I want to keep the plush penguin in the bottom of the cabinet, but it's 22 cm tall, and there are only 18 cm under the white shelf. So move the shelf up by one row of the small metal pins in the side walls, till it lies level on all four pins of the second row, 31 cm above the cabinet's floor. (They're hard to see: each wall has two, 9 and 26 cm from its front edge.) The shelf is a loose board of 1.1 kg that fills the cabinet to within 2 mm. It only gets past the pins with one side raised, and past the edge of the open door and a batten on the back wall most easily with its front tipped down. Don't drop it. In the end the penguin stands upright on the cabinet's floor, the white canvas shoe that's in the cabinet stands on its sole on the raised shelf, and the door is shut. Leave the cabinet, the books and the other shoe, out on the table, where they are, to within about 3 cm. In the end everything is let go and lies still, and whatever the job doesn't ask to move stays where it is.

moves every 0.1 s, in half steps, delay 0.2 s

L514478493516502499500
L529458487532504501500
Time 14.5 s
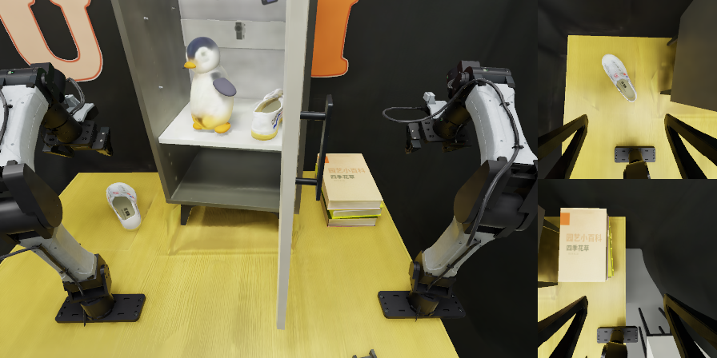C537 R605606421499589545600500502098 L382608419500589545600499502098

L543438478548506500500
L551430472552508498500
L551434472548508494500
L551442476544508492500
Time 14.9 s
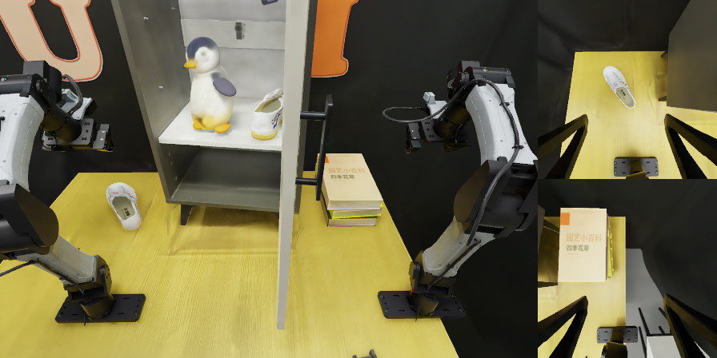C537 R605606421499589545600500502098 L386601418499579561600501499098

L553446478540510492500
L553446476538510492500
L555438472538514492500
L557436471538516492500
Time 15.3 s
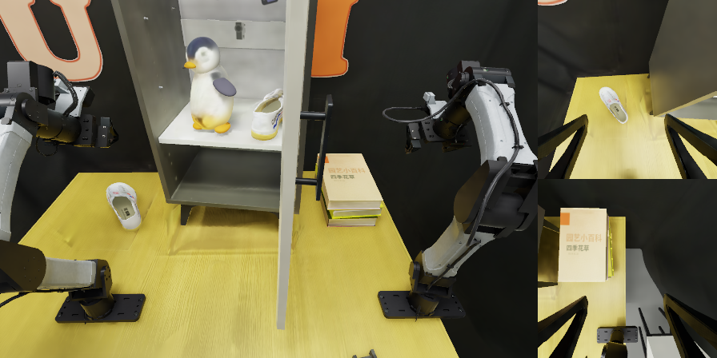C537 R605606421499589545600500502098 L395590413506559580600501492098

L567434467534522491500
L570432463532524491500
L571430465528526491500
L569424467528524489500
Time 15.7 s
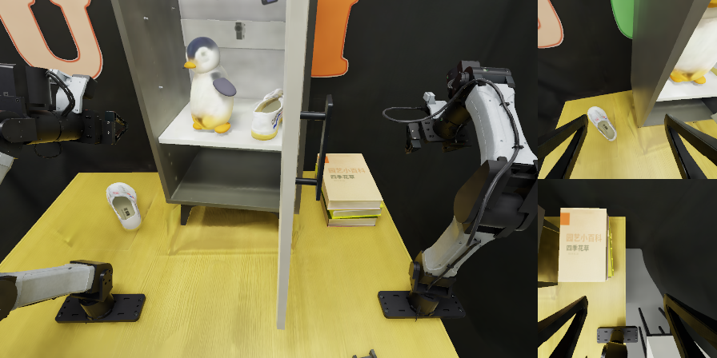C537 R605606421499589545600500502098 L410577407526538589596500472098

L569418477528514489500
L570410489528506489500
L559424513522490489500
L552442534516476493500
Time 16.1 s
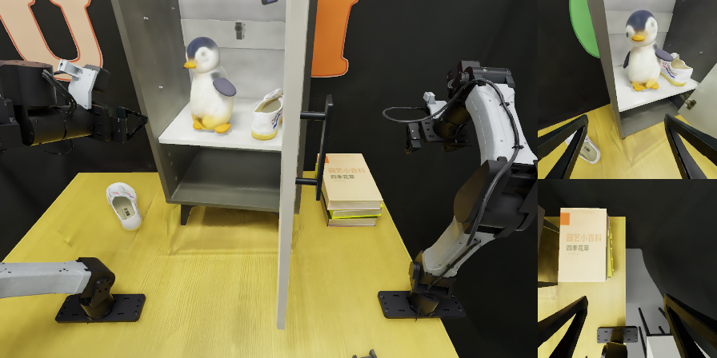C537 R605606421499589545600500502098 L425568402545527585588500453098

L546452538512474493500
L525458529510476494500
L515458521508480492500
L513454515510482490500
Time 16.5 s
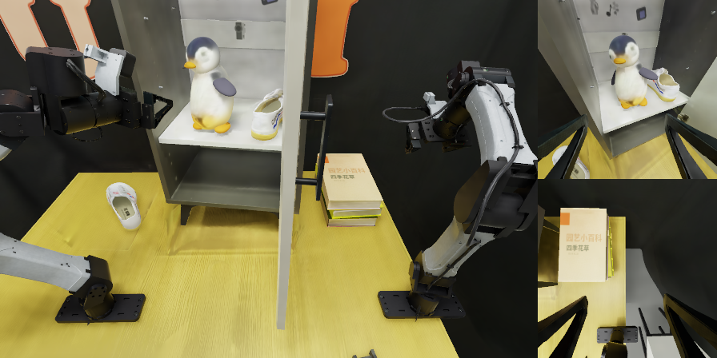C537 R605606421499589545600500502098 L440562406543520588590503456098

L515452515510486490500
L515462513508488492500
L513466511506490492500
L508466506506492492500
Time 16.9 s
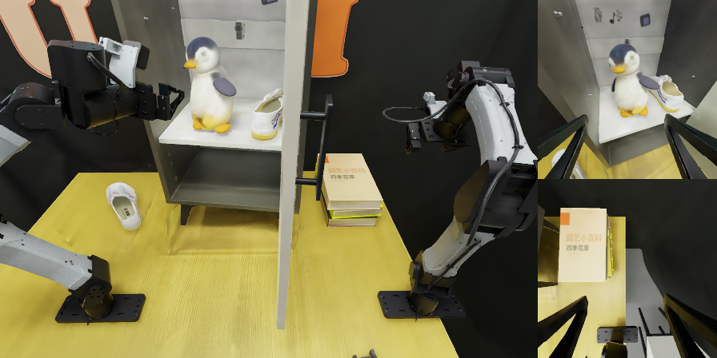C537 R605606421499589545600500502098 L444559409538517591592503461098

L506466504506492492500
L504466504506494492500
L504466504506494490500
L506468504506494492500
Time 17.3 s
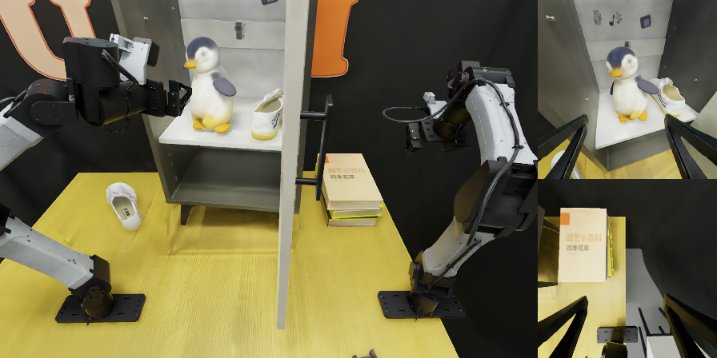C537 R605606421499589545600500502098 L447558410536516592593503463098

L502470502504496492500
L496472500504496492500
L494474498504498492500
L492474496504498492500
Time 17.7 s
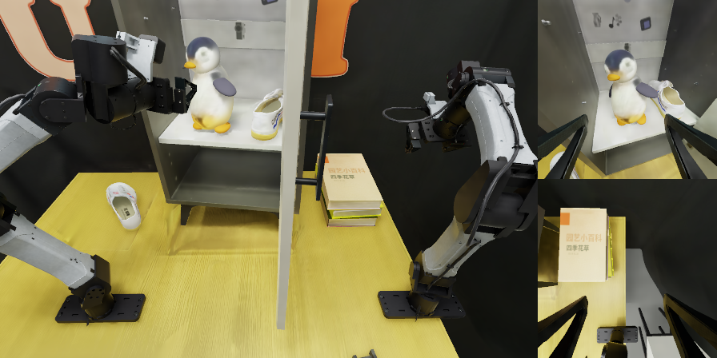C537 R605606421499589545600500502098 L449557412534516593594504465098

L490474496504498492500
L490474496504498492500
L492478496504498494500
L496486498
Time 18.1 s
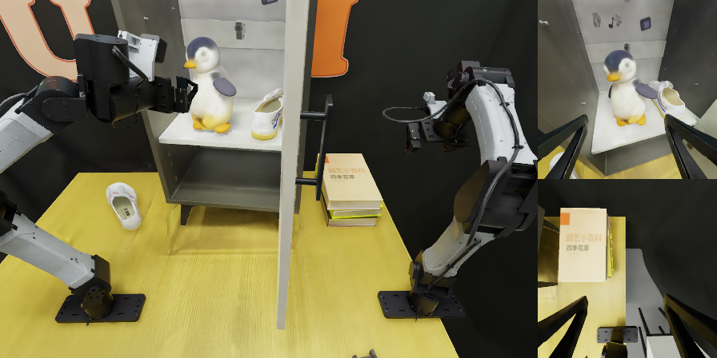C537 R605606421499589545600500502098 L449556412534515593594503465098

L498494498
hold
hold
hold
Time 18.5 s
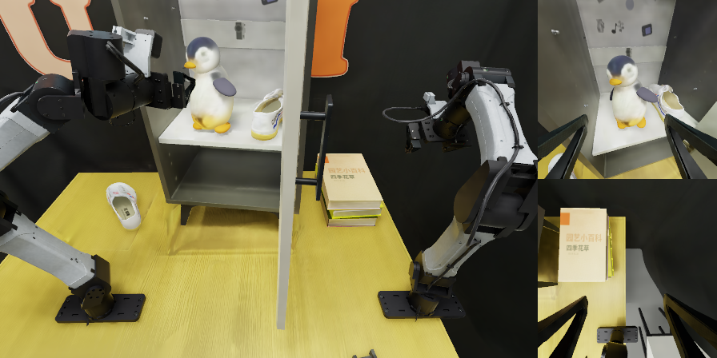C537 R605606421499589545600500502098 L448554411534513593594502466098

L507500530498498500500
L515498557498496500500
L517502559
L527512567494502504500
L533514575492502506500
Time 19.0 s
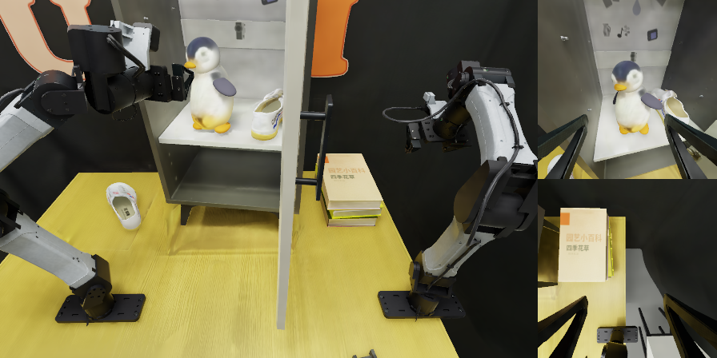C537 R605606421499589545600500502098 L448551417529511595596499471098

L527506563494504504500
L527506565496504504500
L525506571496504504500
L520506555498504504500
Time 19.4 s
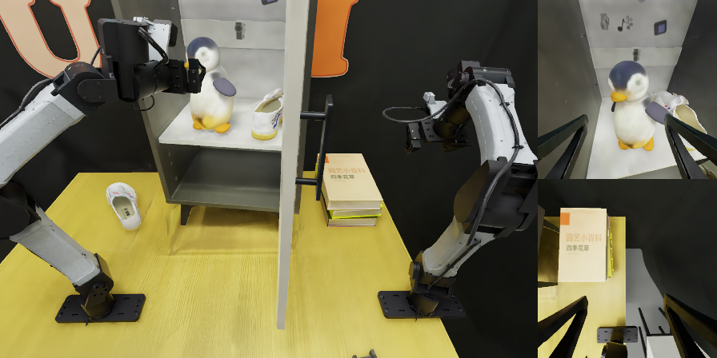C537 R605606421499589545600500502098 L451553427527515595596500473098

L522514551498506506500
L522510551498506504500
L514506541498504504500
L518512541498506506500
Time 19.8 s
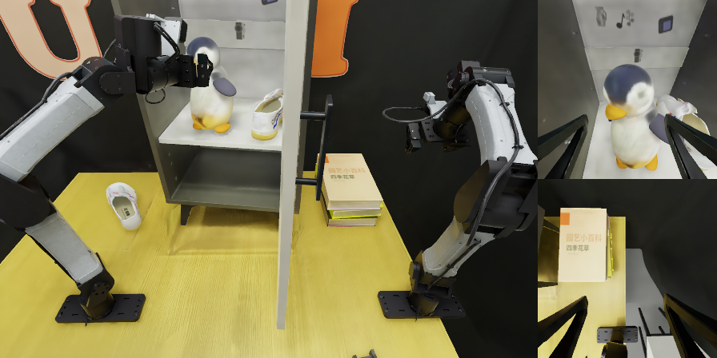C537 R605606421499589545600500502098 L454553436527516595596499473098

L516512539498506506500
L514510541500504504500
L513512531498504504500
L511512528498504506500
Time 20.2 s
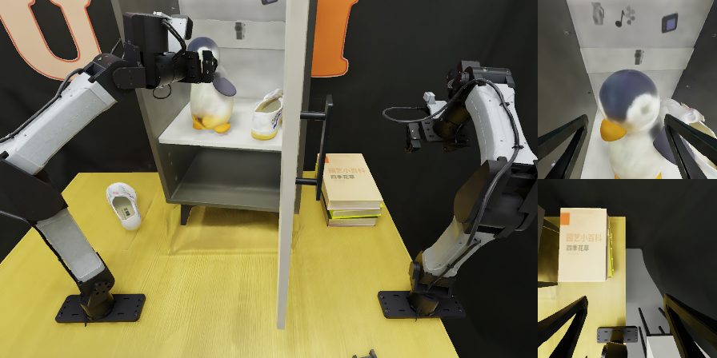C537 R605606421499589545600500502098 L456553442527516595596499473098

L509508528498504506500
L507510528498504506500
L507514528498504506500
L509516528498504506500
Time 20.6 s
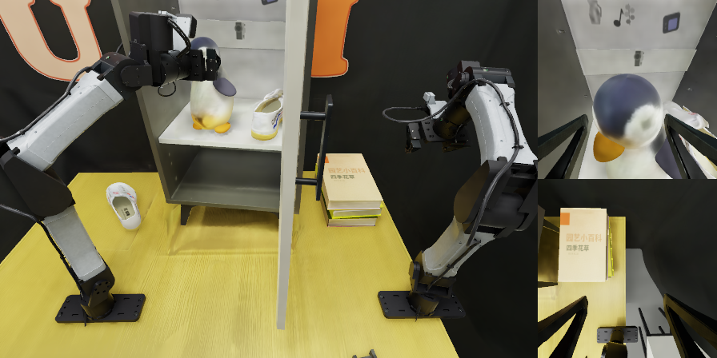C537 R605606421499589545600500502098 L457553446527515595596498473098

L509512528498504506500
L507510524498504506500
L505510518
L503510512
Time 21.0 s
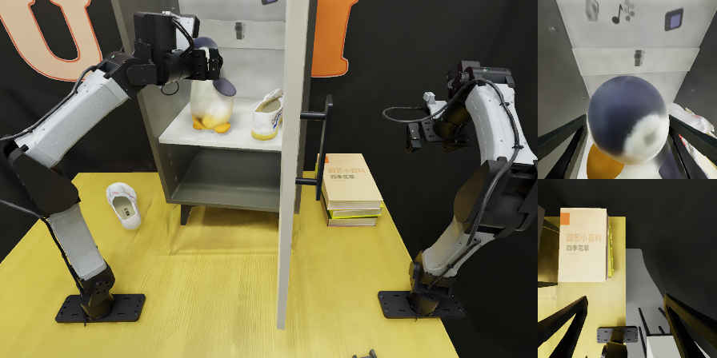C537 R605606421499589545600500502098 L458554449528516595596499472098

L503510512
L503512512
L502514510
L502510506
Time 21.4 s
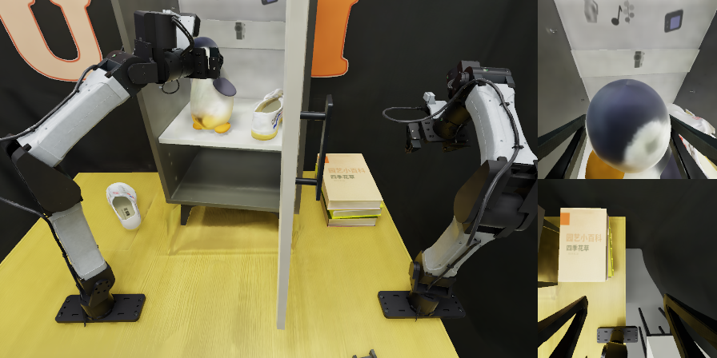C537 R605606421499589545600500502098 L459554450528516595596499472098

L500506502
hold
hold
hold
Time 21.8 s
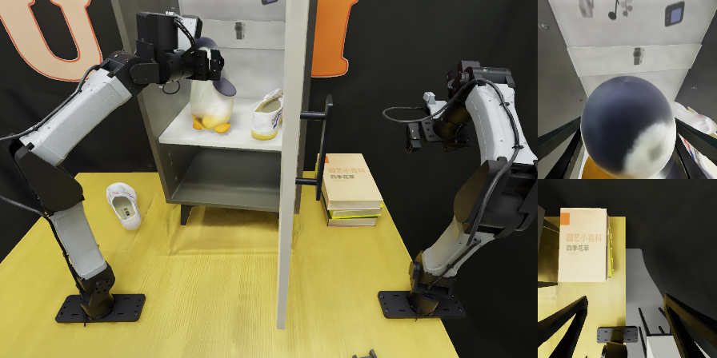C537 R605606421499589545600500502098 L459555451529517594596501470098

L500504506
L503504512
L504506510
L504502506502500498460
L500498504502498498460
L498506502500498500460
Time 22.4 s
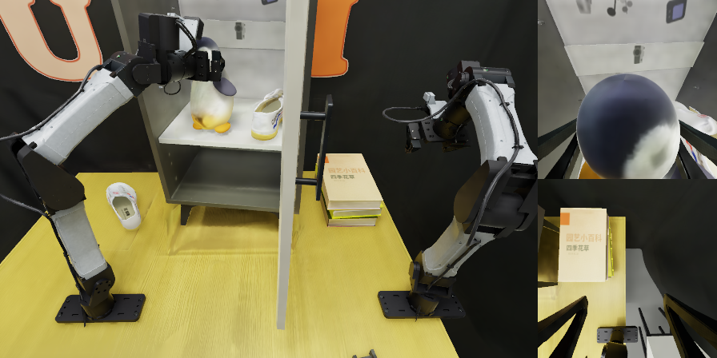C537 R605606421499589545600500502098 L459556452529517594595501470091

L498504502500498500460
L498504502500498500460
L498504502500498500460
L498504502
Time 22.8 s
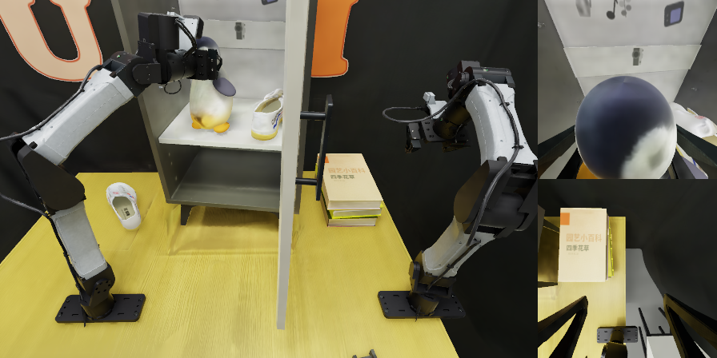C537 R605606421499589545600500502098 L460555452530517594595500470080

L498506502
L498506502
L498506500
L498506500
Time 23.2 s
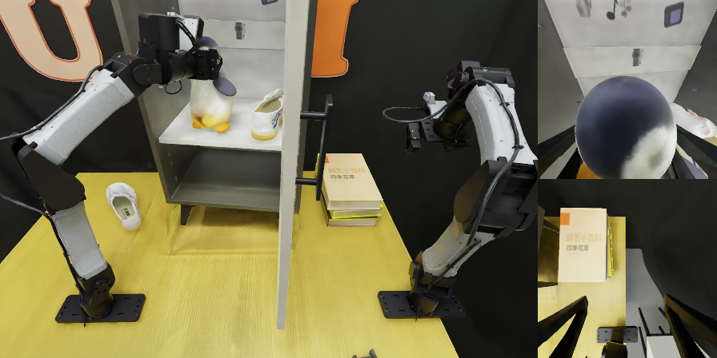C537 R605606421499589545600500502098 L460555452530516594595500470080

L498504500
L498504498
L498504498
L498504498
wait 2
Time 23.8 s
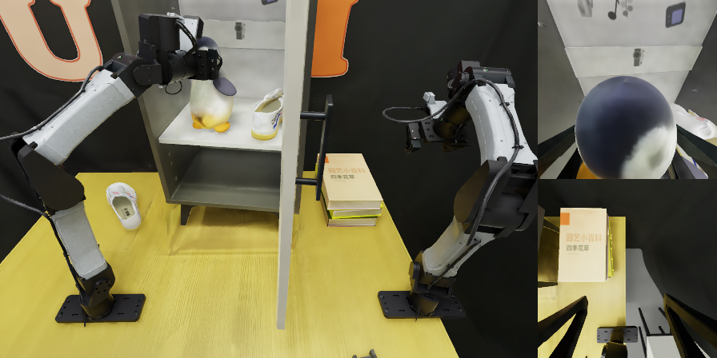C537 R605606421499589545600500502098 L459555452529516594596500471079

hold
L497480484
L493458468
L493448442502506500490
L503446428506512496490
L507444430510514492490
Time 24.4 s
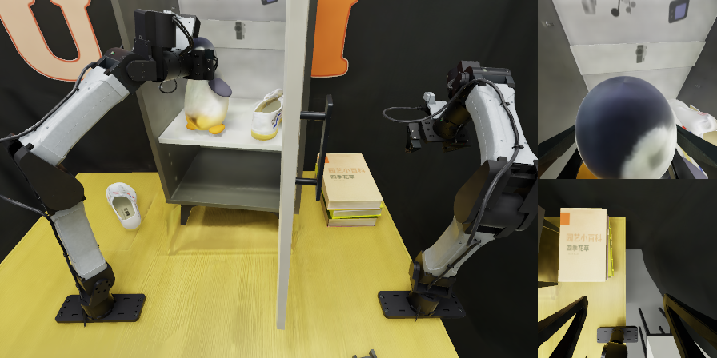C537 R605606421499589545600500502098 L457555449527521594596503472079

L498444416510516490490
L496450408509518488490
L496458400509518488490
L496460398509518488490
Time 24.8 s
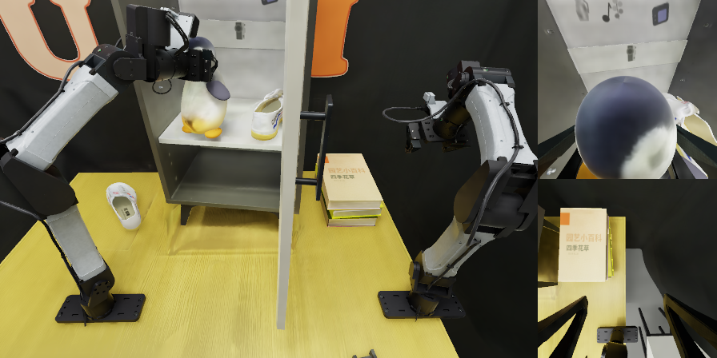C537 R605606421499589545600500502098 L459553440533521592594504466079

L496462400507518488490
L494464406507518488490
L496472408506520490490
L498478406506522490490
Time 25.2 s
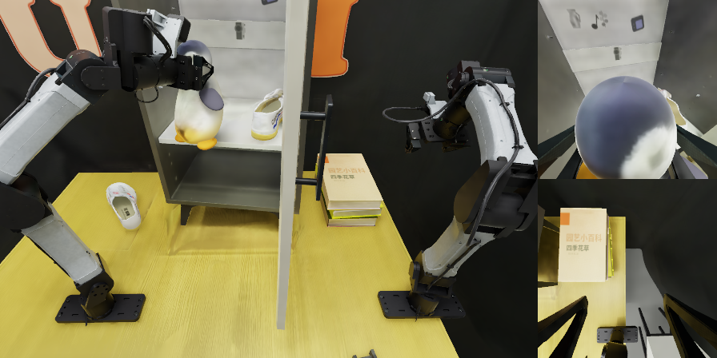C537 R605606421499589545600500502098 L459551422544519588589504455079

L500480412504520490490
L504490416504526490490
L508500418501530488490
L509498436501526488490
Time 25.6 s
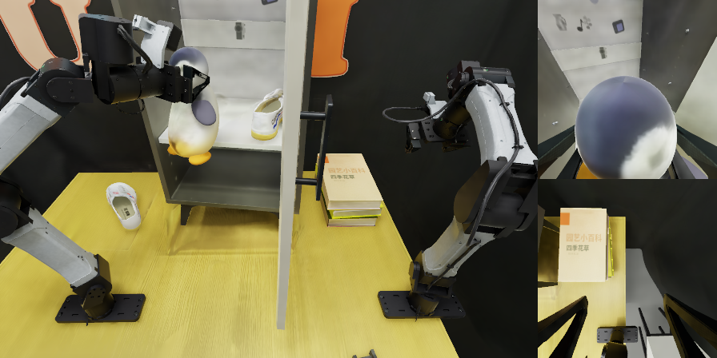C537 R605606421499589545600500502098 L460552409553519582583504445079

L517500435501532488490
L525510433499538488490
L525510437500538490490
L527512431499540488490
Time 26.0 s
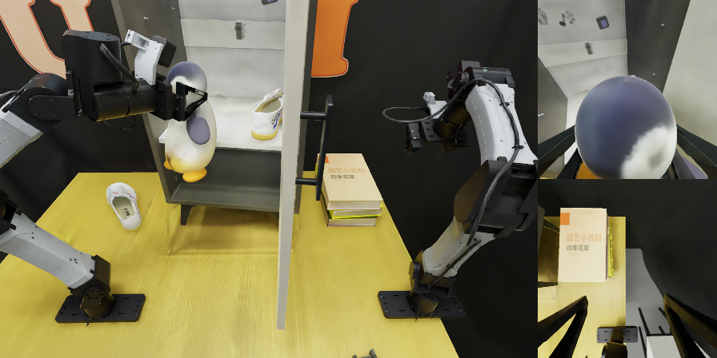C537 R605606421499589545600500502098 L462559399564520574575504434079

L529514425499542488490
L525512433500538490490
L523514433500538490490
L525520429499538488490
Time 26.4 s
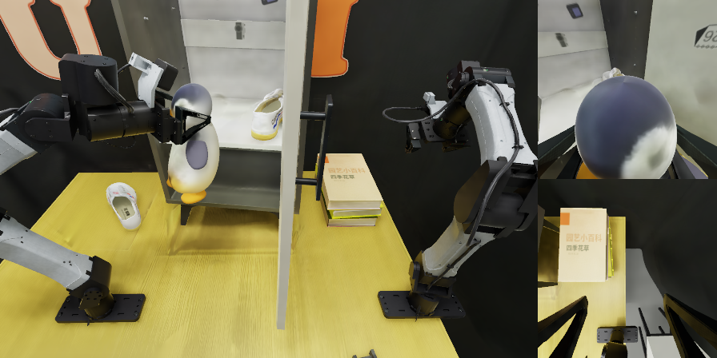C537 R605606421499589545600500502098 L465565391575521563564504423079

L525526425500538490490
L523528427500536490490
L521532429499534488490
L519536429497532488490
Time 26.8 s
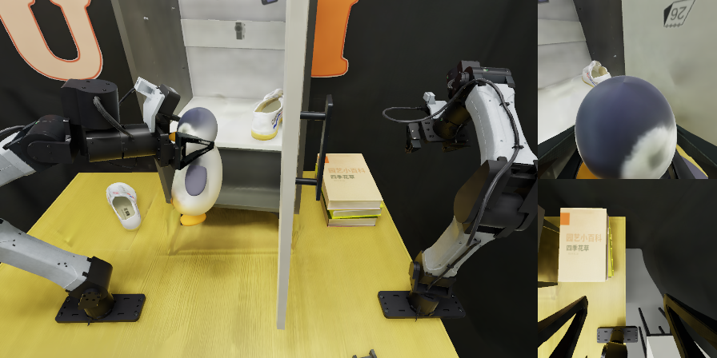C537 R605606421499589545600500502098 L468574382584521550551503414079

L514516443498526490490
L514516445498524490490
L515518441497524488490
L515534433498528490490
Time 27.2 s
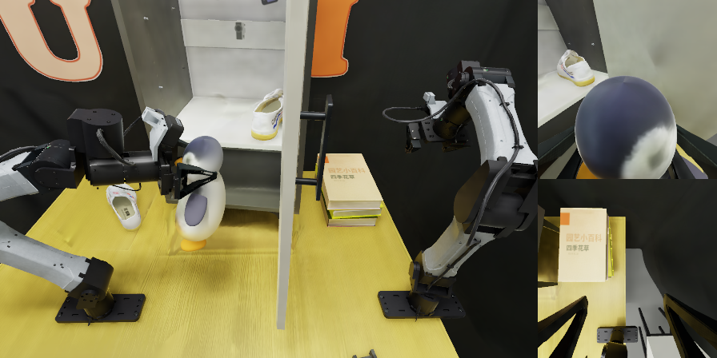C537 R605606421499589545600500502098 L472585372590521538539503408079

L512518449498522490490
L512518449498522490490
L514518443497524488490
L515532433497528488490
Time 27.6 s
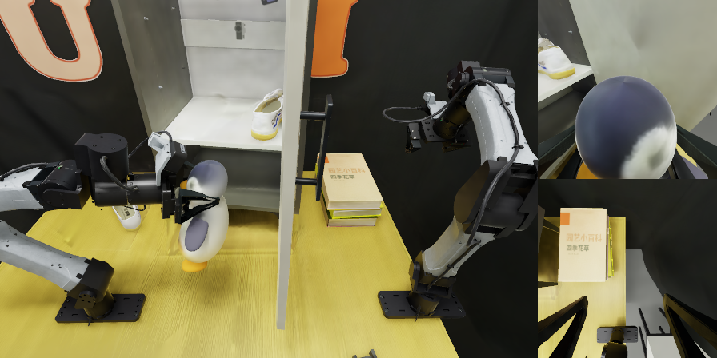C537 R605606421499589545600500502098 L473594366593522530530503405079

L514518445498522490490
L512520447498522492490
L512520443496524490490
L513534437496526490490
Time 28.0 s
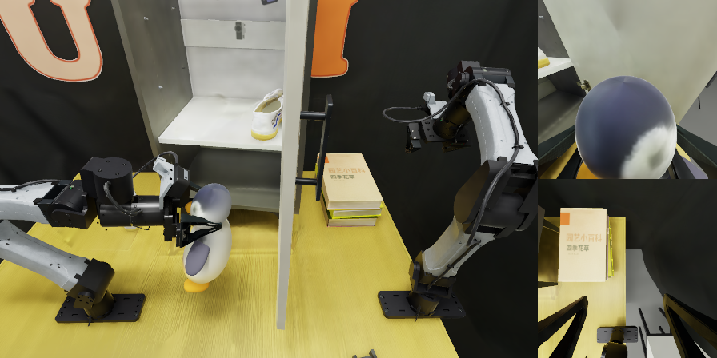C537 R605606421499589545600500502098 L476603358596521521521503402079

L510516450496522490490
L508518450496520492490
L508522448496522490490
L509538440496524490490
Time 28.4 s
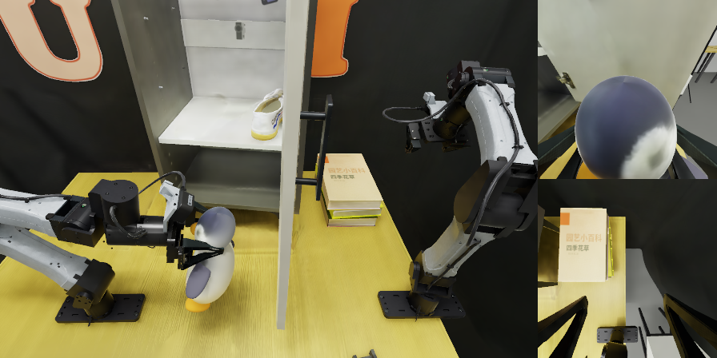C537 R605606421499589545600500502098 L477612352597521512512503401079

L506522454496518492490
L506522454496518492490
L508528450496520492490
L506544446496522494490
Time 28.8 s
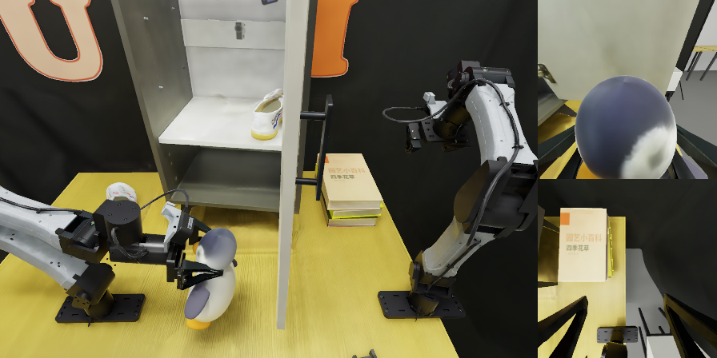C537 R605606421499589545600500502098 L478621345598519504504502400079

L504528456498518496490
L504520462496514494490
L506512466496514492490
L505516468496512492490
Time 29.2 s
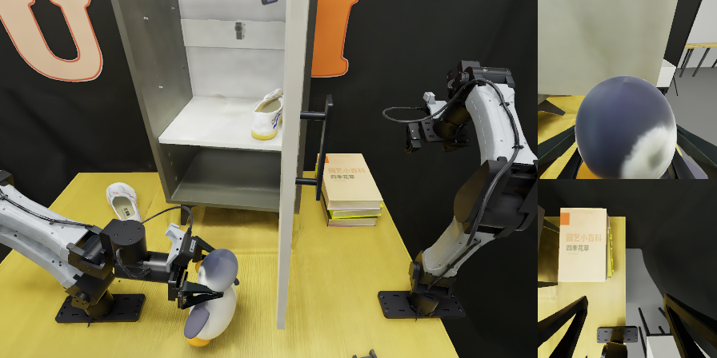C537 R605606421499589545600500502098 L478631340598520498498502400079

L505506474496510494490
L505502476496510494490
L505496480496508492490
L505496480496508492490
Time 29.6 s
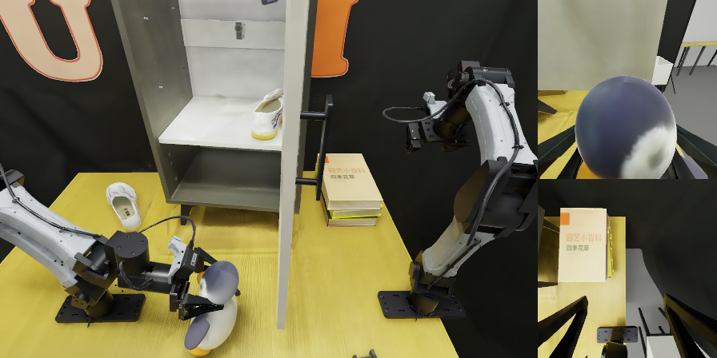C537 R605606421499589545600500502098 L478638338598520496495502400079

L505492482496508494490
L505492482496508494490
L505494482496508494490
L505500482496508494490
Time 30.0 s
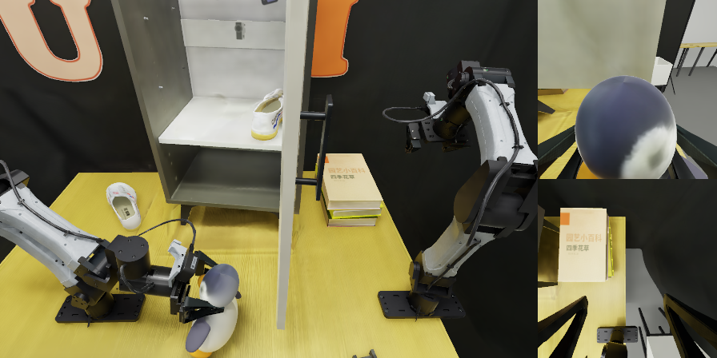C537 R605606421499589545600500502098 L478639338598519495495502400079

L503506484496508496490
L503510484496508500490
L501510484498508502490
L501510484498506502490
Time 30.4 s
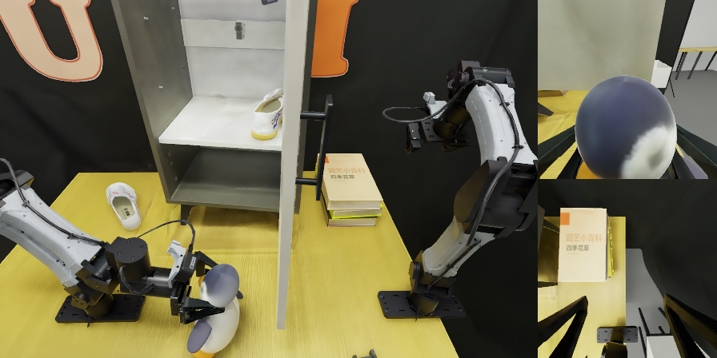C537 R605606421499589545600500502098 L479638337599515495495501400079

L501508484498506502490
L501508484498506502490
L501508484498508502490
L501508484498508502490
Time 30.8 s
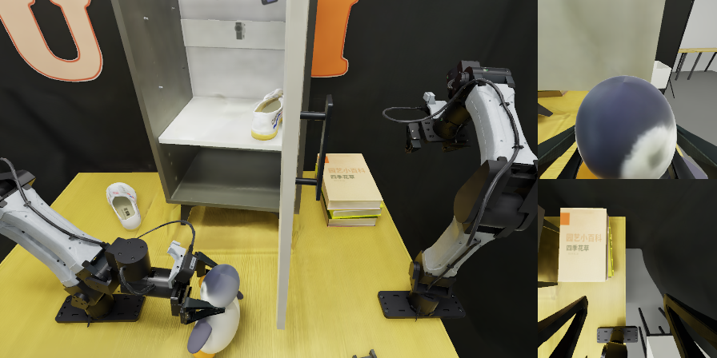C537 R605606421499589545600500502098 L479638337599514495495501400079

L499508486498506504490
L499508488498506504490
L499506488498506502490
L500506490498506502490
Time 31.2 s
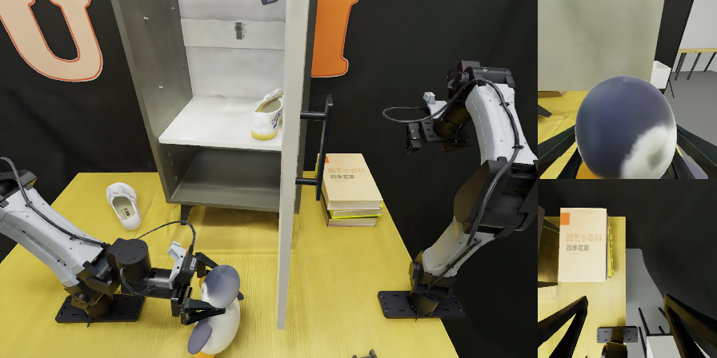C537 R605606421499589545600500502098 L479638337599514494494501400079

L500508490498506504490
L500506490498506504490
L500506490498506502490
L500506492498504502520
L500506494498502504520
L498504498498502504517
L502486504
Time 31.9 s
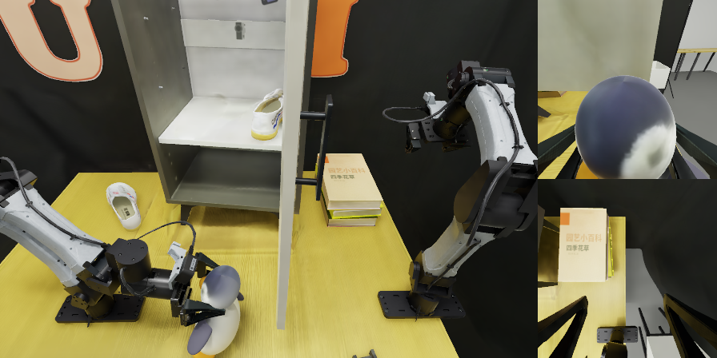C537 R605606421499589545600500502098 L479640336598516493493501400089

L502484508498496494500
L502482510498494494500
L483476513498494494500
L463468514500494494500
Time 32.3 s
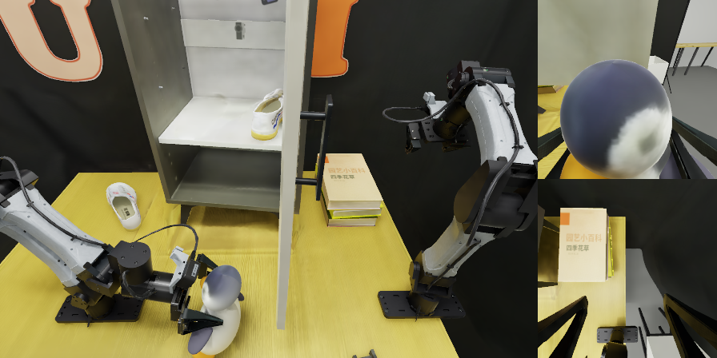C537 R605606421499589545600500502098 L479642335598519492491501400098

L451456514498494492500
L451446516498490490500
L455418522498484490500
L457390526495480488500
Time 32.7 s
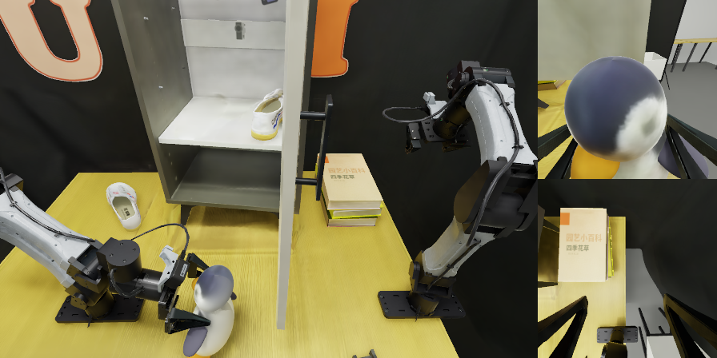C537 R605606421499589545600500502098 L470641335597523490489502401098

L469352533491474484500
L487358533489476476500
L488364539489472478500
L490372554491464486500
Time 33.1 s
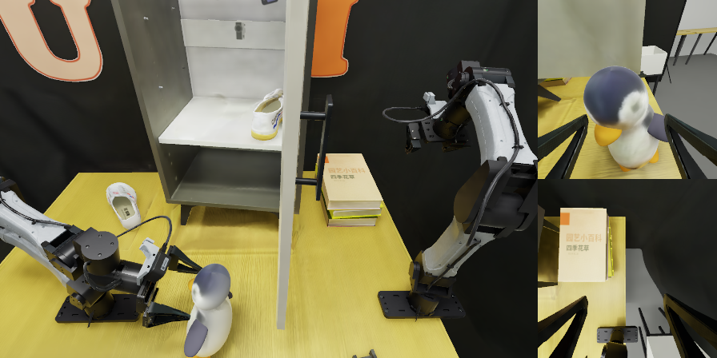C537 R605606421499589545600500502098 L463635336596528493492504400098

L495346570491456484500
L503370562489462482500
L511382574491456484500
L518384593494446490500
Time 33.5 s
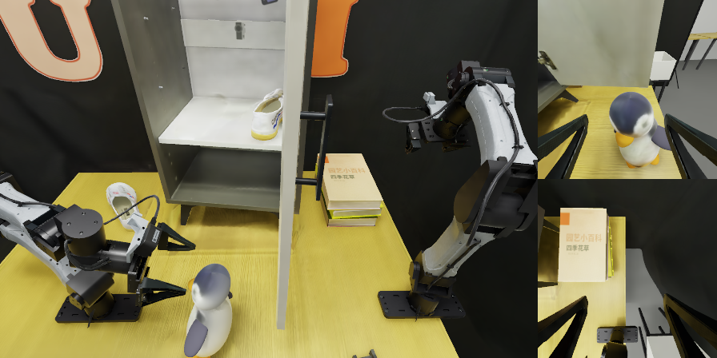C537 R605606421499589545600500502098 L462620341596528504503504400098

L527366607493438488500
L527358613493436486500
L527370615495436486500
L527376615495436486500
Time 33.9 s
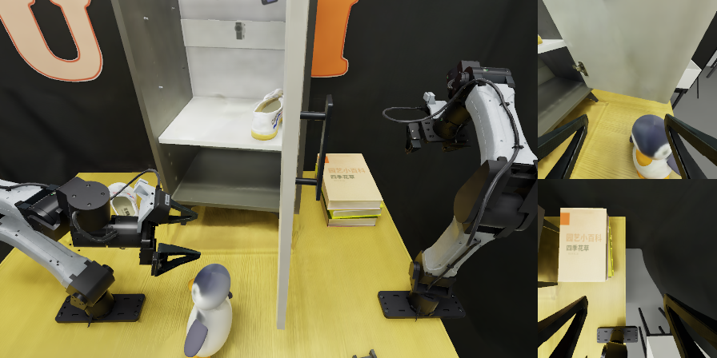C537 R605606421499589545600500502098 L467606354591531529529504404098

L525392607497442486500
L522402601497446484500
L514414585497454484500
L512418584499454484494
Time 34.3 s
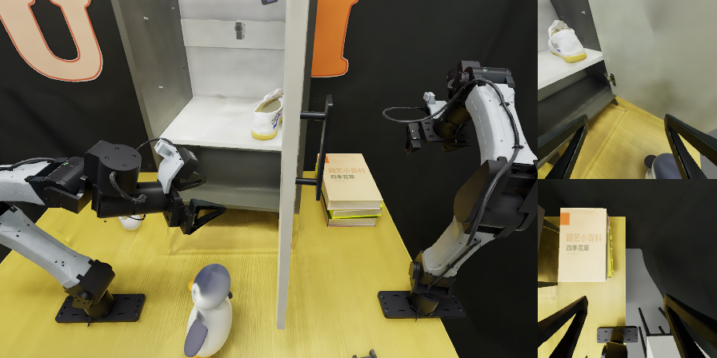C537 R605606421499589545600500502098 L473596368580533549551505414098

L516418587499452484494
L512418586501452482500
L512416586501452482500
L508418584501452484500
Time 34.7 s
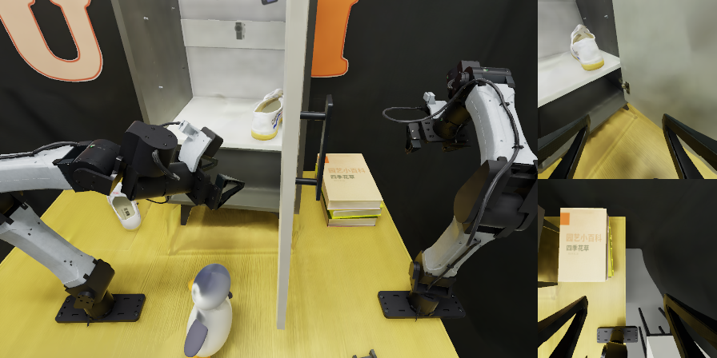C537 R605606421499589545600500502098 L481591380567535565568505427093

L508418582503454482500
L497430562503464482500
L492432554503468482494
L490432550505470482494
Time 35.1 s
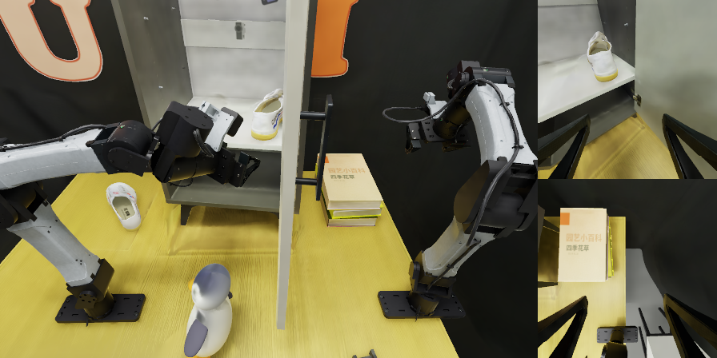C537 R605606421499589545600500502098 L485587389556537574578506438093

L492432550505470482500
L488440547505472486500
L488442543505474484500
L486442539505476484500
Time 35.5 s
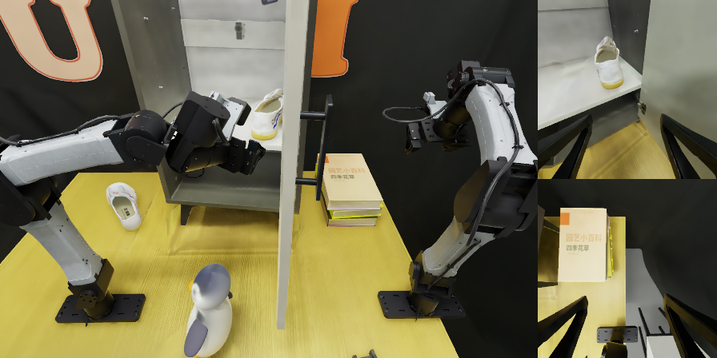C537 R605606421499589545600500502098 L488584394549537579584506445087

L484444537505476484500
L484444537505478484500
L486444537507478484500
L483446533507480486500
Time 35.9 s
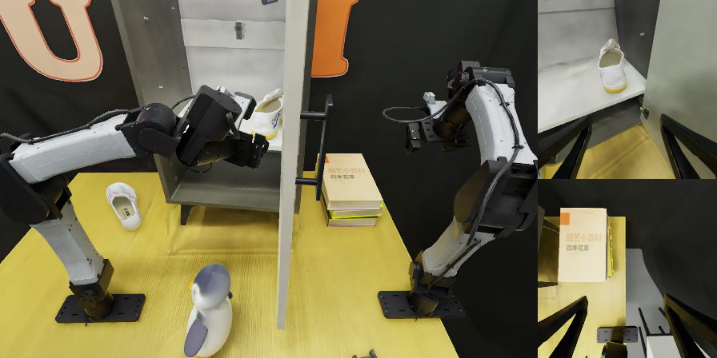C537 R605606421499589545600500502098 L489583397544537582587506450087

L479450527507482486500
L477452523507484486500
L477452523507484486500
L477452521505486486500
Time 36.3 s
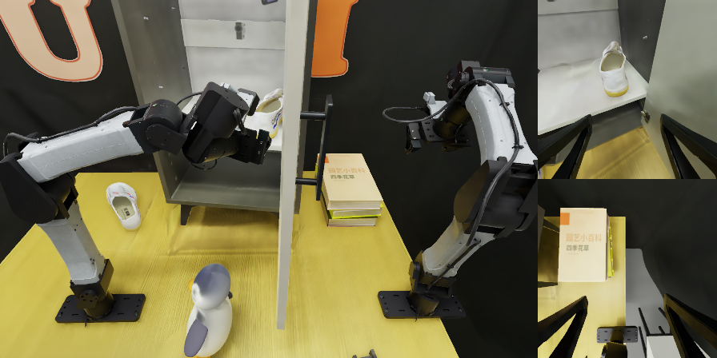C537 R605606421499589545600500502098 L490582399542537583588506453087

L477454521505486486500
L481462517505488488500
L486476511504492492500
L492486504502496496500
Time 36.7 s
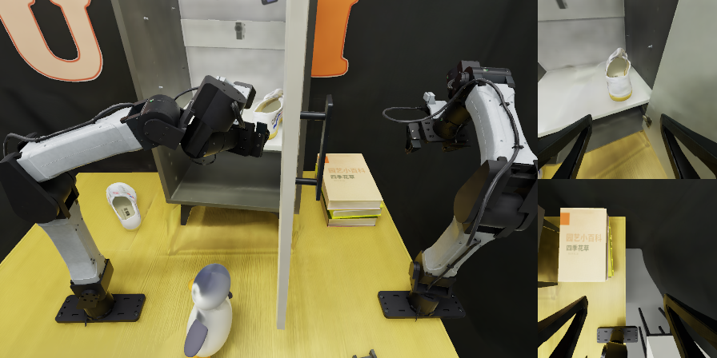C537 R605606421499589545600500502098 L488578401539534586591503458087

L496490502
L498494500
hold
hold
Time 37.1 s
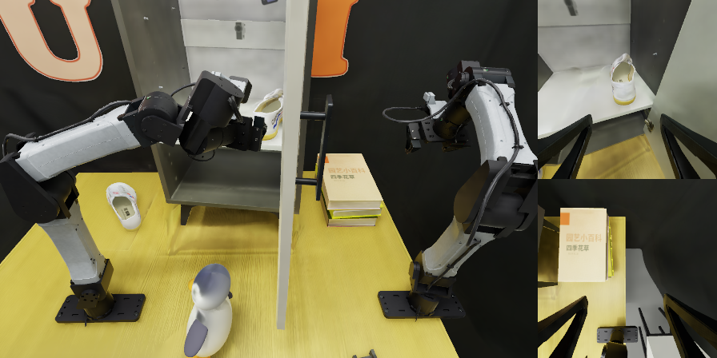C537 R605606421499589545600500502098 L487576402538532587591501460087

hold
L507518522500498500500
L516534545502494500500
L518546547500496504500
L524570549499498514500
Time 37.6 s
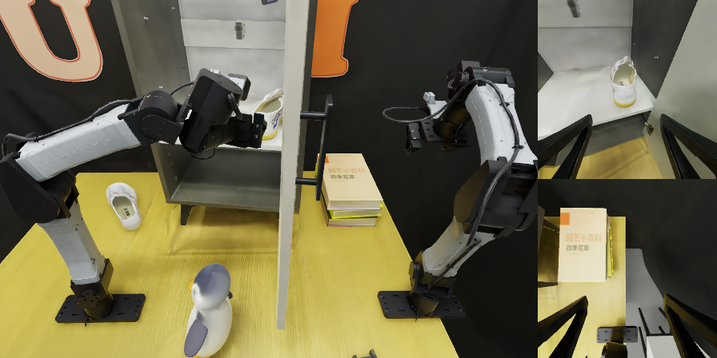C537 R605606421499589545600500502098 L487574405537529589593496463087

L532578553499498514500
L534578547499500516500
L534580549497502518500
L534574555497502516500
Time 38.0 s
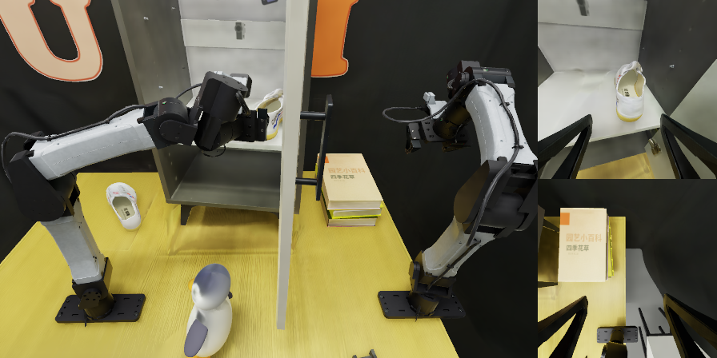C537 R605606421499589545600500502098 L489579414532527591595494468087

L533568557497504514500
L534568551497506516500
L534564543497508516500
L532558535497508516500
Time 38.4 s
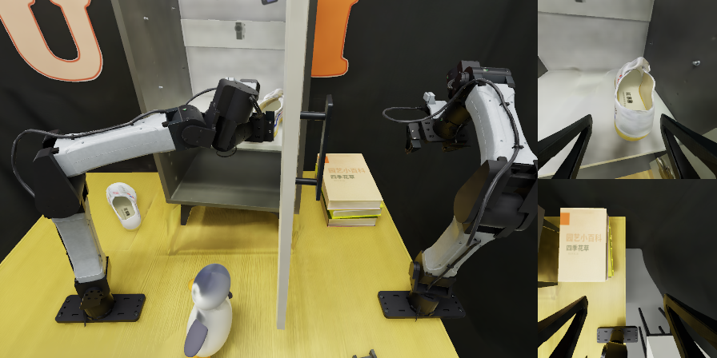C537 R605606421499589545600500502098 L492585425529527592596495471087

L527552529495510516500
L523542517497510512500
L521532515496508510500
L521528513498508508500
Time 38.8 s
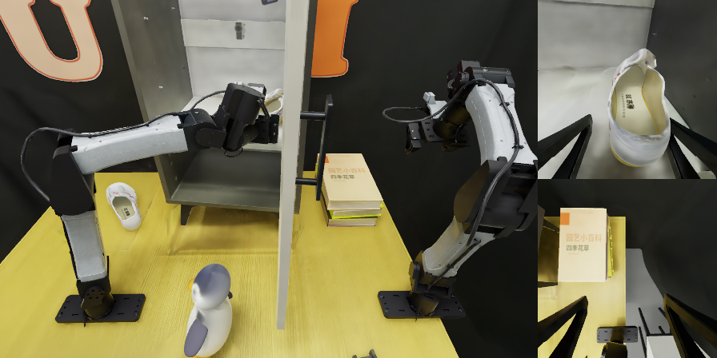C537 R605606421499589545600500502098 L495589430529528592596498471087

L521530515496506508500
L521526517498506508500
L521522515498506506500
L519518515498508506500
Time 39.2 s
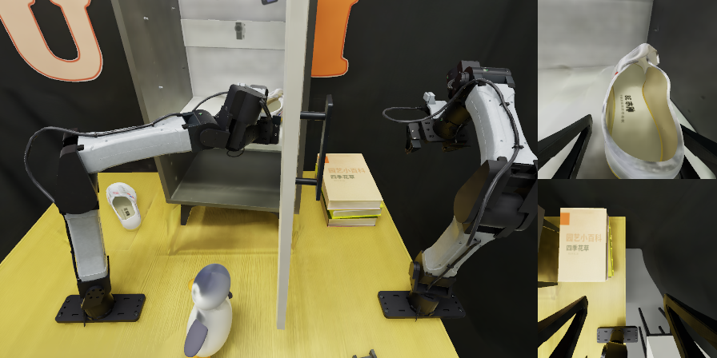C537 R605606421499589545600500502098 L496591433528529591596499471087

L517516513498506506500
L514516509500506506500
L514516505500504506500
L512516503498506506500
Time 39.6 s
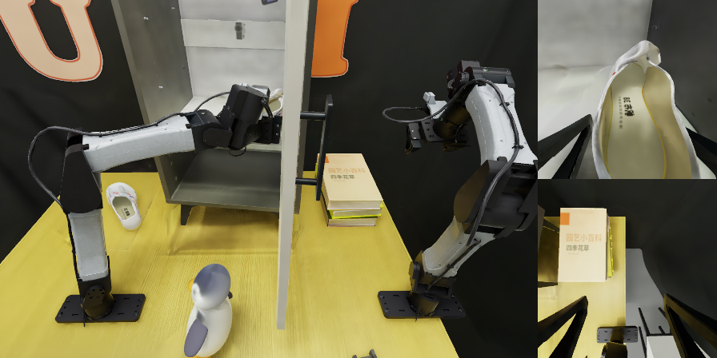C537 R605606421499589545600500502098 L496592434529529591595498470087

L512518501498506508500
L512518501498506506500
L512516499498504506500
L510512500
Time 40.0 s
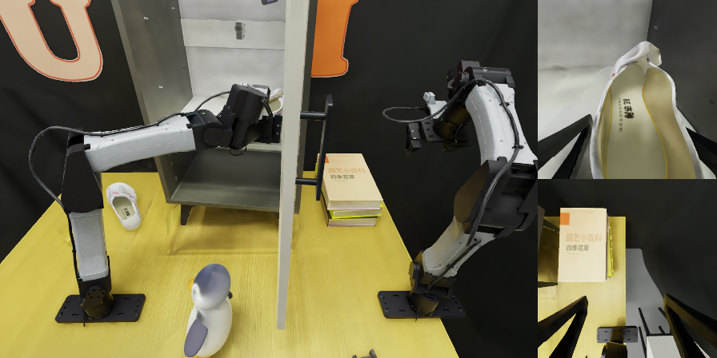C537 R605606421499589545600500502098 L497592435530529591595499469087

L506506500
hold
hold
hold
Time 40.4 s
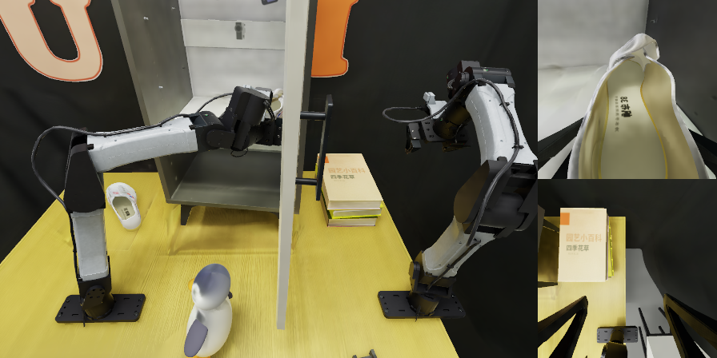C537 R605606421499589545600500502098 L498593435530530590595501468087

hold
hold
hold
L500502498500500500460
L500502498500500500460
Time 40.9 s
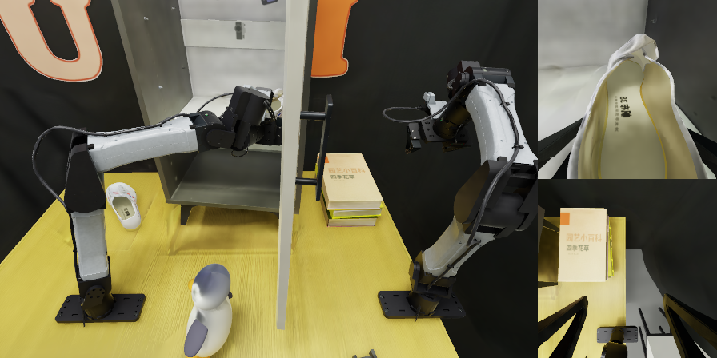C537 R605606421499589545600500502098 L498593435530530590595501468087

L496502500500498500460
L496502500500498500460
L496502500500498500460
hold
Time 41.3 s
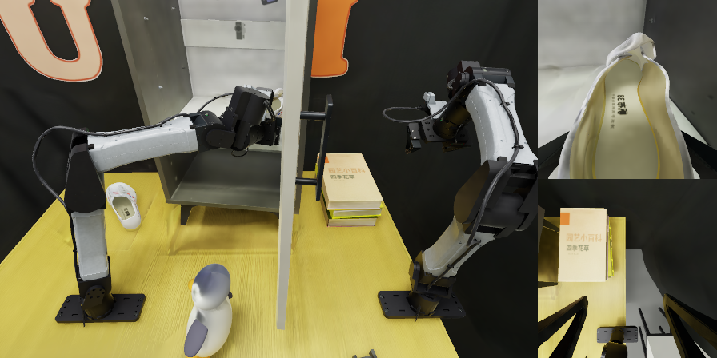C537 R605606421499589545600500502098 L498593435531531590595500467071

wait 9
L485482487504502500490
L473460473506506500490
L454454454508514500490
L439448439508522500490
L443444434508526498490
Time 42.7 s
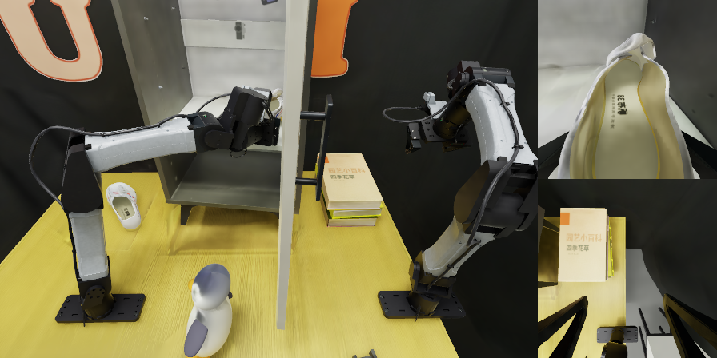C537 R605606421499589545600500502098 L497593434531530590594500467071

L449444430508532494490
L451444424508536492490
L446442418508538490490
L465442435507532488490
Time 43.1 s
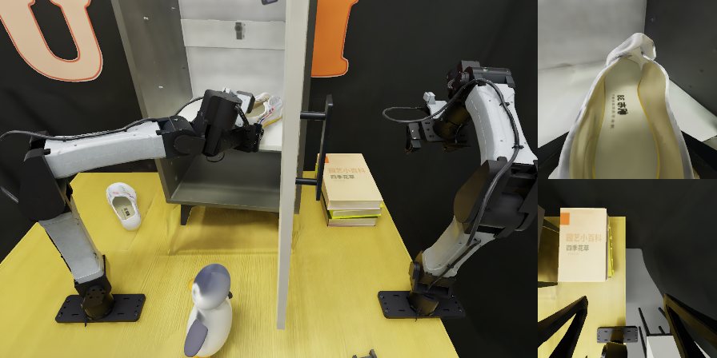C537 R605606421499589545600500502098 L486593426538531587591504459071

L467444435507534488490
L463452430506536490490
L452454418506542490490
L465446435507534486490
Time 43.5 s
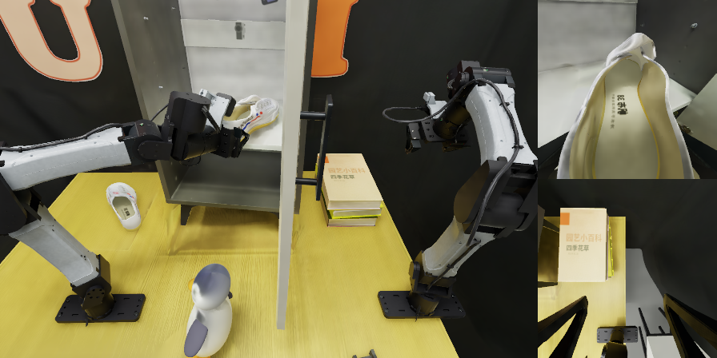C537 R605606421499589545600500502098 L478591417549531582585503448071

L467446433507536486490
L463458430506540490490
L463468426504542492490
L461460422505546488490
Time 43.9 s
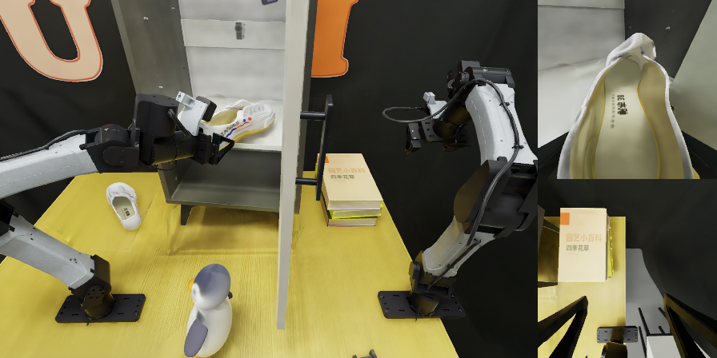C537 R605606421499589545600500502098 L471590408560531574577503436071

L456456420505548486490
L461462422505546488490
L462464418505550488490
L462468412505552488490
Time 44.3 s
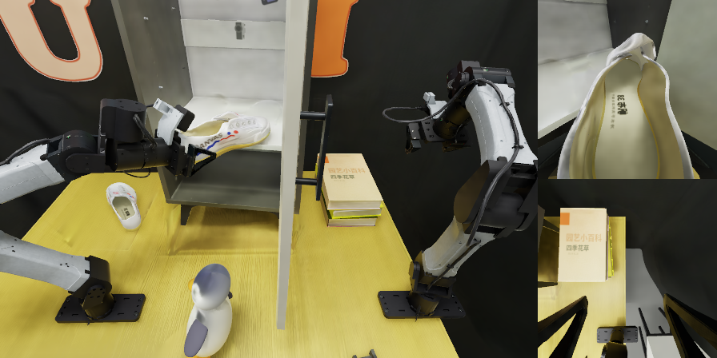C537 R605606421499589545600500502098 L463591398571532562565501424071

L468472417505548488490
L475486421507548486490
L475504425507546486490
L481506439508538490490
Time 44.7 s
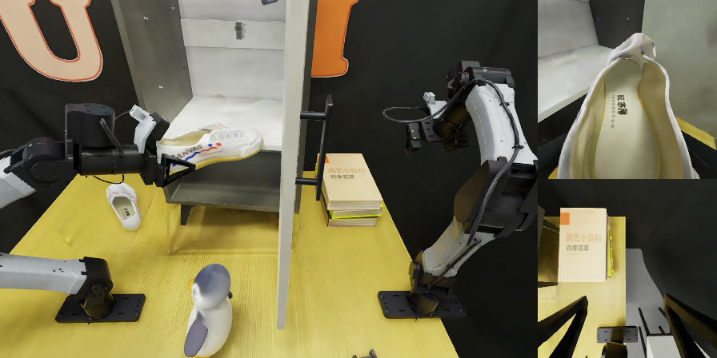C537 R605606421499589545600500502098 L454591387582531547550499414071

L494518448508532490490
L500526460511528487490
L497544468509522488490
L497518472509520488490
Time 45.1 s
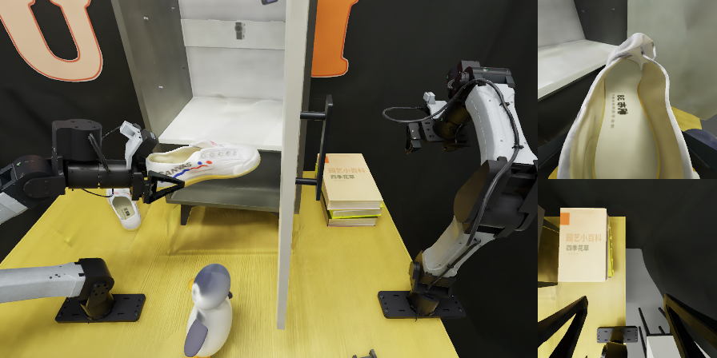C537 R605606421499589545600500502098 L451600383586532539542498409071

L499514472511518487490
L501518474513518483490
L499538476511518485490
L499522478509516488490
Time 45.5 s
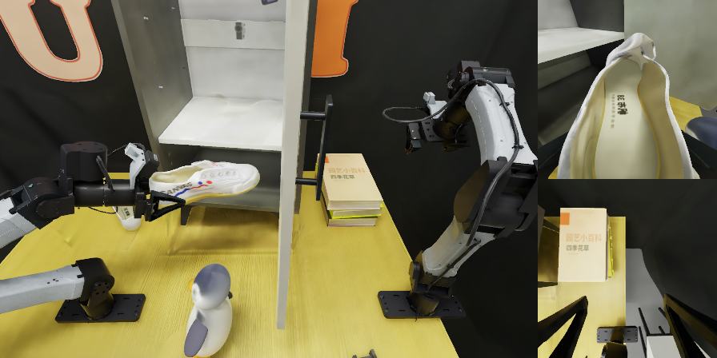C537 R605606421499589545600500502098 L450613382588531537539498408071

L503518488511512487490
L508518496513510485490
L506524500513506487490
L511522522512496489490
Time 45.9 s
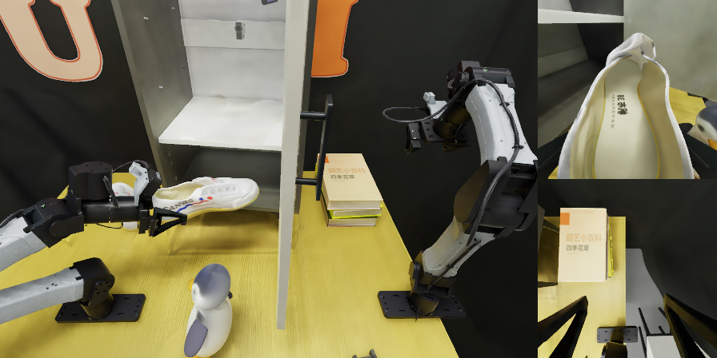C537 R605606421499589545600500502098 L449623383588531537539497408071

L516506543514488489490
L514492543510484490490
L514498553506478494490
L517494565506472492490
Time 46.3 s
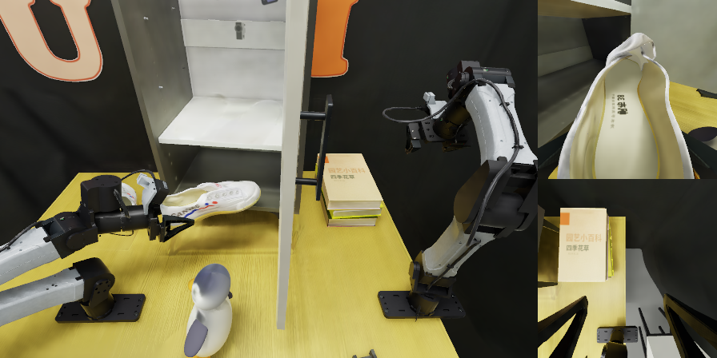C537 R605606421499589545600500502098 L451631389586528544546500411071

L519488567506472492490
L519494569504470492490
L521494573506468492490
L521488569506470492490
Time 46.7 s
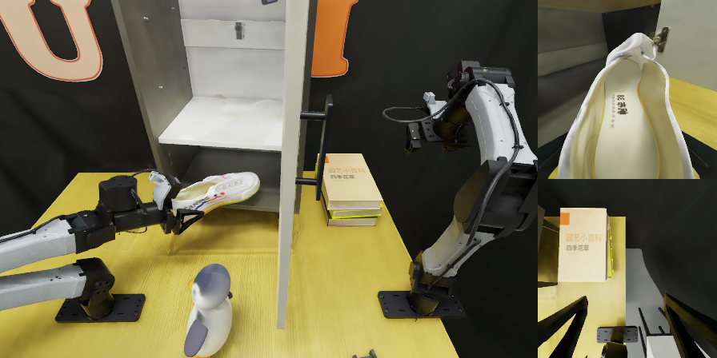C537 R605606421499589545600500502098 L453635400578528556558501418071

L521488571504468492490
L525480577506468492490
L527460565509476488490
L531448571511474487490
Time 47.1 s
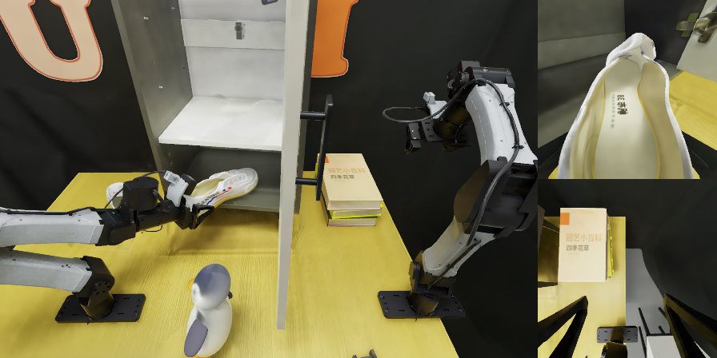C537 R605606421499589545600500502098 L456642411566531568571502430071

L536450581511472487490
L531450571509476488490
L531454571510476490490
L531456569510476490490
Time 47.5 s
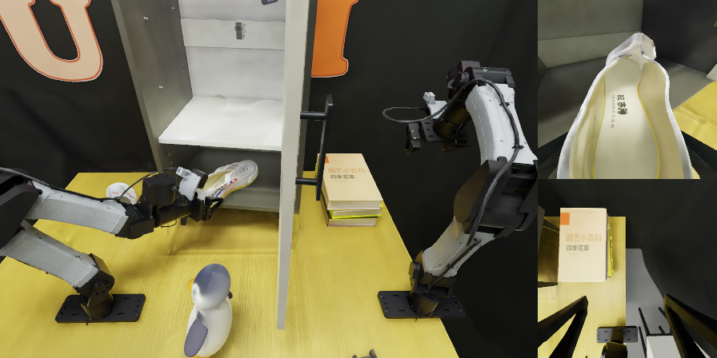C537 R605606421499589545600500502098 L459644422557531576580502440071

L533460571510476492490
L529464561508478492490
L524468551506482492490
L522470543506486494490
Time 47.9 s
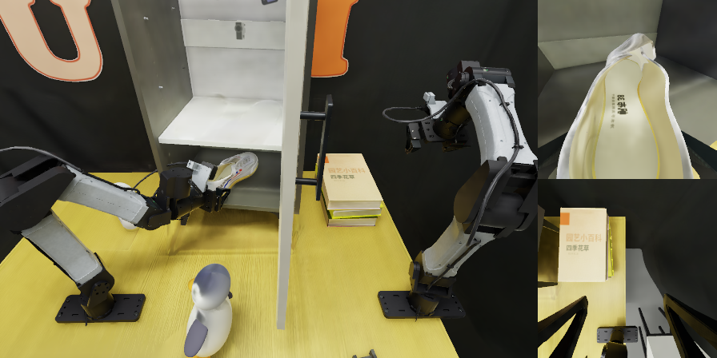C537 R605606421499589545600500502098 L463644431547530583587502450071

L520472537506488494490
L519474531506492494490
L517480521504496496490
L515486515502498496490
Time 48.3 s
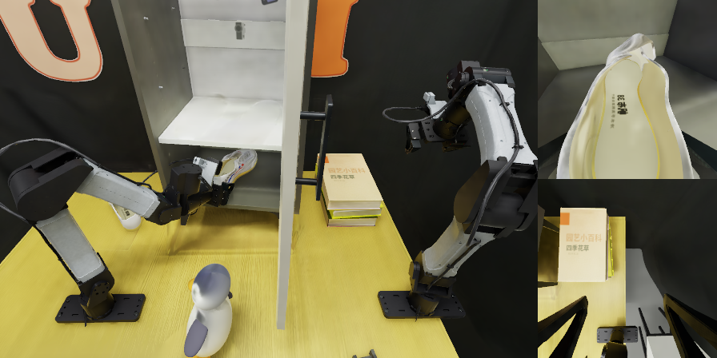C537 R605606421499589545600500502098 L464644437541530586590502457071

L515492513500500498490
L515498513498500500490
L515498511
L514496507
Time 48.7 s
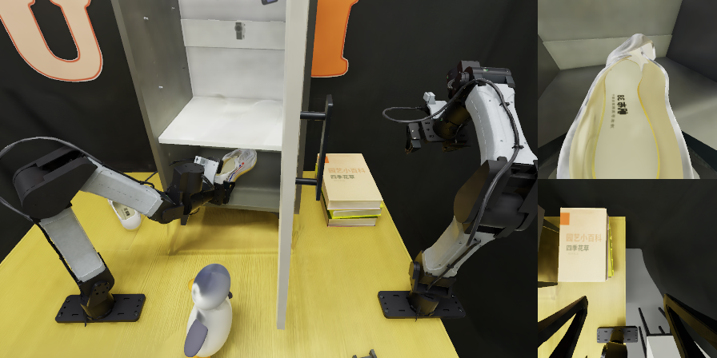C537 R605606421499589545600500502098 L465644438539530587591500459071

L514496505
L514496507
L512496507
L512496507
L512496503
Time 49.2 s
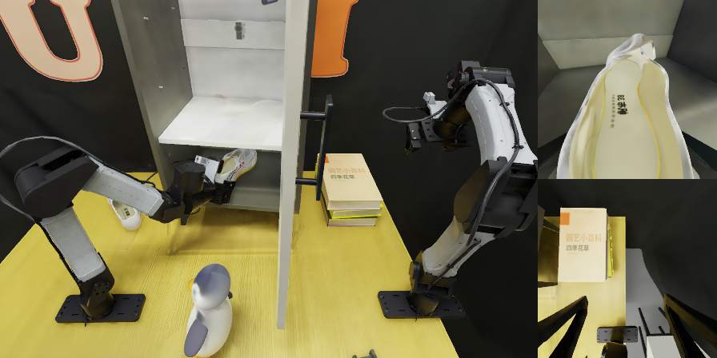C537 R605606421499589545600500502098 L465644438539530587591500459071

L510498502
L508498500
L506498500
L504498500
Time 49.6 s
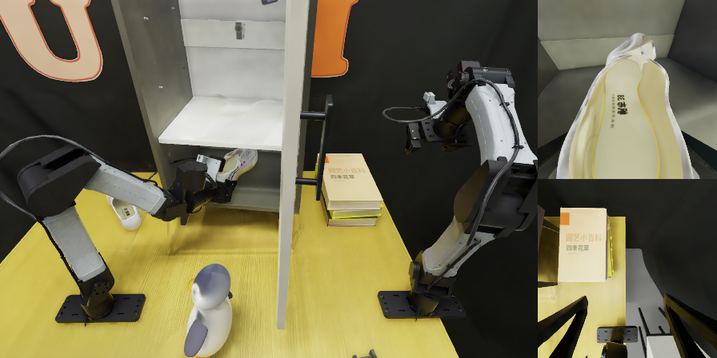C537 R605606421499589545600500502098 L466644439538530587591500460071

L504498500
L504498498
L504498498
L504498498
hold
L502498500500502498529
L502498500500502498529
L502498498500502498523
L498492500
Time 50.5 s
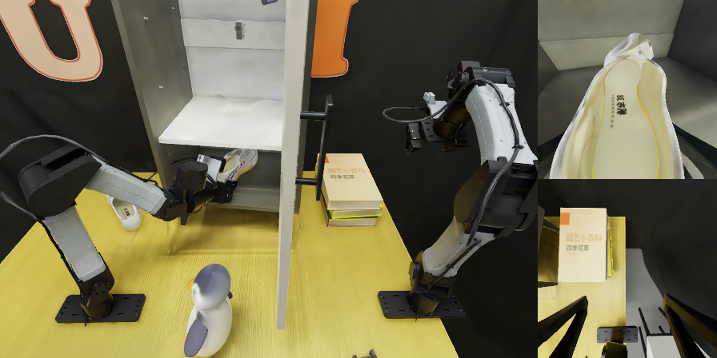C537 R605606421499589545600500502098 L466644439539531587591501459086

L485488475
L472484449
L459480426
L452480418502494496500
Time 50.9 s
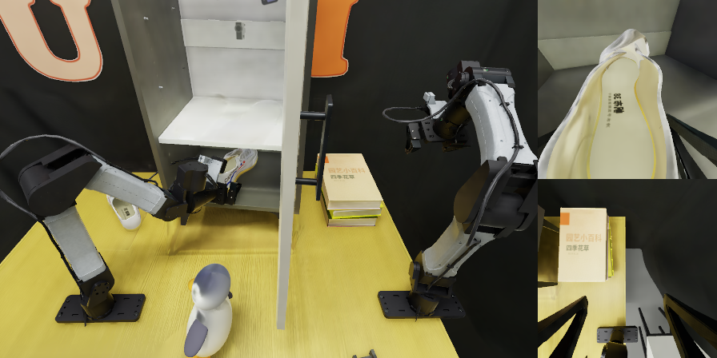C537 R605606421499589545600500502098 L466644438541532586590502457098

L453486428500492496500
L457484434497486486500
L461478434495482476500
L467472443495478466496
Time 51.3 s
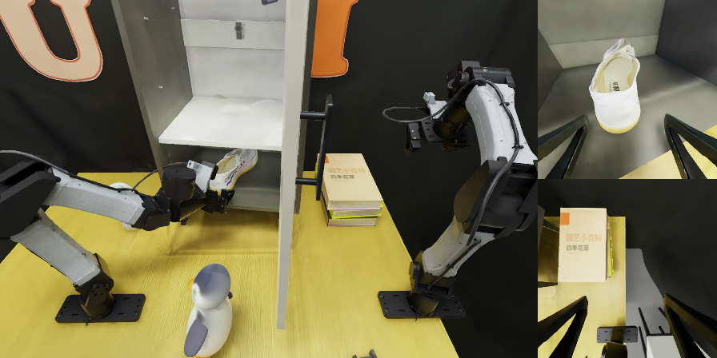C537 R605606421499589545600500502098 L462640425543531585589502454098

L472470457492474458500
L477472467490470454493
L479472471488470450495
L483462473488468444494
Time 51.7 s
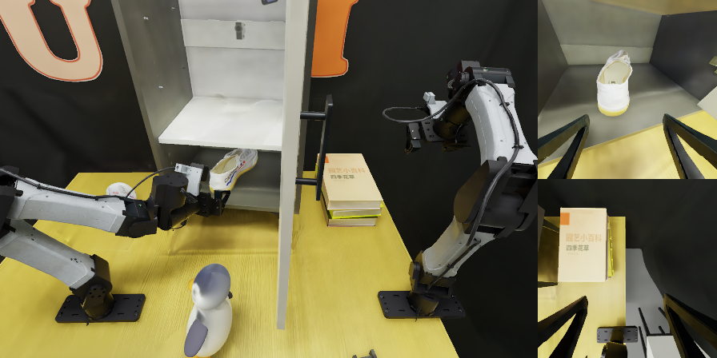C537 R605606421499589545600500502098 L461634415543527586590488458093

L485452477489468440500
L489448484492470444494
L488448493494472450500
L488454495494476456500
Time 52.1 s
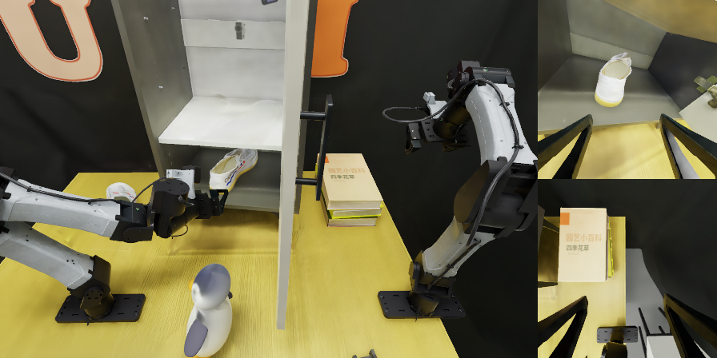C537 R605606421499589545600500502098 L462631409541524588589467468086

L490458494496478458500
L492458494496480460500
L492460496496480460500
L494460496496482462500
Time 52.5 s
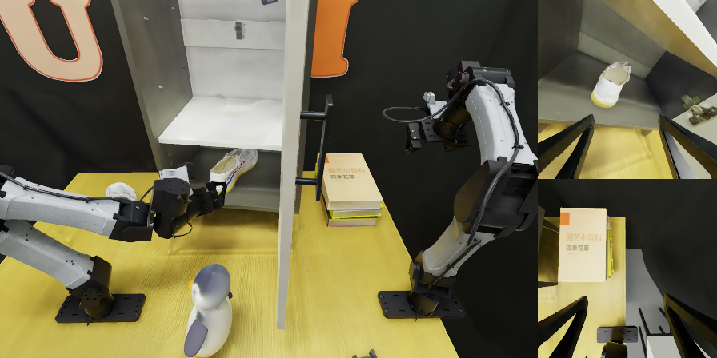C537 R605606421499589545600500502098 L462626407537520591583449477083

L496464496496482464500
L500462496496480458493
L502458498496478450493
L502454500496476444494
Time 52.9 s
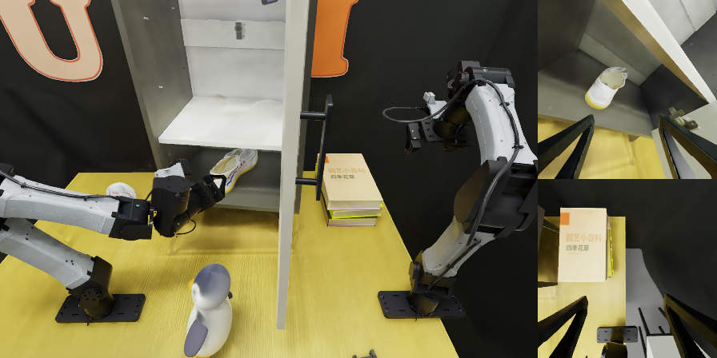C537 R605606421499589545600500502098 L463621406535516592576437482081

L504450504495476440500
L504450506495476440495
L506452508495476440500
L506452510495478440495
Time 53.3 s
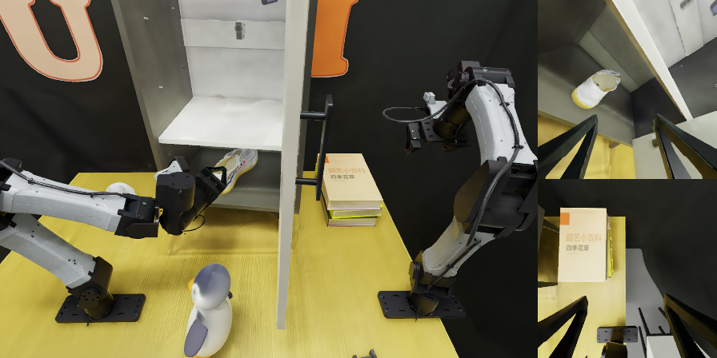C537 R605606421499589545600500502098 L466615406530510595558419490072

L506452510495478438500
L506452510497478438500
L508454510497478438500
L508458510495478440494
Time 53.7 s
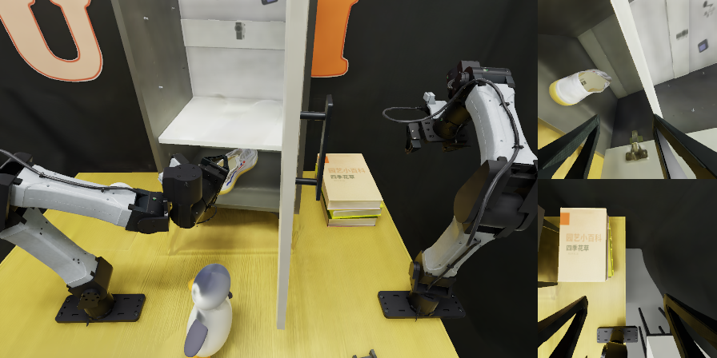C537 R605606421499589545600500502098 L469607408524504597533406496068

L506458510495480440494
L500468506496484454500
L494482502499488470500
L490492498499492482500
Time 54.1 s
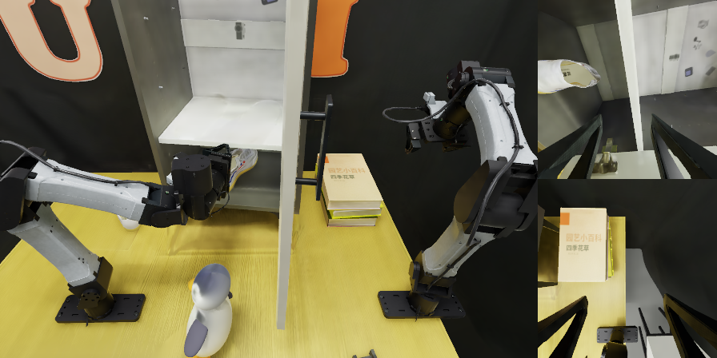C537 R605606421499589545600500502098 L472602410517501598511401499062

L492496498499494488500
L492496498500496492500
L494496498500496492500
L494496498500496494500
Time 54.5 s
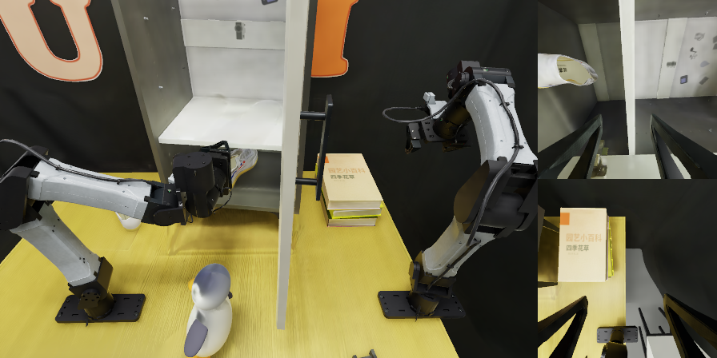C537 R605606421499589545600500502098 L472601410515500599504400500062

L496496498
L498496498
hold
hold
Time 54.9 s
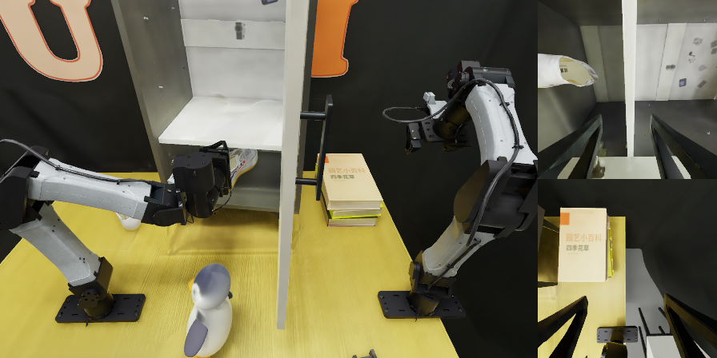C537 R605606421499589545600500502098 L471601410513500599502400500062

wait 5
L503500522
L506500544
L511500562
L515504569
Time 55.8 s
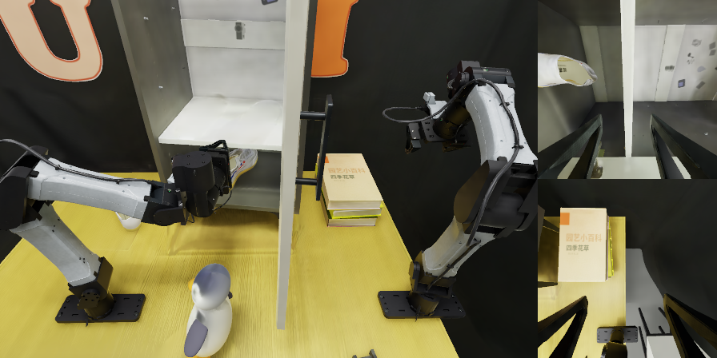C537 R605606421499589545600500502098 L471600412512500599500400500062

L514504547500508502500
L514504543500508502500
L514502541500508502500
L512504546500506502500
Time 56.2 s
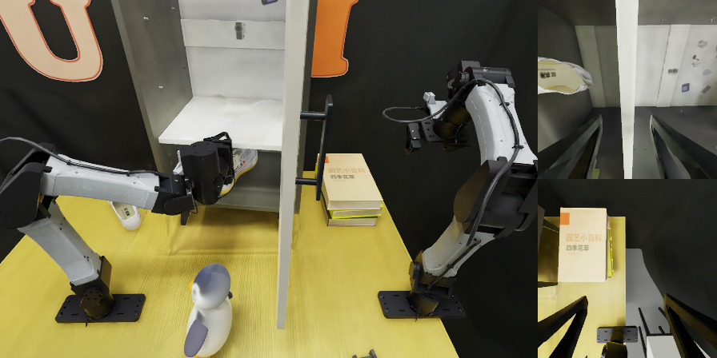C537 R605606421499589545600500502098 L472600420511500599500400500062

L511504532500506502500
L509504528
L509504528
L507504530
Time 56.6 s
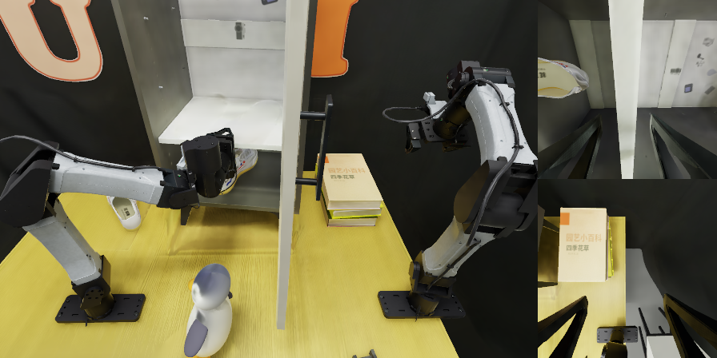C537 R605606421499589545600500502098 L473600425513500599500400500062

L505504528
L505504526
L505504526
L505504526
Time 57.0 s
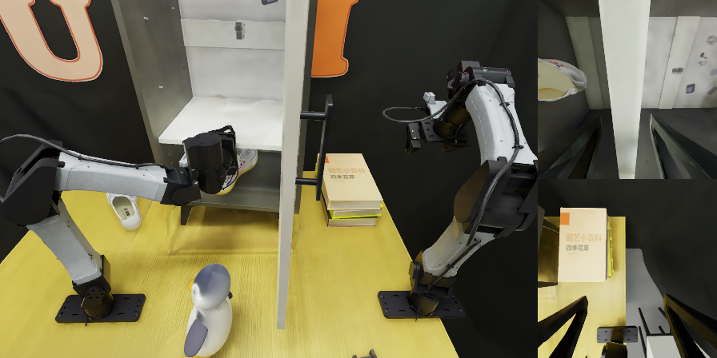C537 R605606421499589545600500502098 L474599428513500599500400500062

L503506520
L503506514
L502506510
L502506510
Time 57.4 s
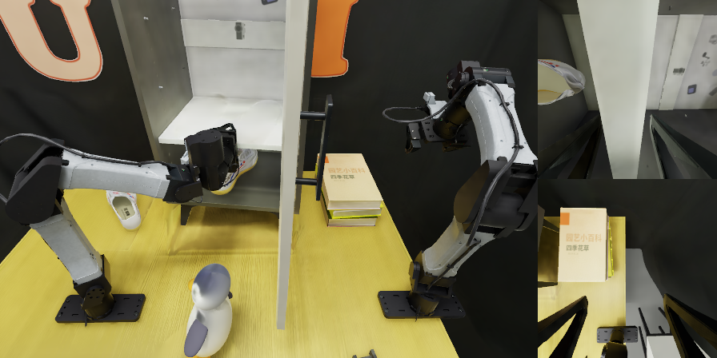C537 R605606421499589545600500502098 L474599430514500599500400500062

L500504510
L500504510
L500504508
L502504504
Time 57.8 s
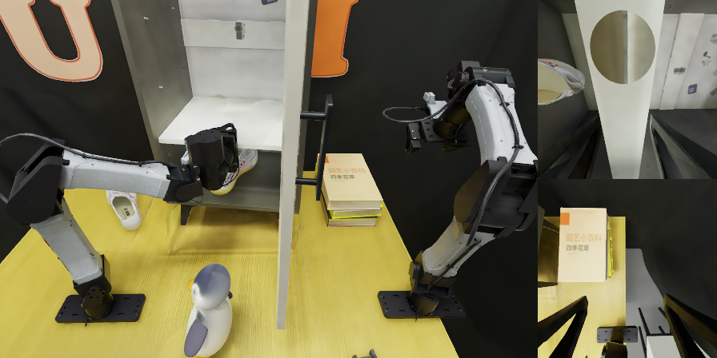C537 R605606421499589545600500502098 L474599431514500599500400500062

hold
hold
L498500500500500502460
L498500500500500502460
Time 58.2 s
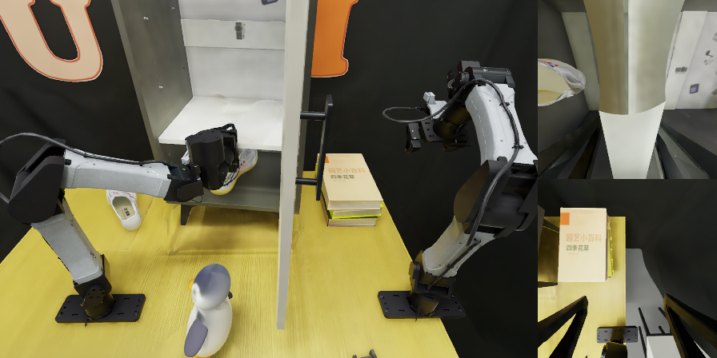C537 R605606421499589545600500502098 L475600432515500599501400500062

L498500500500500500460
L498500500500500500478
L498506500498500502486
L498506500498500502486
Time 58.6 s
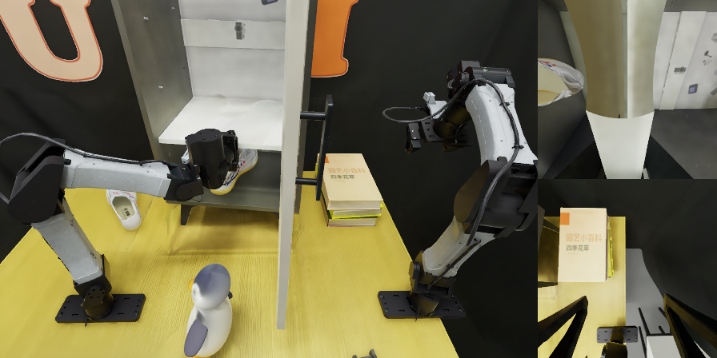C537 R605606421499589545600500502098 L475599432515500599500400500016

L498504500498500502485
L498504500
L498504500
L498504500
L498504500
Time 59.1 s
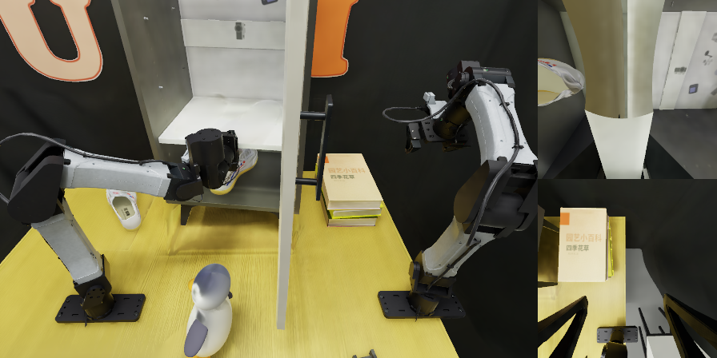C537 R605606421499589545600500502098 L475599432515500599500400500016

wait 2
L498490498502500504490
L500476496504500508490
L500464496507500512490
L500452494511500514490
L502440494513500517490
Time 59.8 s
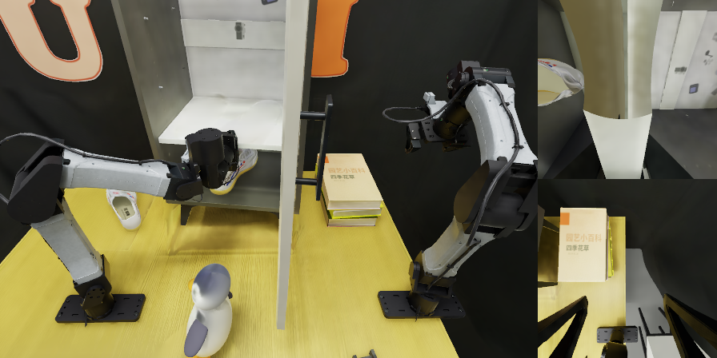C537 R605606421499589545600500502098 L475599432515500599501400500016

L502430492513500523490
L502422492513500527490
L502418492513500527490
L502416492515502527490
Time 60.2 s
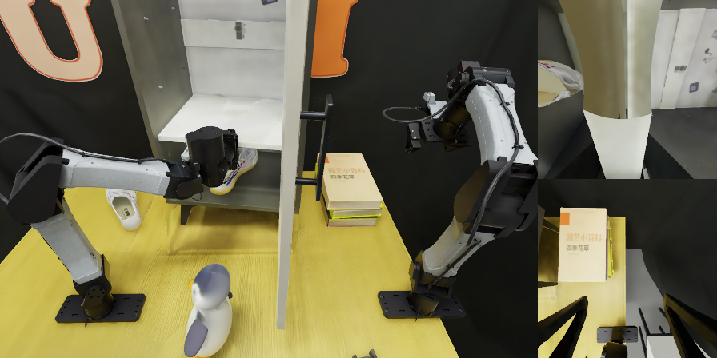C537 R605606421499589545600500502098 L475597432515500599505400500016

L504416492515502527490
L504416492515502527490
L504412490515502527490
L506414490515502527490
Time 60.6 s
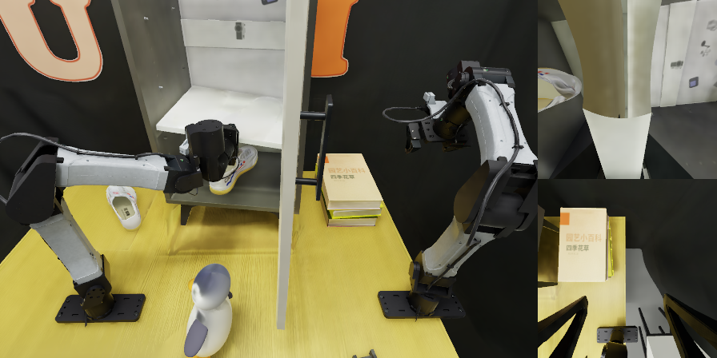C537 R605606421499589545600500502098 L475594432514500599512401499016

L506414490515504525490
L506416490515504523490
L506416490515504521490
L508416490517504521490
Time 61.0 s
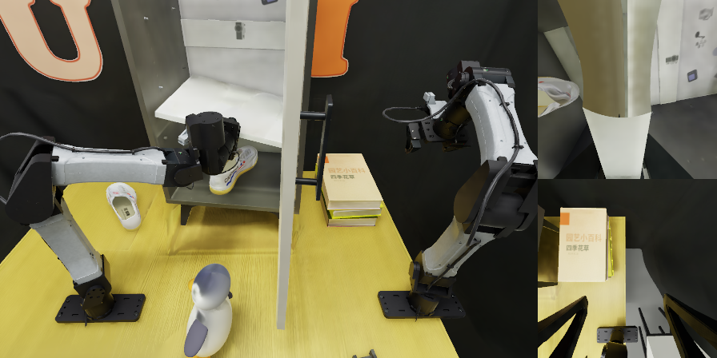C537 R605606421499589545600500502098 L476589432514500599522403497016

L507414488517504521490
L506422490515502517490
L506428490515502513490
L504434490514502509490
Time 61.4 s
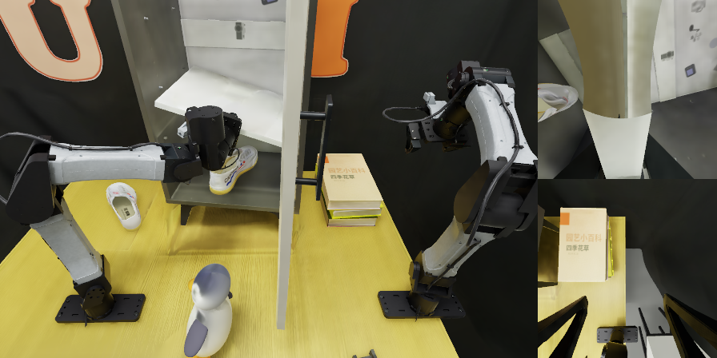C537 R605606421499589545600500502098 L476586432515500599530405495016

L502436490514502507490
L502438490512502507490
L502438490512502507490
L500442490512502505490
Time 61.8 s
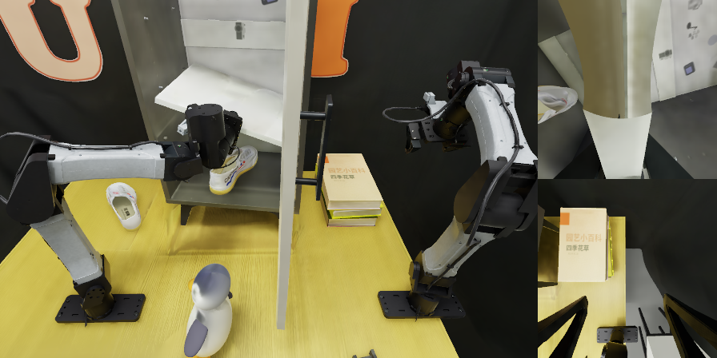C537 R605606421499589545600500502098 L477585432515500599532405495016

L498450492510502502490
L496458494508502498490
L494468494506500494490
L494472494503500488490
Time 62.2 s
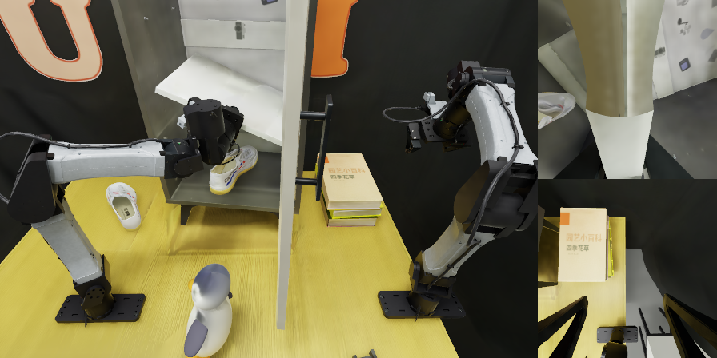C537 R605606421499589545600500502098 L477581431516497599540409491016

L494474494501500484490
L494476494501500482490
L492472492507500484490
L492474490512500489490
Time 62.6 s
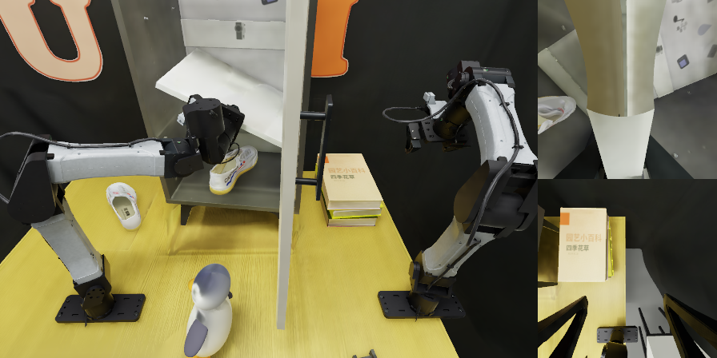C537 R605606421499589545600500502098 L477580431516497599542410490016

L490480490514500497490
L493496488512502509490
L495508488513502517490
L500522490511504522490
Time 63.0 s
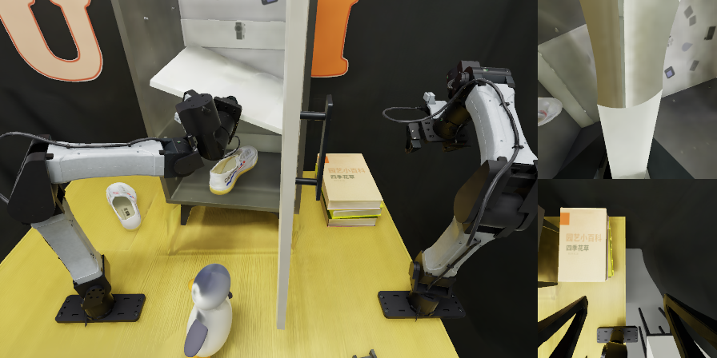C537 R605606421499589545600500502098 L476573431513488598532407485017

L502526490511504526490
L504524490511506526490
L506524494509506522490
L510526496505508520490
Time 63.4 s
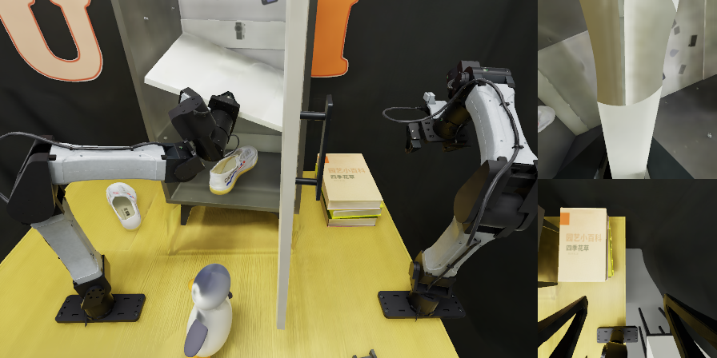C537 R605606421499589545600500502098 L475571429511481598534408479017

L512528497503510518490
L514530497501512516490
L514530497501512516490
L514530497501512516490
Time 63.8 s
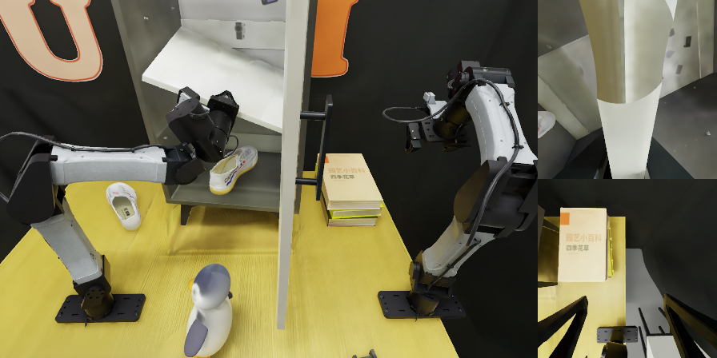C537 R605606421499589545600500502098 L474570428510479597537410477017

L514524497503512514490
L514508495502512508490
L510492496504512502490
L504484496504508496490
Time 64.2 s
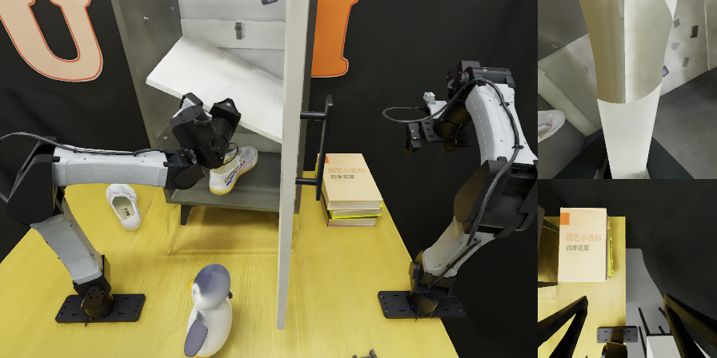C537 R605606421499589545600500502098 L475575429512482598543412478017

L502484494504506494490
L500488494502504494490
L500492496
L500492496
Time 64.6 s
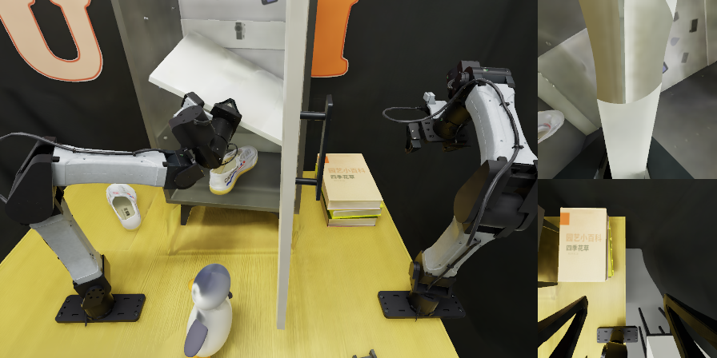C537 R605606421499589545600500502098 L475575429515481597544413476017

L502494496
L502496496
L504496496
L502484494506502500490
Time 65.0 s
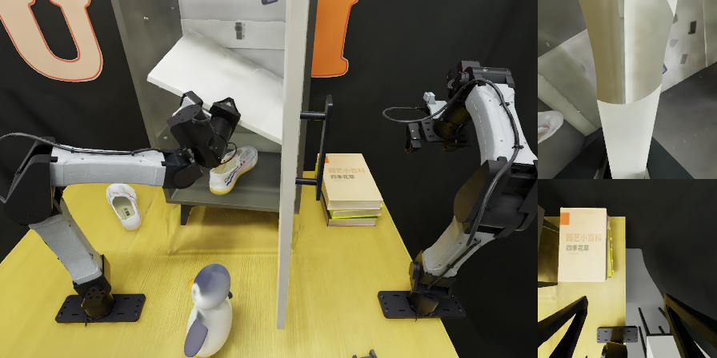C537 R605606421499589545600500502098 L475574429515481597543413476017

L498470490510502502490
L497458488514500503490
L497456488516500509490
L499456488517498511490
L502458490515498515490
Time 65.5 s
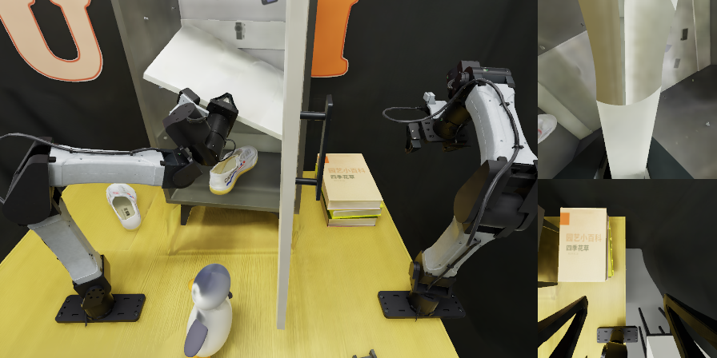C537 R605606421499589545600500502098 L474570428515476596540413472017

L506452494511496516490
L508442496509496516490
L508426498508496510490
L504412500508496506490
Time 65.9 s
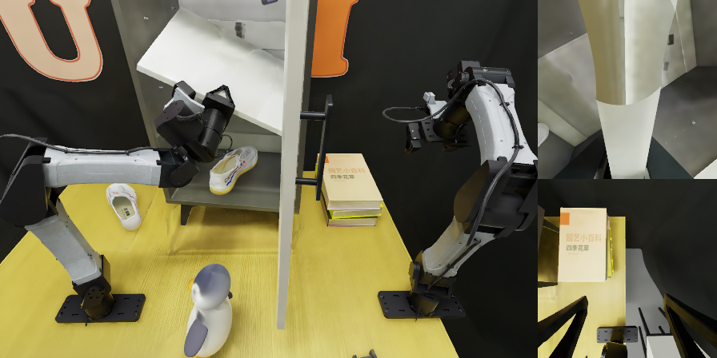C537 R605606421499589545600500502098 L473565426516471594543416467017

L504408500508496504490
L506412500506496504490
L510422502506494504490
L514430505504494506490
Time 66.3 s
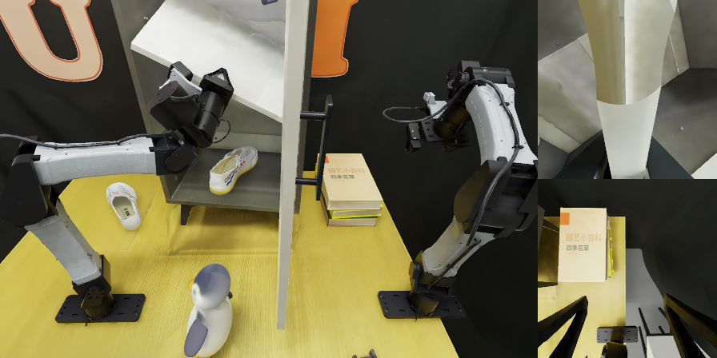C537 R605606421499589545600500502098 L472553425515469594544417465017

L520458509502494510490
L529490515501494514490
L537518518497494516490
L537524522497494516490
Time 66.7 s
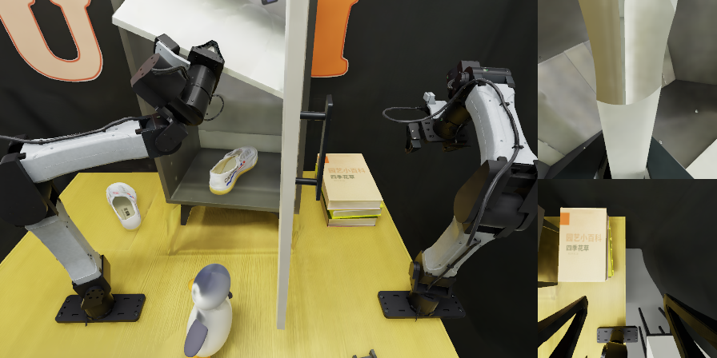C537 R605606421499589545600500502098 L469539423514464592540416462017

L537522522497496516490
L537520520499496516490
L533518517499498514490
L525512511500498510490
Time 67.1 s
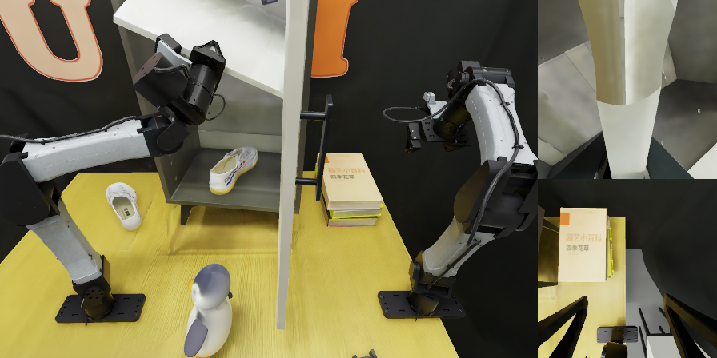C537 R605606421499589545600500502098 L470540423513466593542417463017

L510500506
L498488500
L490482496
L488484495
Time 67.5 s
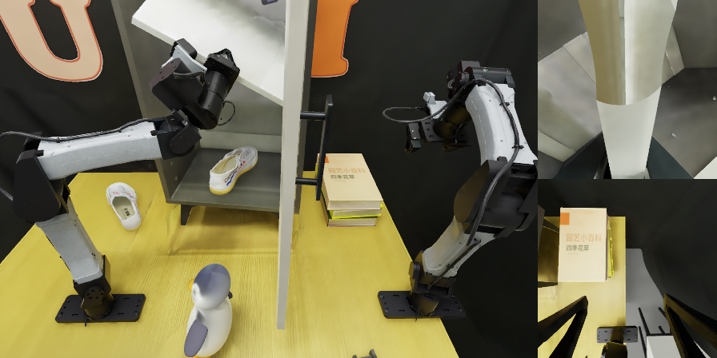C537 R605606421499589545600500502098 L476544425515468594549420465017

L492492496
L494498498
L494498498
L502506500498502494490
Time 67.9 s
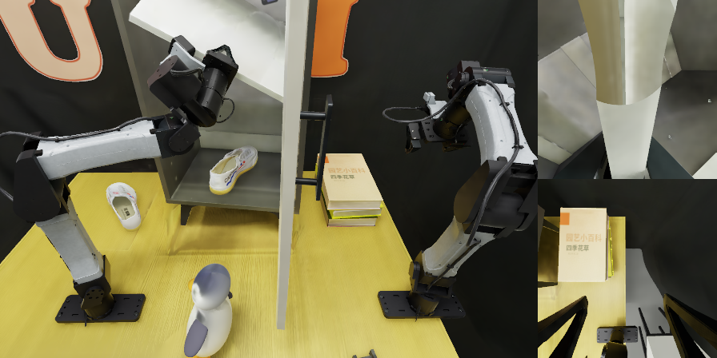C537 R605606421499589545600500502098 L475543425514467593547420464017

L510516504496504490490
L516526505495506484490
L522534509493506482490
L523546513491506482490
L527562517489506486490
L529570517487508489490
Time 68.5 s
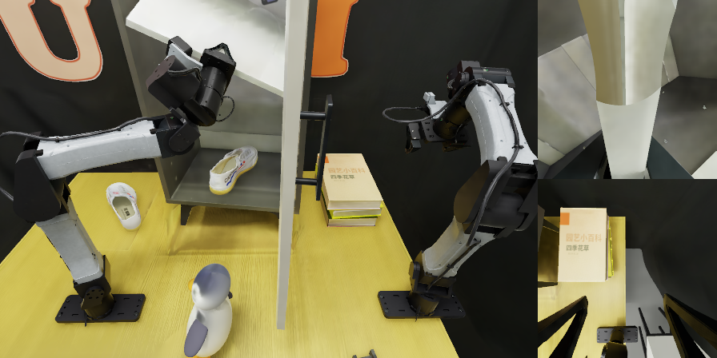C537 R605606421499589545600500502098 L474542425512466593539415464017

L529580519488510491490
L529584519488510491490
L527582517490510490490
L523572513492510490490
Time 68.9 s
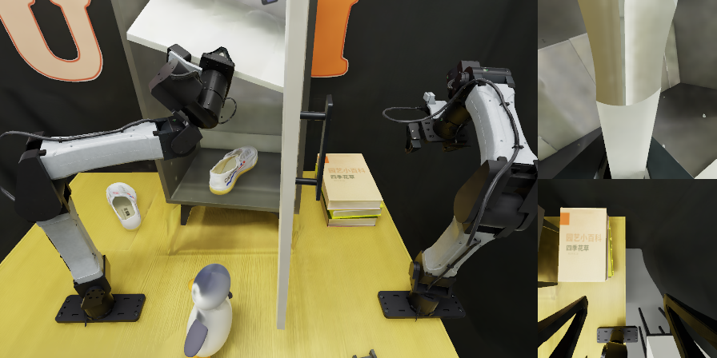C537 R605606421499589545600500502098 L474545426511467594531411466017

L519566511492510492490
L518562509492508494490
L516558509494508494490
L512554507494508494490
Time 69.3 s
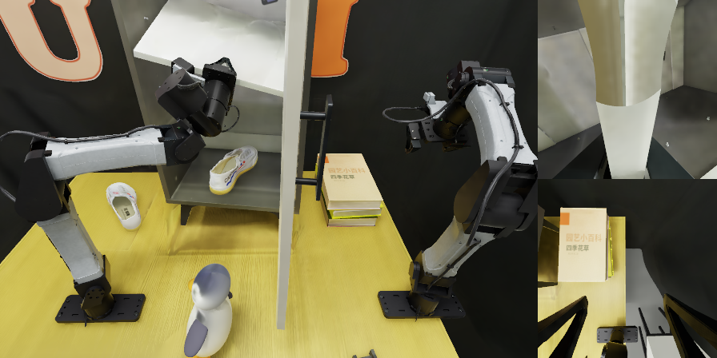C537 R605606421499589545600500502098 L475551428511469594523408467017

L512554507494508494490
L512550507494506498490
L510548506494506498490
L512548505492506500490
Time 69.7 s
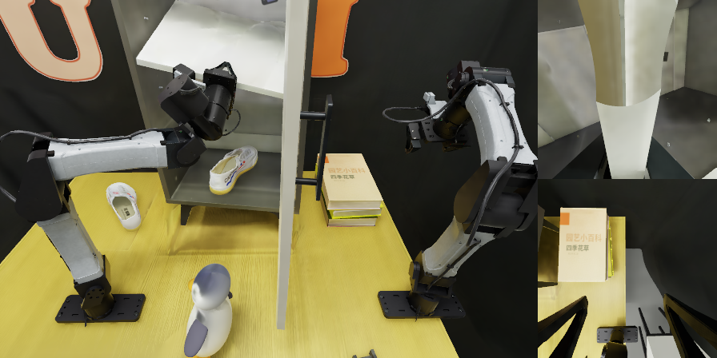C537 R605606421499589545600500502098 L475553428511469594519408467017

L510548506492506500490
L510548504492504500490
L510548504492504500490
L508544506492502498490
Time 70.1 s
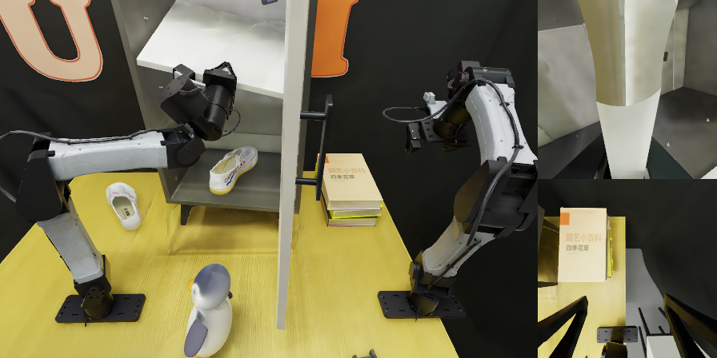C537 R605606421499589545600500502098 L475553428512468594519408467017

L506538506492500498490
L506534504492500498490
L508530504492498498490
L508526502494498498490
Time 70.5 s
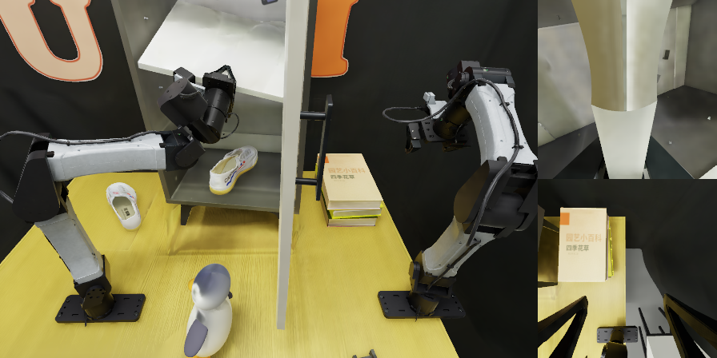C537 R605606421499589545600500502098 L475555429514469594518408467016

L508524502494498498490
L506532504492500494490
L504540506489502488490
L502550508487502485490
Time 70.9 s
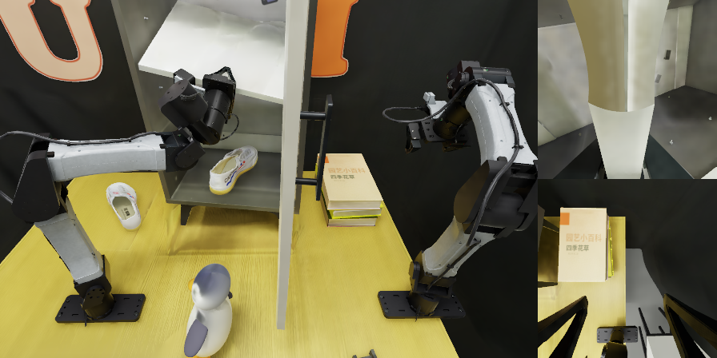C537 R605606421499589545600500502098 L475556429514469594518408467016

L500556510485504479490
L498560510483502477490
L499564512481502473490
L498560510481498477490
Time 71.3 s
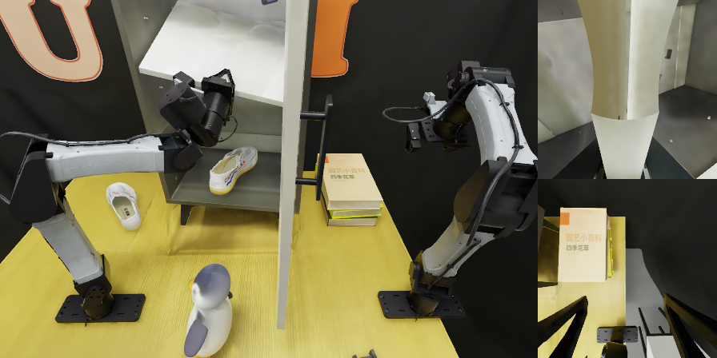C537 R605606421499589545600500502098 L475557430516468593515407466017

L498564510477496475490
L499568512473494473490
L499568512473494473490
L499572512471492473490
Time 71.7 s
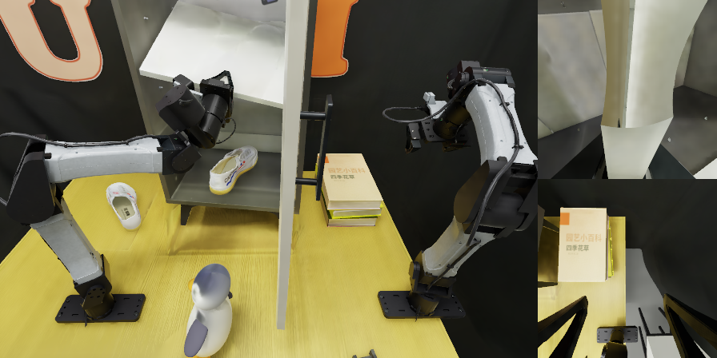C537 R605606421499589545600500502098 L475558430519468593512407466018

L499576514465492472490
L499574514461492470490
L499572518459488474490
L496520510480488491485
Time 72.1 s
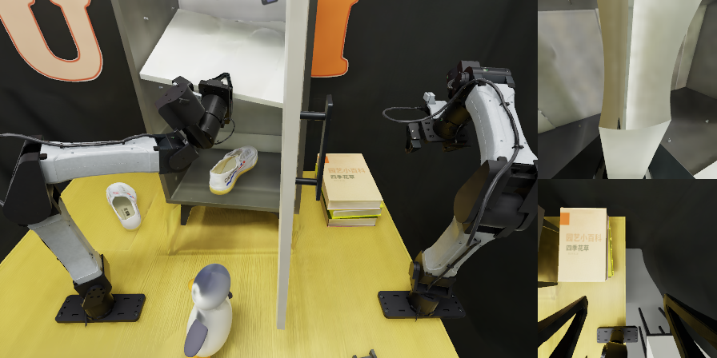C537 R605606421499589545600500502098 L475566431517480596502402480016

L496508508484488503485
L496508510482486503485
L496508510480486503490
L497510512482484503490
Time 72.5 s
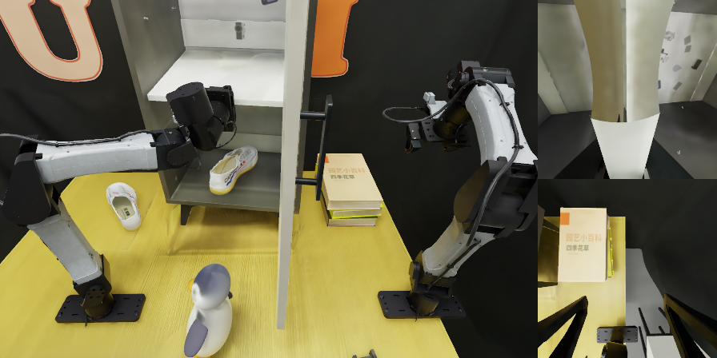C537 R605606421499589545600500502098 L475568431517490598499401490016

L497510512482484503490
L497510512488484503490
L497512512494482500490
L497512512496482502490
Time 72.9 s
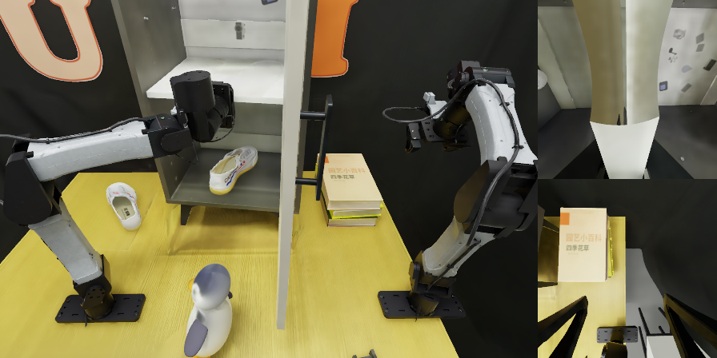C537 R605606421499589545600500502098 L475567431518498598500400498016

L497512512496482502490
L497512514496482502490
L497512512498484502490
L497512512500486502490
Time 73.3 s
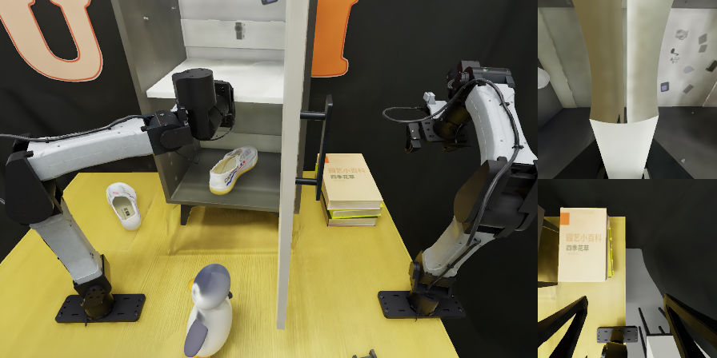C537 R605606421499589545600500502098 L475568431517500599499400500016

L497512512500488504490
L497512512500488504490
L497514512500488504539
L497514512500488504539
L495518512499488512527
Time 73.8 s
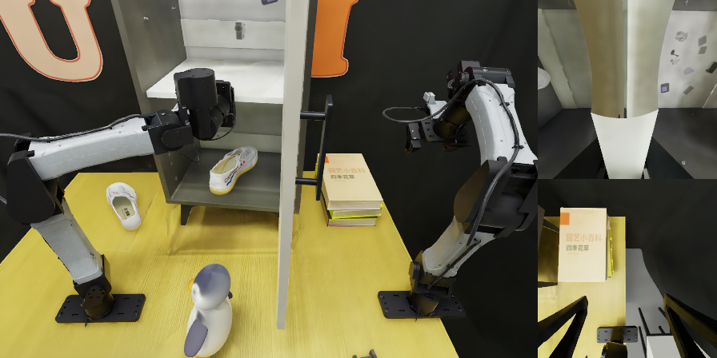C537 R605606421499589545600500502098 L475567431516499599497400500022

L495526512497488522500
L492522510497490522500
L490512508499492520500
L490504504501494514500
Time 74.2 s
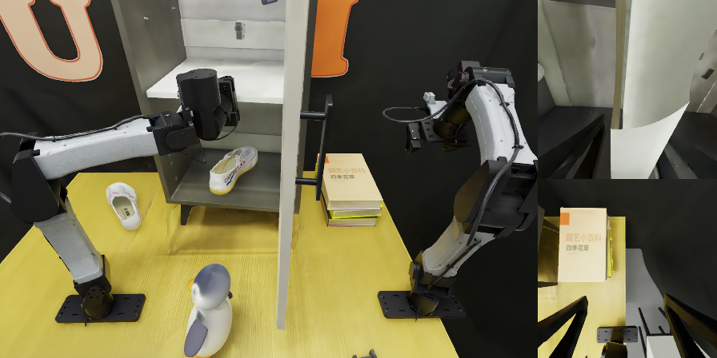C537 R605606421499589545600500502098 L476568431514499599492400500054

L494502502500498510500
L498502502500500506500
L495502472500504504500
L489500442500508502500
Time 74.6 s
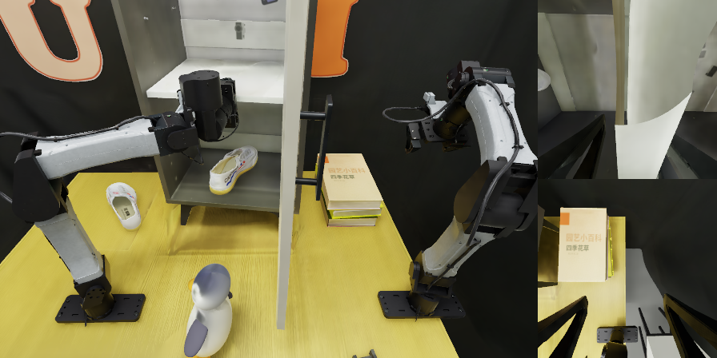C537 R605606421499589545600500502098 L475569432511500599499400500054

L483500433498510502500
L475500421498510500500
L472502419500510500500
L479510423500508500500
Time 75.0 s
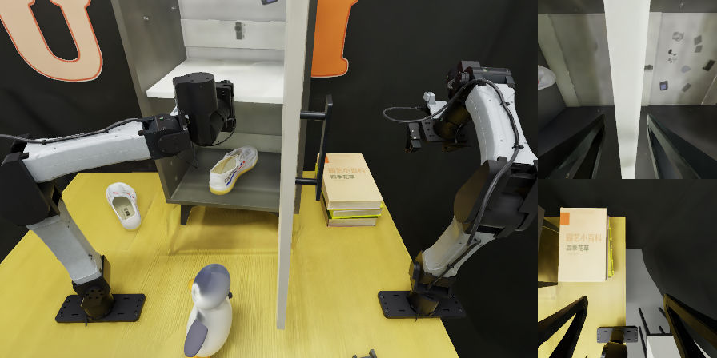C537 R605606421499589545600500502098 L475567424516500599501400500054

L477522429498510510500
L473530431499510518500
L472542447501510530507
L472548465504510536507
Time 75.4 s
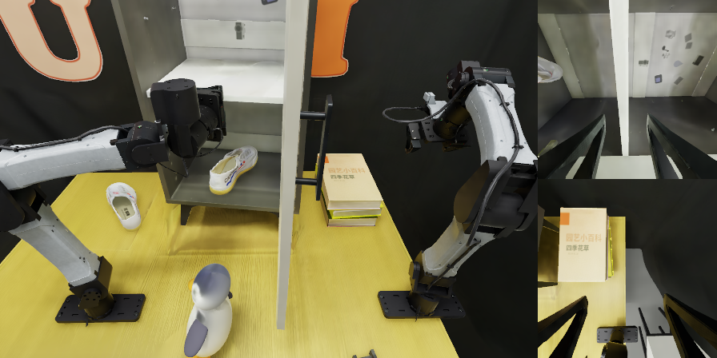C537 R605606421499589545600500502098 L472568410523501597504400500054

L477560481506510546508
L481566483506512552505
L485568483506514554508
L487566483504518554506
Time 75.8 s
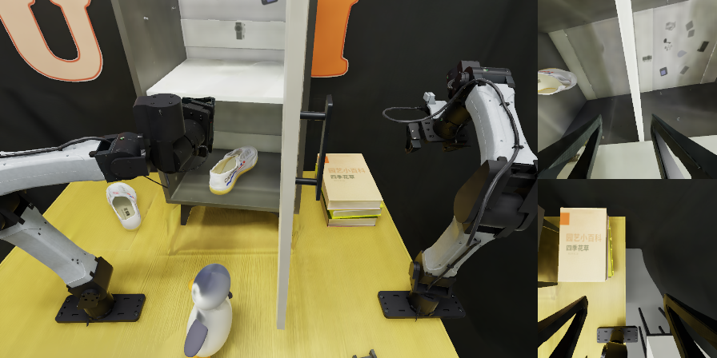C537 R605606421499589545600500502098 L467573406525503597520402497064

L489566484504518554508
L489568484504520554505
L489570486506520552508
L489570486506518552506
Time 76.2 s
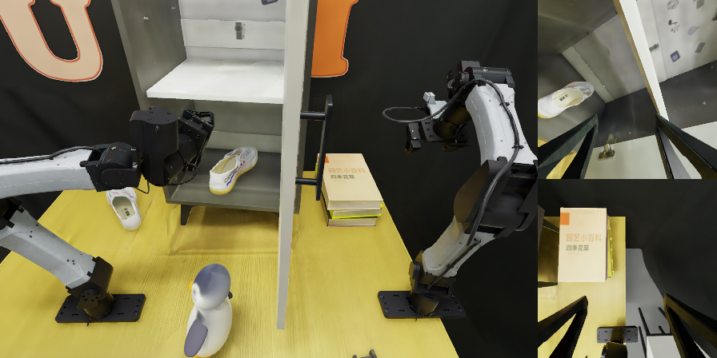C537 R605606421499589545600500502098 L463581405529508595546411493074

L490572490506518552507
L488576495506518554500
L490572496504518548505
L490564498504516542500
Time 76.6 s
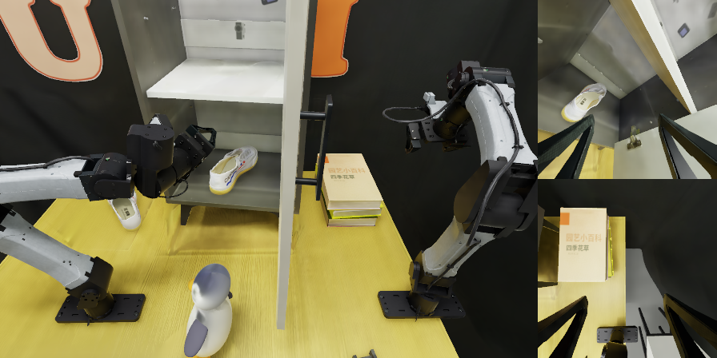C537 R605606421499589545600500502098 L461590403534512593566426486083

L490558500504514536500
L490560500503512534500
L486572505504514540500
L482584509506516546500
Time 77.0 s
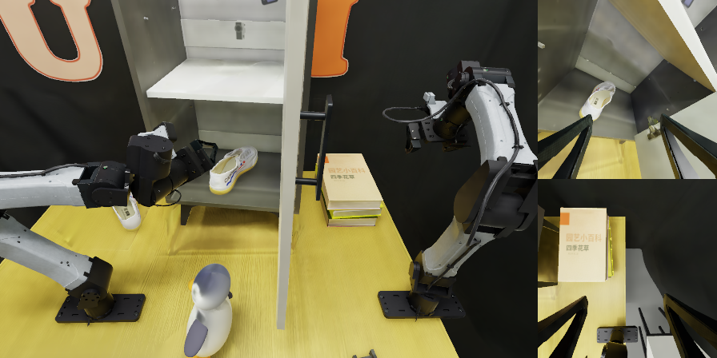C537 R605606421499589545600500502098 L459598403537517591580444479087

L483592513506518550506
L484592511506520552506
L486588509506522550506
L488580507506520544500
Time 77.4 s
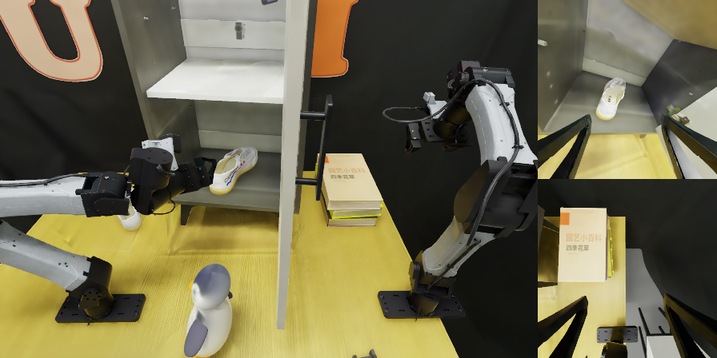C537 R605606421499589545600500502098 L456608405537522590588462473091

L490568504506518538500
L494550500503514526500
L494544500501512522500
L492542500501510518500
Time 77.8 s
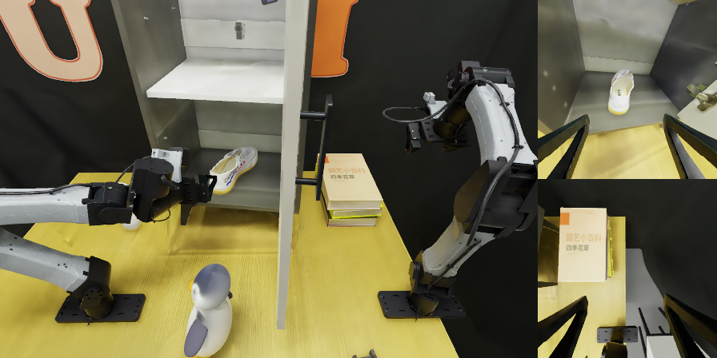C537 R605606421499589545600500502098 L454618407538527588592485465095

L492544500501508516500
L492542500501508514500
L492538500499508514500
L490538500499506512500
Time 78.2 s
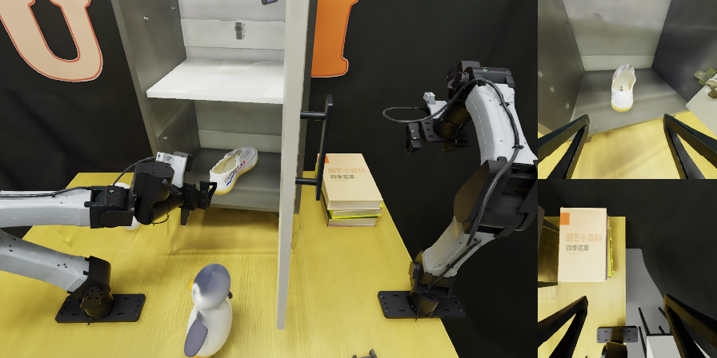C537 R605606421499589545600500502098 L454621408539529588592493462095

L492538500499506512500
L492538498498506510500
L494528498498504506500
L494524498
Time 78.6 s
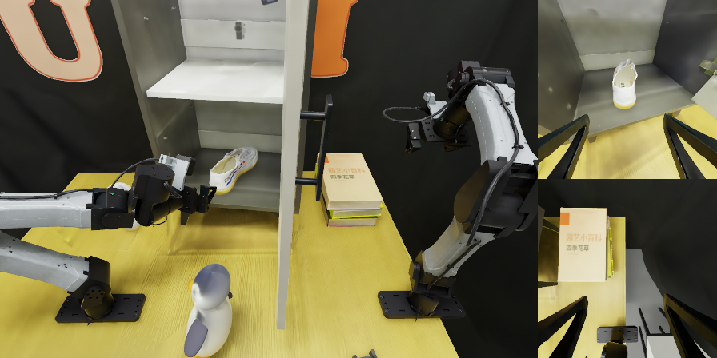C537 R605606421499589545600500502098 L453624408539531587591499460095

L494522498
L494522498
L494522496
L496516496
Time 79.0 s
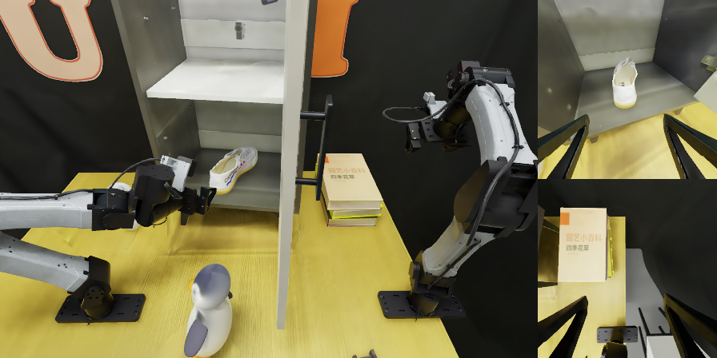C537 R605606421499589545600500502098 L453625408539531587591501459095

L498508498
hold
hold
hold
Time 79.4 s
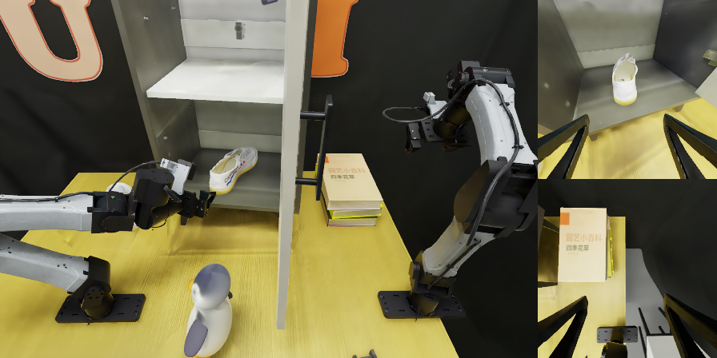C537 R605606421499589545600500502098 L453627408539532586591502458095

hold
hold
L509516524
L520532547502500498500
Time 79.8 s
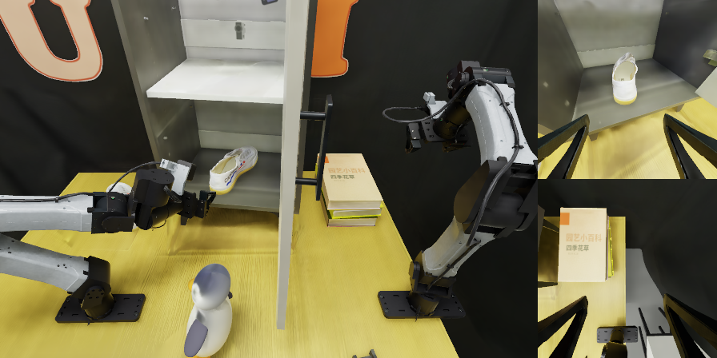C537 R605606421499589545600500502098 L453628408540532586591501458095

L522544551
L528562551497506514500
L532558555499508512500
L532546551500508510500
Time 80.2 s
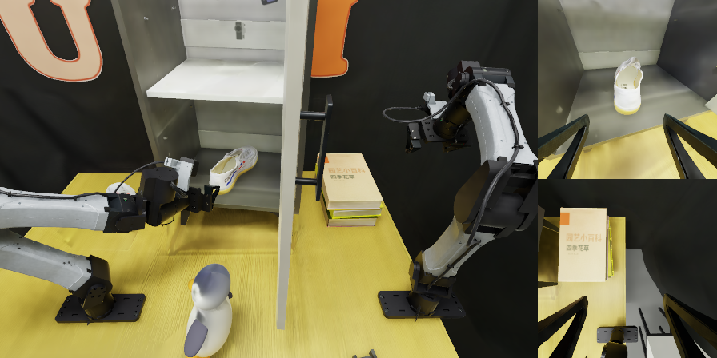C537 R605606421499589545600500502098 L455632417538529588592497461095

L530546549499508512500
L532540549498508510500
L526522535500508508500
L530506535502508506500
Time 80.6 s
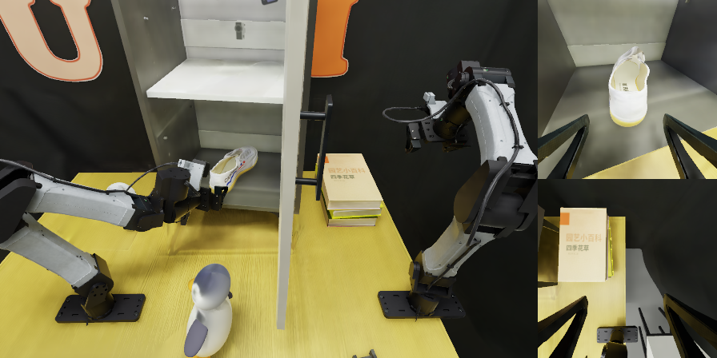C537 R605606421499589545600500502098 L458638425538530588592498461095

L534488539506506500500
L536490542504504502500
L527488531504504502500
L525484529506504500500
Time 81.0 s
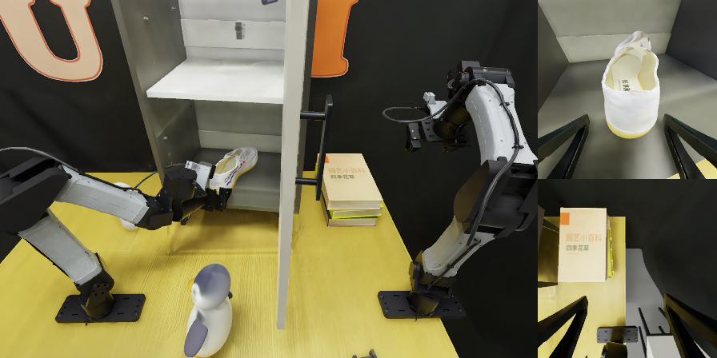C537 R605606421499589545600500502098 L460644431538532587592499460095

L525482529506504500500
L525486529504504502500
L525484527504504500500
L525484525506504500500
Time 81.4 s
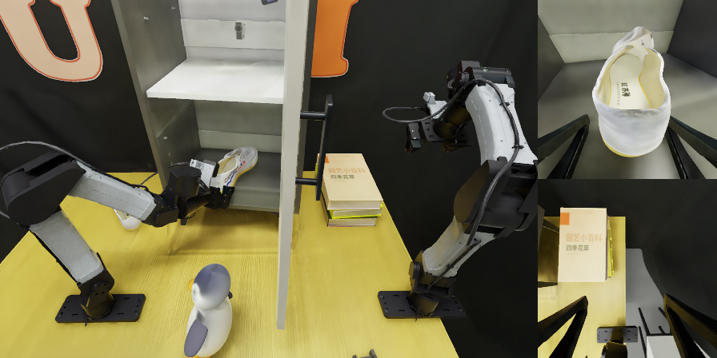C537 R605606421499589545600500502098 L462645434538532587592500460095

L525486525504504500500
L523490525
L519488521
L517490515
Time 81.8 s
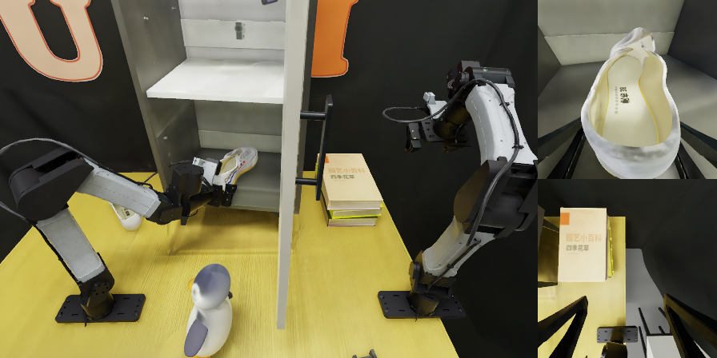C537 R605606421499589545600500502098 L464645437538532587591499460095

L517490511
L516490509
L516488509
L516490509
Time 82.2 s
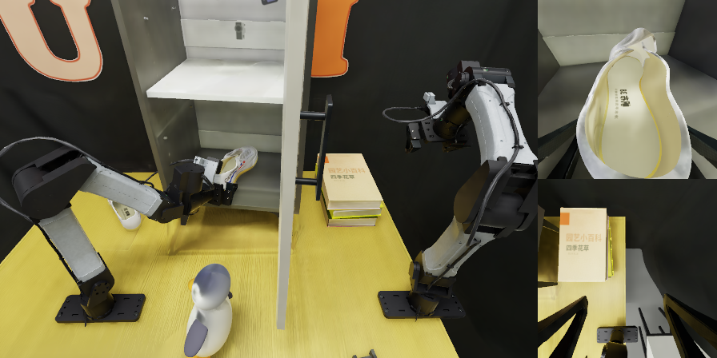C537 R605606421499589545600500502098 L464645438539532587591500459095

L512490507
L508492506
L504492502
L502496502
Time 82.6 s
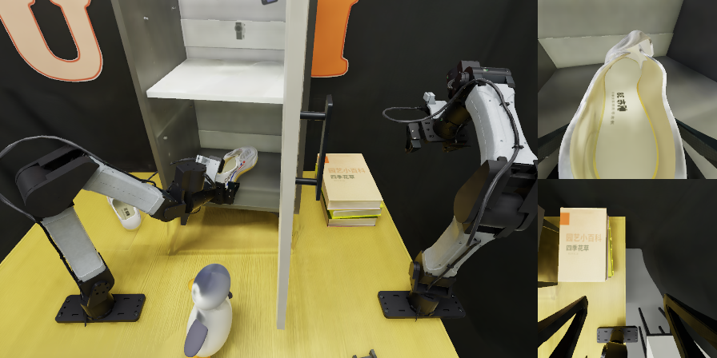C537 R605606421499589545600500502098 L466644439540531586591500458095

hold
hold
hold
hold
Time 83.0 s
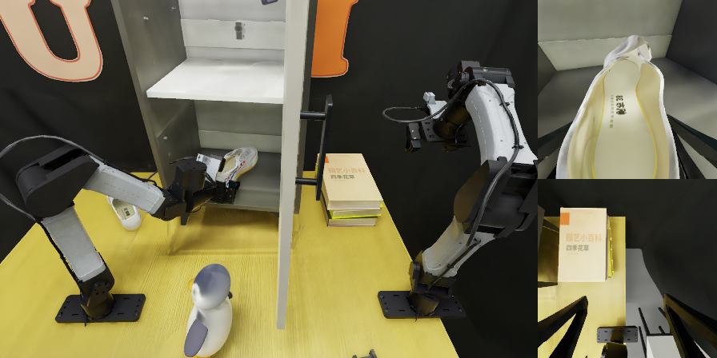C537 R605606421499589545600500502098 L466643439540531586591500458095

L500500500500500500460
L500500500500500500460
L500500500500500500460
L502500498500500500460
L502500498500500500460
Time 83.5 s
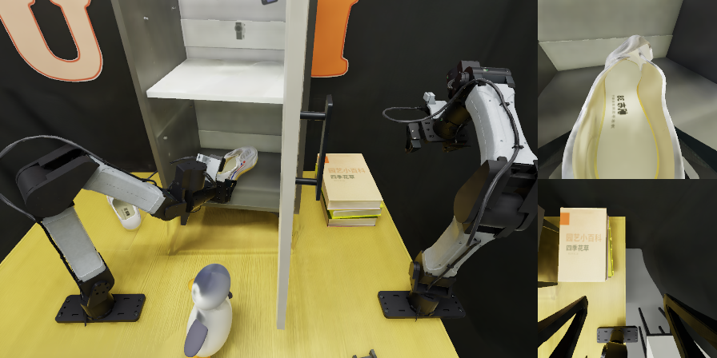C537 R605606421499589545600500502098 L466643439539531587591500458071

L500500498500500500460
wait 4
L493476482
L485452467
L471428437502512498490
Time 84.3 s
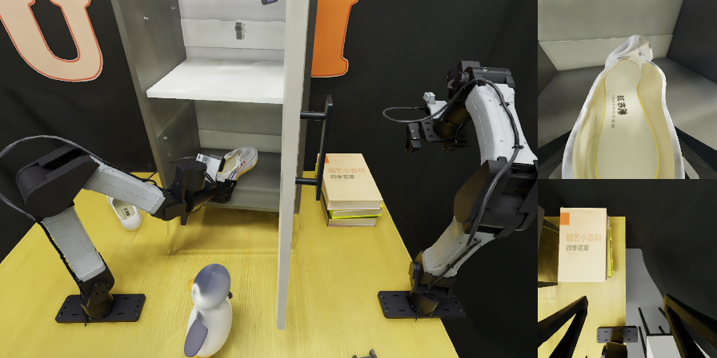C537 R605606421499589545600500502098 L466643439539531587591501458071

L464410417506524494490
L458396402508534490490
L459392394510542490490
L463400390510548490490
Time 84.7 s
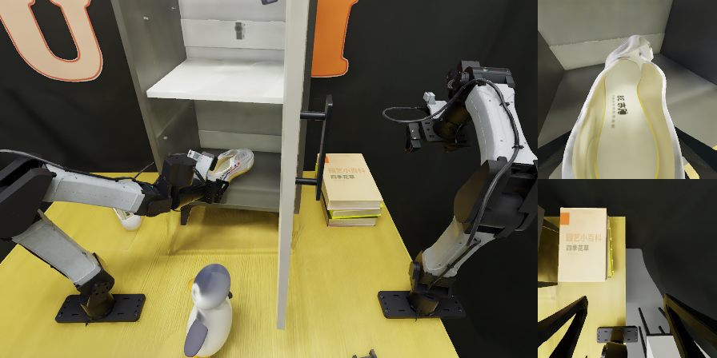C537 R605606421499589545600500502098 L460636429544537582588502452071

L467410387508552490490
L475426397508552492490
L488430406510552490490
L503432432511542487490
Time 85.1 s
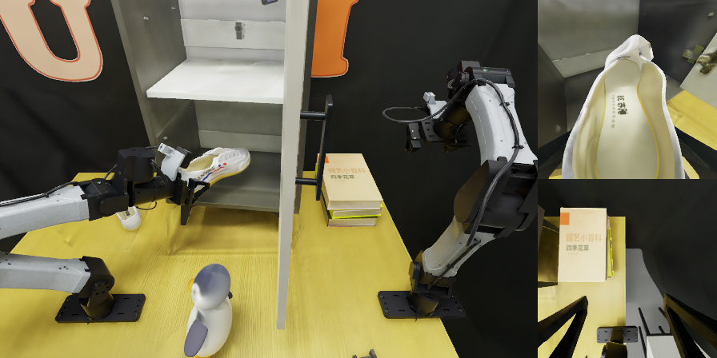C537 R605606421499589545600500502098 L452624411561537570575501434071

L505422432511544485490
L501416424511546485490
L499422432513540485490
L503414426515544483490
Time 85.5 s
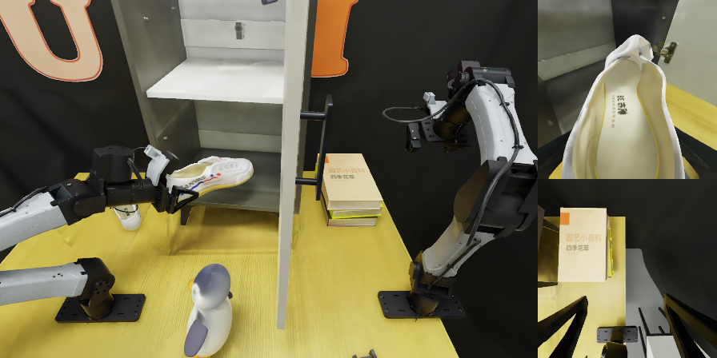C537 R605606421499589545600500502098 L449620398575539553559498419071

L498412420513546485490
L499426432511540487490
L501406436515538485490
L499390436515536485490
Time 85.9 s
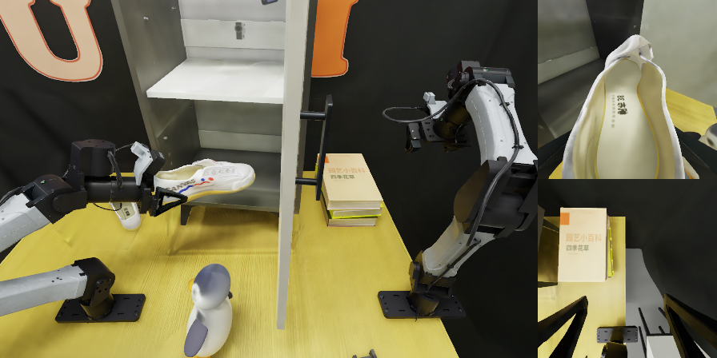C537 R605606421499589545600500502098 L448614389583537541545497411071

L500358450515530483490
L505338468515522483490
L507332482513516485490
L507336486511510487490
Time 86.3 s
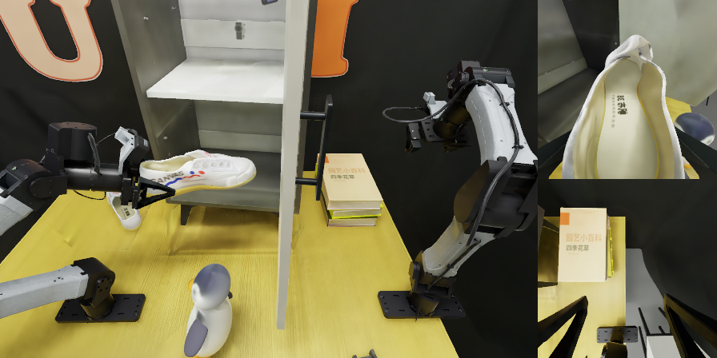C537 R605606421499589545600500502098 L447599381589534530533497406071

L506338490509508488490
L504340490509506488490
L506356504509500488490
L509370518509492488490
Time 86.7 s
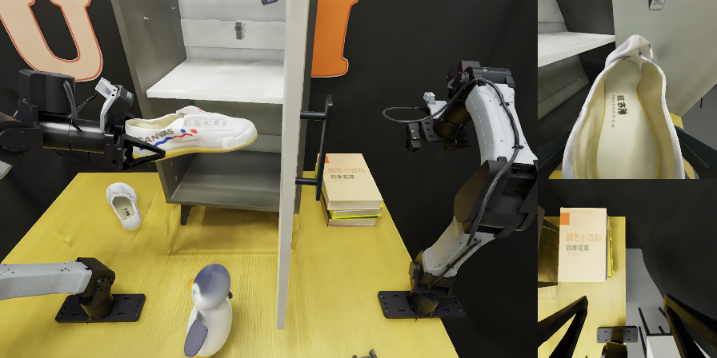C537 R605606421499589545600500502098 L448571380591531527529498404071

L514408541506478490490
L517438563504466492490
L516464581502456494490
L512470594502448494490
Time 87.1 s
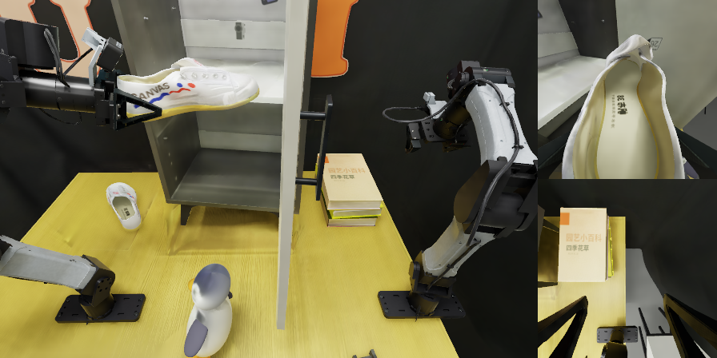C537 R605606421499589545600500502098 L450556384591527532533501406071

L503474576502454492490
L501470576504454490490
L503468578506452490490
L499462562508460490490
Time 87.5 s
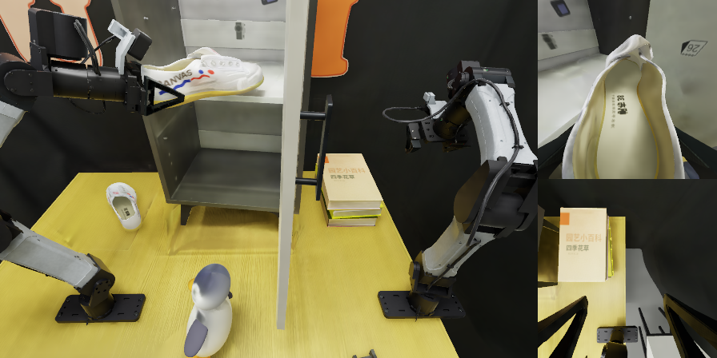C537 R605606421499589545600500502098 L455556398582530549551500414071

L501468568508458490490
L503466574508458490490
L501464560507464488490
L505472564506464490490
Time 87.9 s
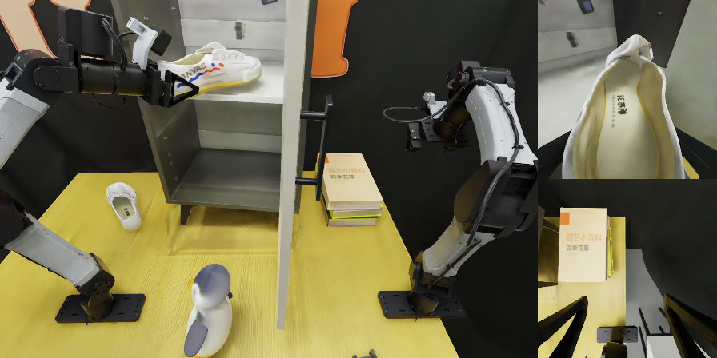C537 R605606421499589545600500502098 L458556409572530563566502424071

L507470568507464488490
L504464556509470486490
L507472560507468488490
L509472562508468490490
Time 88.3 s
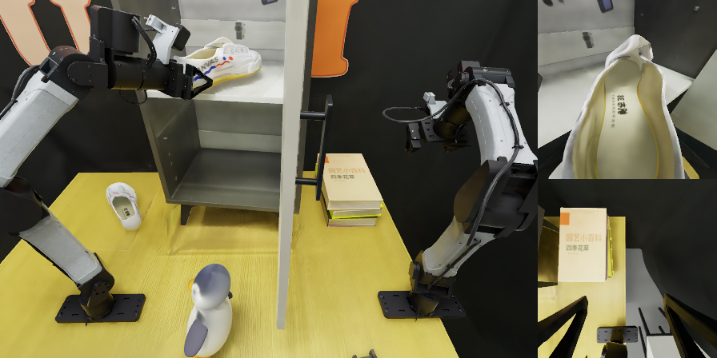C537 R605606421499589545600500502098 L462557421561530573576503436071

L506464554507472488490
L504472550506472490490
L502472542507474488490
L500472536507476488490
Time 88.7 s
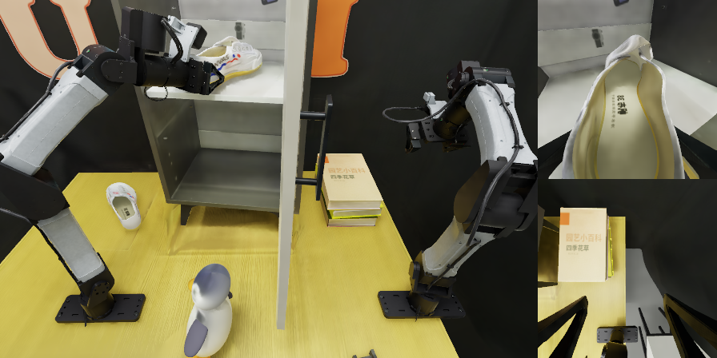C537 R605606421499589545600500502098 L467559433550531581585504447071

L497470528507480488490
L493474516505484488490
L488478507506488490490
L488482503506490490490
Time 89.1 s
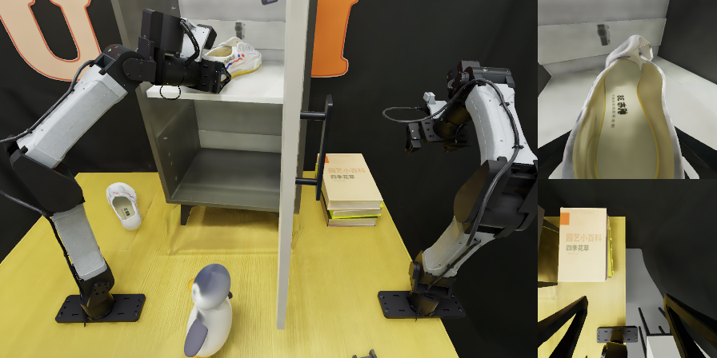C537 R605606421499589545600500502098 L468561438543532584588504454071

L490488500504492492490
L492496500502494492490
L492504498500494494490
L492504496500494494490
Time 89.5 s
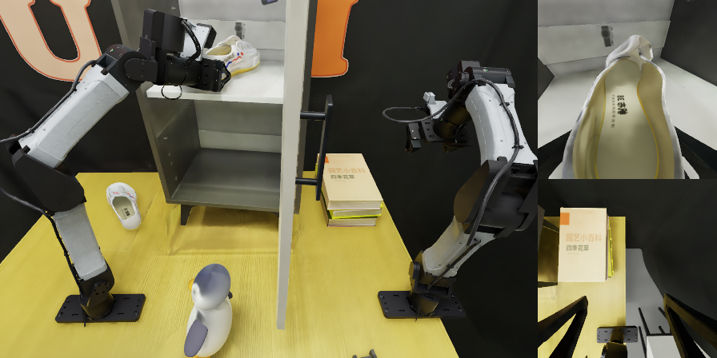C537 R605606421499589545600500502098 L468561439542532585589503455071

L488504495500494496490
L488504495
L490502494
L490502494
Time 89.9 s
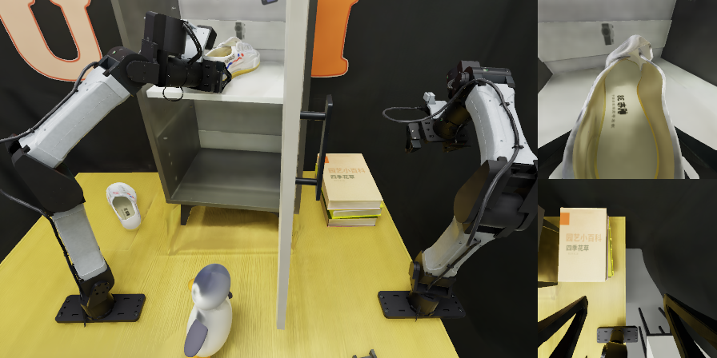C537 R605606421499589545600500502098 L468561439542531585590501456071

L490502494
L490502494
L490502494
L492502496
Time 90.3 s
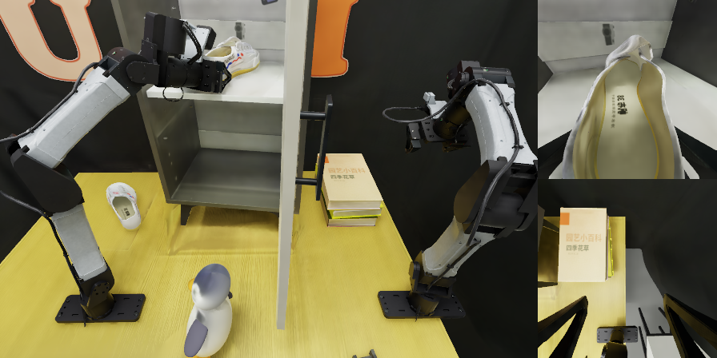C537 R605606421499589545600500502098 L468561439541531586590501456071

L494502498
L496502500
hold
hold
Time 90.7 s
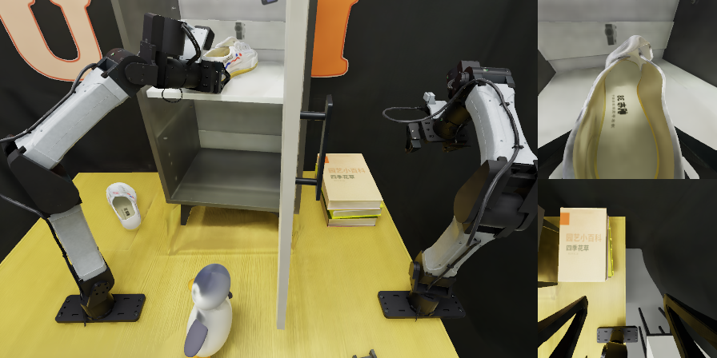C537 R605606421499589545600500502098 L467561439540530586591500458071

hold
L498502500500500500529
L500502500500500500529
L500500500500500500523
L506500502
L497496476
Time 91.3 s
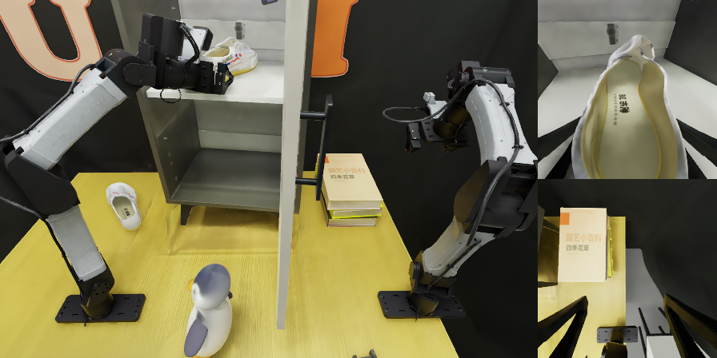C537 R605606421499589545600500502098 L466561438539530587591501458098

L486490453
L473480429
L463470422
L465474431
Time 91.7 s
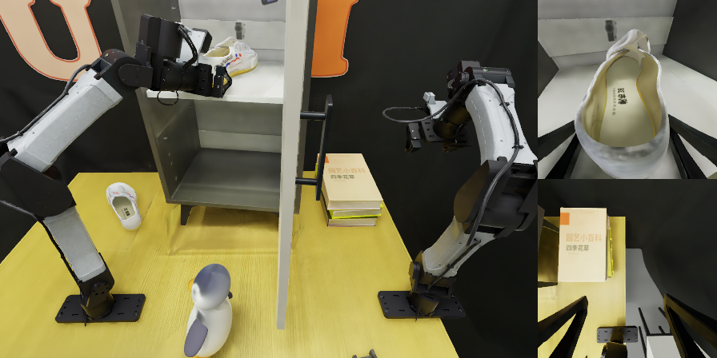C537 R605606421499589545600500502098 L465562434540532586590502457098

L471484435500500496500
L475496435498502496500
L481500443
L485508439498510496500
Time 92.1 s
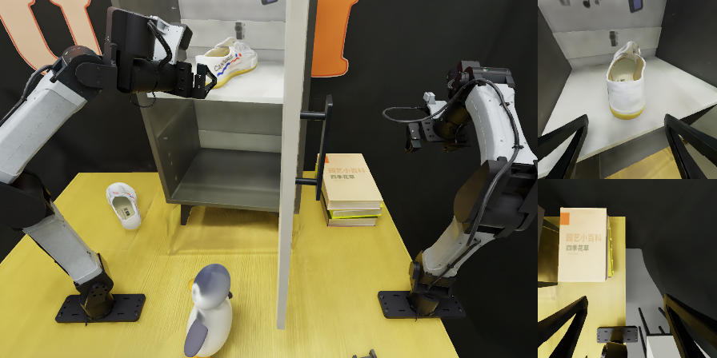C537 R605606421499589545600500502098 L458557419542530585589503455098

L491518432498518496500
L497524438498522498500
L503526434498528496500
L511532429498534496500
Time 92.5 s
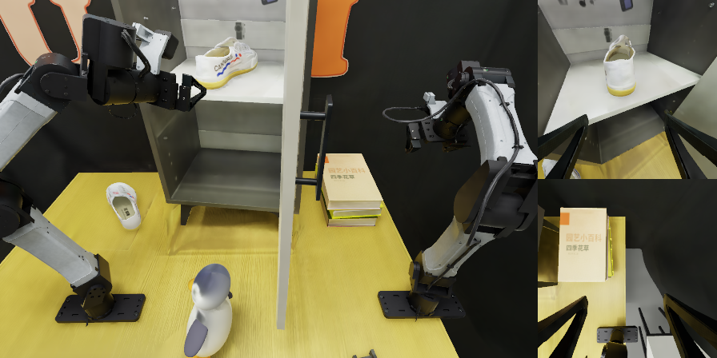C537 R605606421499589545600500502098 L454559407549530582586503448098

L515536431496536498500
L519538431498538500500
L525542427498540500500
L527546429498538502500
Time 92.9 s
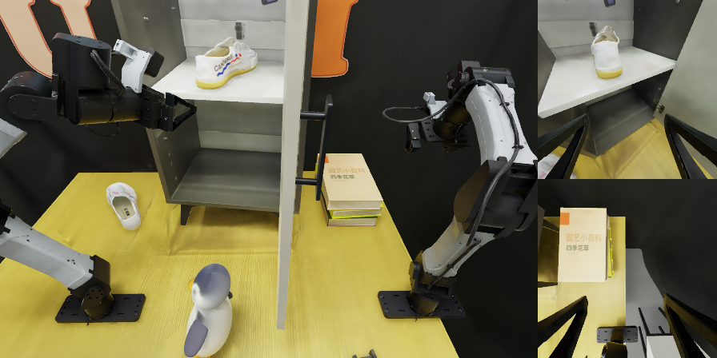C537 R605606421499589545600500502098 L453564397561529574577501436098

L527548429498538502500
L527552431498538500500
L529560429498540502500
L524540449498530502500
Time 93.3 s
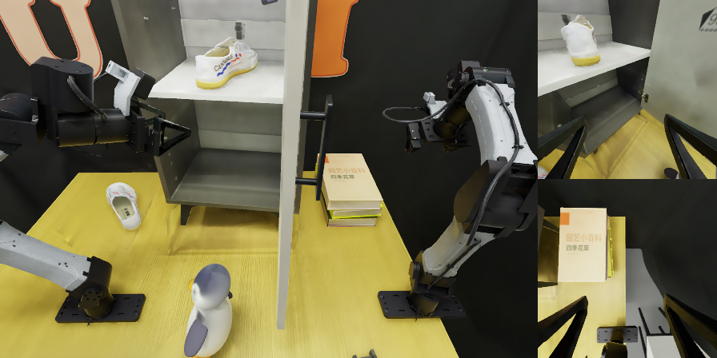C537 R605606421499589545600500502098 L454570386572529563565501424098

L524540447498528502500
L527544441498532500500
L527558431498536502500
L522540449498526500500
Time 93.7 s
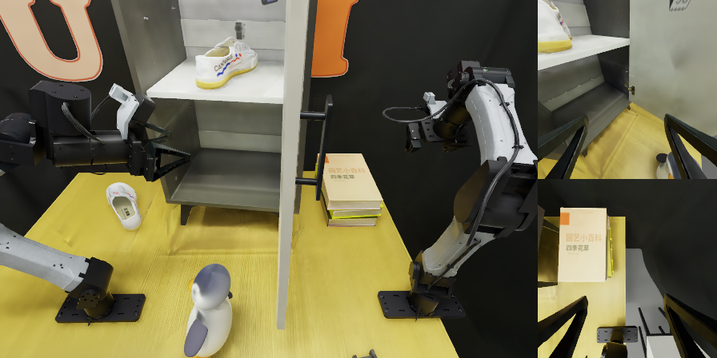C537 R605606421499589545600500502098 L456578378581530550553501415098

L520542447498528502500
L521546441498530500500
L521558429498536502500
L518542447498528502500
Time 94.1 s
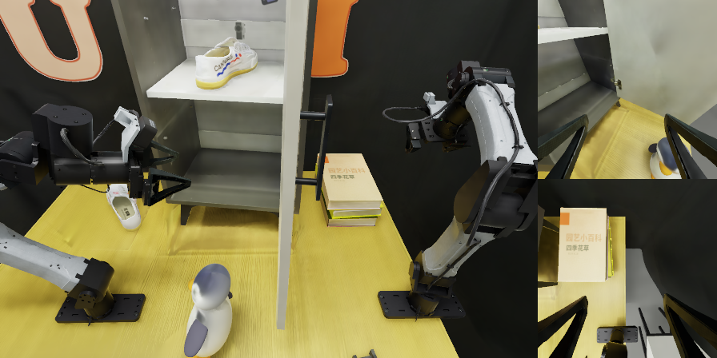C537 R605606421499589545600500502098 L459585369587530539540501408098

L514544447498526502500
L511548441498528500500
L509562432498534500500
L508544452498524500500
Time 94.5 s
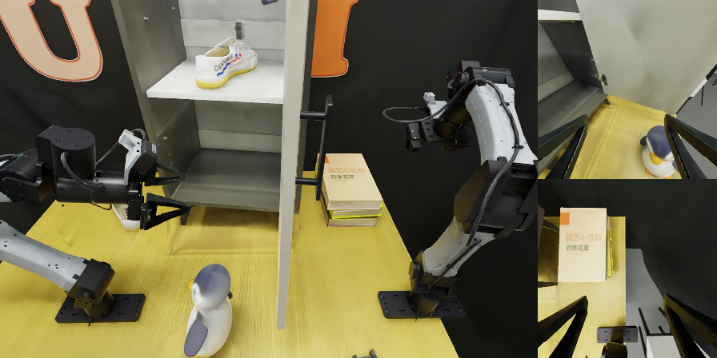C537 R605606421499589545600500502098 L460594361592531526527501404098

L502546450498524502500
L498552444498526500500
L495562440498528500500
L498548454498522500500
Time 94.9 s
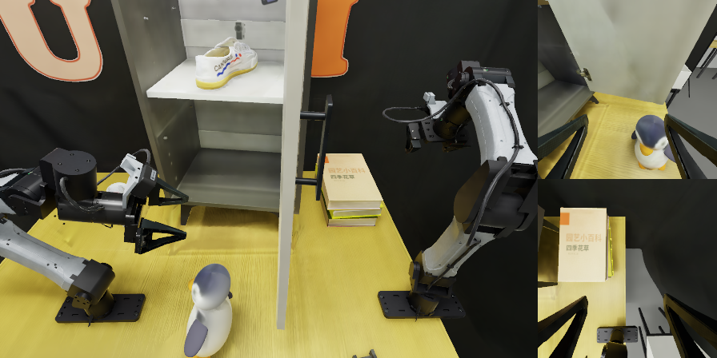C537 R605606421499589545600500502098 L460602353594531514514501401098

L498540460498518502500
L498534462498518500500
L498534464498518500500
L499528468498514500500
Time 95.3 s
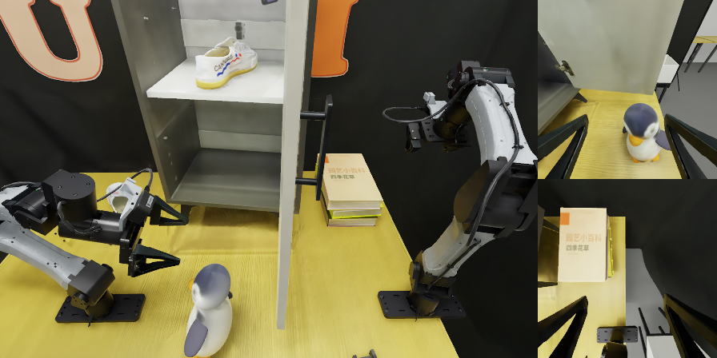C537 R605606421499589545600500502098 L459611346595531504504501400098

L499522470498514500500
L499518474498512500500
L499516480498510500500
L501514480498510500500
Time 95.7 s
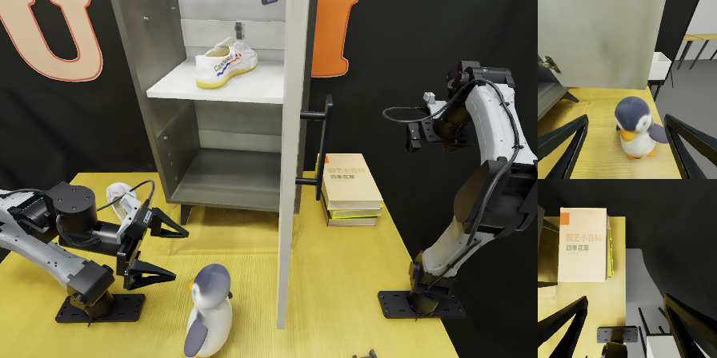C537 R605606421499589545600500502098 L458615342595531498497501400098

L501514478498510500500
L501514478498510500500
L501512482498508500500
L501506486498506500500
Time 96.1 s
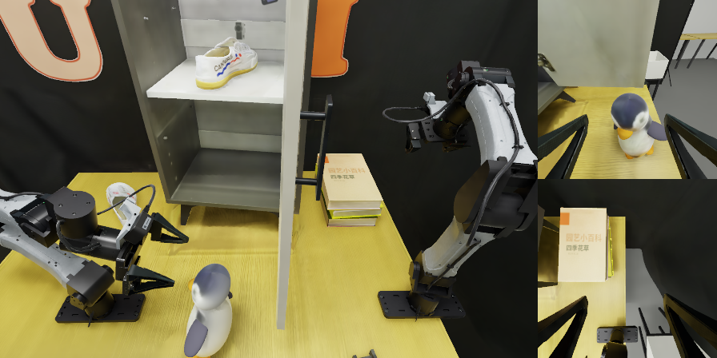C537 R605606421499589545600500502098 L458618340595531494494501400098

L501502488
L504500490
L504500492
L504500492
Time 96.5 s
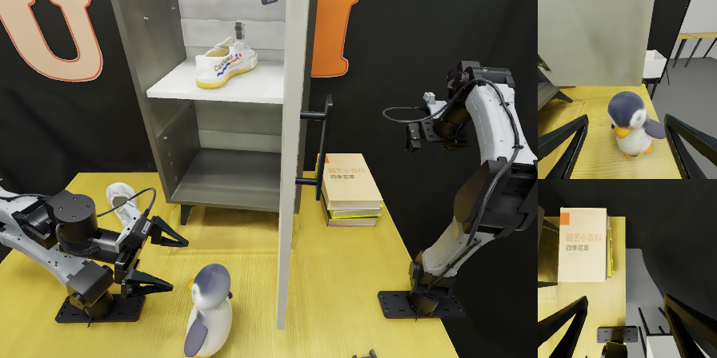C537 R605606421499589545600500502098 L458619339595531493493501400098

L502504492
L502504494
L502504494
L502502496
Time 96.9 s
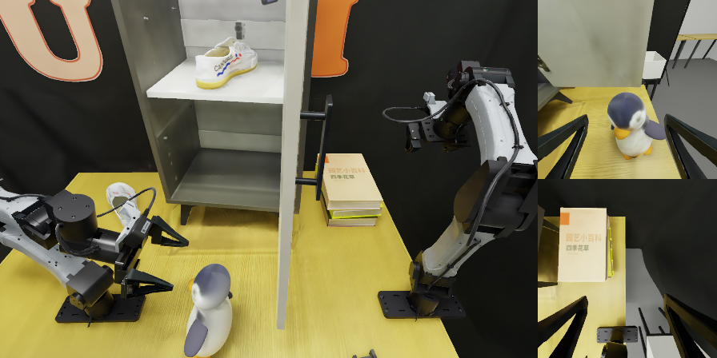C537 R605606421499589545600500502098 L458618339595531493492501400098

L502502496
hold
hold
hold
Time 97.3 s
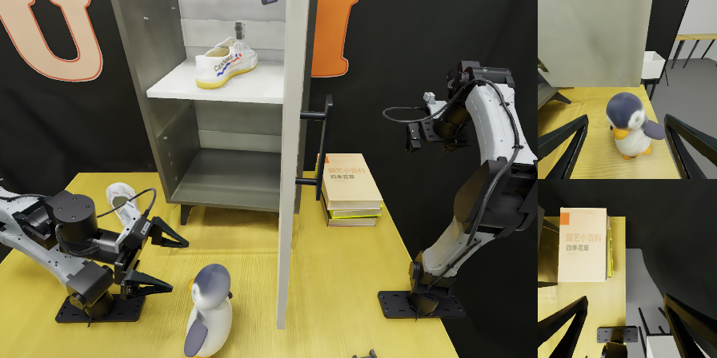C537 R605606421499589545600500502098 L458619338595531492491501400098

hold
hold
L512526501498500492500
L524552503497500486500
L530578505501500486500
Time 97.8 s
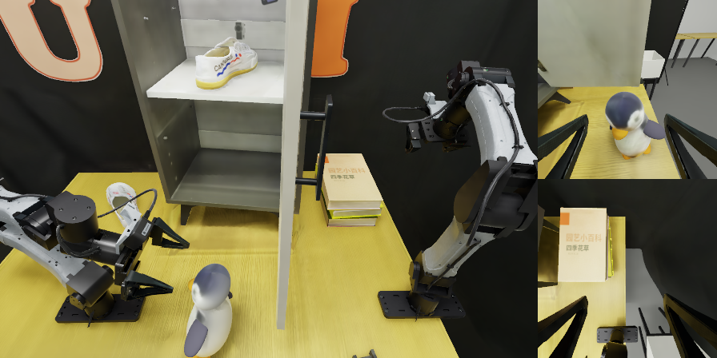C537 R605606421499589545600500502098 L459619337596528491491499400098

L530576505503500486500
L518552503506502492500
L518546503508502500500
L524534503506500498500
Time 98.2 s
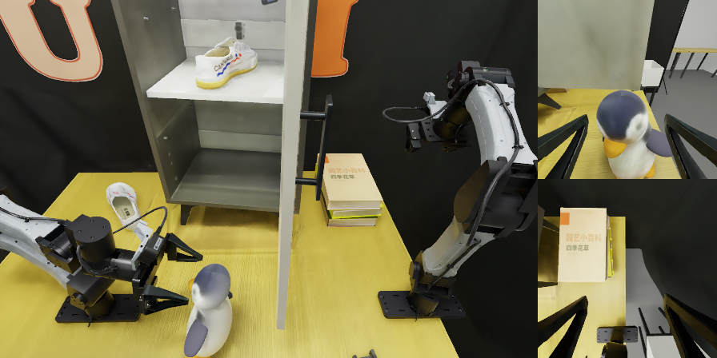C537 R605606421499589545600500502098 L464629337598519491491497400098

L530536503
L526538503506500502500
L522532505506500502500
L512520503506500502500
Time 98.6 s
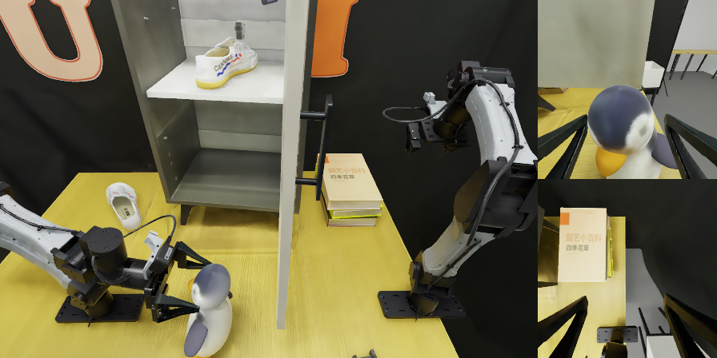C537 R605606421499589545600500502098 L469634337598516491491497400098

L510518504506500502500
L510512504
L512514505
L512516505
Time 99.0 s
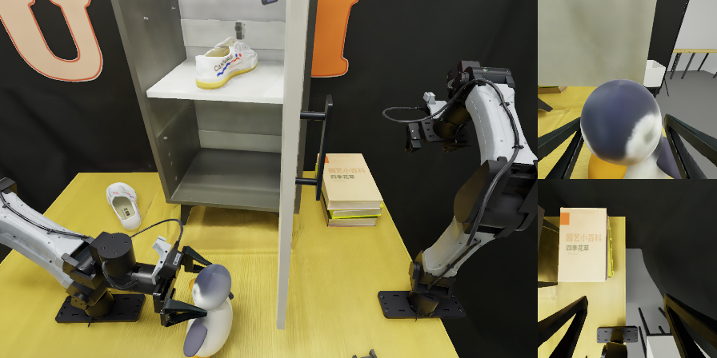C537 R605606421499589545600500502098 L472636336598516491491498400098

L512516505
L510514506504500500500
L506510506
L502506506
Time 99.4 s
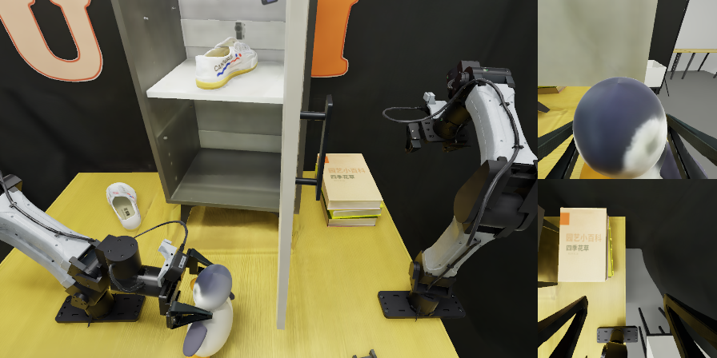C537 R605606421499589545600500502098 L474638336598516491491498400098

L500500506
L500498508
L500498508
L500498508
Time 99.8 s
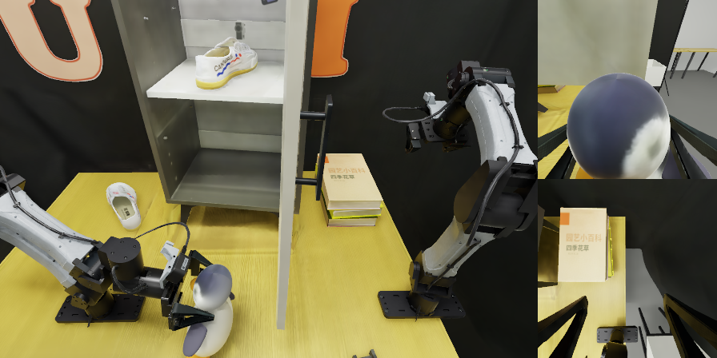C537 R605606421499589545600500502098 L475639336598516491491498400098

L498498504
L498498504
hold
hold
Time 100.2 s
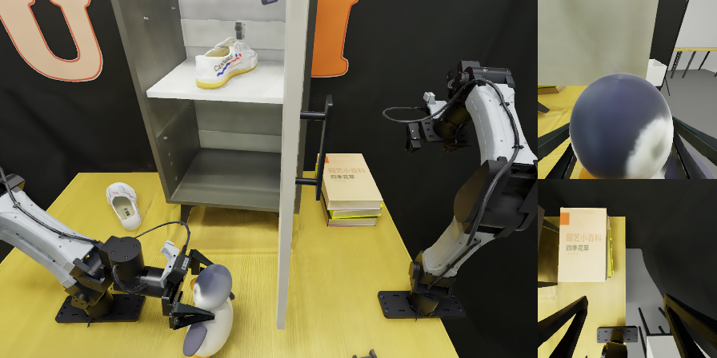C537 R605606421499589545600500502098 L475639337598517491491499400098

hold
hold
L502502502
L504502504
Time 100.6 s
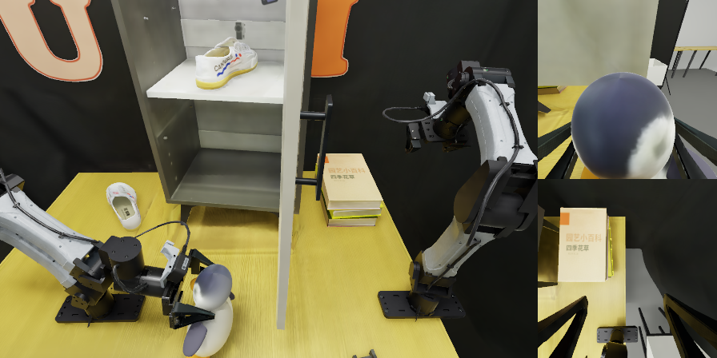C537 R605606421499589545600500502098 L475640337598517491491500400098

L504500502500500500460
L502496500500500498460
L502500500500500500460
L502500500500500500460
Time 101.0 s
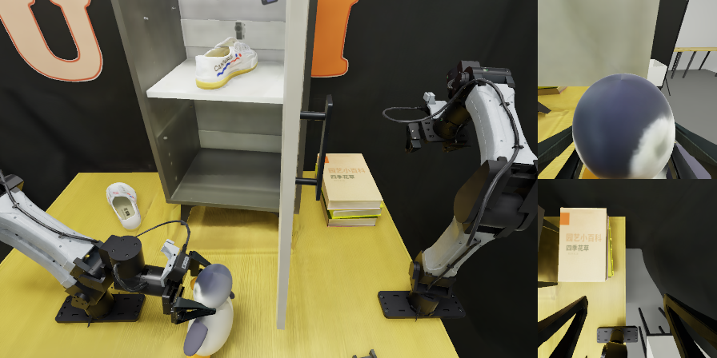C537 R605606421499589545600500502098 L475639337598516491491500400081

L502500500500500500460
L502500500500500500460
hold
hold
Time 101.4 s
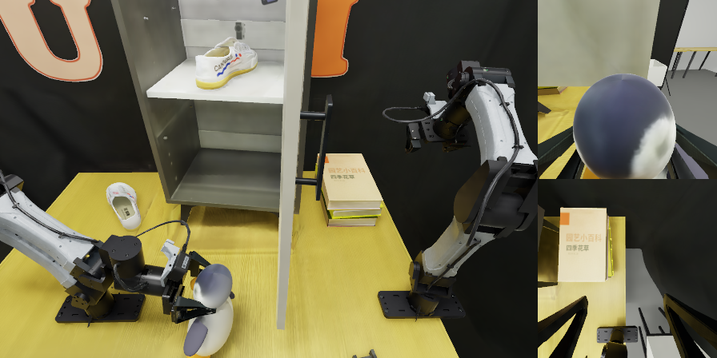C537 R605606421499589545600500502098 L475639337598516491491500400080

hold
hold
L498472504
L494444506
L495410526500490498490
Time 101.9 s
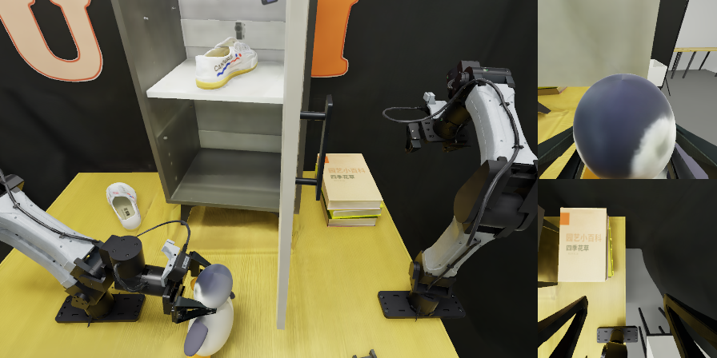C537 R605606421499589545600500502098 L475639337598516491491500400080

L500374542500482490490
L503340562497470480490
L504362548497476476490
L499364560497470478490
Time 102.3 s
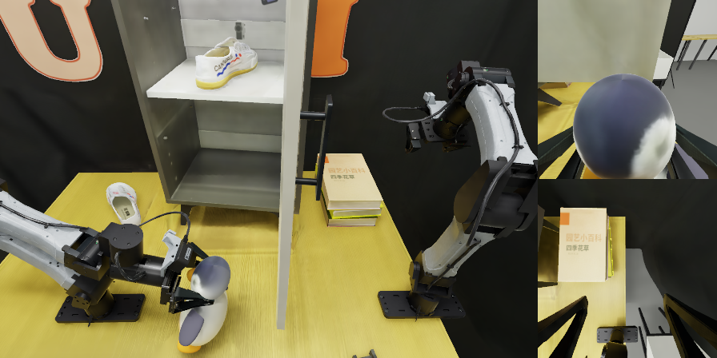C537 R605606421499589545600500502098 L473635342596526497496502400080

L489374577497464484490
L484358597499456482490
L487376571497468478490
L481384573499466478490
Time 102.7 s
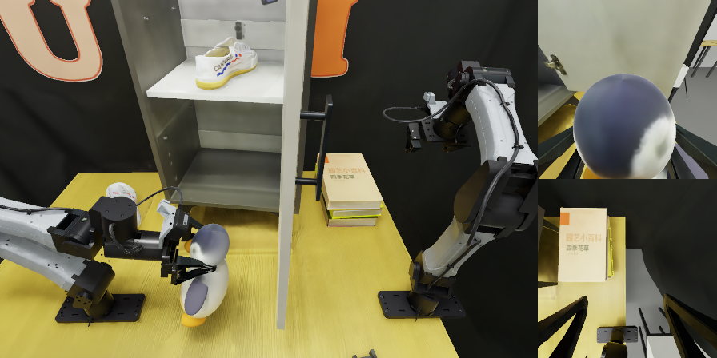C537 R605606421499589545600500502098 L473618355596523515514503401080

L474392583499462484490
L472388595499460482490
L472390591501462480490
L473408579501466482490
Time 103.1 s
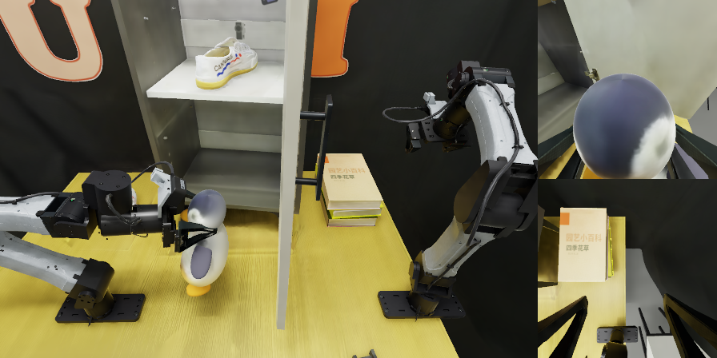C537 R605606421499589545600500502098 L470608366593520530530503405080

L475426577501470486490
L474432581503470486490
L475436579503472486490
L479442575505476484490
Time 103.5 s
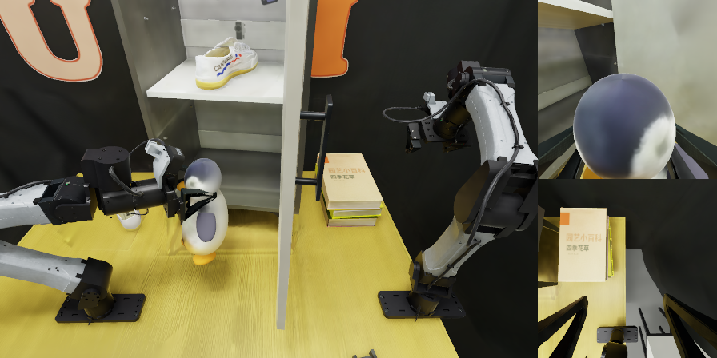C537 R605606421499589545600500502098 L467600381586517549549502413080

L481444575507478484490
L481450577507478484490
L488454547507488486490
L494458546507488488490
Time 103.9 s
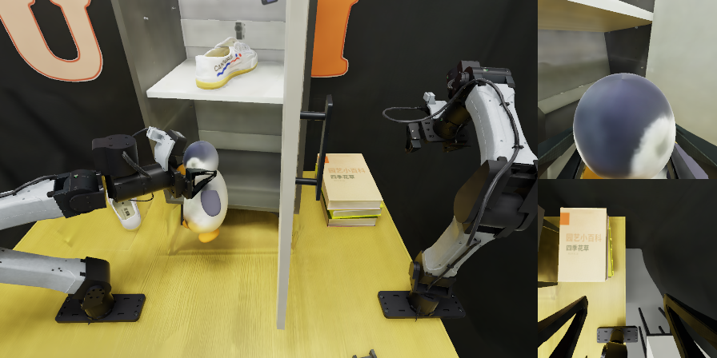C537 R605606421499589545600500502098 L463599399575515565566502424080

L494460556509486488490
L495466566507484488490
L505476568507486488490
L519480567509488488490
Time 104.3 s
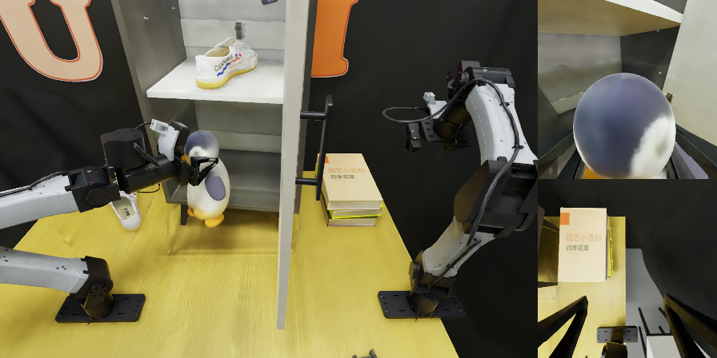C537 R605606421499589545600500502098 L462598408569512571572502430080

L516478547508492490490
L518488549506492494490
L523480559510490490490
L520476551510492490490
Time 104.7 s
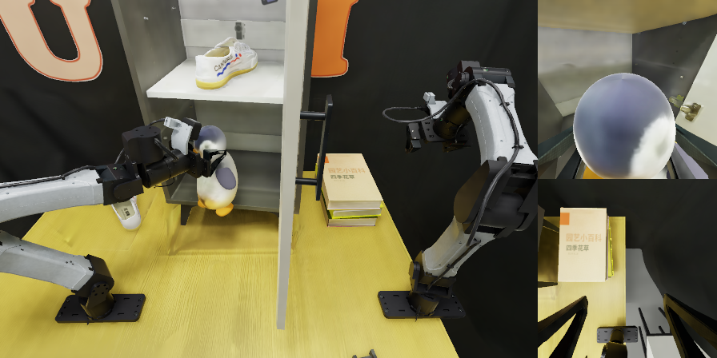C537 R605606421499589545600500502098 L465601420564510576577501436080

L520474555508492492490
L523456563510492490490
L518458549508494492490
L520462551506494492490
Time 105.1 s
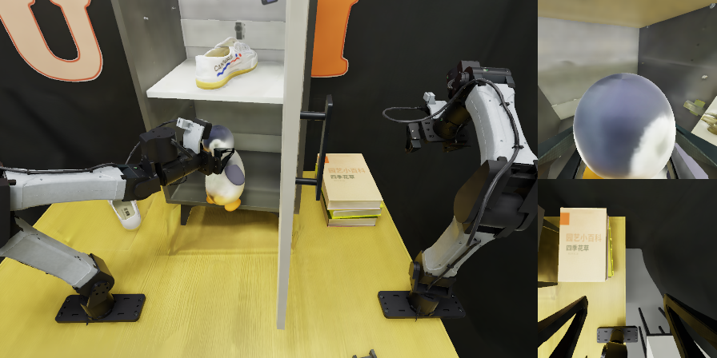C537 R605606421499589545600500502098 L469605431559508580580502440080

L525464561504494494490
L520464551504494494490
L520466547506494494490
L520468545506496494490
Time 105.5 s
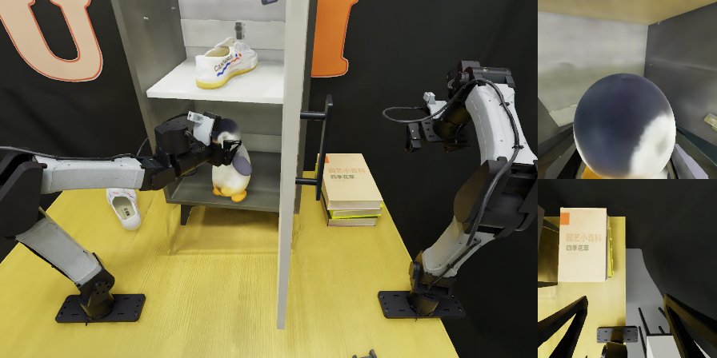C537 R605606421499589545600500502098 L472605439557509582582502443080

L520470553504494494490
L512468536504496494490
L511474528502496496490
L511480524
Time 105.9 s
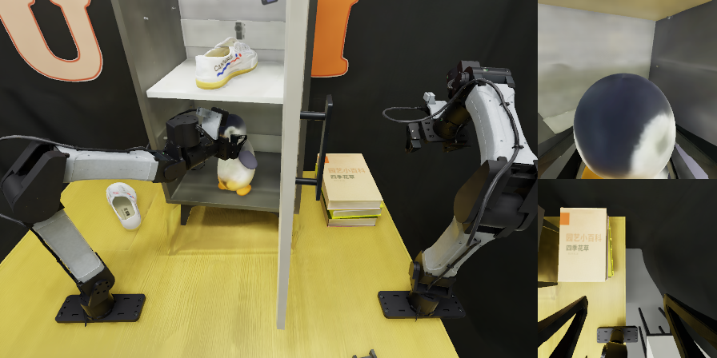C537 R605606421499589545600500502098 L475606447555510583583502445080

L511482526500496498490
L507484524
L505490516496498500490
L502496510494498500490
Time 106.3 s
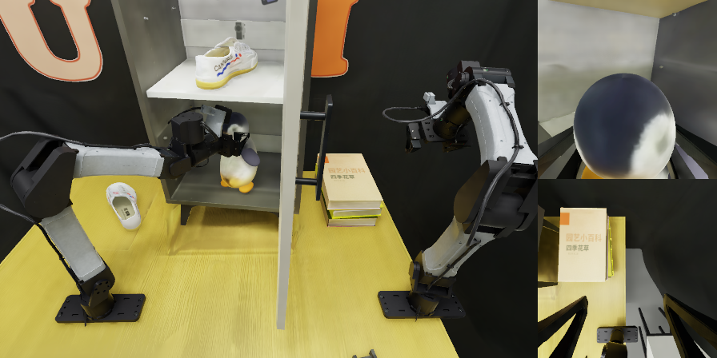C537 R605606421499589545600500502098 L477606450554510584584502446080

L500502508492498502490
L502506506492498502490
L502508506492498502490
L502508504494498502490
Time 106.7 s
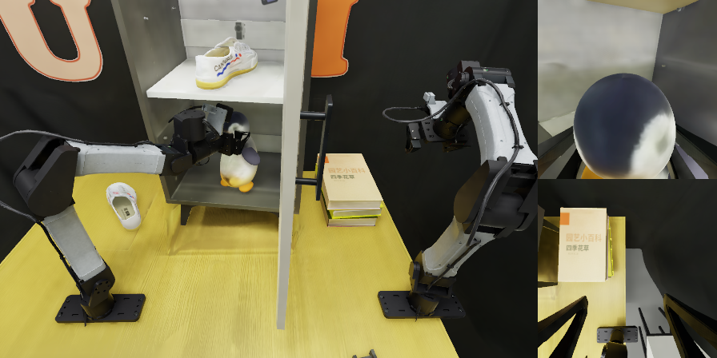C537 R605606421499589545600500502098 L477606451553513584584501446080

L502508504
L502506504
L502506504
L504506504
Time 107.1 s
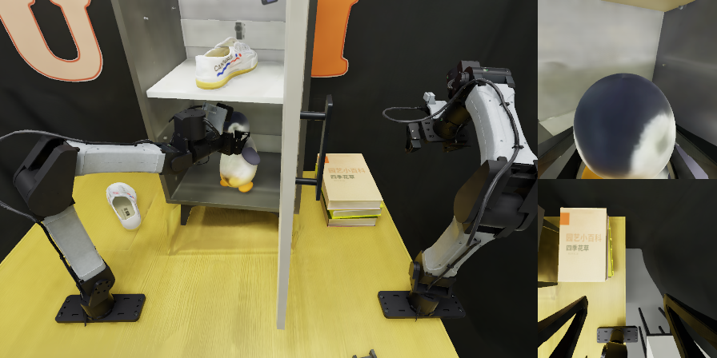C537 R605606421499589545600500502098 L477606451553514584584501446080

L502506504
L502506502
L502506502
L502506502
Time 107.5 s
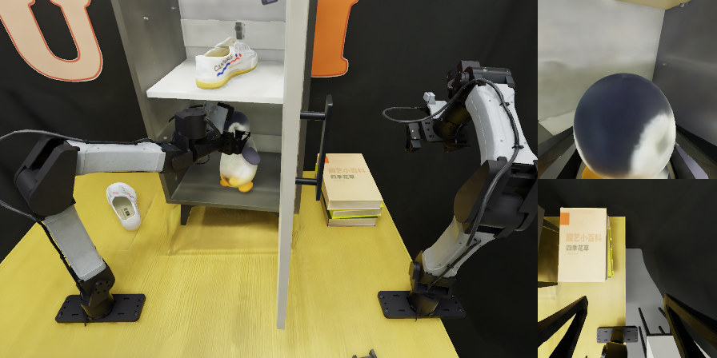C537 R605606421499589545600500502098 L477606452553515583584501446080

L502504500
L502504500
L502504500
L502504498
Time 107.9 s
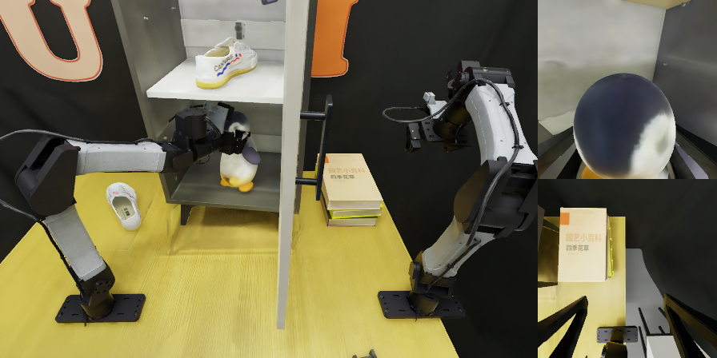C537 R605606421499589545600500502098 L477607452552516584585500447080

L502504498
L502504498
L500504500
hold
hold
L500504498
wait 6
R477494483504488502491 L498502498
R452488464508478504491 L498502494502500498490
R456488466508480504495 L498502494
R444484458510474506491 L496502494504500498490
R436490455508468506491 L494502492
R446498462504474506495 L494502492
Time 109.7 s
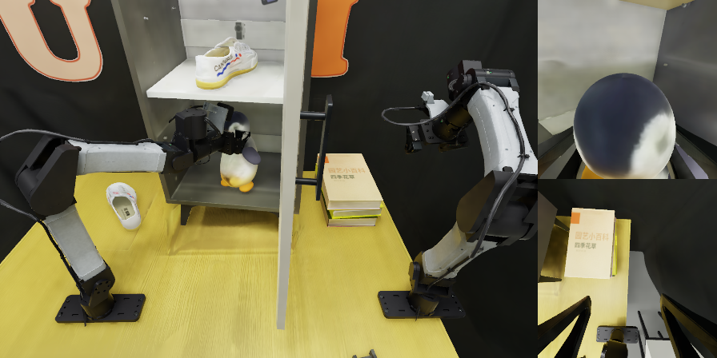C537 R601603417496587549600500508087 L477607452553515584585500447080

R442494459506472506490 L494502492502500500520
R436494455506468508491 L494502492502500500520
R446498462502474506500 L494502494502500500517
R444494458504472506491 L496486496
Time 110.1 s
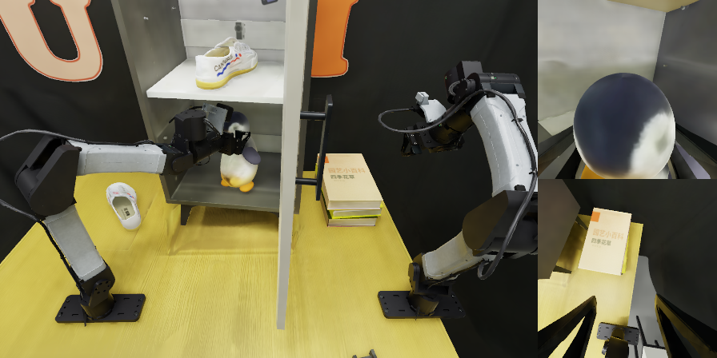C537 R593601412488584553598500521074 L477608452553514584585500447090

R436494455506468508491 L494484496
R450498462504476506495 L496482498
R448492458506474506490 L494482498
R440494455504472506490 L494482498
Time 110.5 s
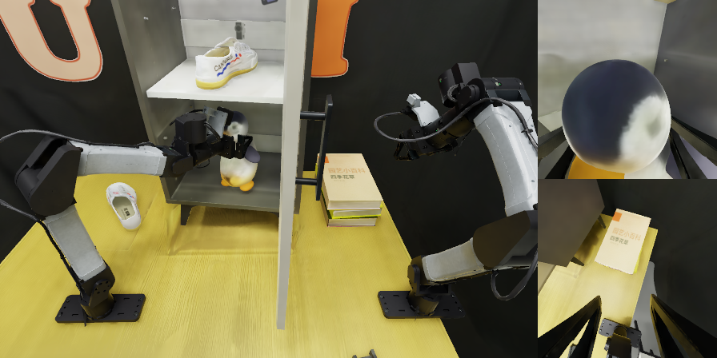C537 R583599405477581554593501537063 L477609451553515584584500447098

R452498464502478506500 L496482498
R454496460502480506491 L496482498
R446496456504478506491 L496482498
R461500468502484504500 L498484498
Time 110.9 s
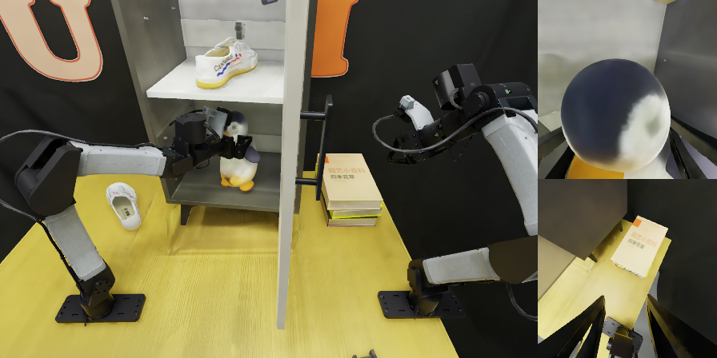C537 R575597399467578554586501551049 L477609451553515584584500446098

R463496468504488504491 L489484484
R454494464508484504491 L483488473
R467498473506490504495 L485492479
R469498473504494504492 L485494473
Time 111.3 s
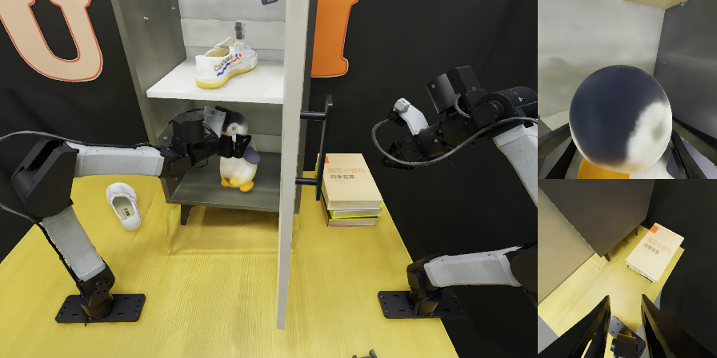C537 R565594391454574550575502566037 L475607449553513584585501447098

R459496470506490504492 L482504463
R446496460506486506492 L474504447
R450498462506492508495 L469500437
R459500472506498508493 L465498431
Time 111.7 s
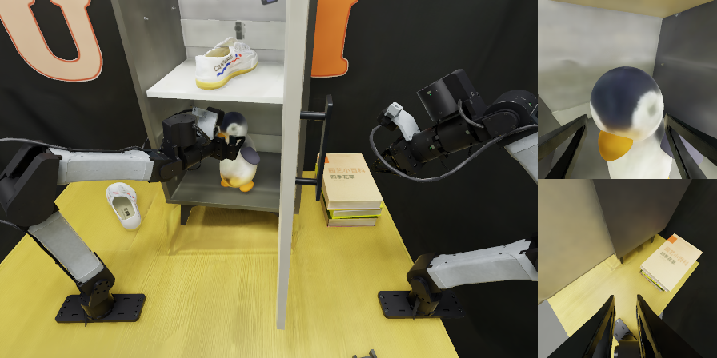C537 R556593383445570545564502577027 L471606443552512584585501447098

R467500479506504508495 L461500430
R471500483506504506500 L459502430
R482500495504508504500 L474504453
R480502495504506504500 L472504455494500502500
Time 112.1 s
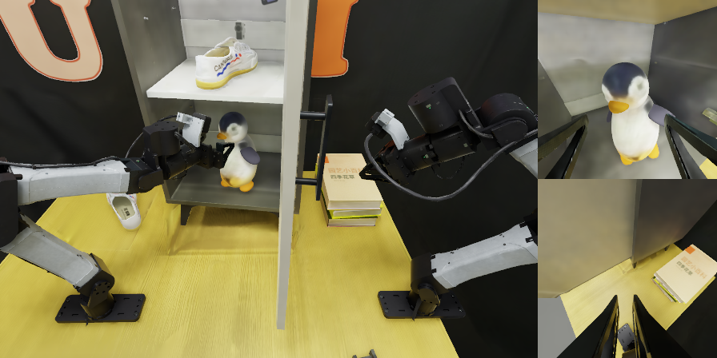C537 R548592376438567541557502582020 L464604432553512584584501446098

R470502489506502506500 L466510449490502504500
R459504482506496506500 L455504436490502504500
R472506491 L470494455494502498500
R471508489504500500492 L470494457492502500500
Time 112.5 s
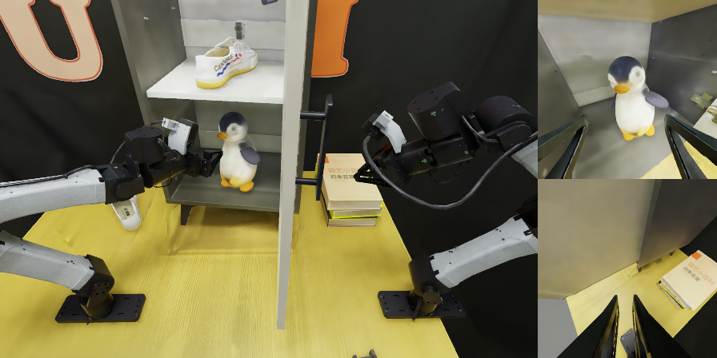C537 R543591372433563539553504585020 L456604421553516583584503446098

R467506483506498502492 L464508454484504507500
R459504478506496504500 L455500442482506505500
R469508487 L470480459490506496500
R469506487506498502500 L472466459492506494500
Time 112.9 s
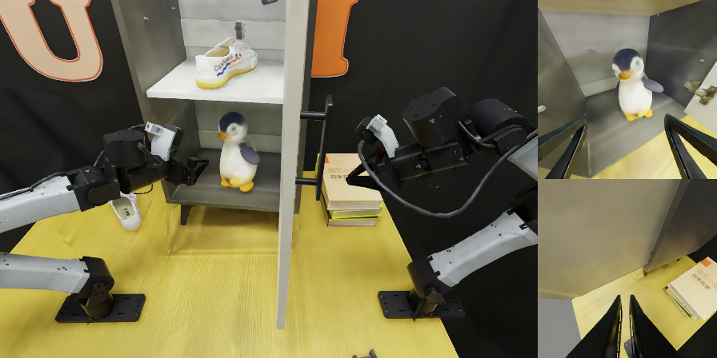C537 R538590368429561536548503588013 L448606413553524582583505445098

R465504482506496504500 L464466456488506497500
R459504476506492506500 L454462446488506497500
R451506468508490504494 L444452460490496492500
R446508464508488504494 L435454477488488493500
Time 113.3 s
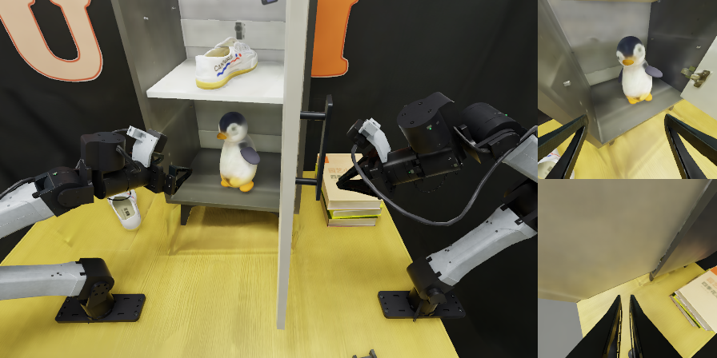C537 R533590364426558534544504590013 L440606406552531579582505444098

R459508474508492502500 L450462492490486490500
R461510474510492502496 L446464506492480490500
R455508470512490503500 L439472515490474492500
R461506474510490504500 L445474516492476492500
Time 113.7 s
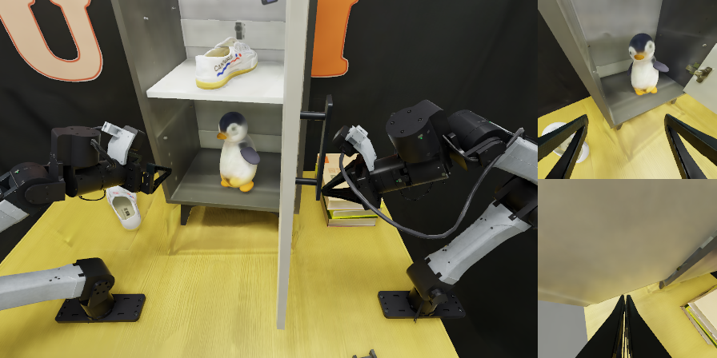C537 R523590358421554528536504593000 L428603402545536582587503451098

R479510487510494500500 L445472518492476492500
R492510496508498498500 L441476521490474494500
R496508500508500498500 L449476520490478494500
R498508502506502498500 L451480524490478496500
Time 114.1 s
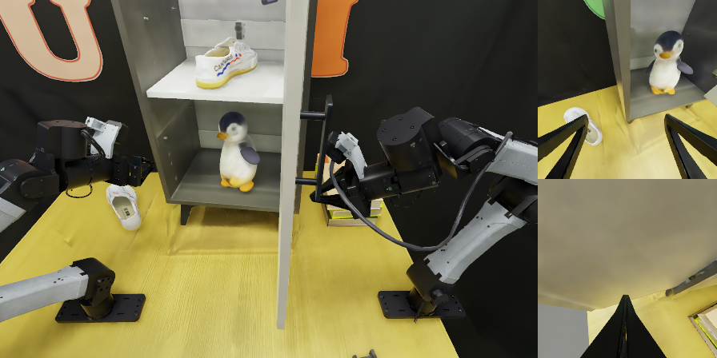C537 R519590354418552526532503595000 L415602406528540587595501469098

R498508502506502498500 L451484526490480498500
R496508502 L453484524490480500500
R496506502 L475484517494490498500
R498504502 L481482515494494498500
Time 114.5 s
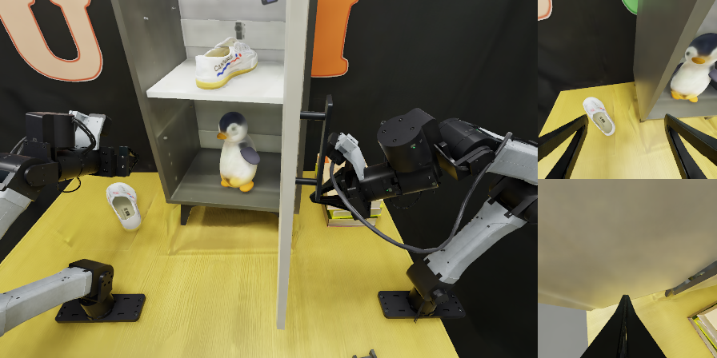C537 R519590354419552526532502595000 L403601409512545588599500486098

L481484515494492498500
L479482517496492498500
L483486515496494498500
L485486513496494498500
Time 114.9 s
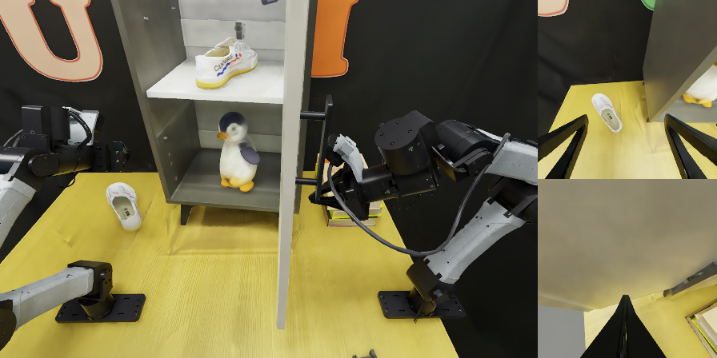C537 R518590354419552528532500595000 L399600411507547588600501492098

L489484513496496498500
L489484513498496498500
L489486513498496498500
L489486513498496498500
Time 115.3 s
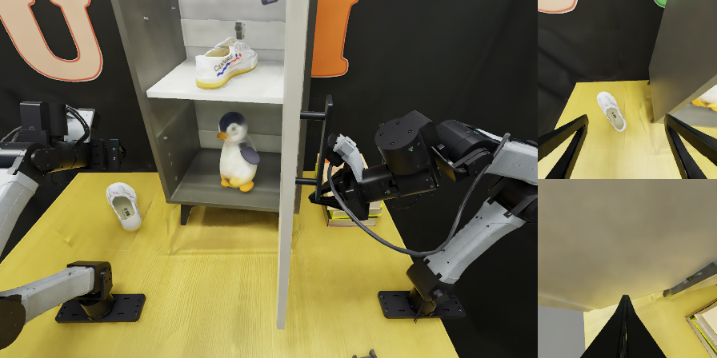C537 R518590354419552528532500595000 L396600412502549587600501497098

L494484510
L500484510
L502486508
L502486506
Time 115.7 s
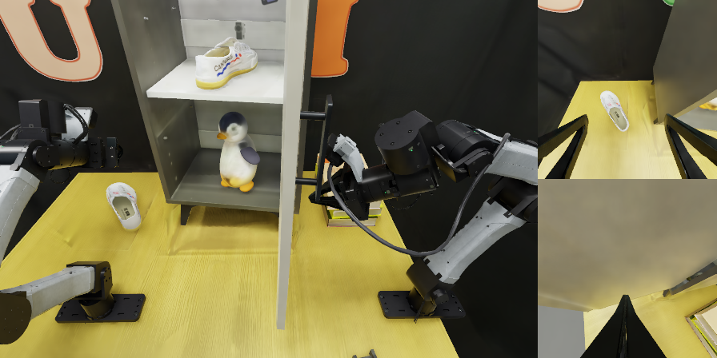C537 R518590354419552528532500595000 L394600413499550587600502500098

L502486506
L504486506
L504490506
L502496504
hold
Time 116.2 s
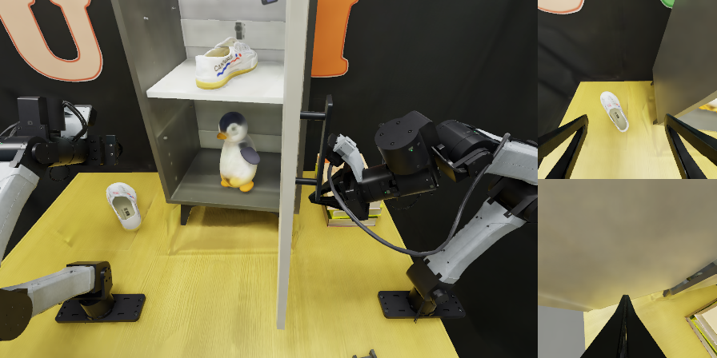C537 R518590354419552528532500595000 L394599413500550587600501500098

hold
hold
hold
hold
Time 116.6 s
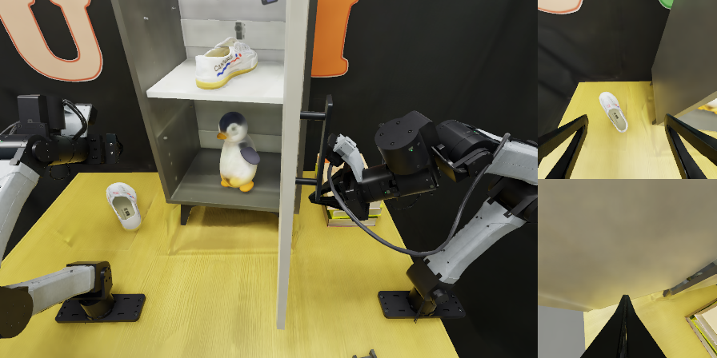C537 R518590354419552528532500595000 L394599414500550587600501499098

hold
R470500505500500502500
R440500509500502504500
R428504509502502504500
R425506515
R425498517502502506500
R427494517502502506500
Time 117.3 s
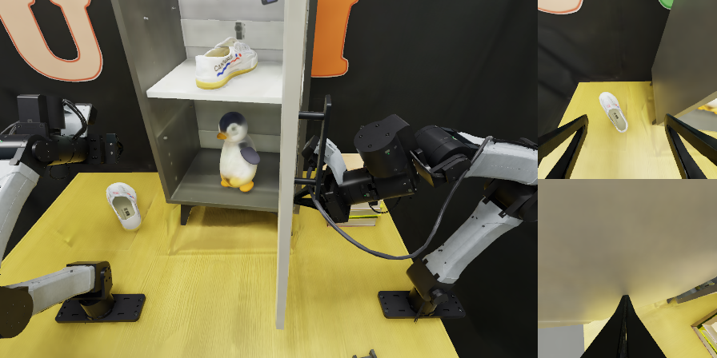C537 R508591355418549529534500594000 L394598414500550587600501499098

R427486521502504508500
R425478527503508512500
R427470529503508514500
R428470539505514514500
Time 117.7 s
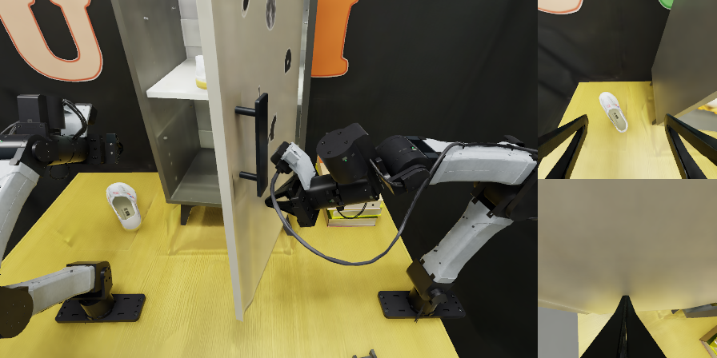C537 R496594357418548532536499593000 L394598414500550587600501499098

R430470551505518516500
R436468555507522516500
R439470565507526516500
R441470573509530516500
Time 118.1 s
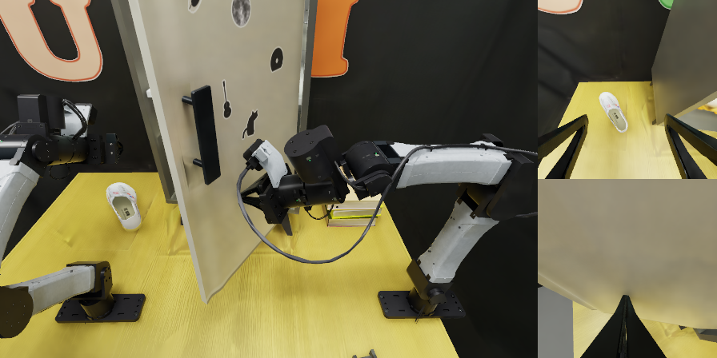C537 R483594361418543537541500591000 L394599414500550587600501499098

R447468574509530516500
R452470584509532514500
R456470588509534514500
R460468586509534514500
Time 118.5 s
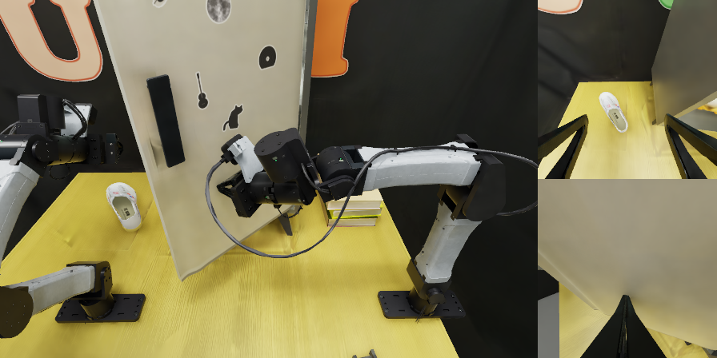C537 R473595369420537548551499586000 L394599414500550587600501499098

R466470594511536514500
R470470599511536514500
R476472597509534512500
R483472603509534512500
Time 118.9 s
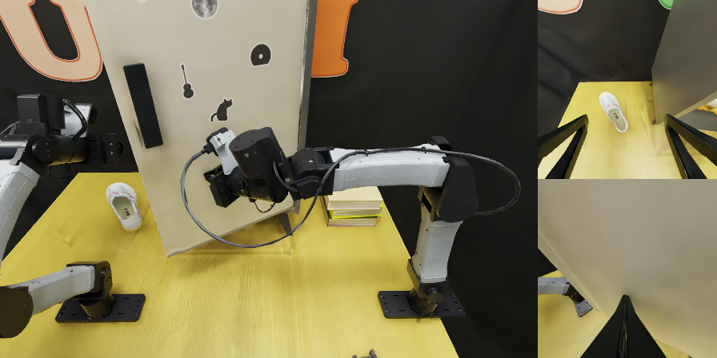C537 R464594381427531561564499577000 L394599414500550587600501499098

R485470607511536512500
R488470601511532512500
R496472598510532510500
R504474592508528508500
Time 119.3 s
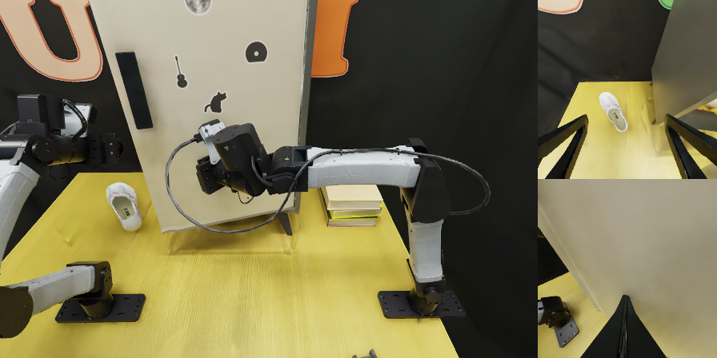C537 R459594392434527571573499568000 L394599414500550587600501499098

R508474582508524508500
R509474564506520508500
R510474556506516506500
R508474550504514506500
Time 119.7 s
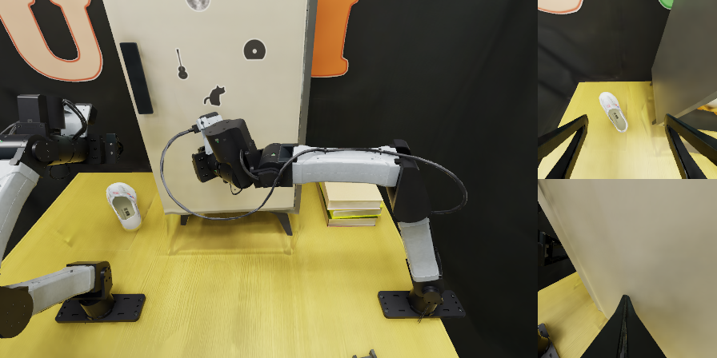C537 R458594403442523578580499560000 L394599414500550587600501499098

R506476548504510506500
R506478540502508506500
R508480538502508504500
R506480536502508504500
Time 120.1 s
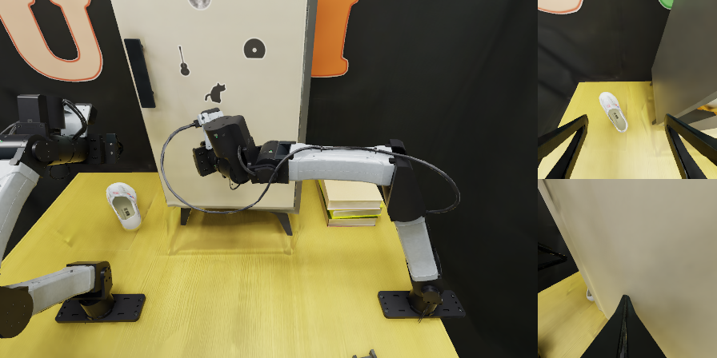C537 R459593408445521581583498556000 L394599414500550587600501499098

R506480536502506504500
R506484538502506504500
R506484538502506504500
R503484534502506504500
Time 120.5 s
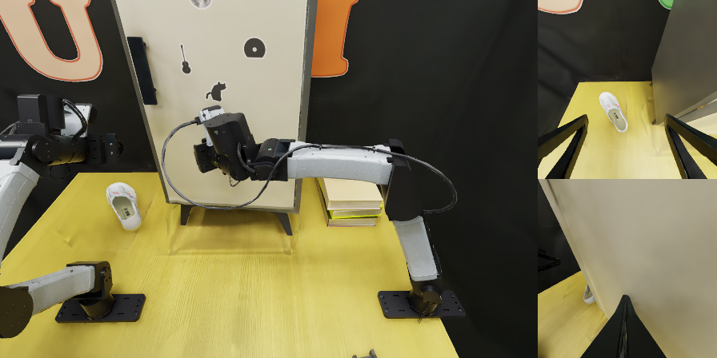C537 R459593410446521582583499555000 L394599414500550587600501499098

R501482526500504504500
R501480520
R503482522
R503484520
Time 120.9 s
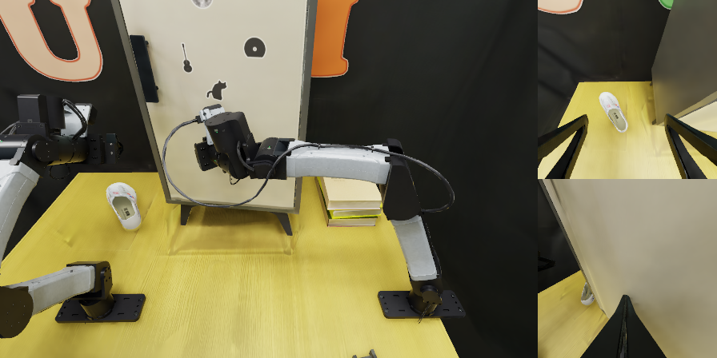C537 R459593412447521582584498554000 L394599414500550587600501499098

R503484520
R505488520
R507492520
R509494518
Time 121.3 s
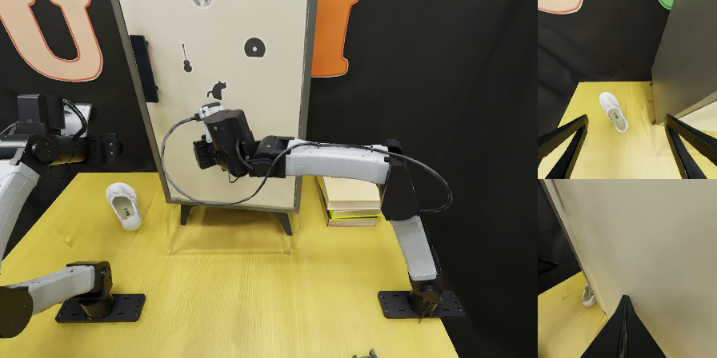C537 R458592412446520582584499555000 L394599414500550587600501499098

R511496518502506500500
R511496516502506500500
R511498516502508500500
R517496487498502498520
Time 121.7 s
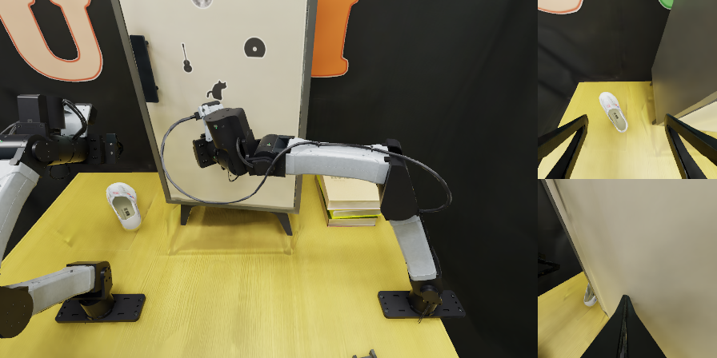C537 R458591413445520581583500556000 L394599414500550587600501499098

R524496457494498496520
R528494451494498494513
R537480434492496498520
R534474414492492500520
R532472409492490502510
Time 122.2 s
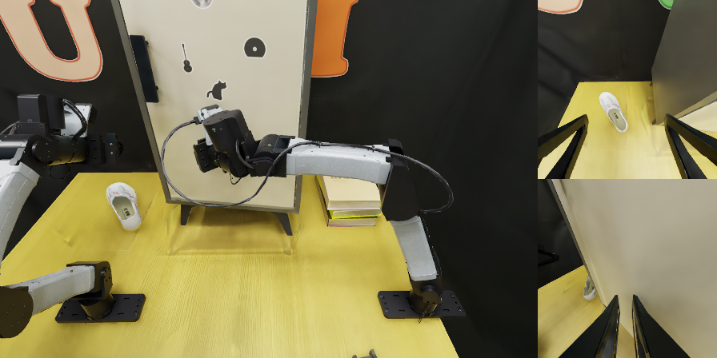C537 R459594410446526580582496557024 L394599414500550587600501499098

R521476423494490504500
R513486421494488502520
R511494425494488500520
R511494423494486500510
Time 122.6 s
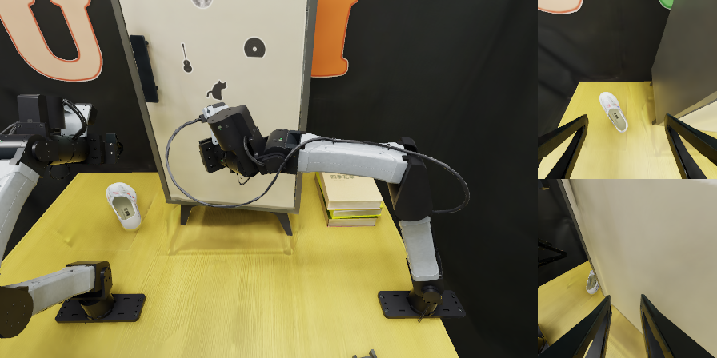C537 R464591404446528579582497557044 L394599414500550587600501499098

R513488425494486502500
R513486431494488502500
R513486435494488502500
R511488437494488502500
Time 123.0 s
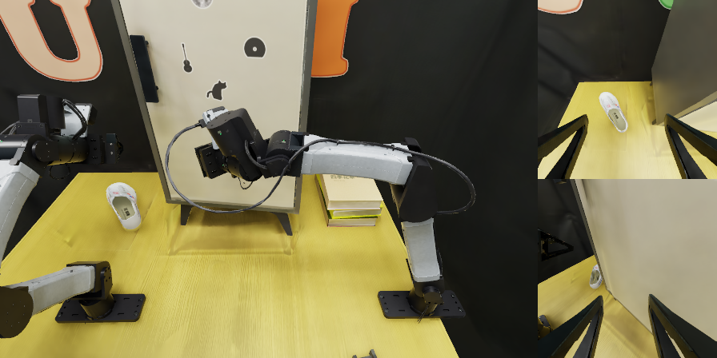C537 R464592400445531578581497559059 L394599414500550587600501499098

R511484437496488504500
R511480437496488504500
R512482443496488504500
R510486450496490504500
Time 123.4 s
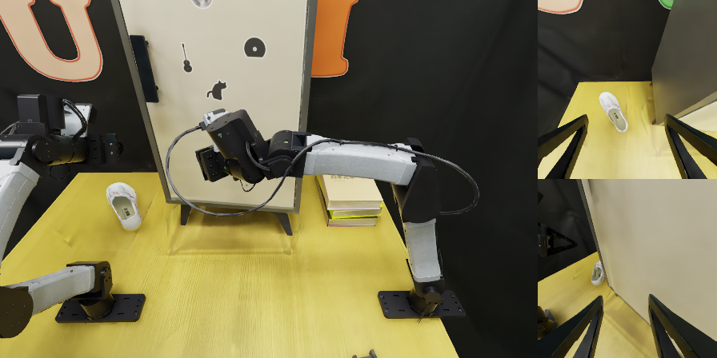C537 R465592397444533576580497560059 L394599414500550587600501499098

R508486454498490504500
R508488454498490502500
R508488454498490502500
R508486454498490502500
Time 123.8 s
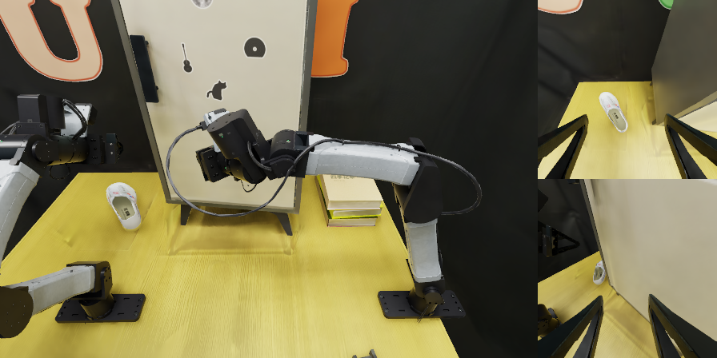C537 R465591396444533576580498560059 L394599414500550587600501499098

R506488464498492504500
R505494480
R500504492
R496508496
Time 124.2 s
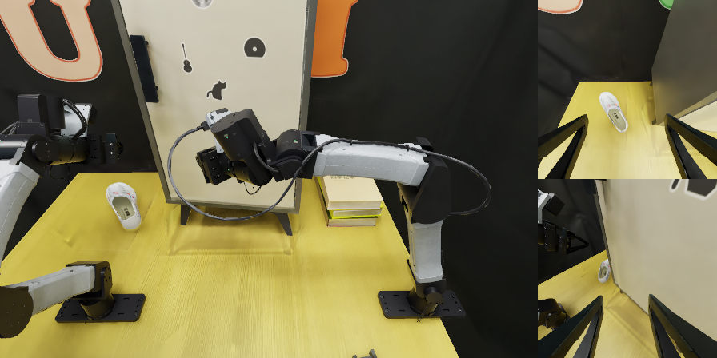C537 R467589390441532574578499563059 L394599414500550587600501499098

R496506498
R496504498
R496502498
R496502498
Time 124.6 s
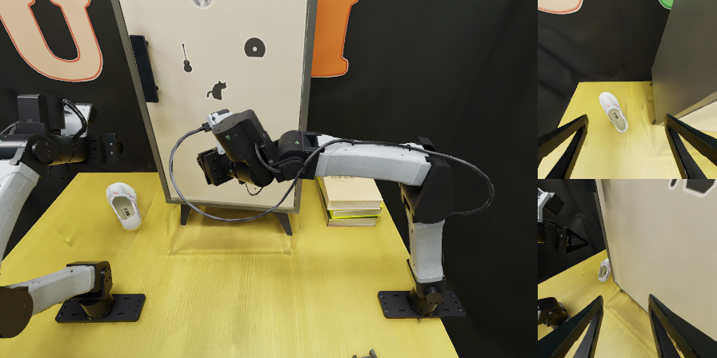C537 R467590390441533574578499563059 L394599414500550587600501499098

hold
R498502498
hold
hold
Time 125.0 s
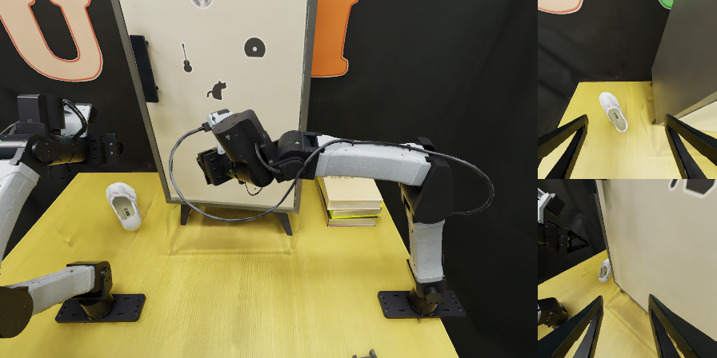C537 R467589390440532574578499563059 L394599414500550587600501499098

hold
hold
hold
hold
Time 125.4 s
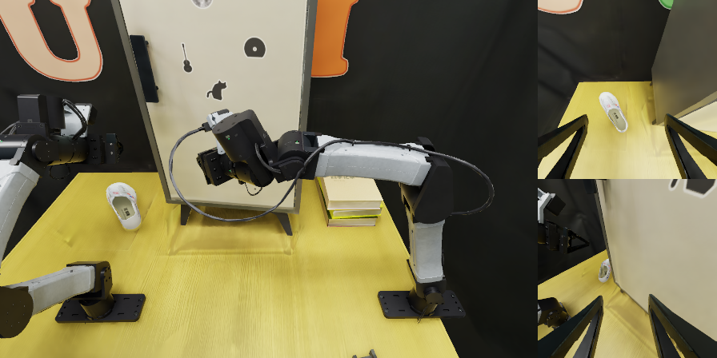C537 R467589390440532573578499563059 L394599414500550587600501499098

hold
hold
hold
hold
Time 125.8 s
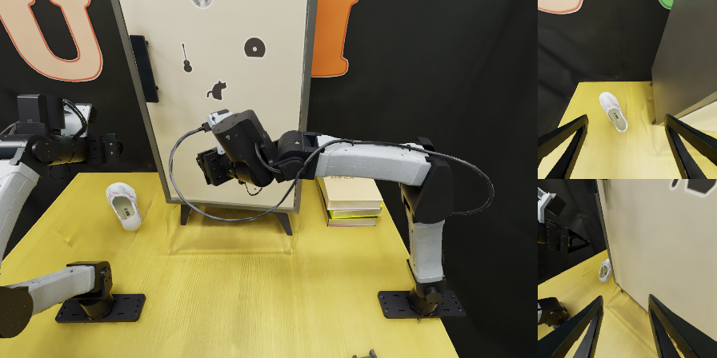C537 R466589390440533573577499563059 L394599414500550587600501499098

hold
hold
hold
hold
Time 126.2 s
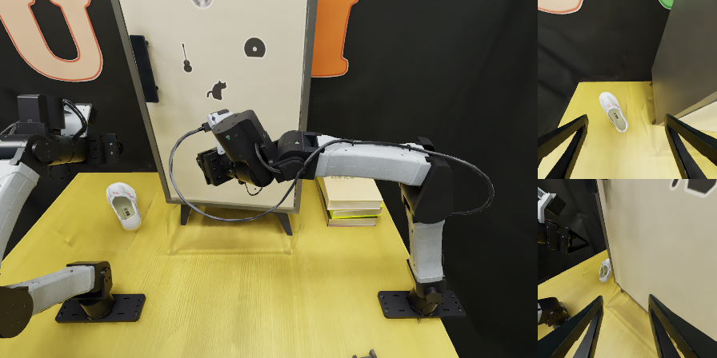C537 R466589390440533573577499563059 L394599414500550587600501499098

done
